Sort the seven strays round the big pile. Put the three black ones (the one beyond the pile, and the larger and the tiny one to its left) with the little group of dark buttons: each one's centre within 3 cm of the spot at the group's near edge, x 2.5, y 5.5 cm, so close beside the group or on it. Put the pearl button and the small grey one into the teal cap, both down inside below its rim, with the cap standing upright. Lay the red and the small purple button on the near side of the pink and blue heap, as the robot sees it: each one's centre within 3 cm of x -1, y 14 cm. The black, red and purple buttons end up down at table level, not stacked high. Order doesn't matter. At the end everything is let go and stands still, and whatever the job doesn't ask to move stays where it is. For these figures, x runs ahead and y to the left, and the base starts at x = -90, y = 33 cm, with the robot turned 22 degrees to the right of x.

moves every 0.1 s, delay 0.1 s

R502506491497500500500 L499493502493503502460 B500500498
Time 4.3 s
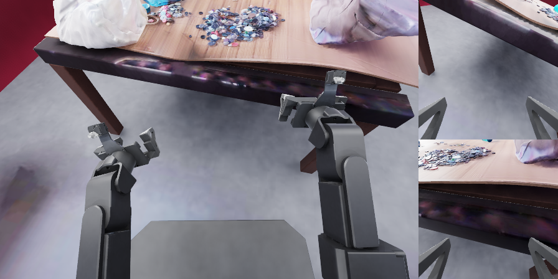C560 R564593340498535594600503501099e577606222 L451609320500537593595470512099e450604201

R505514482494500499500 L499487502485506504460
R507520473494500499500 L495467509490506506460
R510522469495500499500 L495458512494506505471
R512521470495501498500 L497464509493505504487
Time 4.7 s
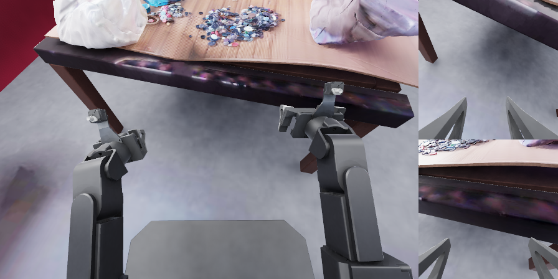C560 R564599333497541591600504501099e577605217 L450606320505557582597476511043e446605207

R513521470495501498500 L496465509493505504500
R512519471496500498500 L496462510493505504500
R512520471495500498500 L495462510493505504500e470494546
R512520470495500498500 L496462510493505504500e466490548
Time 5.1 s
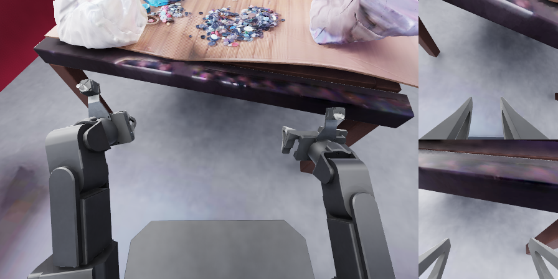C560 R566608321498547588600504500099e578603204 L449596323507570571598482508034e436604223

R511520470495500498500 L496464509492506505500
R512521470495500498500 L497464510493506504500
R512520471495500498500 L490466509491509511500e374391569
R512521470494500497500 L488468510490509512500e416393562
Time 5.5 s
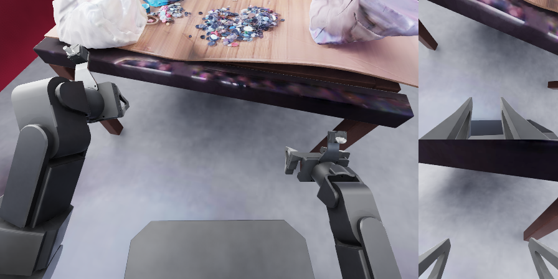C560 R569616310498553585600504500099e580599192 L447584327510580559598483505034e407587245

R511521470495500498500 L494470511492508507500
R512522470495500498500 L492479513490506506500
R513524469494500498500 L487485516487504505500e482437527
R512525470493500498500 L479481522489502507500
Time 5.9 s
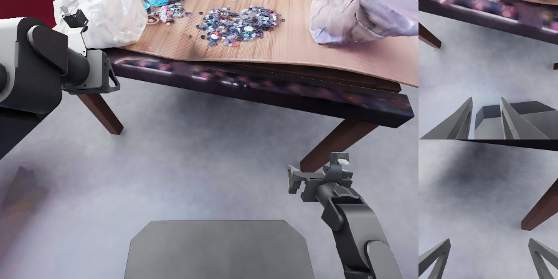C560 R571623299498557582600503500099e581594182 L447573331512589545599490493034e386554264

R512526469492500498500 L475481526489502507500
R512524471493500498500 L479488525486503505500
R512520476494500498500 L476489524490500506500
R510515482494500498500 L478491520490499504500
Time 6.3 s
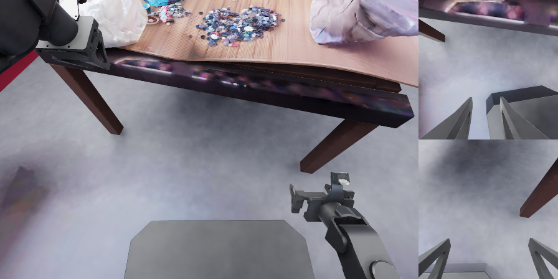C560 R573631288499563578600503500099e582589175 L441566340508595530599496486034e384532273

R509511487495499498500 L483496514489500504500
R508509490496499498500 L483494515492500504500
R509509490496500498500 L487494512494500503500
R508507491497500498500 L490497509494499502500
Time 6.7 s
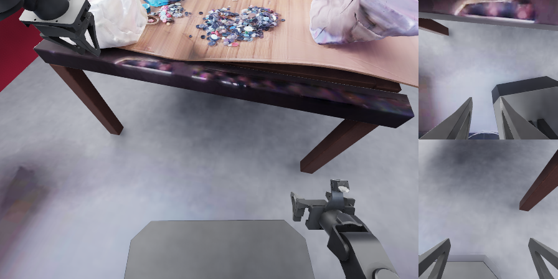C560 R574634284499566575600502500099e583587172 L436563346505598518599498484034e385519277

R507506492497500498500 L494498507493501502500e507475509
R507506493497500498500 L496497507493502503500
R507505494497500499500 L496496508493502504500
R507506494496500499500 L498498507492502502500
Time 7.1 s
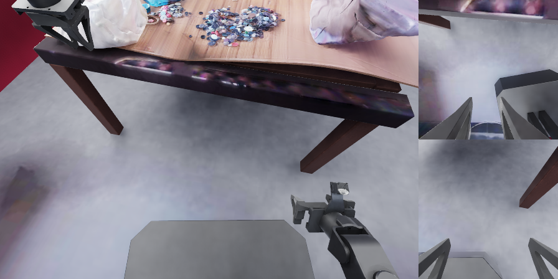C560 R574635282499568573600502500099e583587171 L433561348502600507598499481034e387510280

R508505494497500498500 L496498508493502503500
R507504496 L497498506496501502500e510482508
R507504496 L500500503e506490505
R507503497
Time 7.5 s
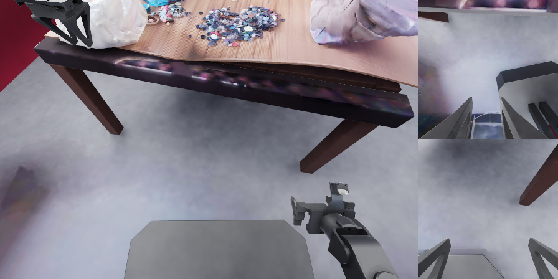C560 R574636282499569572600502500099e583586171 L432561349500600501598500479034e390504283

R507503497 L502501501
R507503497 L502500501
R507503497 L502500501
R507503497 L503500500
R506503497 L503500500
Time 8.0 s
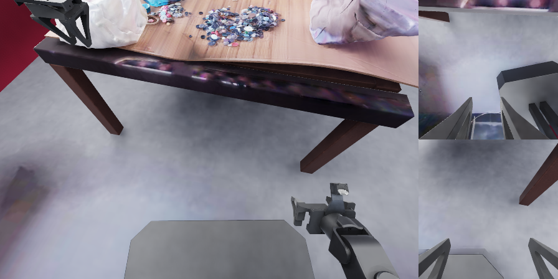C560 R574636281499570572600502500099e583586171 L432561349500600501598500479034e390503283

R503502498 L503500500
L503500500
L503500500
L503500501
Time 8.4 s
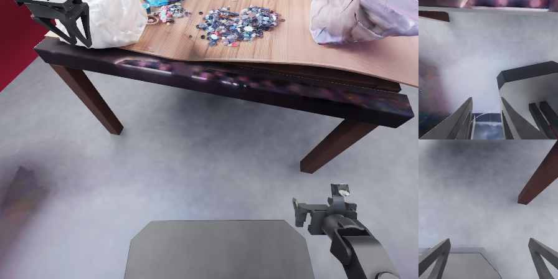C560 R575637281500570571600501500099e584586171 L432561350500600501598500478034e390503283

hold
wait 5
B505501496
B510501493
B515502490
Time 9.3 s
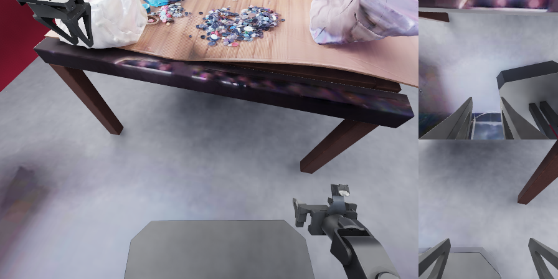C560 R576637281500570571600501500099e584586171 L433561350500600501598500478034e391503284

B518502488
B520503488
B520503488
B520503488
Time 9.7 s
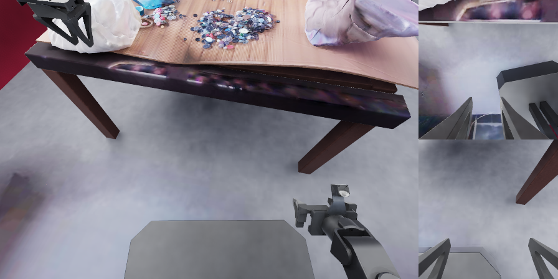C560 R578636283499571571600501500099e586585173 L435560351500600501598500478034e393502285

B520503488
B520503488
B520503489
B520504489
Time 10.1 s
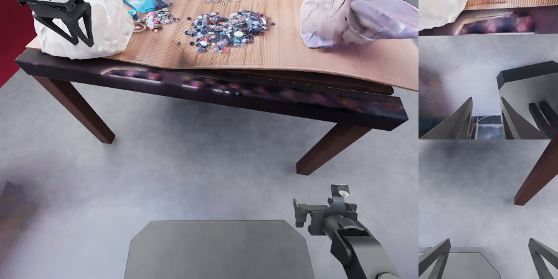C560 R574643281499571571600501501099e583592172 L430567349500600501598500479034e389509283

B520504489
B521504488
B521503488
B521503488
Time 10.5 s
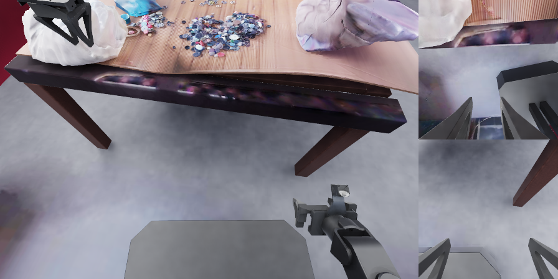C560 R575643279500571571600501500099e584592170 L432567348500600501598500478034e391509282

B520503488
B520503488
B520503489
B520503489
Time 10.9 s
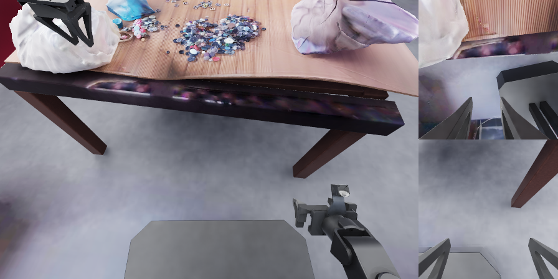C560 R576639282500571571600501500099e584588172 L433563351500600501598500478034e391505285

B520503488
B520504488
B520504488
B520504488
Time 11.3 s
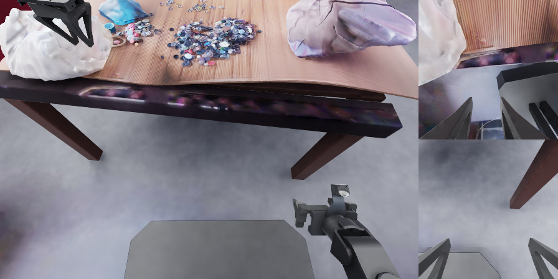C561 R574640278499571571600501501099e583589169 L430564346500600501598500479034e389506279

B520503488
B520503488
B520503489
B520503489
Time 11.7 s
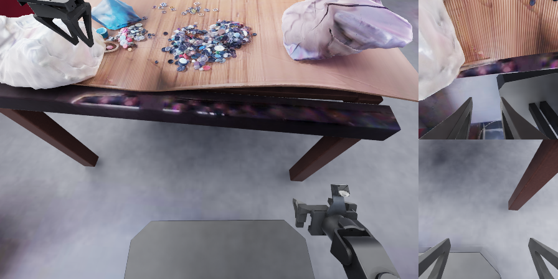C560 R572639281500571571600501500099e581588171 L429563350500600501598500478034e387505284

B520503489
B520503488
B520503488
B520503488
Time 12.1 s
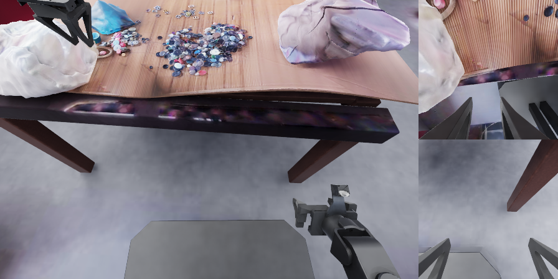C560 R568641279500571571600501499099e576589170 L426564349500600501597500478034e384507283

B520502488
B521502488
B521502488
B521502488
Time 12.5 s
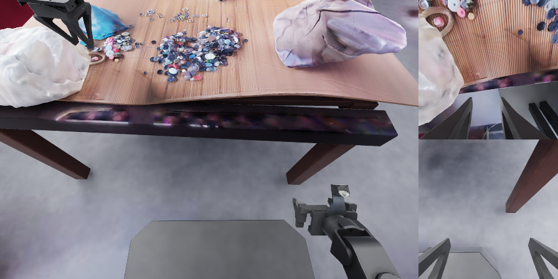C560 R574639279500571571600501500099e582588170 L431563349500600501598500478034e389505282

B521502489
B520502489
B520501489
B520501488
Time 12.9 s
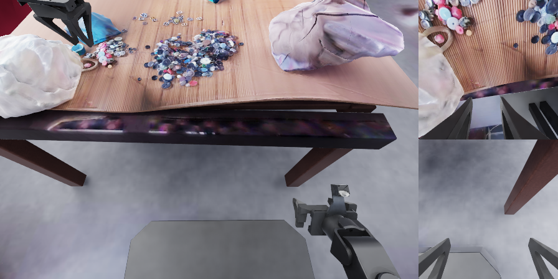C560 R572639281500571571600501499099e579588172 L429563352500600501597500477034e387505286

B520501488
B520501488
B520502488
B521502488
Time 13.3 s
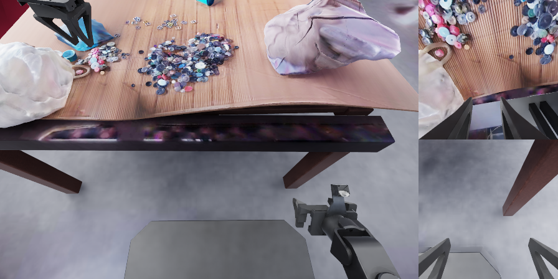C560 R575641281500571571600501499099e582589171 L432564351500600501597500478034e390507285

B521502488
B521502488
B521502488
B520501489
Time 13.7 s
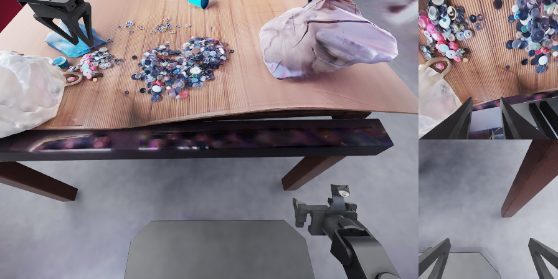C560 R572644284500571571600501500099e580593174 L429568353500600501598500478034e387510287

B520501489
B520501489
B520502488
B521502488
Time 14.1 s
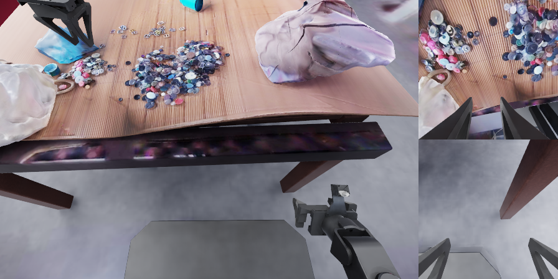C560 R575642279499571571600501500099e584590170 L432566348500600501598500479034e390508281

B521502488
B521502488
B521501488
B520501489
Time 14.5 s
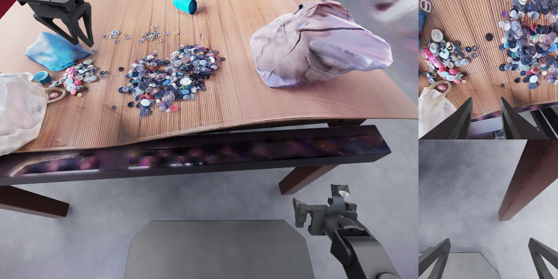C561 R573642279499571571600500500099e581590169 L430566347500600501598500478034e388508281

B520501489
B520502489
B520502488
B521502488
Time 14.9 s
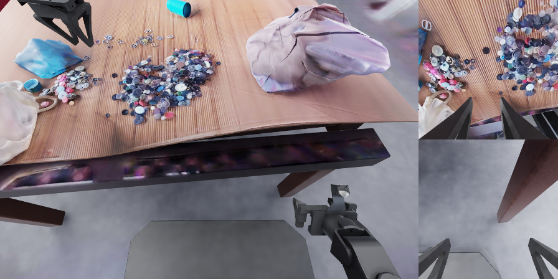C560 R569640281499571571600500501099e578588171 L426563349500600501598500479034e384506283

B516501491
B511500495
B506500498
hold
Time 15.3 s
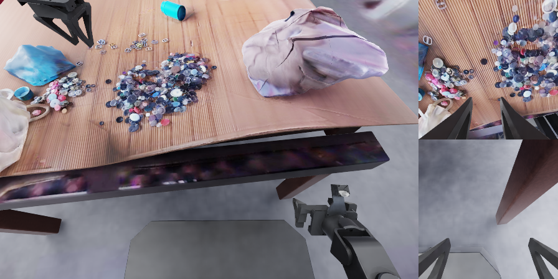C560 R572639278500571571600500500099e581587168 L429562347500600501598500478034e388505280

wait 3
L500502500
L499504500500502500500
L499512500500504501500
L498519501499505501500e504493503
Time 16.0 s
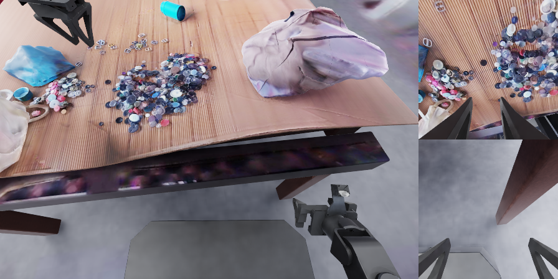C560 R572639278500571571600500500099e581587168 L429562347500600502597500476034e388504281

L496533500498505501500e506496506
L492536502499505503500
L498523502499504501500
L501526500498503501500
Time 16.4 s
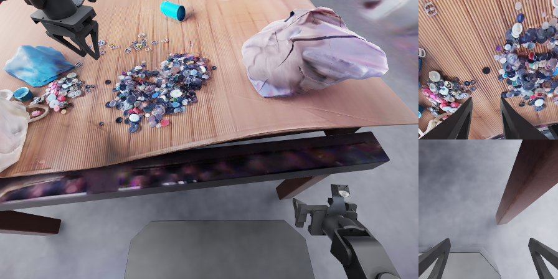C560 R572639278500571571600500500099e581587168 L428572348500600502595500470034e389504282

L501529500499504501500e508503509
L501530499498504501500e508502509
L499522498497503502500
L501514502500502500500
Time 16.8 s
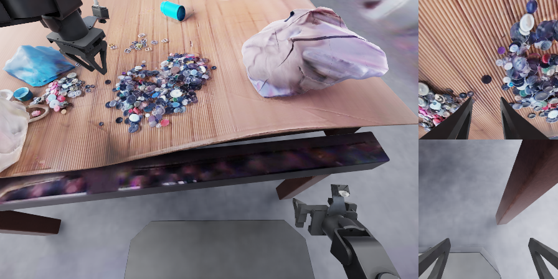C560 R572639278500571571600500500099e581587168 L427582348500600501594500466034e390506284

L502514501500503500500
L502516498498503501500
L502514498498503501500
L503514499499503501500e506499506
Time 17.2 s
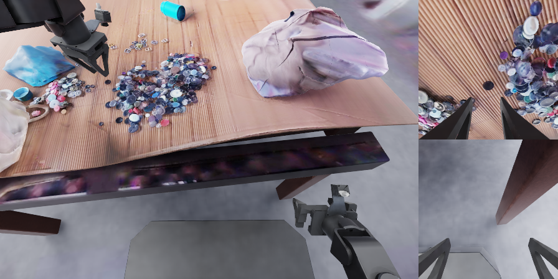C560 R572639278500571571600500500099e581587168 L427585349500600501593500464034e391507285

L502511498e506497505
L501509497498503501500
L503503502501504500500
L502503502
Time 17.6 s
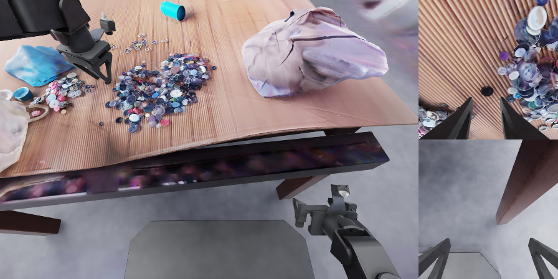C560 R572639278500571571600500500099e581587168 L427589348500600500592500461034e392507286

L502503500
L502503500
L502503500
L502503500
L502502500
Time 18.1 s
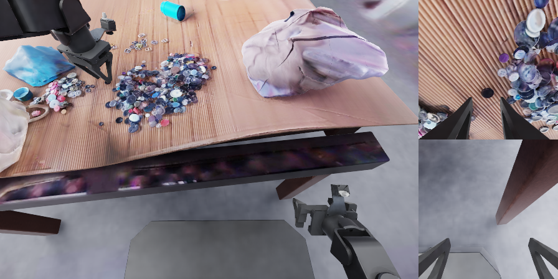C560 R572639278500571571600500500099e581587168 L427589349500600501592501460034e392507286

hold
hold
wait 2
L500503499
L500505500
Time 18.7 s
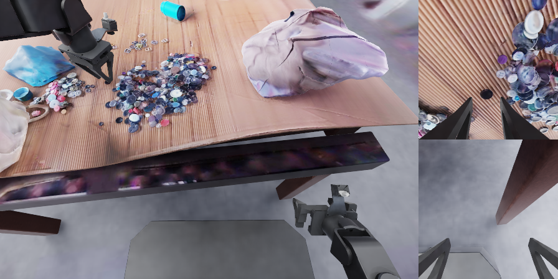C560 R572639278500571571600500500099e581587168 L427589349500600501591501459034e393507286

L500507499
L500507499
L500507498
L500507499
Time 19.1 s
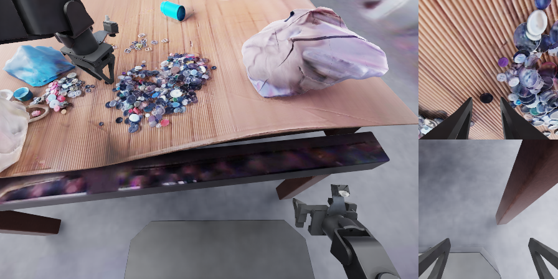C560 R572639278500571571600500500099e581587168 L428591349500600501591501459034e393508287

L500507498
L499507499
L500506499
L499505499
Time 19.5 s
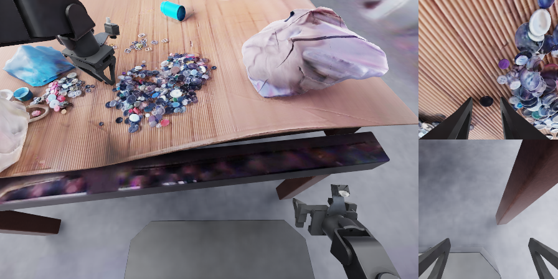C560 R572639278499571571600500500099e581587168 L428592349500600501591501459034e393509287

L499506498
L499506498
L499506498
L499505498
L499506498
L499506498
L499506498499500500495
L499506498499500500495
L499506498499500500491
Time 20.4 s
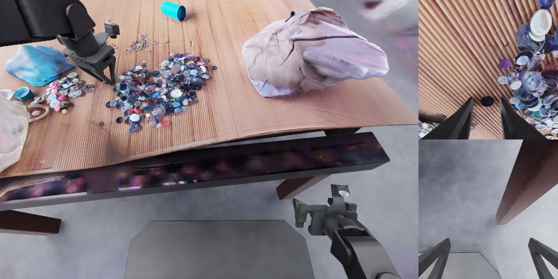C560 R572639278500571571600500500099e581587168 L427592349500600501591501459031e393509287

L500505497499500500491
L501506496498500500491
L503506495498501500491
L503505495499501499491
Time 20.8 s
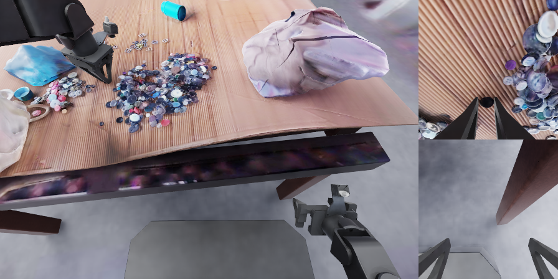C560 R572639278500571571600500500099e581587168 L426592350499600502592502460016e393509287

L504505495498501499492
L504506495498501499495
L504506495498501500495
L504504495498501500505
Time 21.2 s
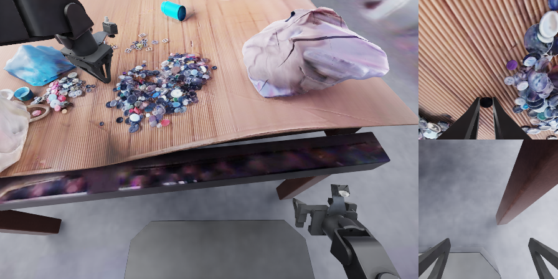C560 R572639278500571571600500500099e581587168 L426592350499600502592502460016e393509287

L504502495
L505495495
L505488495499502499500
L502477493
L499467490501502499500
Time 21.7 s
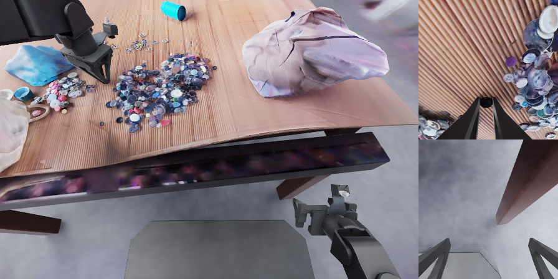C560 R572639278500571571600500500099e581587168 L427591349498600500591502459016e393508287

L494479485
L491496483
L492507480499501499500
L494508483
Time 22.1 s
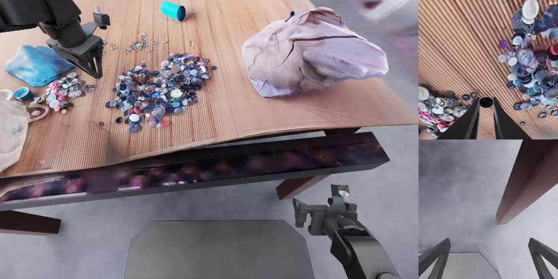C560 R572639278500571571600500500099e581587168 L425585345499600502590502457016e390505283

L497510487
L498510491
L498510492
L498510493
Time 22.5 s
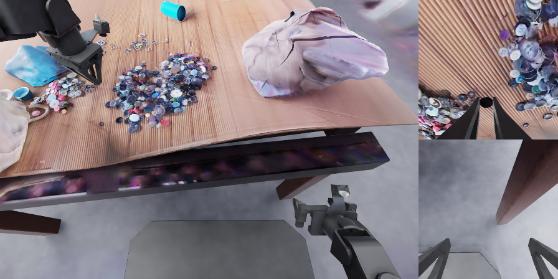C560 R572639278500571571600500500099e581587168 L424587343499600501590502457016e389506282

L498508494499501499500
L498508494
L497508495
L497506495
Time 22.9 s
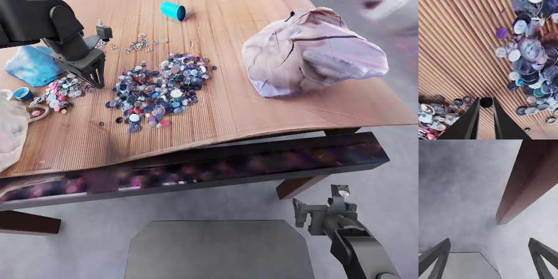C560 R572639278500571571600500500099e581587168 L425590343500600501590501456016e389507282

L497503496
L497501497
L497501497
L497501497
L497500497
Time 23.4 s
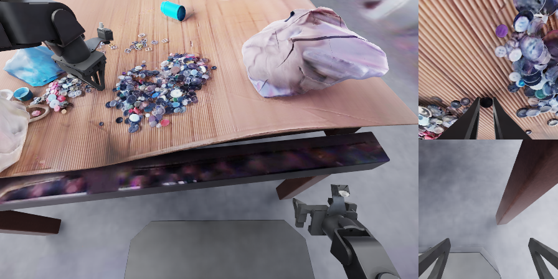C560 R572639278500571571600500500099e581587168 L425591342500600501590501456016e388507282

L498500498
hold
hold
hold
L500499500500500500514
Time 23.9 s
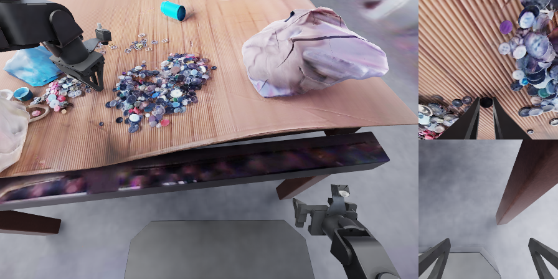C560 R572639278500571571600500500099e581587168 L424591342500600500590501456016e388507282

L500499500500500500513
L500497500500501500508
L500495500
L500487499
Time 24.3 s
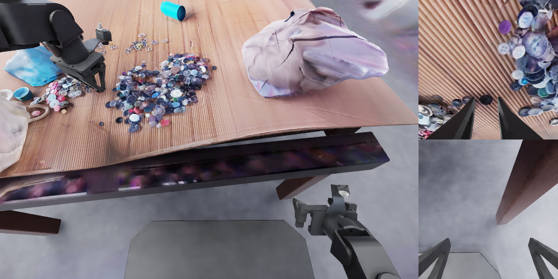C560 R572639278500571571600500500099e581587168 L424591342500600500590500456028e388507281

L501480498
L507476487
L512476476502502499500
L513484478501504498500
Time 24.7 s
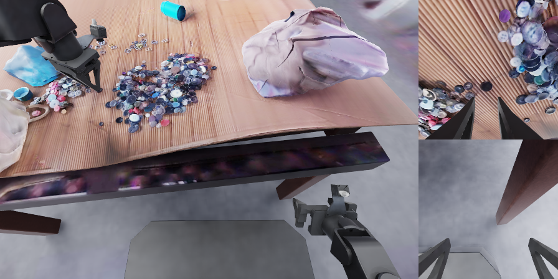C560 R572639278500571571600500500099e581587168 L424586336499600500590501457028e385505278

L514490476501503499500
L514493471
L516493465501504499500
L514498467500504499500
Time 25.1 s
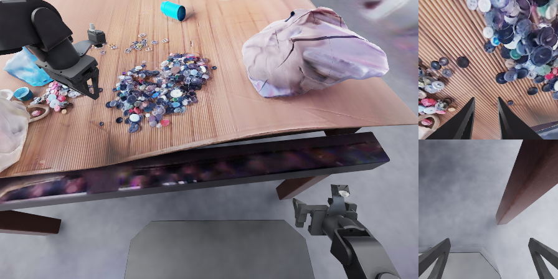C560 R572639278500571571600500500099e581587168 L428585326499600500590501456028e382504273

L513501473500503499500
L511502478501503499500
L508503481
L505506486
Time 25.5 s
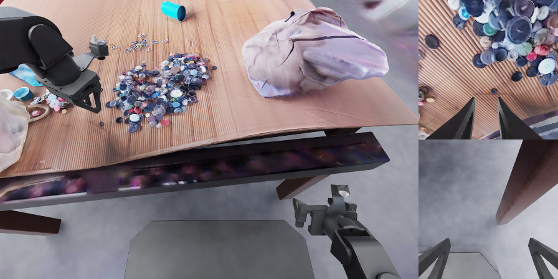C560 R572639278500571571600500500099e581587168 L431585319499600501589501454028e380504270

L504509491
L503509493
L503508494
L503507495
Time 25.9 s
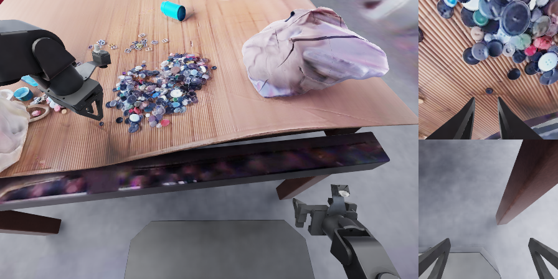C560 R572639278500571571600500500099e581587168 L431589316500600501589501454028e379506269

L503507496499502500500
L503507497
L503505498
L503502499
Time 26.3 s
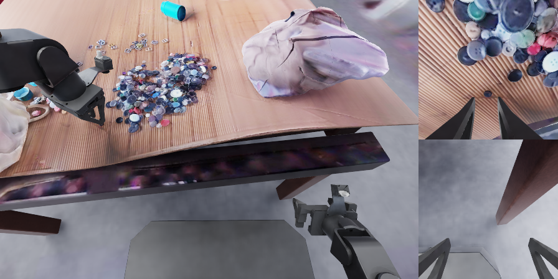C560 R572639278500571571600500500099e581587168 L431591315500600500589500454028e379507270

L502500500
L502500500
L502500500
L503500500
L503500500
L503500500
L502500500
L502500500
L502500500
L502500500
L502500500
L502500500
L502499500
L502499500
L502499500
L502499500
L502499500
L502499500
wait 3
L501501501
L500503501
L500505500
L498506500
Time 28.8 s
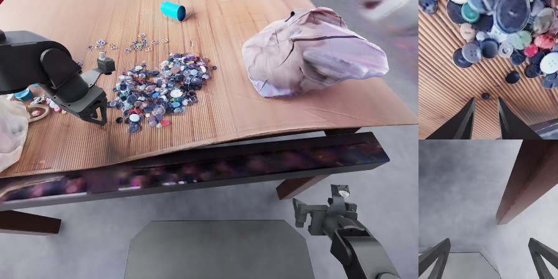C560 R572639278500571571600500500099e581587168 L432592315500600501588500452028e380507270

L498507500
L498506501
L498506500e498508499
L497506501e498509499
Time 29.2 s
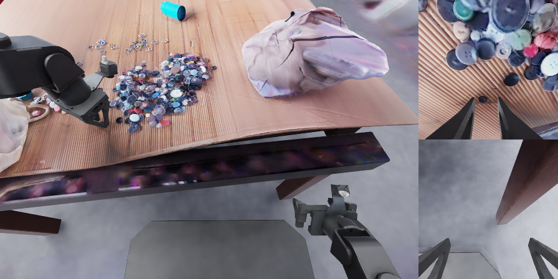C560 R572639278500571571600500500099e581587168 L433594314500600501587500451028e380508271

L498504502
L496502502
L495503502
L495503502
L495503501
L495503502
L495503502
L495503501
L495503501500498500495
L495503502500498500495
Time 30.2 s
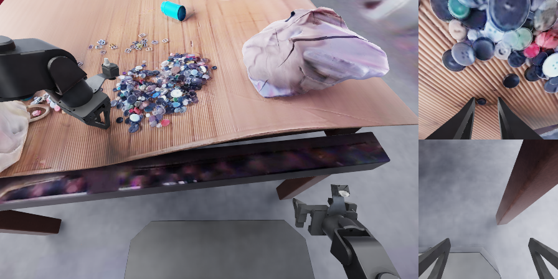C560 R572639278500571571600500500099e581587168 L433594314500600500587501451027e380509271

L495503501500498500491
L496503500499498500491
L497503500499499500491
L497502500500499500492
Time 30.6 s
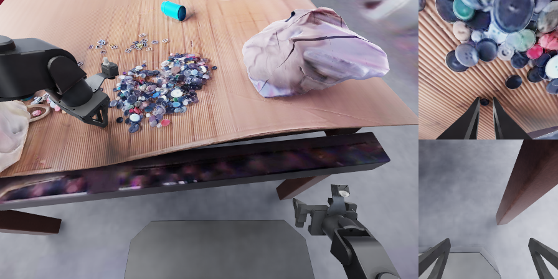C560 R572639278500571571600500500099e581587168 L433594315499600501587501451015e380509271

L497502500500498499493
L497502500499498499495
L496503500499498500495
L496503500500499500495
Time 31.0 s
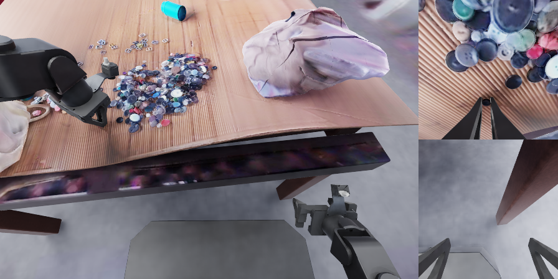C560 R572639278500571571600500500099e581587168 L433594315499600501587501451010e380510271

L496500500500499500506
L497498500499500499500
L496490500499501499500
L494483503501500500500
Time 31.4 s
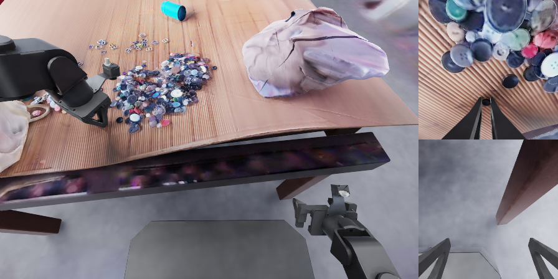C560 R572639278500571571600500500099e581587168 L433594314500600499586500448010e380509271

L492472515502500500500
L489466523502501499500
L483475536504499499500
L477486543503497500500
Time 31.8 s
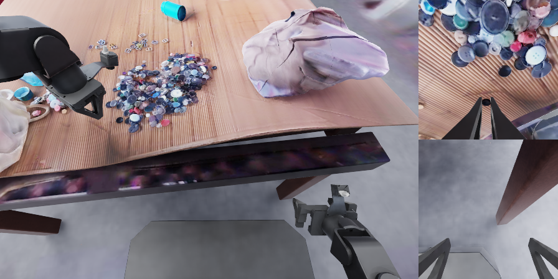C560 R572639278500571571600500500099e581587168 L433586317500600498582499443010e380506270

L477493540502496501500
L484497539503497500500
L486499533502499500500
L486502528
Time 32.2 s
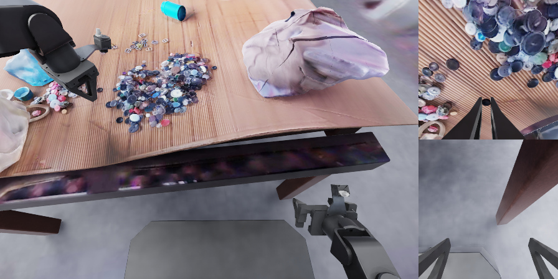C560 R572639278500571571600500500099e581587168 L427585329499600499581500442010e382505273

L488503522501497500500
L491507514
L493508509501498500500
L494508506501499500500e504499504
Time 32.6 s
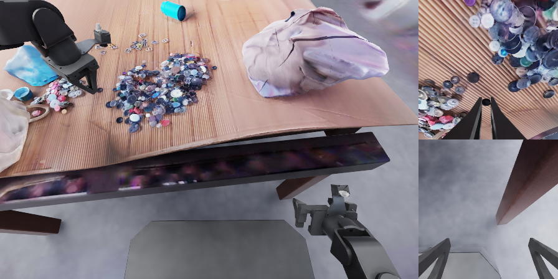C560 R572639278500571571600500500099e581587168 L424587335499600500581500442010e384506276

L494507506500500500500e504499505
L493506505
L494503508
L495505505501499500500
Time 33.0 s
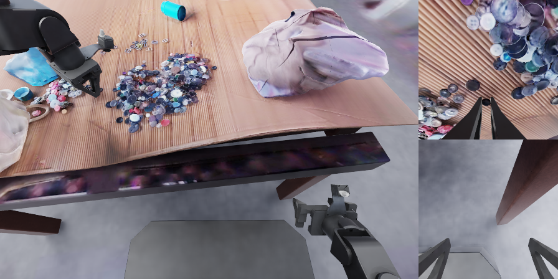C560 R572639278500571571600500500099e581587168 L424590336500600500580500440010e385506278

L495505503
L494504502
L494501503
L494501503
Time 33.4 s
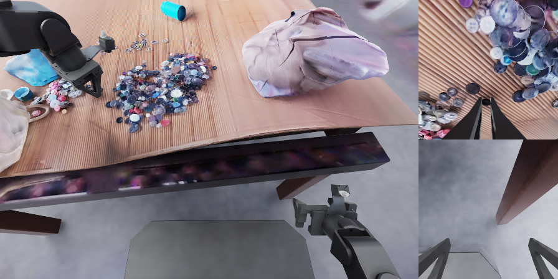C560 R572639278500571571600500500099e581587168 L424591336500600500580500440010e385507278

L496501502
L497501502
L497501502
L497501501
L497501501
L497501501
L497501501
L497501501
L497500501
L498500501
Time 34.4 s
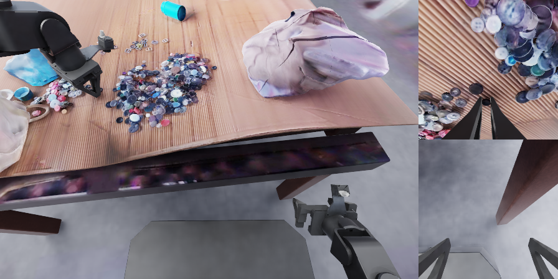C560 R572639278500571571600500500099e581587168 L424592337500600500580500440010e385507278

hold
hold
L499499500500500500525
L499499501500500500525
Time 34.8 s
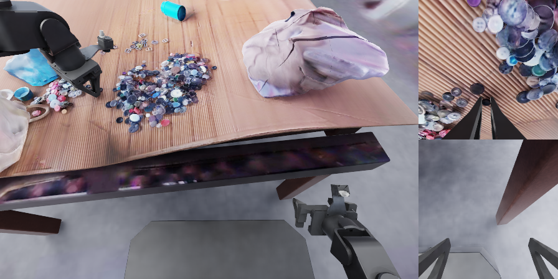C560 R572639278500571571600500500099e581587168 L423592337500600500580500441015e385507278

L499497501500502500516
L499495501500504500500
L500488500501506500500
L500480500501508500500
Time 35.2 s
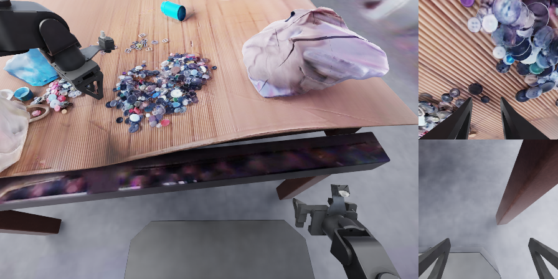C560 R572639278500571571600500500099e581587168 L424592336500600500577500437035e385507278

L509475492502509500500
L518475484502508500500
L517484482501507498500
L519491479501506498500
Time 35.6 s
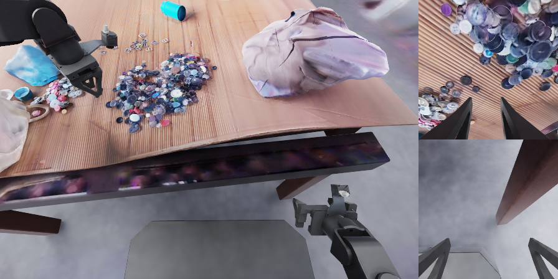C560 R572639278500571571600500500099e581587168 L428586333499600500570501429035e385504277

L520493475501505499500
L527493471501508499500
L525496474501509499500
L520500477500508499500
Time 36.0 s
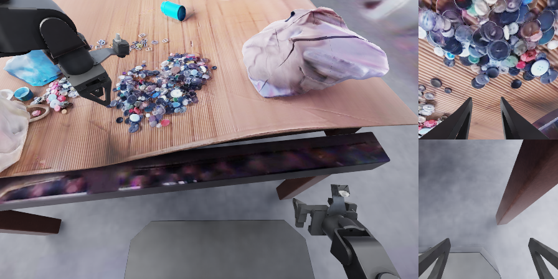C560 R572639278500571571600500500099e581587168 L436585325499600500565501424035e384504276

L516502480500506499500
L513502483500505499500
L510506486499506499500
L506509490499506500500
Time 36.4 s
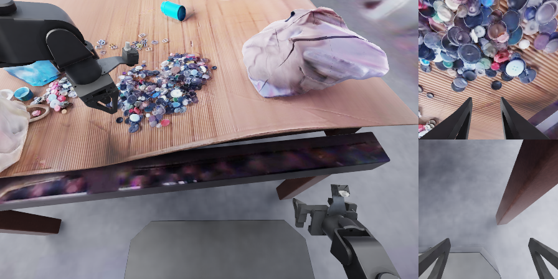C560 R572639278500571571600500500099e581587168 L441586320500600501560501420035e384504276

L505509492499506500500
L506507493499505499500
L505506494499504500500
L503507495500505500500
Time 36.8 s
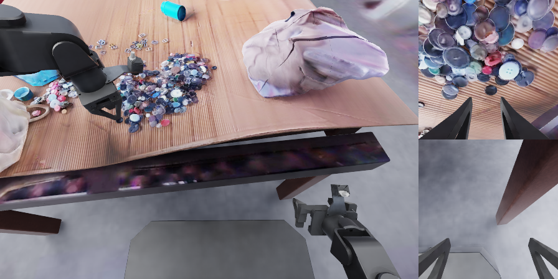C560 R572639278500571571600500500099e581587168 L442590318499600501555501416035e385505277

L504507496500507499500
L502505496499504500500
L501502498
hold
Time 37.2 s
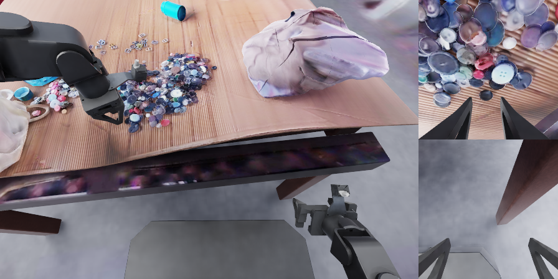C560 R572639278500571571600500500099e581587168 L443592317500600501549501413035e385506278

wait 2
L500502501
L499504501
L498506501
L499506501
L500506500
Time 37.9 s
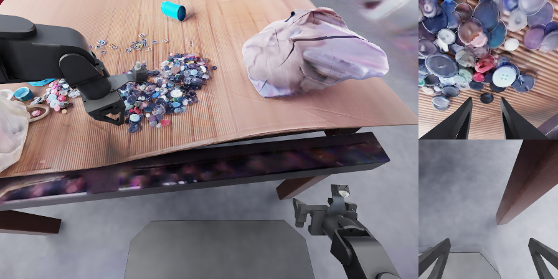C560 R572639278500571571600500500099e581587168 L443593318500600501549501413035e386507279

L500506500e498509499
L499504500e498508498
L499503500
L498503500
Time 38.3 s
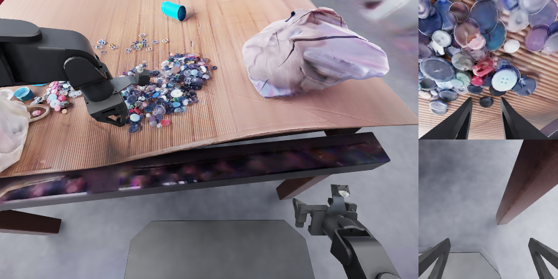C560 R572639278500571571600500500099e581587168 L443594318499600501548501412035e386509279

L498503500
L498503500
L498502500
L498503500
L498503500
L498503500500499499495
L498502500500499499495
L498503499499499499491
L499503498499499499491
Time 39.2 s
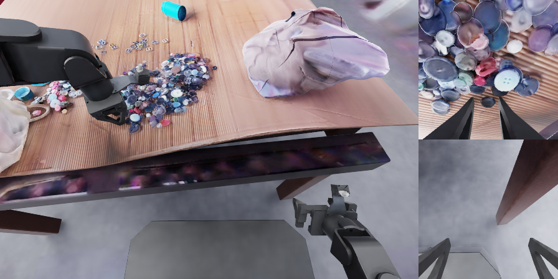C560 R572639278500571571600500500099e581587168 L443594318499600501549502413027e386509279

L499503497499499499491
L500503495499500499491
L500503495499500499491
L500503494498500499492
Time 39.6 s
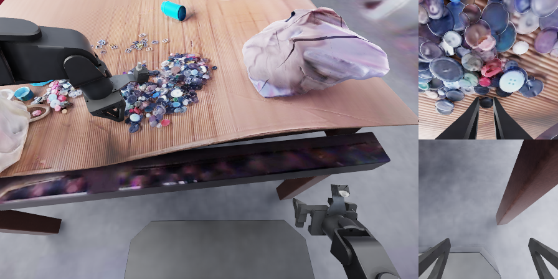C560 R572639278500571571600500500099e581587168 L442594319499600502549502413017e386509279

L500503494498500499495
L500502494499500499495
L500501494499498499505
L500499495499496499500
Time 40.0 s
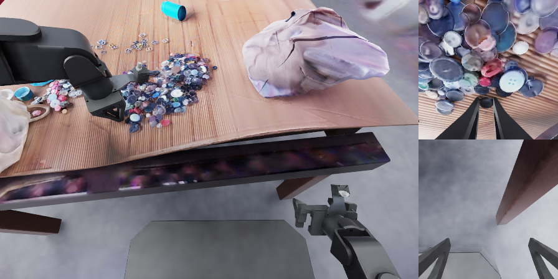C560 R572639278500571571600500500099e581587168 L442594319499600502550502414017e386509279

L501492495498493499500
L501485494499490499500
L496474501501490499500
L490467506501491498500
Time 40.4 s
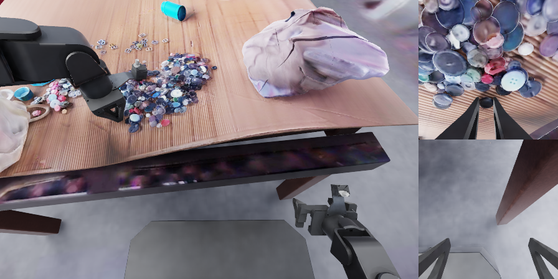C560 R572639278500571571600500500099e581587168 L442593318498600499560500420017e385508278

L478471519503490498500
L471481524503490499500
L469490523502490500500
L469491524503489499500
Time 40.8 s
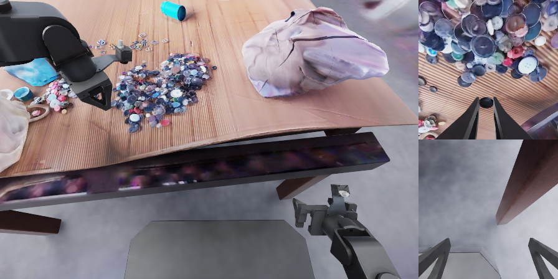C560 R572639278500571571600500500099e581587168 L436586323499600499567500426017e383506275

L467492525502489499500
L468492523502490499500
L472496521503490500500
L477500516502490499500e500495498
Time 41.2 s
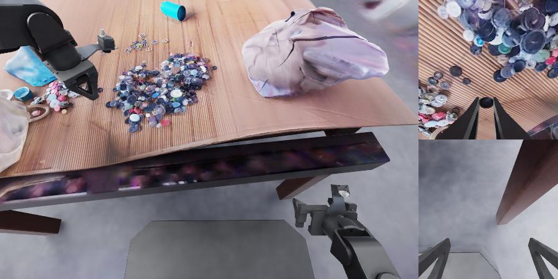C560 R572639278500571571600500500099e581587168 L426586330499600499575500434017e382506274

L480502513501492499500e500496500
L481502510501494501500
L489502508501494500500
L494505503500494500500
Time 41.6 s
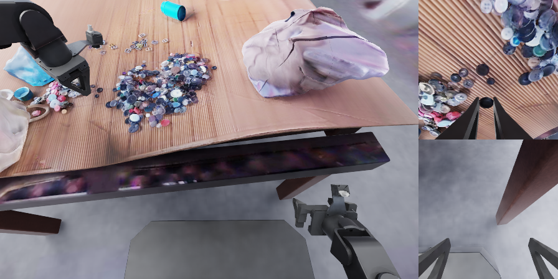C560 R572639278500571571600500500099e581587168 L419587335500600500581500441017e382505274

L497507501500494500500
L500508499500495500500
L501506500500497499500
L502506499499497499500
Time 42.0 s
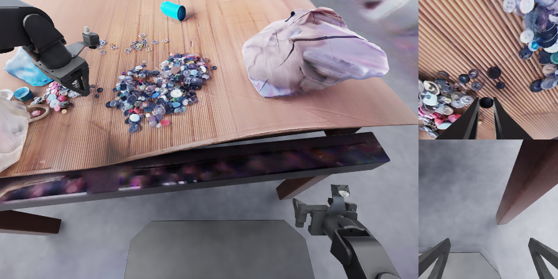C560 R572639278500571571600500500099e581587168 L418590336499600501585502448017e383506274

L501507499499494499500
L501504500500496499500
L500501499
hold
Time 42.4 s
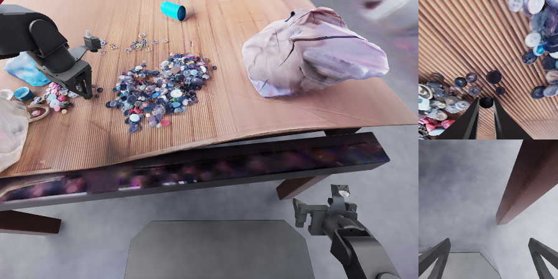C560 R572639278500571571600500500099e581587168 L418592336500600501588501452017e383507275

hold
L500499500500500500514
L500498500500500500508
L500496500
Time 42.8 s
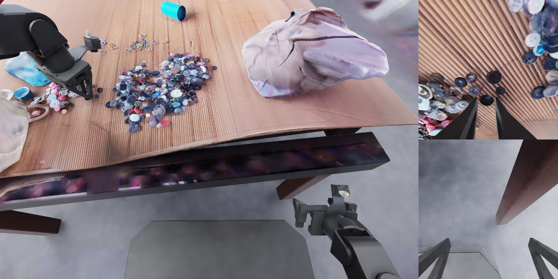C560 R572639278500571571600500500099e581587168 L418592336500600501588501452024e383507275

L501494500
L502486502500501500500
L504478503500502499500
L515475515502503499500
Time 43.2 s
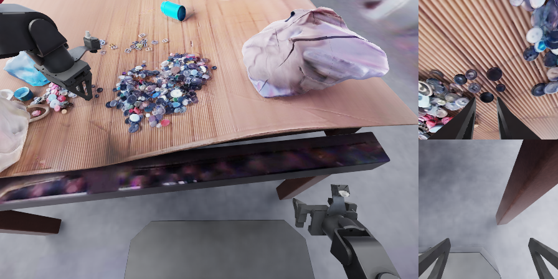C560 R572639278500571571600500500099e581587168 L418591335499600499588500452025e383507276

L524478524503502499500
L525484523502502499500
L523487525
L522490527502500499500
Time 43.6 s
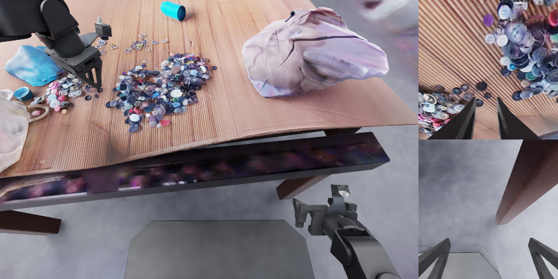C560 R572639278500571571600500500099e581587168 L426586341499600499586500449025e389505282

L527492531
L520494522
L516498518
L514502515500500499500e518497515
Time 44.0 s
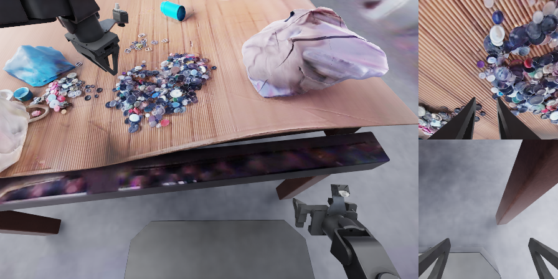C560 R572639278500571571600500500099e581587168 L434584350499600501585501448025e396505289

L517503516e520497516
L508500511
L503500509501500500500
L500505506
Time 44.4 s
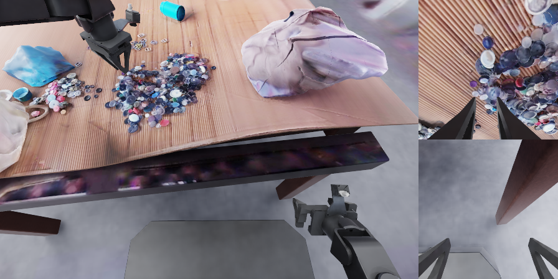C560 R572639278500571571600500500099e581587168 L439586354499600500585500447025e402505294

L501505504
L500506502
L497505503
L495505505
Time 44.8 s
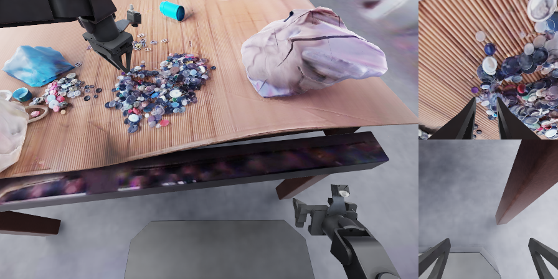C560 R572639278500571571600500500099e581587168 L439588356500600500585500447025e403506295

L494505505
L495503504
L496502503
L498501503
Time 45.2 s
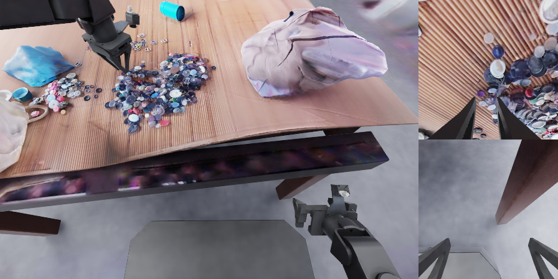C560 R572639278500571571600500500099e581587168 L438589357500600500585500447025e403507295

L499501502
hold
hold
hold
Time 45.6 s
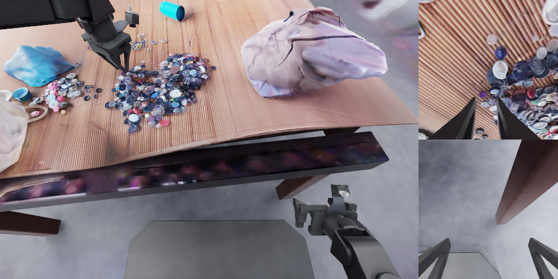C560 R572639278500571571600500500099e581587168 L437589358500600500585500447025e403507295

L498500500500501500495
L497500500500501500495
L497500500500500500491
L497501500500499500491
L498502500500499500492
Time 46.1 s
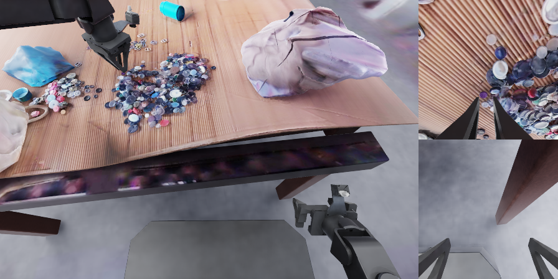C560 R572639278500571571600500500099e581587168 L437589358500600500584500446012e403507295

L498504500500500500494
L498503500500500500495
L498502499500499500495
hold
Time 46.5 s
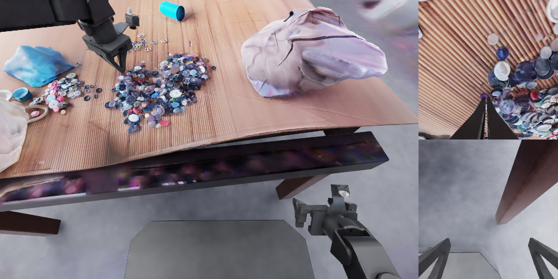C560 R572639278500571571600500500099e581587168 L437590358500600500584500446001e403507295

hold
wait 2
L500502499
L500505499
L499507499
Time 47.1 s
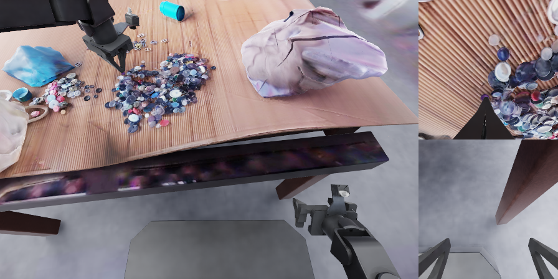C560 R572639278500571571600500500099e581587168 L437591358500600501584500446000e403508295

L499507499
L499504501
L499503500
L499503500
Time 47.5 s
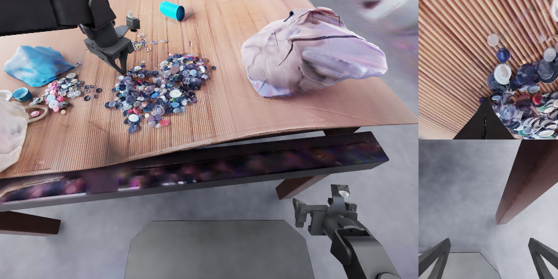C560 R572639278500571571600500500099e581587168 L437592358501600501584500446000e403508295

L499503500
L499503500
L499503500
L499503500
L499503500
L499503500
L499503499
L499503499
L498504500
L497505502
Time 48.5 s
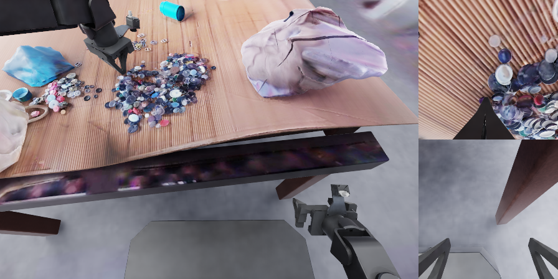C560 R572639278500571571600500500099e581587168 L437592358501600501584500446000e404508296

L495505503499493501500
L494505502499487501500
L496505501499485499500
L496506501499484499500
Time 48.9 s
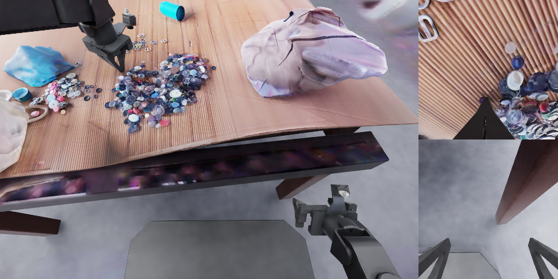C560 R572639278500571571600500500099e581587168 L435592360500600502590501457000e404509296

L495506501498484500500
L495505501498485500500
L497502499499496500500
L500498497499507499500
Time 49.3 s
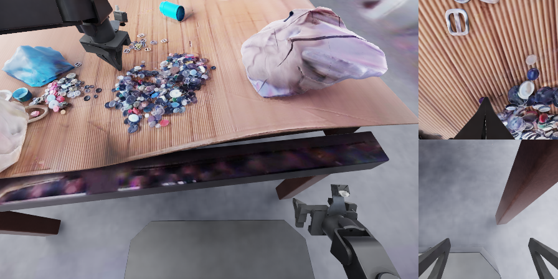C560 R572639278500571571600500500099e581587168 L434592362500600502597501475000e405509297

L500494496499511500500
L497491497499511500500
L497487499500511500500
L494483502502510500500
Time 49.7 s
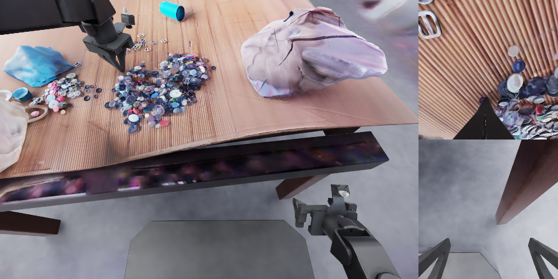C560 R572639278500571571600500500099e581587168 L436592360500600499591499459000e405509297

L494480502502510500500
L492478503502509500500
L493482504502504500500
L492487505
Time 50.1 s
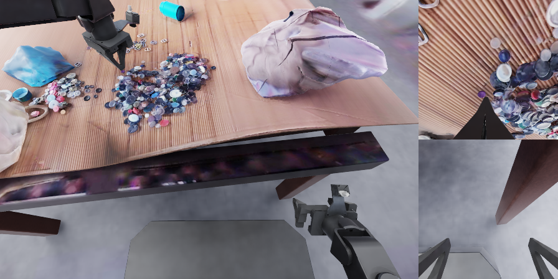C560 R572639278500571571600500500099e581587168 L437589359500600499584499445000e405507296

L492490504
L493490504
L493490504
L493490503
L494490503
L494490503
L494489503
L494490503
L494490503
L494490503
L494490503
L494489503
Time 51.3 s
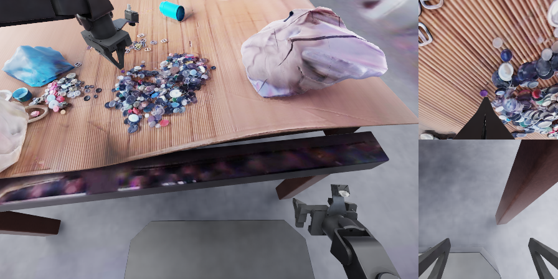C560 R572639278500571571600500500099e581587168 L436588360500600499584500445000e405507296

L495491503
L498495501
L499497501
L499497501
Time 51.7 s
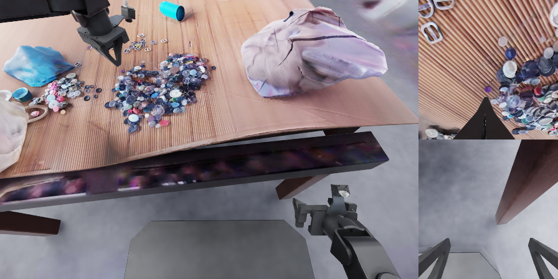C560 R572639278500571571600500500099e581587168 L435587360500600500584500446000e404506296

L499497501
L499497501
L499497501
L499497501
L499497501
L499497501
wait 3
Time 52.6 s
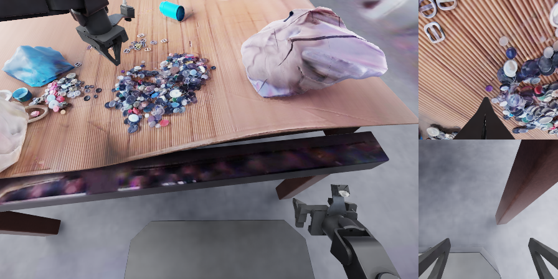C560 R572639278500571571600500500099e581587168 L435586360500600500584500446000e404506295

L501500500500494500526
L501500499500488500526
L505502497500485499518
L508503496500484499500
L510504495499485498500
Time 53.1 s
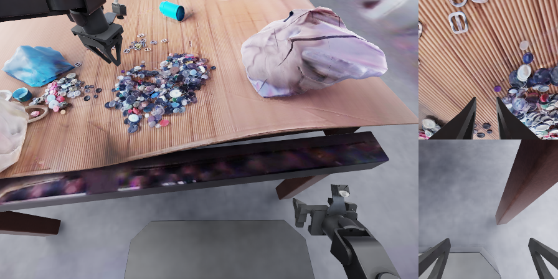C560 R572639278500571571600500500099e581587168 L432586361498600501594502466025e404506295

L511506495499485498500
L511507496499485499500
L513510494498485498500
L514511494498485498500
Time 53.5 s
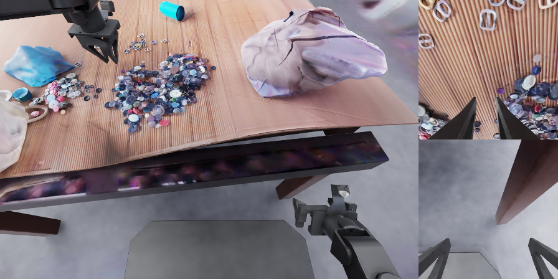C560 R572639278500571571600500500099e581587168 L430586362498600502600502498025e403506295

L517510494498486499500
L519509495499487499500
L520509496499487499500
L518510495498486498500
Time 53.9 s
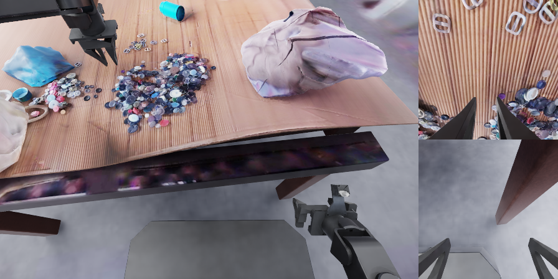C560 R572639278500571571600500500099e581587168 L430587361498600502598502522025e404508296

L517510496498486498500
L515509497499489499500
L514507498499492499500
L512506498499497499500
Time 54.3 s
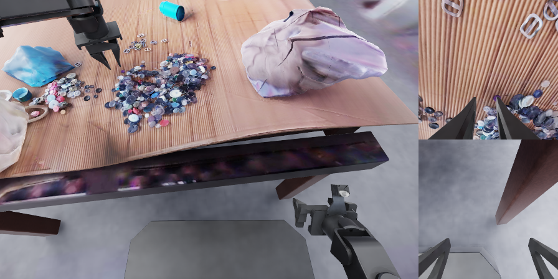C560 R572639278500571571600500500099e581587168 L431589360499600501591501542025e405510297

L511506499e503509503
L511506499e503509503
L511507497
L510506497
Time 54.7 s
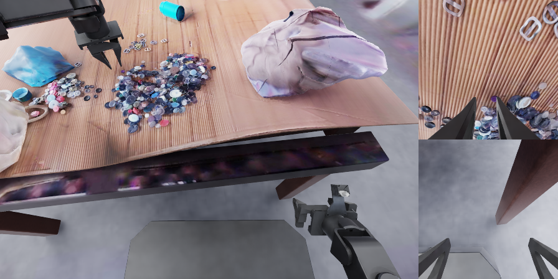C560 R572639278500571571600500500099e581587168 L432589361498600502590500544025e405512297

L510505498
L510505498
L510505498
L510506498
L510506498
L508505498
L507503499
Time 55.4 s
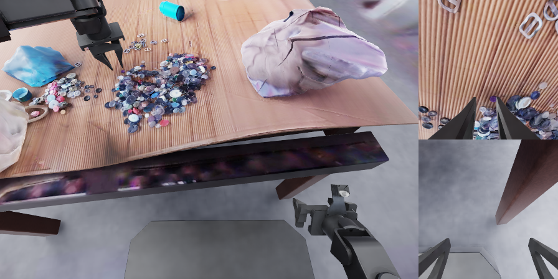C560 R572639278500571571600500500099e581587168 L433589361499600502590500544025e406512297

L507503499
L507503499
L507503499
L507503499
L506503499
L503502499
hold
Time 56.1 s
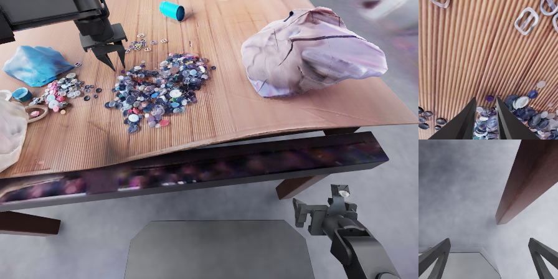C560 R572639278500571571600500500099e581587168 L434590360499600501590500543025e406513298

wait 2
L503502499
L504504498
L505505498
L503505499
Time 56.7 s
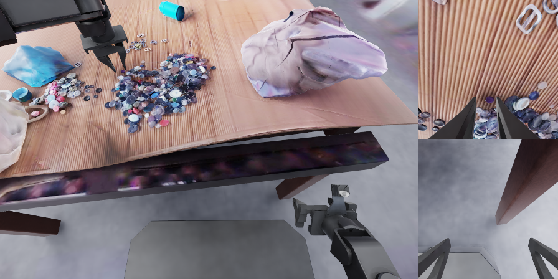C560 R572639278500571571600500500099e581587168 L434591360499600501590501543025e406514298

L503504500
L502504500
L502504500
L501506500
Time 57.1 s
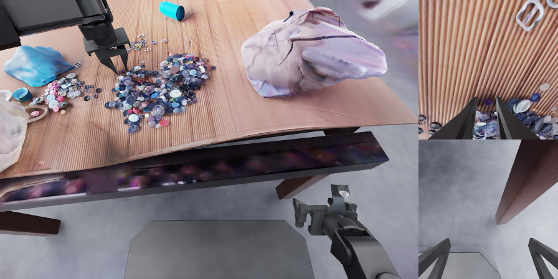C560 R572639278500571571600500500099e581587168 L435592360499600501590501543025e407515298

L501506499
L500506499
L500506498
L499506498
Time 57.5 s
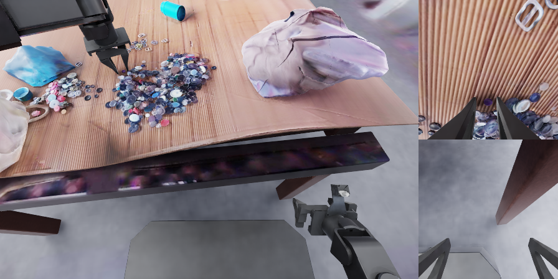C560 R572639278500571571600500500099e581587168 L435592360499600501590500543025e407515298

L499506498
L499506498
L499506498
L499506498
L499506498499500500495
L499505498499500500495
L499506498499500500491
L499505498499500500491
L500505498499500500491
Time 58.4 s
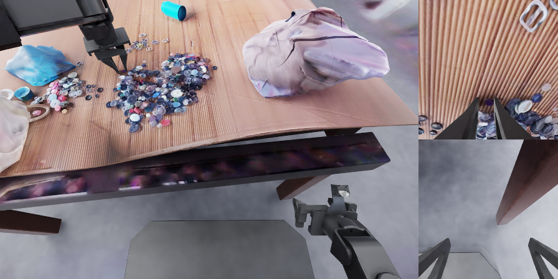C560 R572639278500571571600500500099e581587168 L435592360499600501590500544016e407515298

L501506498499501500493
L501506498499501500494
L501505498499501500495
L501505498499501500495
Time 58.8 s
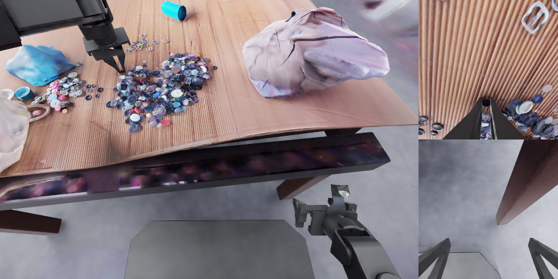C560 R572639278500571571600500500099e581587168 L435592360499600501590500544010e407515298

L501505498499501500495
L501503498499504500506
L501501498499508500500
L498493497499513501500
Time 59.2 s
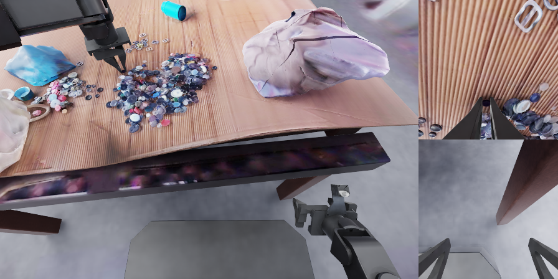C560 R572639278500571571600500500099e581587168 L436592361500600502592499540010e407514298

L496485497500516501500
L490477488500517501500
L482469480501517501500
L476478472501514501500
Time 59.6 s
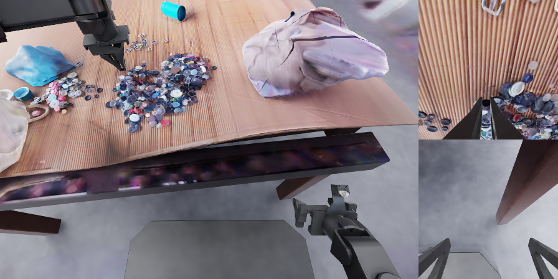C560 R572639278500571571600500500099e581587168 L436588358500600500598500518010e404510296

L477490465500513500500
L479498464499512501500
L479499464499512501500
L481495466501513500500
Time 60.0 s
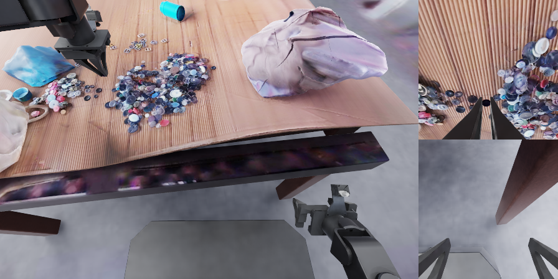C560 R572639278500571571600500500099e581587168 L428585347500600500600500499010e392506286

L481495467501511500500
L479497465500511500500
L480498464500512500500
L480498465500511500500
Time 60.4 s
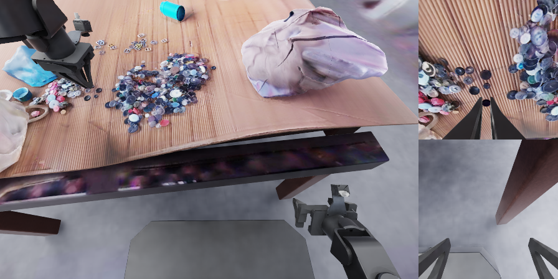C560 R572639278500571571600500500099e581587168 L422584335500600501598500482010e383505275

L483503469499511500500
L487506475500510500500
L489507479500508500500
L490506481499506500500
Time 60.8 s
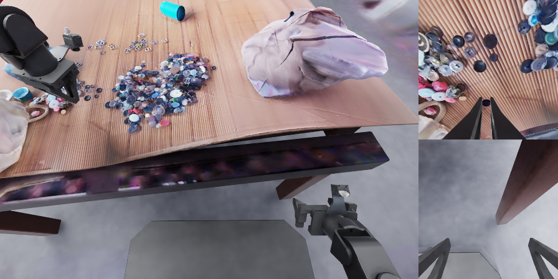C560 R572639278500571571600500500099e581587168 L416586325500600501594500467010e377504266

L493508487499507500500
L496509491500508500500
L495510493499506500500
L494511492498505500500
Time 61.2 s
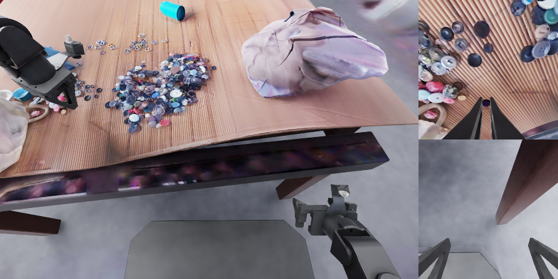C560 R572639278500571571600500500099e581587168 L416588323501600502590500456010e376505264

L492511494499504501500
L491510496499505501500
L491510496499507501500e497508496
L491507498499504501500e497507496
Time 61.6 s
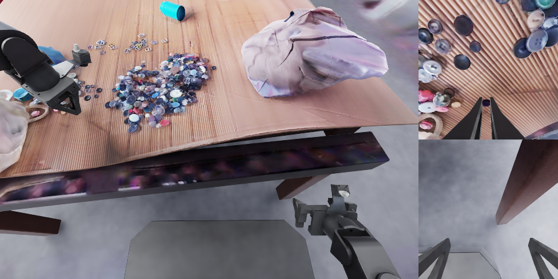C560 R572639278500571571600500500099e581587168 L416591321500600501584500446010e376506264

L493503498
L492498501
L493498500
L493498500
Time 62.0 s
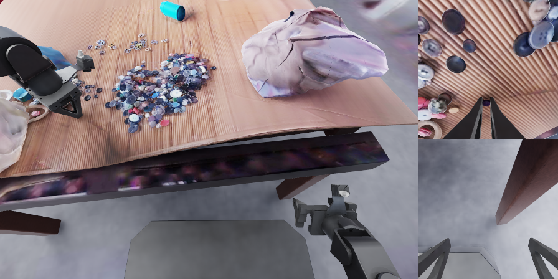C560 R572639278500571571600500500099e581587168 L416593321500600500582500443010e376508264

L493498500
L493498500
L493498500
L494498500
L496499500
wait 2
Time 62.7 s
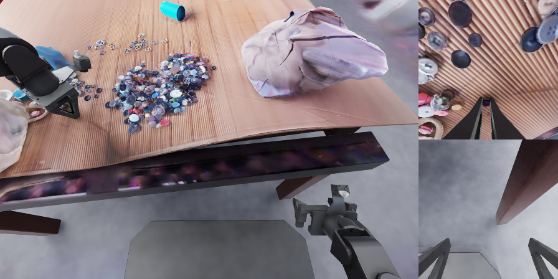C560 R572639278500571571600500500099e581587168 L415593320500600500583500444010e375508263

hold
L499499500500499500531
L499498501501499500531
L500497501501503500519
L500495500500507500500
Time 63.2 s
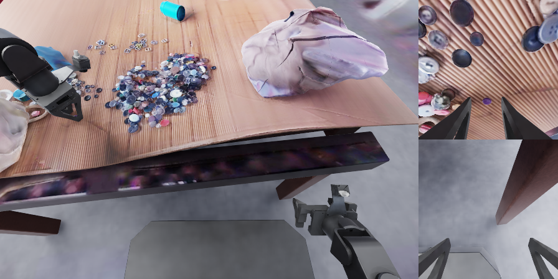C560 R572639278500571571600500500099e581587168 L415593320501600500582499443039e375507263

L500487502501512501500
L499480503501514501500
L512477502501515500500
L523477502502515500500
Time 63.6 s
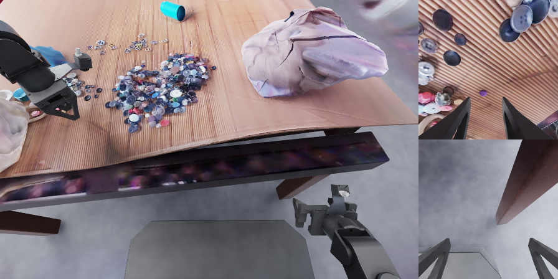C560 R572639278500571571600500500099e581587168 L415589319500600499571499430039e375506262

L537484499502515500500
L548491496501516499500
L549496494500517499500
L545497494500516500500
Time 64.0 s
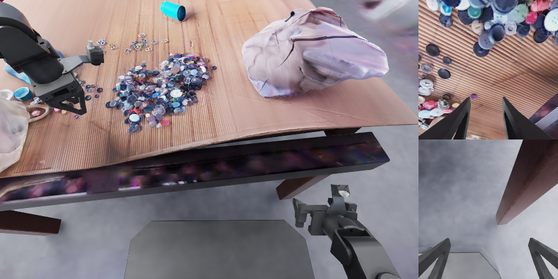C560 R572639278500571571600500500099e581587168 L425584319500600500559500420039e377504266

L545498493500515500500
L545499493500515500500
L545499492500516500500
L545500491500516500500
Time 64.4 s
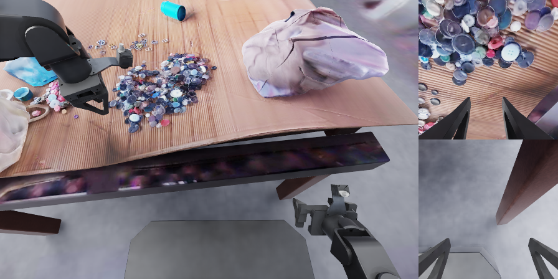C560 R572639278500571571600500500099e581587168 L441583319500600501544501410039e384504275

L544501490499515499500
L544502489499515499500
L544502488499515500500e527495528
L543501488499515500500e529494528
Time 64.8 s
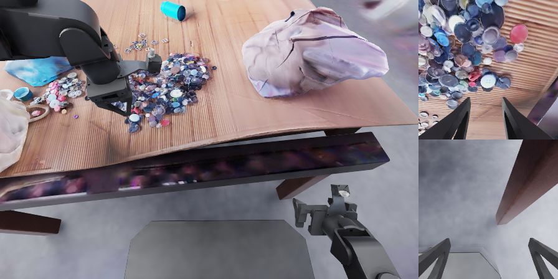C560 R572639278500571571600500500099e581587168 L455583318501600501529501404039e391503284

L537503488499515501500
L530503491500513501500
L526504491499512501500
L523505490499511500500
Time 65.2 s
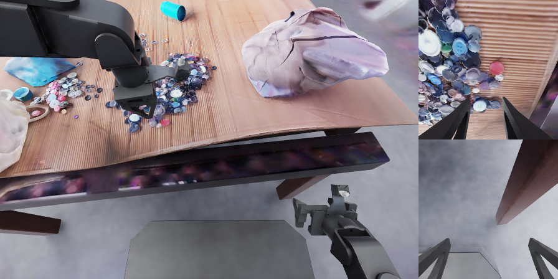C560 R572639278500571571600500500099e581587168 L465584316500600501516501401039e398503290

L514504493499507500500
L509508493499507501500
L509511493499509501500
L510513493498510501500
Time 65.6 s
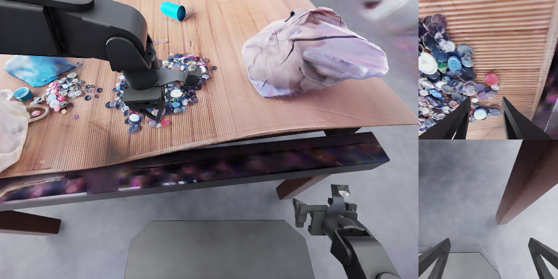C560 R572639278500571571600500500099e581587168 L469584315501600502507502400039e401503293

L507512495498508501500
L505511497499506501500
L504511497499508501500
L504512496499510501500
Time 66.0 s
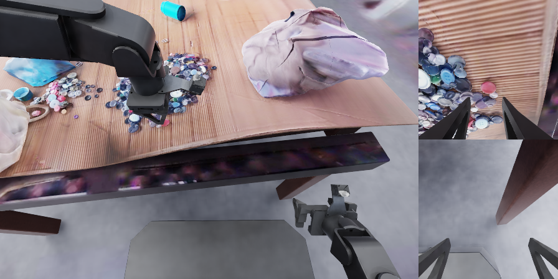C560 R572639278500571571600500500099e581587168 L471587315501600502496502400039e403504295

L503510497499506501500
L503507496498503501500
L503505496
L504504496
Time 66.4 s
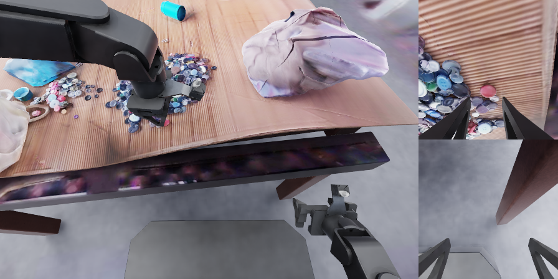C560 R572639278500571571600500500099e581587168 L471589315501600501490502400039e404505296

L504504496
L504504496
L504504496
L504504496
L504504496
L502503497
L500502498
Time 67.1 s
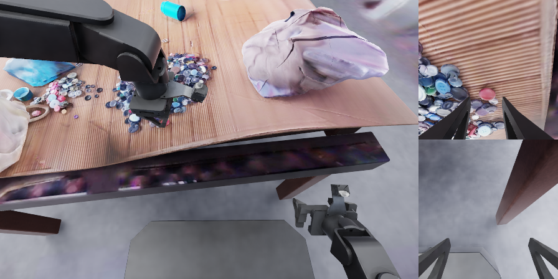C560 R572639278500571571600500500099e581587168 L472590314500600501489501401039e405505296

hold
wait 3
L501503498
L502504497
L502505497
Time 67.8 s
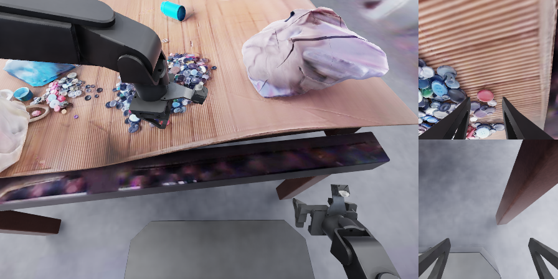C560 R572639278500571571600500500099e581587168 L472590314500600500489500401039e405505296

L501504498
L501504498
L501504499
L501505499e498509500
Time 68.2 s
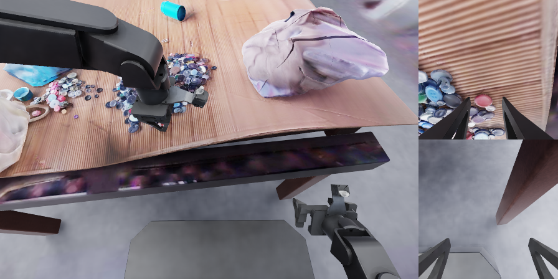C560 R572639278500571571600500500099e581587168 L472593313500600500489500401039e406507297

L501505500e498509500
L501505499
L500505500
L499505499
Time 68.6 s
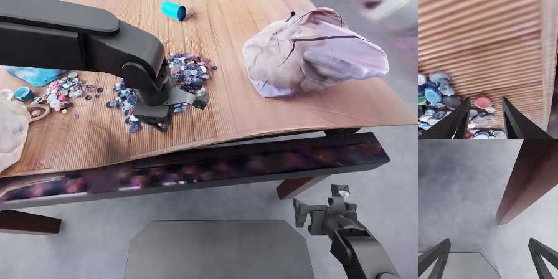C560 R572639278500571571600500500099e581587168 L472593313500600501487501401040e406508297

L499505499
L499505500
L499505499
L499505500
L499505500
L499505499500499500495
L499505499500499500495
L499505500500499500491
L499505501500498500491
L499505502500498500491
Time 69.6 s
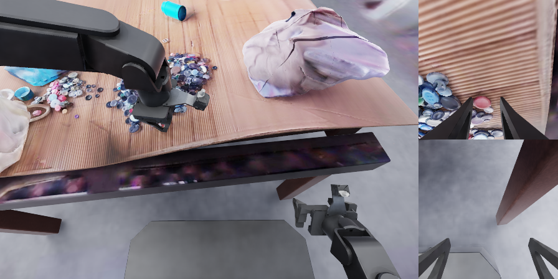C560 R572639278500571571600500500099e581587168 L473593312500600500486500401031e406508297

L498504503501496500491
L498504503501497500491
L498504504501497500491
L498502504501496500491
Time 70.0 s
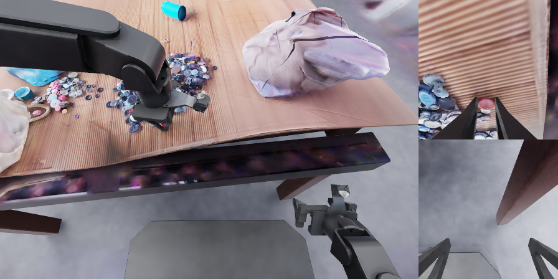C560 R572639278500571571600500500099e581587168 L473593312500600500486500401021e406508297

L497502504501497500495
L497502504500497500495
L497502503500497500495
L497502504501497500505
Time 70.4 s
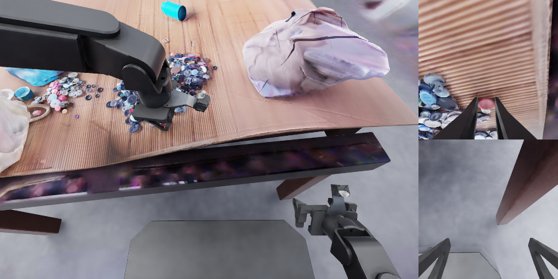C560 R572639278500571571600500500099e581587168 L473593312499600500486500401021e406508297

L497502504
L497502503
L497502503
L498502503
L498502503
L497502503
L497500503500496499500
L497498503500494500500
L497489503501492500500
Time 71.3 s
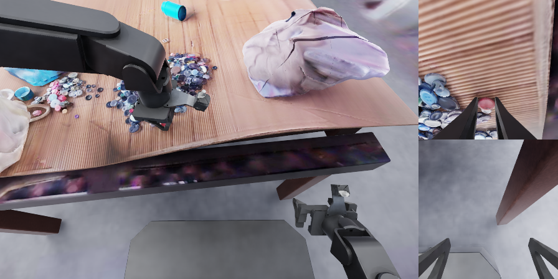C560 R572639278500571571600500500099e581587168 L473593312500600500489500401021e405508297

L497481502501491499500
L484473503501491499500
L472467504502491498500
L463475506503491498500
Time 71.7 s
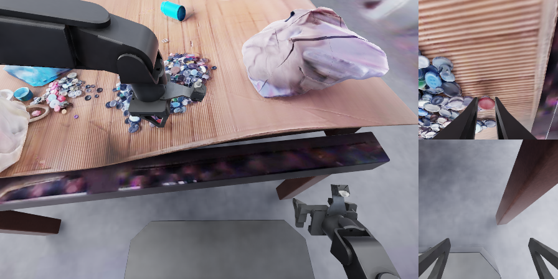C560 R572639278500571571600500500099e581587168 L469588313499600498501498400021e402506294

L462487503502493499500
L463493501501494499500
L476493502502496500500
L473494505502495500500
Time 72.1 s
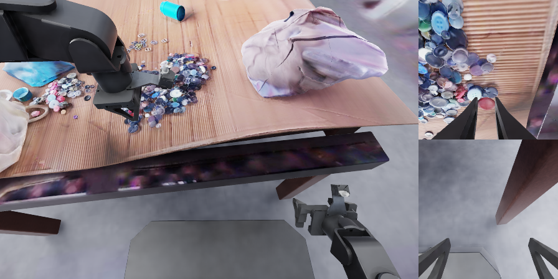C560 R572639278500571571600500500099e581587168 L456584313500600499510499401021e391504284

L467494505502495500500
L455494508502491501500
L469495507502493500500
L471495507502493500500
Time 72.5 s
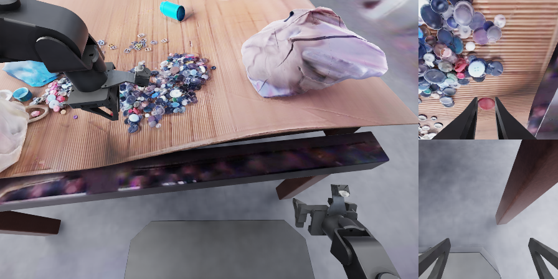C560 R572639278499571571600500500099e581587168 L443584314500600499517499401021e384503276

L466495506502494500500
L455495508502491500500
L468495507502492500500
L470495507502493501500
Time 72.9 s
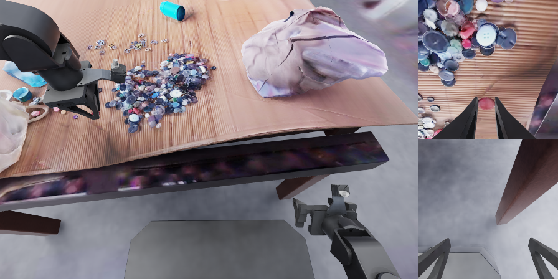C560 R572639278500571571600500500099e581587168 L433584315500600499522498402021e380503270

L466495505502494500500
L456495507502491500500
L467495506502492501500
L473499506502493501500
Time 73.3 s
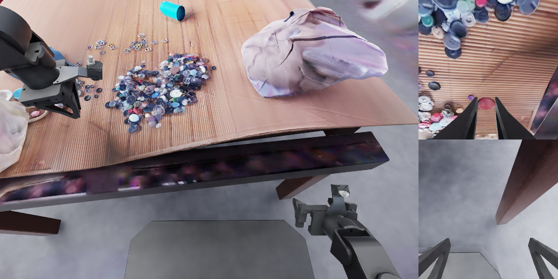C560 R572639278499571571600500500099e581587168 L420584316500600499529499404021e376503263

L475502504502494500500
L470504504502492500500
L474504502501493501500
L483507500500494501500
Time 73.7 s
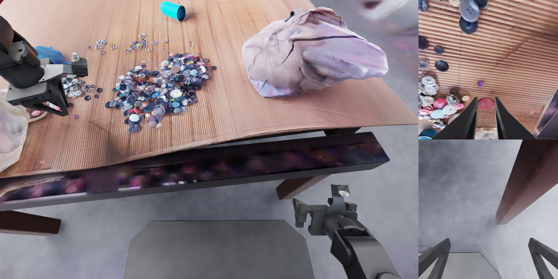C560 R572639278500571571600500500099e581587168 L414585318500600501534501406021e375504261

L489510498500494500500
L490510497500494500500
L491508497500495500500
L491507499500495501500
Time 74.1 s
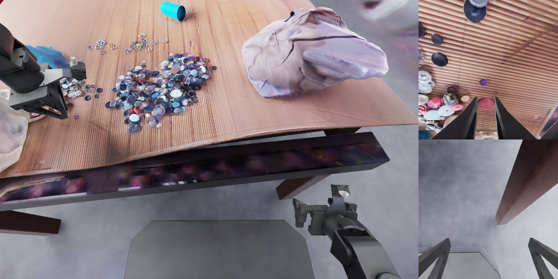C560 R572639278500571571600500500099e581587168 L412589318500600500539500408021e375505261

L492505499500496501500
L493505498500496500500e497506495
L495506499501495500500e497507495
L495504500501495500500
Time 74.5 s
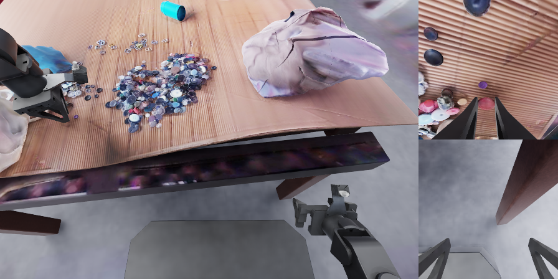C560 R572639278500571571600500500099e581587168 L411592317500600499543499410021e375506261

L495498500501497500500
L496495501
L496496501
L496496501
L496496501
L496496501
L496496501
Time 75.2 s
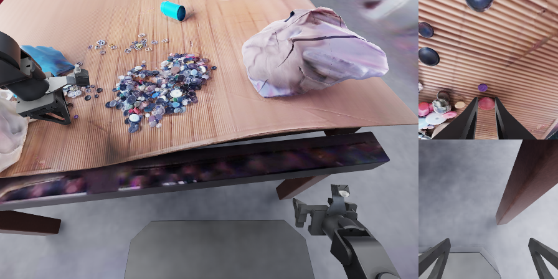C560 R572639278500571571600500500099e581587168 L410593317500600499545500411021e374507261

L497497501
L499498501
L499498501
L499498501
L499498501
L499498501
L499498501
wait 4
L500499500500500500514
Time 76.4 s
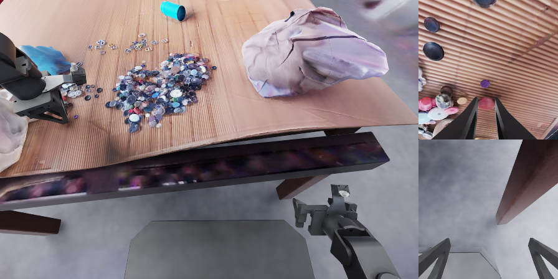C560 R572639278500571571600500500099e581587168 L410592317500600500546500411021e374507260

L500499500500500500508
L500497500500497500500
L500495500500493500500
L503487500501489499500
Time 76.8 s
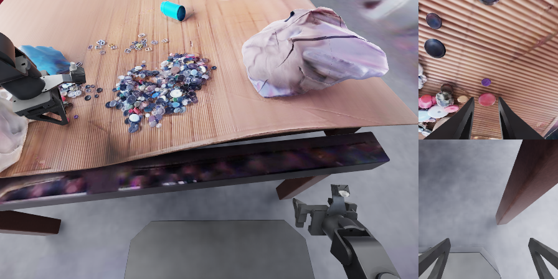C560 R572639278500571571600500500099e581587168 L409592317499600500550500413029e374507259

L506479500501486499500
L523476501501488499500
L537480502501490499500
L536487500501497499500
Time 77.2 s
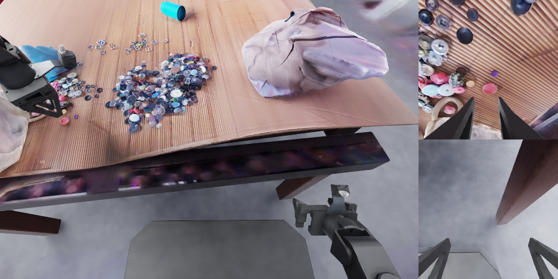C560 R572639278500571571600500500099e581587168 L409586318499600500571501429029e373506257

L542492502501500499500
L545496503500495499500
L552497502500496499500
L540499498
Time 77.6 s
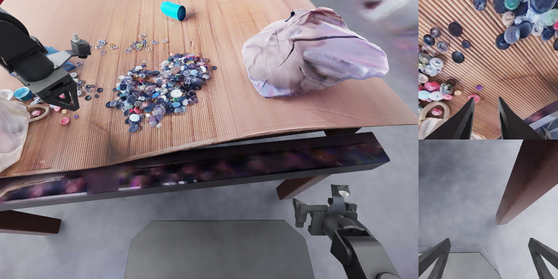C560 R572639278500571571600500500099e581587168 L421583321499600502580502440029e376505263

L539501496499501499500
L541503498498494499500
L552502498498496499500
L540501496e520496527
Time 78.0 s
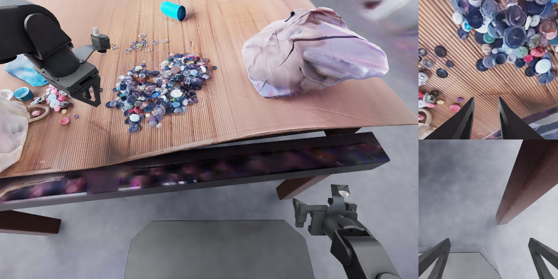C560 R572639278500571571600500500099e581587168 L435582323499600502587502451029e381505272

L537502495499500499500e520496525
L537501498499494501500
L548500499500496500500
L539500497
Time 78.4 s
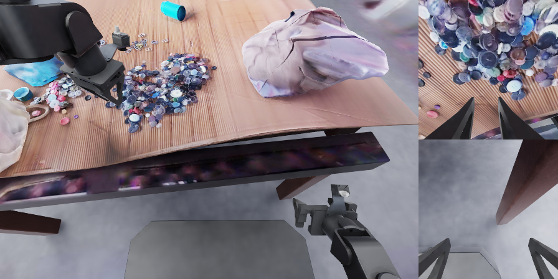C560 R572639278499571571600500500099e581587168 L447582324499600502592502462029e389505282

L532505494499499499500
L528509495498493500500
L533509495498496500500
L525505495
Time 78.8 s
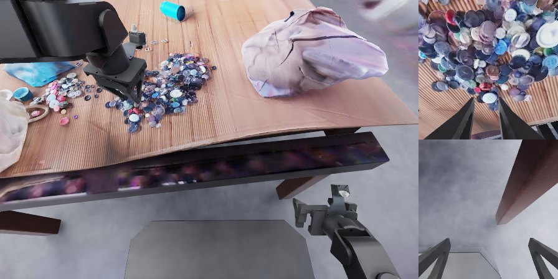C560 R572639278500571571600500500099e581587168 L455584324499600502595502470029e395507288

L515508496499497499500
L509512496499493499500
L511512494498496499500
L509508493
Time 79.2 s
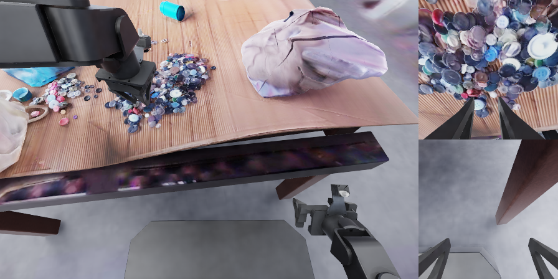C560 R572639278500571571600500500099e581587168 L458587324499600501598501480029e398510291

L508505494
L507505493
L506505491
L505505489
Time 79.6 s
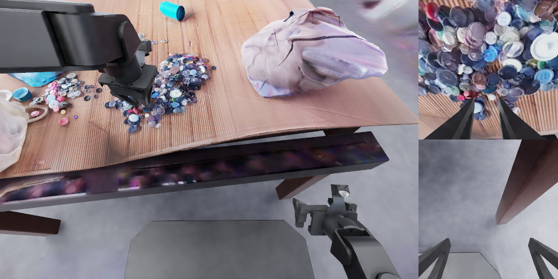C560 R572639278500571571600500500099e581587168 L458588324500600502598501481029e398512292

L505505489499503500500
L505504489499503500500
L504503489
L504503490
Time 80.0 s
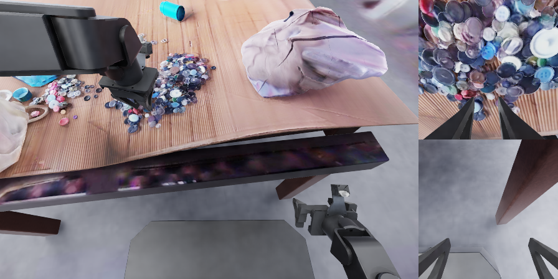C560 R572639278500571571600500500099e581587168 L459589323500600502598501480029e398512292

L503504491
L503503493
L503503492
L502503493
L502503493
L502503493
L502503493
L502503492
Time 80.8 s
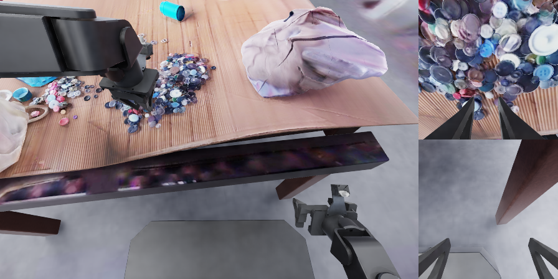C560 R572639278500571571600500500099e581587168 L459589322500600501598501480029e398513292

L502502494
L501501497
L501501498
L501501498
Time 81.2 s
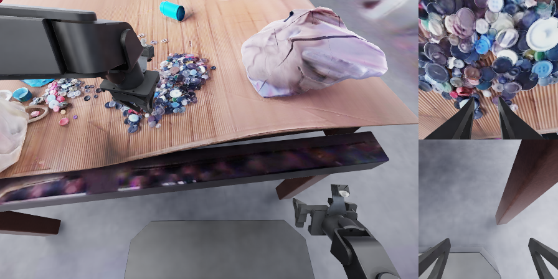C560 R572639278500571571600500500099e581587168 L460589321500600501598500479029e398513292

L501501498
L501501498
L501501498
L501500498
L501500498
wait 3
L499501499500500500495
L498502498500500500495
L498502498500500500491
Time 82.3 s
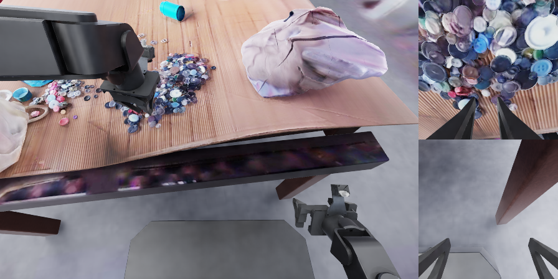C560 R572639278500571571600500500099e581587168 L460590320500600501598500478026e398513292

L498501499500500500491
L499502500500500500491
L498503500500500500492
L498503500500500501493
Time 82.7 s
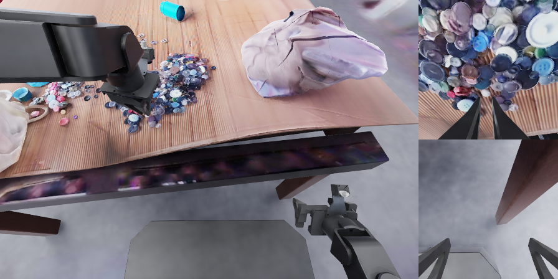C560 R572639278500571571600500500099e581587168 L460590320500600501598500478012e398514292

L498502501500500501495
L499501501500500500495
hold
hold
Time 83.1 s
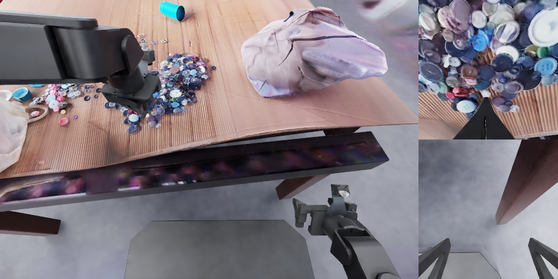C560 R572639278500571571600500500099e581587168 L460591319500600501598500478000e398514292

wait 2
L499500501500499500506
L499500501
hold
L499500501
L499499502
L499499501
L499502502
L499505503
L499507502
L499507503
L499504503
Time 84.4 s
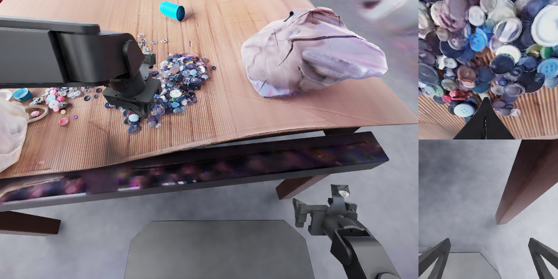C560 R572639278500571571600500500099e581587168 L460593319501600500598499478000e398515292

L499502503
L499502503
L499502503
L499502503
L499502502
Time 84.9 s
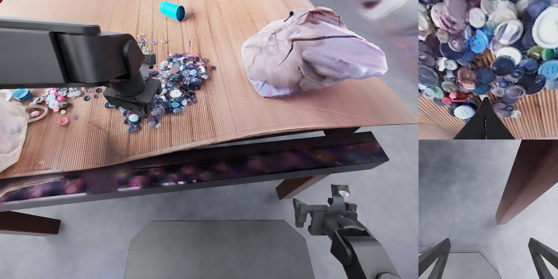C560 R572639278500571571600500500099e581587168 L460593320501600501598500478000e398515292

L500502501
L500502501
L499503499
L498504496
L497504493499497501500
L496504490499494501500
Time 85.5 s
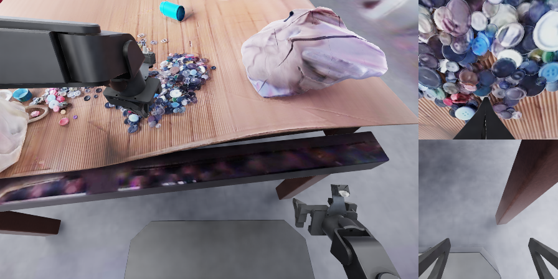C560 R572639278500571571600500500099e581587168 L459593320500600502598500480000e398516292

L497504487499493500500
L498504484498493499500
L499504482497494499500
L500504480497494500500
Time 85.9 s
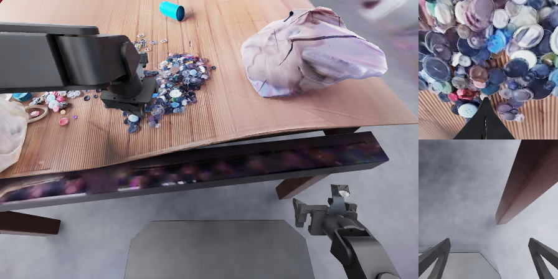C560 R572639278500571571600500500099e581587168 L458593319500600505600501492000e397518291

L501504479496497500500
L503504478496502499500
L503504478497502499500
L503504478497502500500
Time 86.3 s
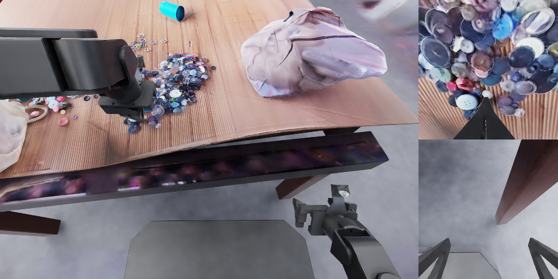C560 R572639278500571571600500500099e581587168 L458593316500600505600501497000e396520290

L505504478496502500500
L506504479497502500500
L508504480497502499500
L510504479496503499500
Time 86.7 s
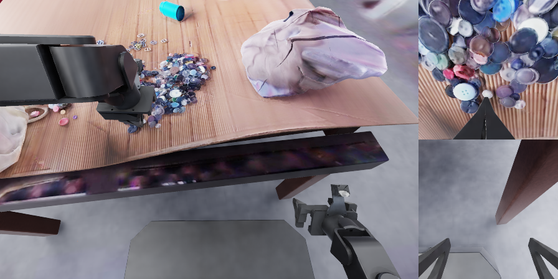C560 R572639278500571571600500500099e581587168 L458593313499600505600501498000e396521290

L508500483496508499500
L508496487497512499500
L503493491498513501500
L503489495499513501500
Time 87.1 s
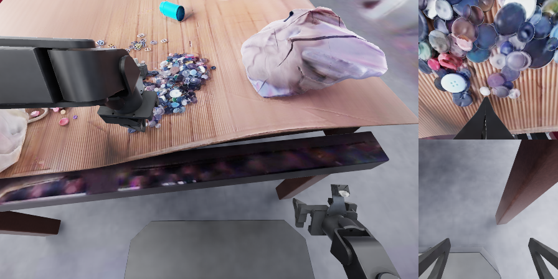C560 R572639278500571571600500500099e581587168 L460594308500600500599500487000e396519290

L502485499501512500500
L502484501502512500500
L500485500501512500500
L500485500501511500500
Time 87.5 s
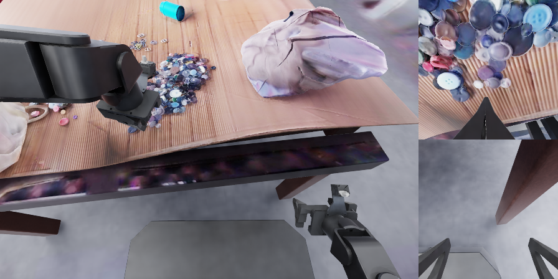C560 R572639278500571571600500500099e581587168 L461590309501600499595499470000e396514290

L498489500502506501500
L499493499
L500495497
L501495497
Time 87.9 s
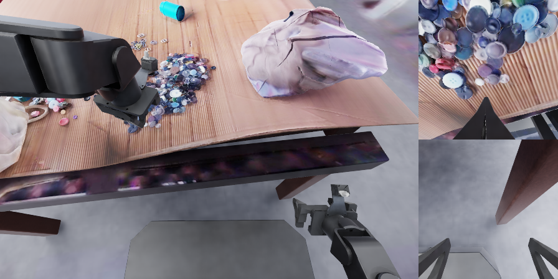C560 R572639278500571571600500500099e581587168 L461588309500600500594500466000e396511290

L501495498
L501495498
L501495498
L501495498
L501495498
L501495499
L500497499
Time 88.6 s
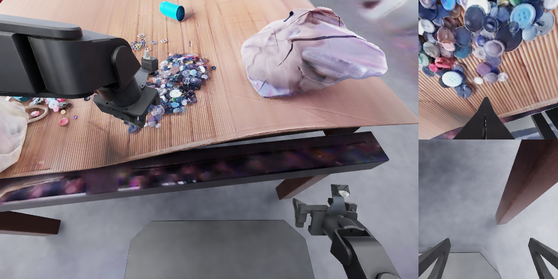C560 R572639278500571571600500500099e581587168 L461587309500600501594500465000e396511290

hold
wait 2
L499499501500506500525
L499499502500512500525
L496499506500514500516
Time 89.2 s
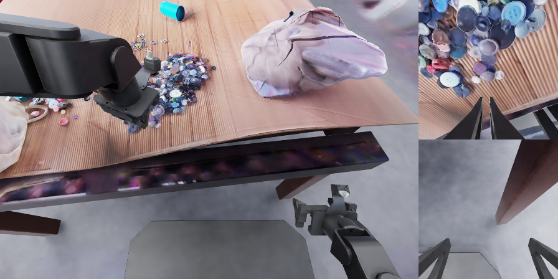C560 R572639278500571571600500500099e581587168 L462587308500600501591500458016e396509289

L495500508500516500500
L493501512501514501500
L493501512501514501500
L494502512500515501500
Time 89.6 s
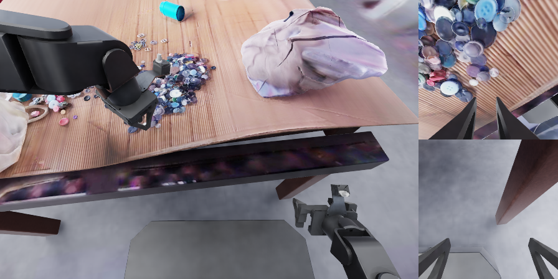C560 R572639278500571571600500500099e581587168 L462587309501600500576499435024e395506288

L493502512500514501500
L493503513501514501500
L494504511501515501500
L494505510501514501500
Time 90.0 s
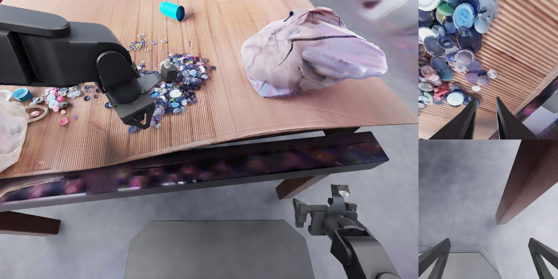C560 R572639278500571571600500500099e581587168 L461588310501600500555499416024e394504287

L495505509501514501500e498506499
L496505509500515501500e498507500
L498507507499515499500
L497507507500511500500
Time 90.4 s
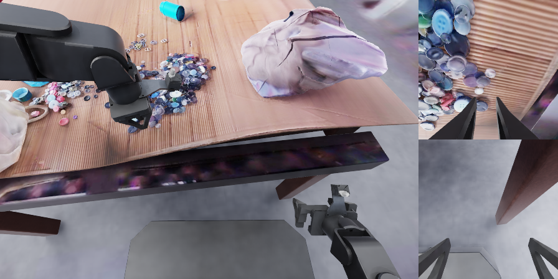C560 R572639278500571571600500500099e581587168 L460589311500600500530500405024e394505287

L498505506500507500500
L499503505500503500500
L499503504
L499503504
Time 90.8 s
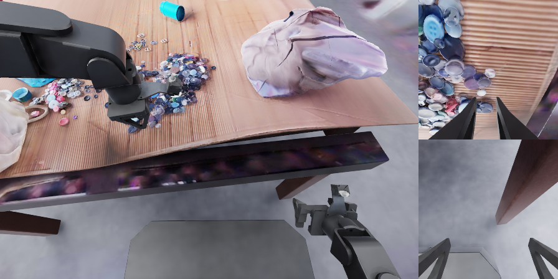C560 R572639278500571571600500500099e581587168 L460590312501600500520500402024e394505287

L499503504
L499503504
L499503504
L499503503
L500502502
L500502500
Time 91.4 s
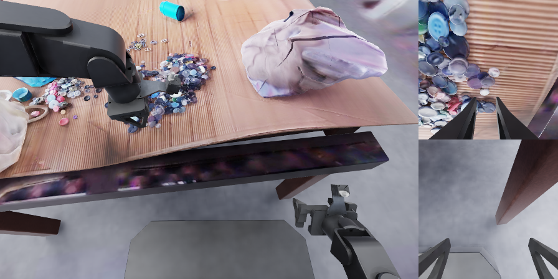C560 R572639278500571571600500500099e581587168 L459590313500600501521501402024e394505287

L500502500
L501502500
L501502500
L500502500
L501502500
L501502500
L501502500
L501502500
L501502500
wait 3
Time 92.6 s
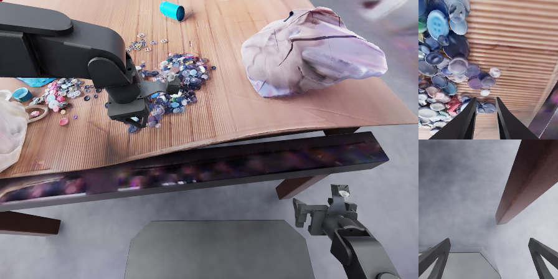C560 R572639278500571571600500500099e581587168 L459590313500600500522500402024e394505288

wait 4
L500502500
L501504501
L501505501
L500505501
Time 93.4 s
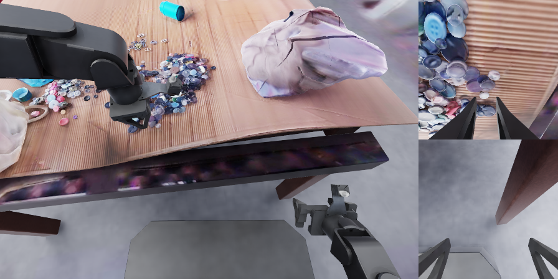C560 R572639278500571571600500500099e581587168 L460591313500600500521500402024e395506288

L499505500
L499505500e497508499
L499505500e497509499
L501504501
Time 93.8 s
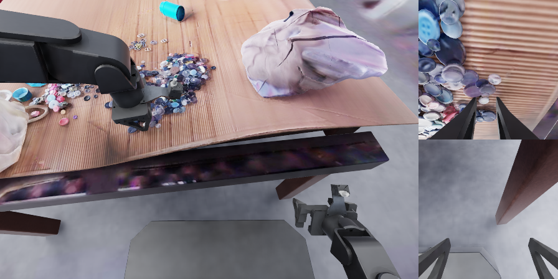C560 R572639278499571571600500500099e581587168 L459593313499600500521500402024e395508288

L500504500
L499503500
L498503500
L498503500
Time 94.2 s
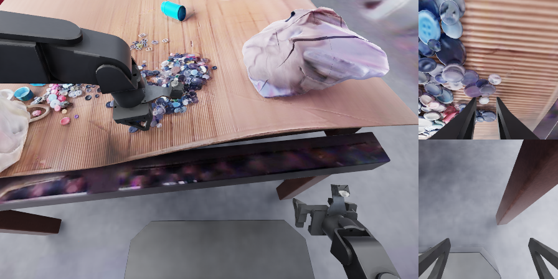C560 R572639278500571571600500500099e581587168 L460593313500600500521501402024e395509289

L498503500
L498503500
L498503500
L498503500
L498503500500499500495
L498503500500499500495
L498503500500499500491
L498503501500499500491
L497503502500498500491
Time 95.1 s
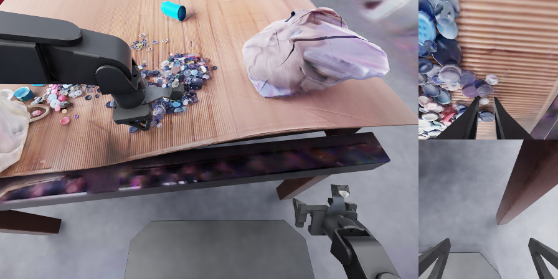C560 R572639278500571571600500500099e581587168 L460593312500600500519500402014e395509289

L497503503501498500493
L497502502500498500495
L497502502500498500495
L497502502500498500495
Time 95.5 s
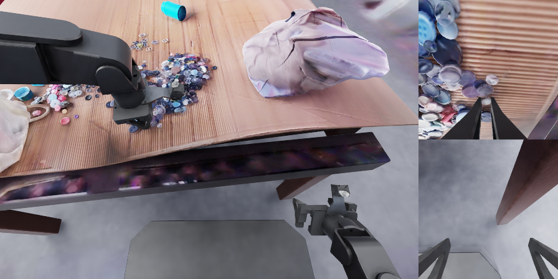C560 R572639278500571571600500500099e581587168 L460593312500600500520500402011e395509289

L497500502500497500506
L497497502500496500500
L497489501500494500500
L498482500500493500500
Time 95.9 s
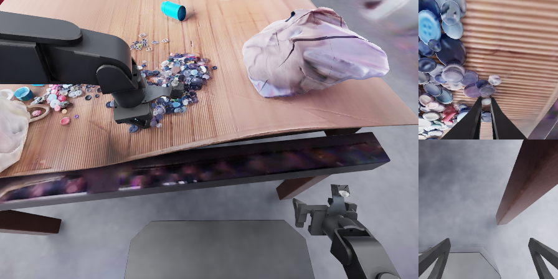C560 R572639278500571571600500500099e581587168 L460593313500600500523500403011e395508288

L495468503502494499500
L490456504503495498500
L477464509504495498500
L468478509503496498500
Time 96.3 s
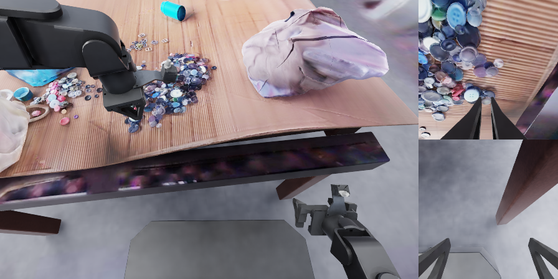C560 R572639278500571571600500500099e581587168 L457584314499600499531499405011e392504285

L464486509501494499500
L462489514502492500500e484488477
L461491516502493500500e486489478
L458495513501493501500
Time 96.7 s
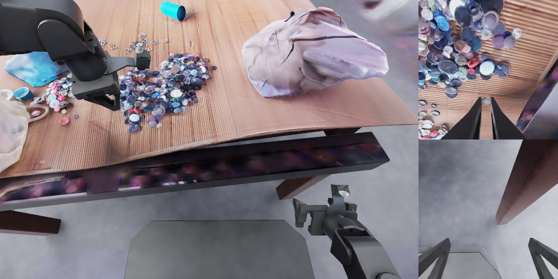C560 R572639278500571571600500500099e581587168 L445580317500600500535499406011e385501277

L457497513501492500500
L458496512501493500500
L458495514502492500500
L458495514502492500500
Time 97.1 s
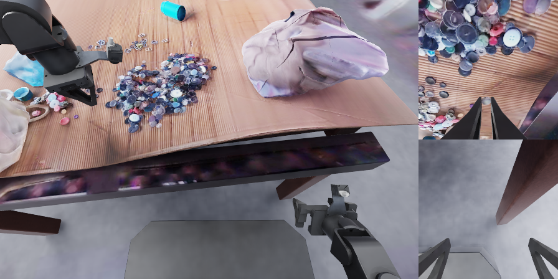C560 R572639278500571571600500500099e581587168 L430580321500600498541498409011e381501270

L456495513502493500500
L457495513502493501500
L456495513502492501500
L457495513502492500500
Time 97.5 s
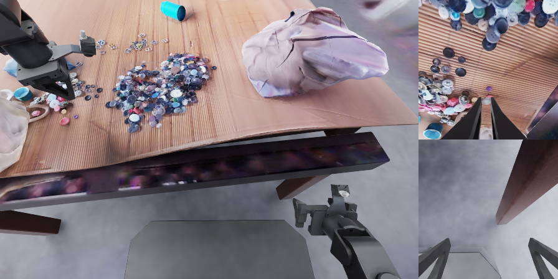C560 R572639278500571571600500500099e581587168 L416580325500600498546498411011e378501266

L456495512502492500500
L455496511502492501500
L455496511502492501500
L456496510501493500500
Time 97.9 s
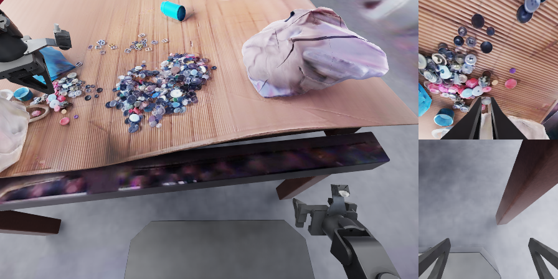C560 R572639278500571571600500500099e581587168 L404580329500600499551499414011e377501265

L454497510501493501500
L454498510501492501500
L457499509501492501500
L462505507500493501500e500509504
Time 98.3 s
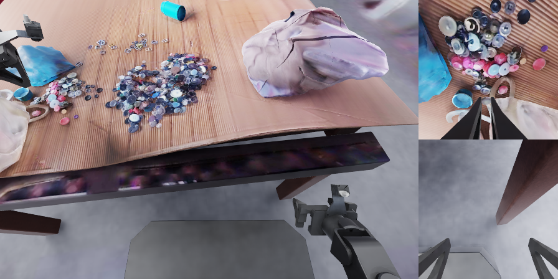C560 R572639278500571571600500500099e581587168 L389578333501600500557500418011e377502265

L470508507500494501500e502510506
L479507508501495499500
L483501508501497500500
L489503506501496501500
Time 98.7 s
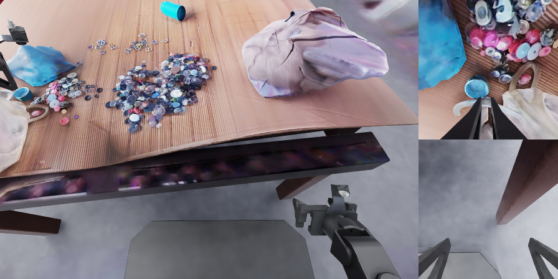C560 R572639278500571571600500500099e581587168 L378582334500600499562499421011e378505267

L495507504501496500500
L498508501
L498506502500498500500
L498504503
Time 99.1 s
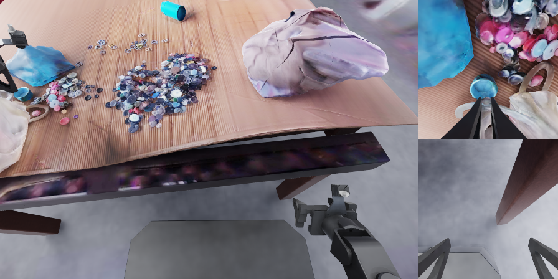C560 R572639278500571571600500500099e581587168 L375586335500600499565499424011e379506269

L500504503501497500500
L500505502501496500500
L502503500
L503501500
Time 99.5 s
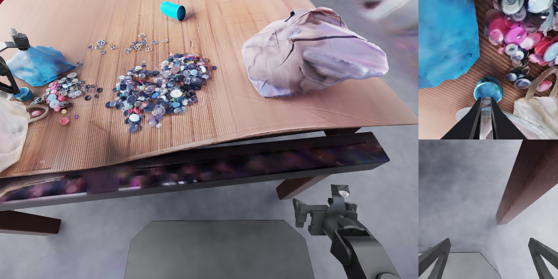C560 R572639278500571571600500500099e581587168 L374588336499600500568501427011e379507269

L503500499
L503500499
L503500499
L502500499
L502499499
L502499499
L502499499
L502499500
L502499499
L502500500
L502499500
L502499499
L502499499
L502499500
L502499499
L502500499
L502499499
L502499499
L502499499
L502499499
L502499499
L503499500
L502500500
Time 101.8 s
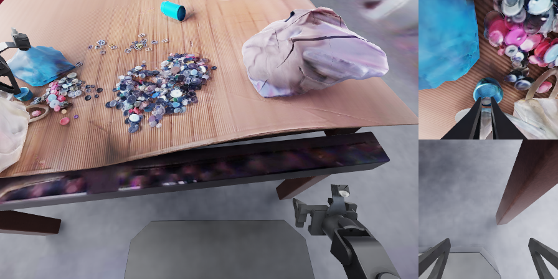C560 R572639278500571571600500500099e581587168 L375588336499600500568500427011e379507269

hold
hold
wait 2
L500499500500500500514
L500499500500500500506
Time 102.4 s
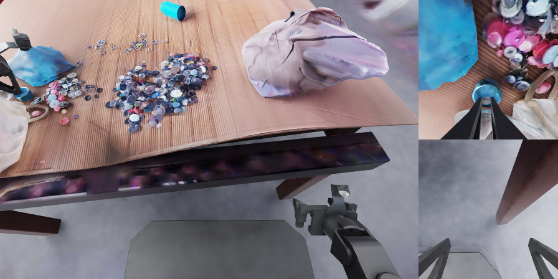C560 R572639278500571571600500500099e581587168 L375588336500600500568500427013e379507269

hold
hold
hold
hold
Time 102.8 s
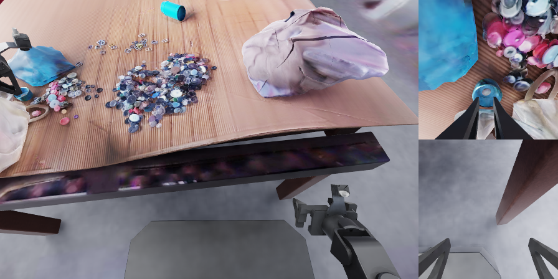C560 R572639278500571571600500500099e581587168 L375588336500600500568500427017e379507269

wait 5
L500497500500499500511
L500495500500497500511
L500488500500496500506
L500480501501495500500
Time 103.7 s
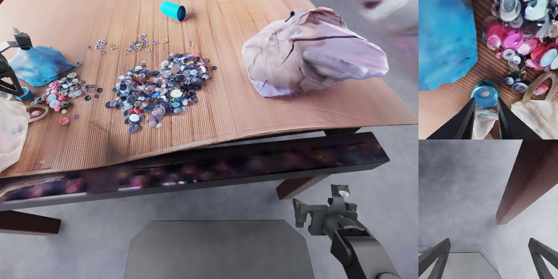C560 R572639278500571571600500500099e581587168 L376587336500600498570499429027e379507269

L510477508502494501500
L523480512501494500500
L522488509
L525494513501500500500
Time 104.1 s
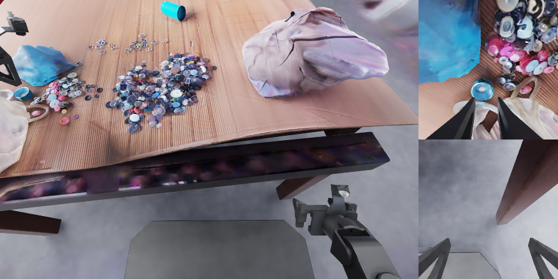C560 R572639278500571571600500500099e581587168 L381580338501600499576499435027e379505269

L532496518501497501500
L541496520501499500500
L543496520501500500500
L539497519500499500500
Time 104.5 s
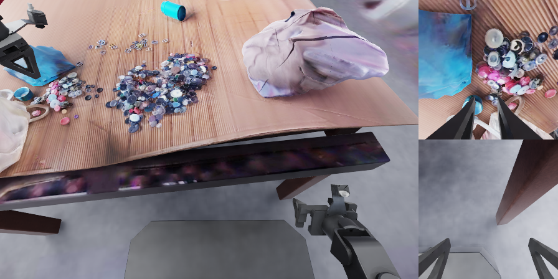C560 R572639278500571571600500500099e581587168 L391580344500600500581500441027e381504272

L539497518500499500500
L538498519500498501500
L539499517500499500500
L539499518500499500500
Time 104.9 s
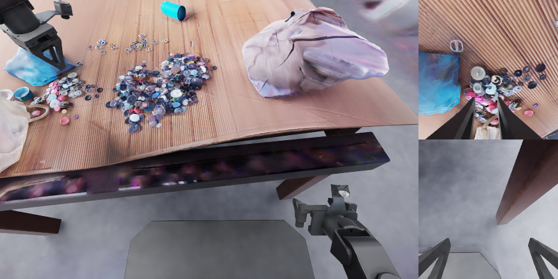C560 R572639278500571571600500500099e581587168 L406579352500600501584501446027e388503280

L539500516500498500500
L538502516500498501500e524495523
L538503515499498500500e526495523
L535502516499498502500
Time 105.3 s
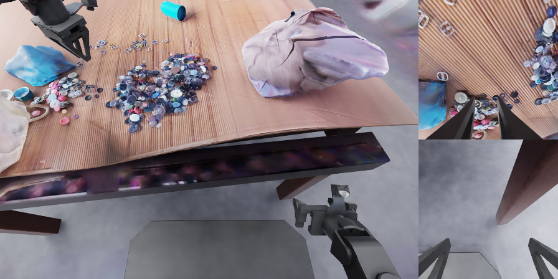C560 R572639278500571571600500500099e581587168 L419579357501600500586499450027e394503287

L533497519501497502500
L531497520501496501500
L531499520500496501500
L531499521501495501500
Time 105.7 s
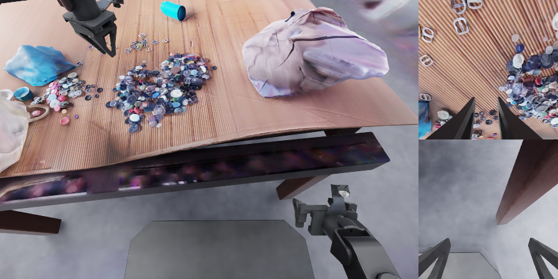C560 R572639278500571571600500500099e581587168 L433579363501600500588500453027e404503295

L532502520500495501500
L526510516500496501500
L519515515501495500500
L512517510500495500500
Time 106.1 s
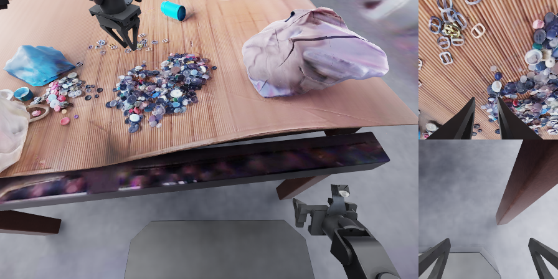C560 R572639278500571571600500500099e581587168 L445580369500600501591500457027e414504301

L508513509500496501500e519504509
L505511507500496501500e515502507
L498511505500497503500
L496509505501497502500
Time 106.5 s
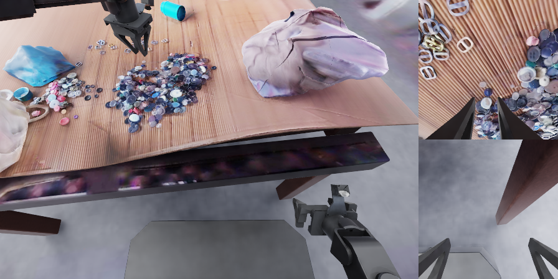C560 R572639278500571571600500500099e581587168 L450585371501600500592499461027e419507304

L496511503500496502500
L498512501499497502500
L499509502
L498508503500497501500
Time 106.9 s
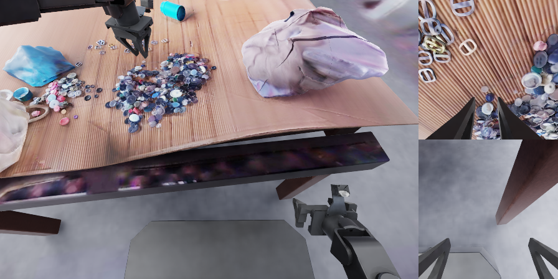C560 R572639278500571571600500500099e581587168 L449588371501600500593499465027e420508305

L497509503500496501500
L497509502500497501500
L499506501
L499503501
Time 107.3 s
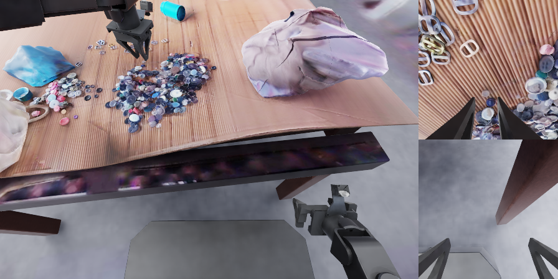C560 R572639278500571571600500500099e581587168 L449590371501600501595499467027e420509305

L500502502
L500502502
L500502502
L500502502
L500502502
L499502502
L499502501
L498502500
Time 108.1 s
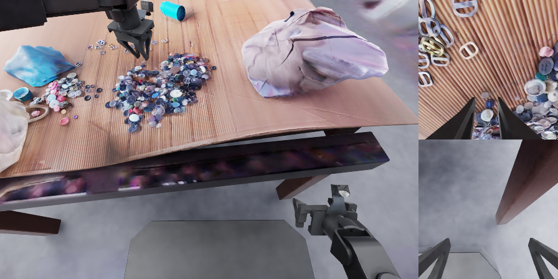C560 R572639278500571571600500500099e581587168 L449590372501600501595499468027e421509305

L498502500
L498502500
L498502500
L498502500
L498502500
L498501500
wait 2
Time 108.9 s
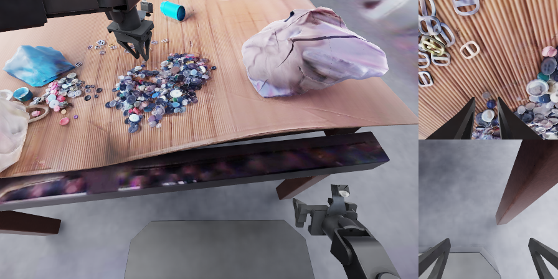C560 R572639278500571571600500500099e581587168 L449590372500600501595500468027e421510305

hold
L500502500
L500504499
L500506499
L501506499
L500506499
L500505500
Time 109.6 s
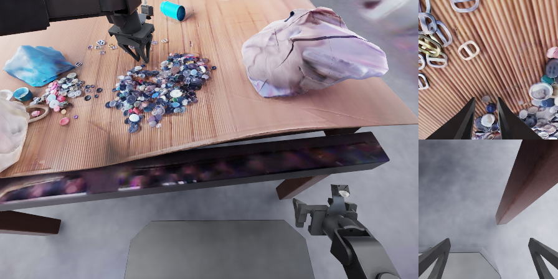C560 R572639278500571571600500500099e581587168 L449593372500600501595500468027e421511306

L500505500
L500506500
L500506500
L500506499
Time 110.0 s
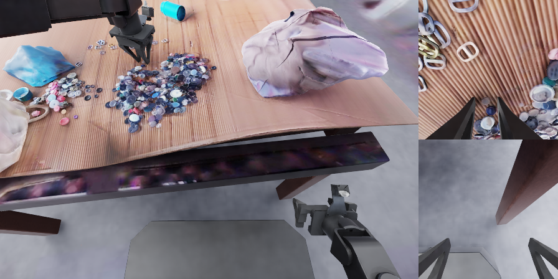C560 R572639278500571571600500500099e581587168 L449593372501600501595500468027e421511306

L499506499
L499506499
L499506499
L499506499
L498506499
L498506499
L498506498499500501495
L498506498500500501495
L500505498500500501491
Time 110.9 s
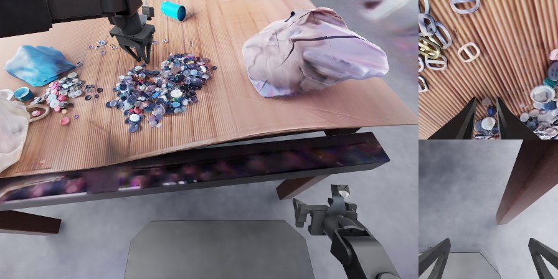C560 R572639278500571571600500500099e581587168 L449593372500600501595500469023e422511306

L501506497499501500491
L501505497499502500491
L502505496499502500493
L503506496499501500494
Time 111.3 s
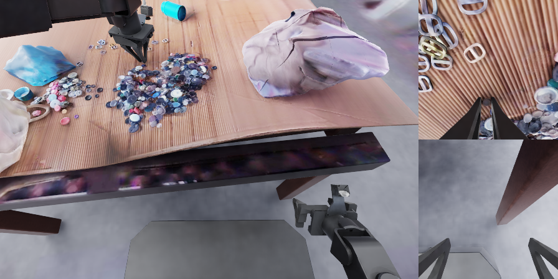C560 R572639278500571571600500500099e581587168 L448593373500600502595500469011e422511306

L503505496499501500495
L502505496499501500495
L503505496499502500495
L502503496499502500506
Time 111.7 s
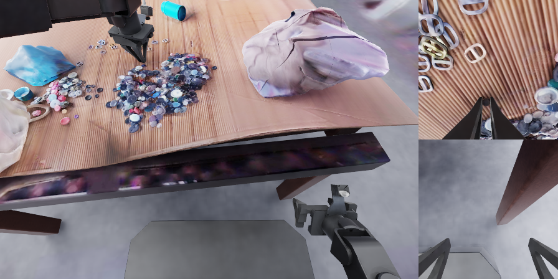C560 R572639278500571571600500500099e581587168 L448593373500600502595500470010e422511306

L502501496
L502492496499504500500
L502483497499505500500
L496469496500504500500
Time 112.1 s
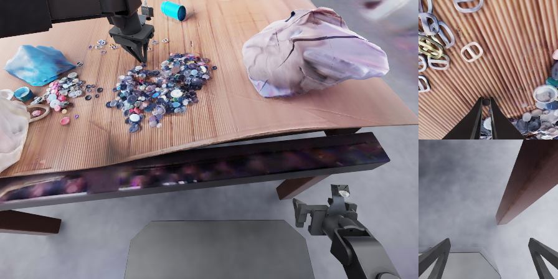C560 R572639278500571571600500500099e581587168 L448593372500600500595500467010e421510305

L491456496502504500500
L476463492502503500500
L466478486501502500500
L462489481500502500500
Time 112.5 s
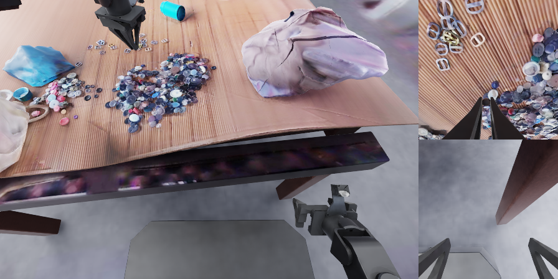C560 R572639278500571571600500500099e581587168 L444581370500600501593500463010e416503302

L463494479500503500500
L464492482501503500500
L465492483
L477494489
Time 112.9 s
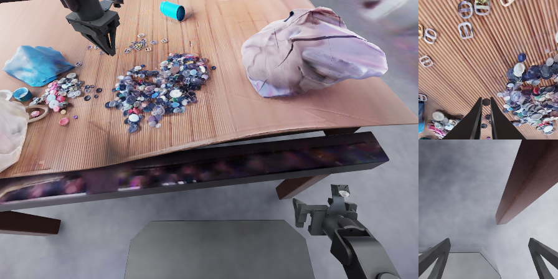C560 R572639278500571571600500500099e581587168 L430580363500600500592500461010e405502295

L477495487500502500500
L473494485501504500500
L462493482
L472494488501500500500
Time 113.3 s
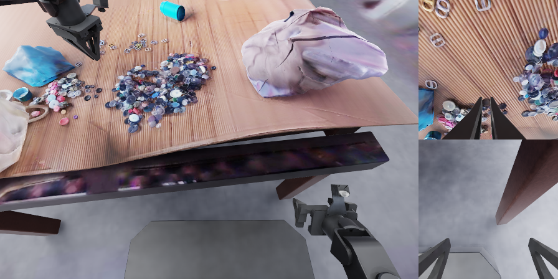C560 R572639278500571571600500500099e581587168 L421580358500600500591500458010e398501290

L477494488501502500500
L474494486501504500500
L463494482e474502474
L471495487e481503480
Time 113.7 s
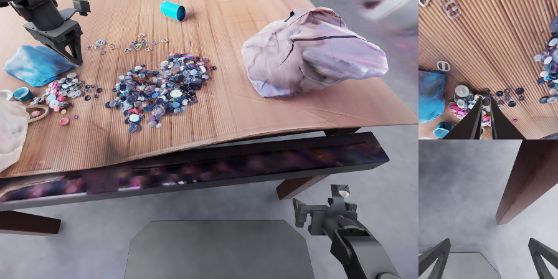C560 R572639278500571571600500500099e581587168 L410580353499600500590501456010e392501284

L479496488501500498500
L476498485500503499500
L464498481501502500500
L471497487
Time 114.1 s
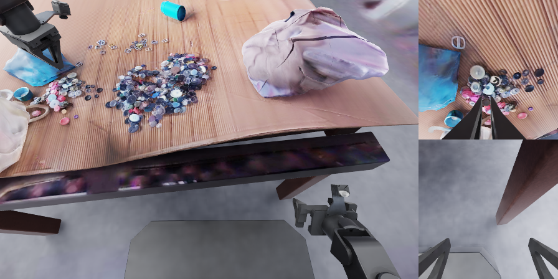C560 R572639278500571571600500500099e581587168 L399580347500600500588500453010e385502277

L473497488
L469496486500501500500
L458496482501500501500
L465496489502497501500
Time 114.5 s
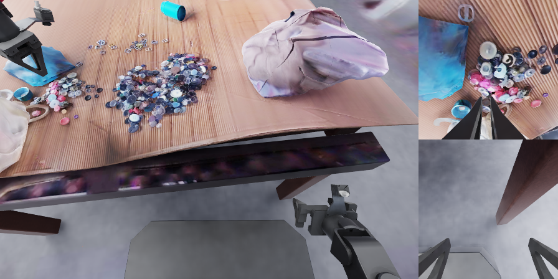C560 R572639278500571571600500500099e581587168 L392580343500600499587499450010e382502272

L472498491501498500500
L476500492
L472503489501499501500
L473504488
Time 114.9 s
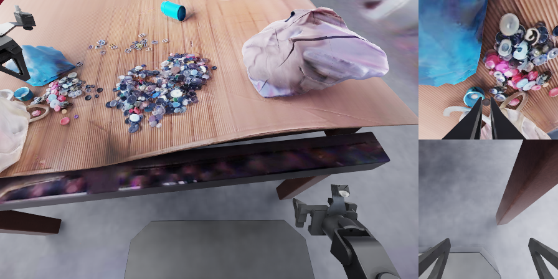C560 R572639278500571571600500500099e581587168 L382581339500600501586500449010e379503269

L481508490500499500500
L488510493
L490510494499500501500
L490508495e496508496
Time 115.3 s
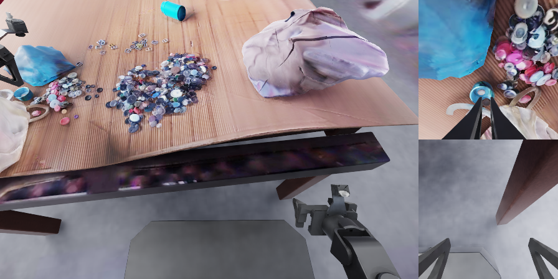C560 R572639278500571571600500500099e581587168 L378584338501600501586500449010e378505267

L492507496e496508496
L496503498
L494500498501500500500
L494502499
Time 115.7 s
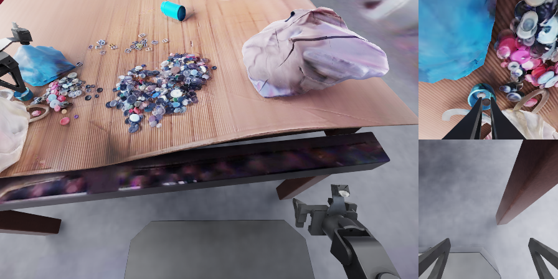C560 R572639278500571571600500500099e581587168 L378587337500600499585500448010e378507268

L494503498501500500500
L495501498
L496498499
L496497499
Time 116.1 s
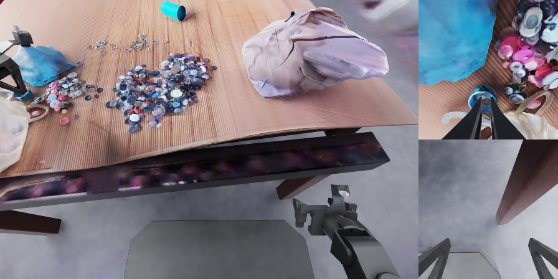C560 R572639278500571571600500500099e581587168 L377588337500600500585500447010e378507268

L496497499
L496497499
L496497499
L496497499
L496497499
L496498499
L496498499
L497499499
L498499499
L498499499
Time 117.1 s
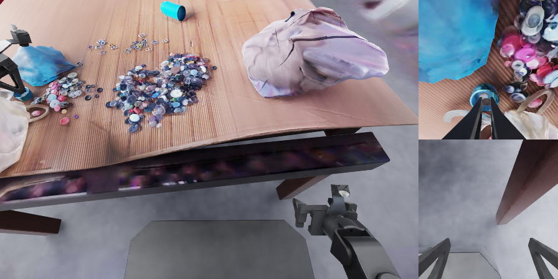C560 R572639278500571571600500500099e581587168 L376588337500600500585500447010e378507267

L498499499
L498499499
hold
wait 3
L500499500500500500514
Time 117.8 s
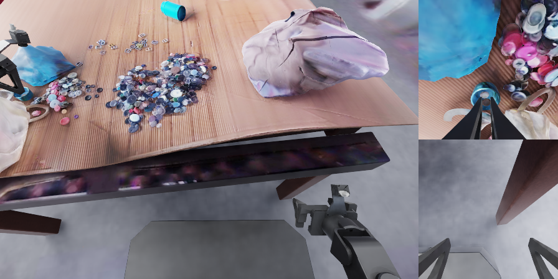C560 R572639278500571571600500500099e581587168 L376588336500600500585500448010e378507267

L500499500500500500506
hold
hold
hold
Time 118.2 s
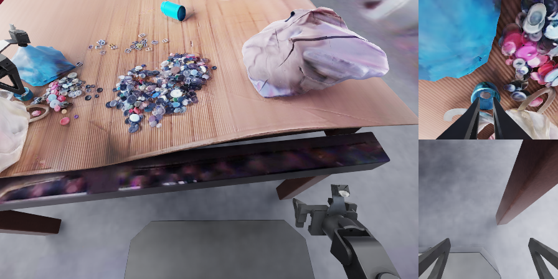C560 R572639278500571571600500500099e581587168 L376588336500600500585500448016e378507267

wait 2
L500497501500501500500
L501495500500503500500
L500488501500504500500
L500480502501505500500
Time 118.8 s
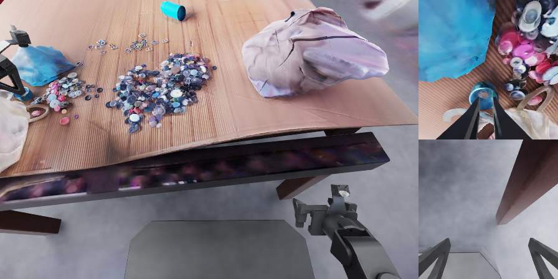C560 R572639278500571571600500500099e581587168 L377588336500600499583499445016e378507267

L503466505502505500500
L507459503502505500500
L526458504502506499500
L543461502501508498500
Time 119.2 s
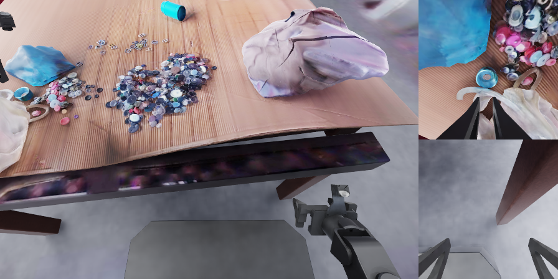C560 R572639278500571571600500500099e581587168 L376575336498600499581501441016e377503264

L545473503501509498500
L535483503501507499500
L526491501500506500500
L523491501501506500500e505488504
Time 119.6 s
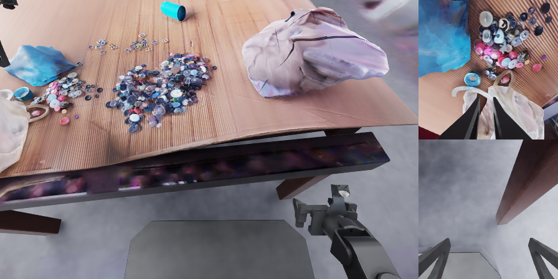C560 R572639278500571571600500500099e581587168 L387566336499600500577500436016e377499262

L522491502501505499500e506487505
L518493501499504501500
L518498501499505501500
L518497501499506500500
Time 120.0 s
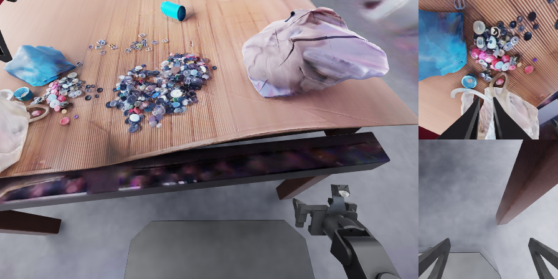C560 R572639278500571571600500500099e581587168 L391564336500600501576501435016e377496262

L517495502499505500500
L518495502500505500500
L517495502500506500500
L514497502499505501500
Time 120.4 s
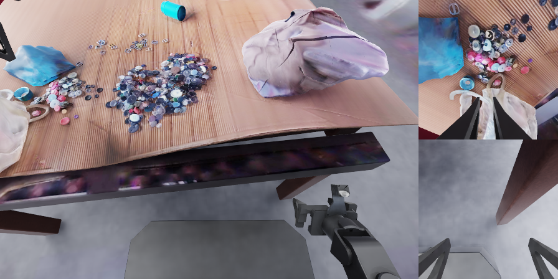C560 R572639278500571571600500500099e581587168 L393563336500600501574500433016e377496262

L512497503500503501500
L512498503
L510498501500503500500
L510498501499503500500
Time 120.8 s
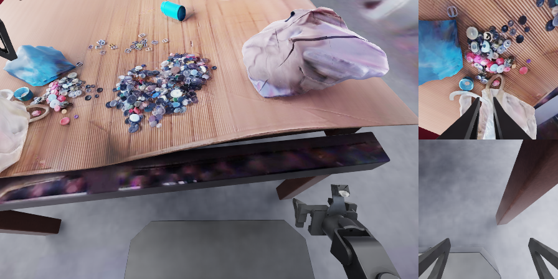C560 R572639278500571571600500500099e581587168 L394562336500600501573501432016e378496263

L509498501
L509498502
L509498502
L509498502
L509498502
L509498502
L509498502
L507499501
L505500500
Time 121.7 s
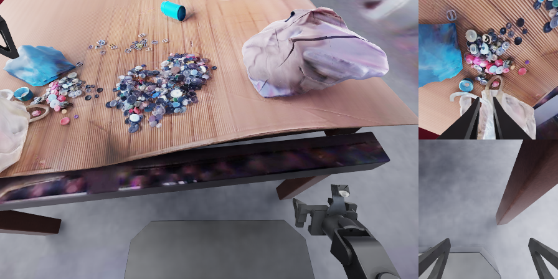C560 R572639278500571571600500500099e581587168 L396562337500600501572501431016e378495263

L503500499
L502500500
hold
hold
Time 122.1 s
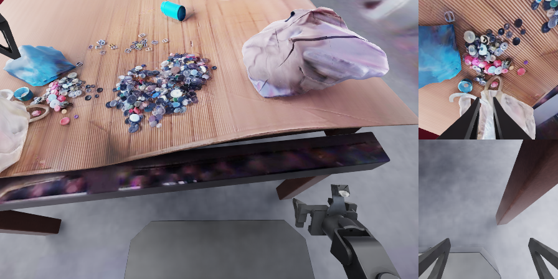C560 R572639278500571571600500500099e581587168 L396562336500600500572500430016e378495264

hold
hold
hold
hold
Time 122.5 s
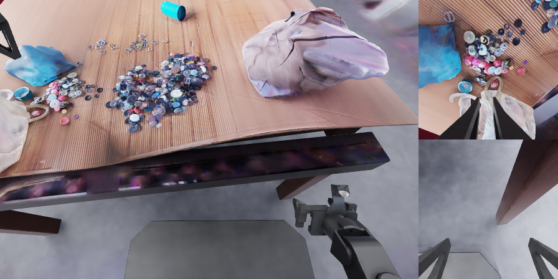C560 R572639278500571571600500500099e581587168 L397562337500600500572500430016e378495264

hold
hold
hold
hold
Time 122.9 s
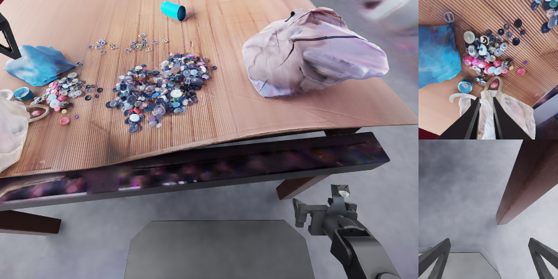C560 R572639278500571571600500500099e581587168 L397562337500600500572500430016e378495264

hold
hold
hold
hold
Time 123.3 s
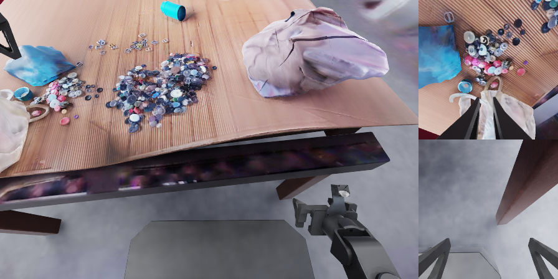C560 R572639278500571571600500500099e581587168 L397562337500600500572500430016e378495264

done
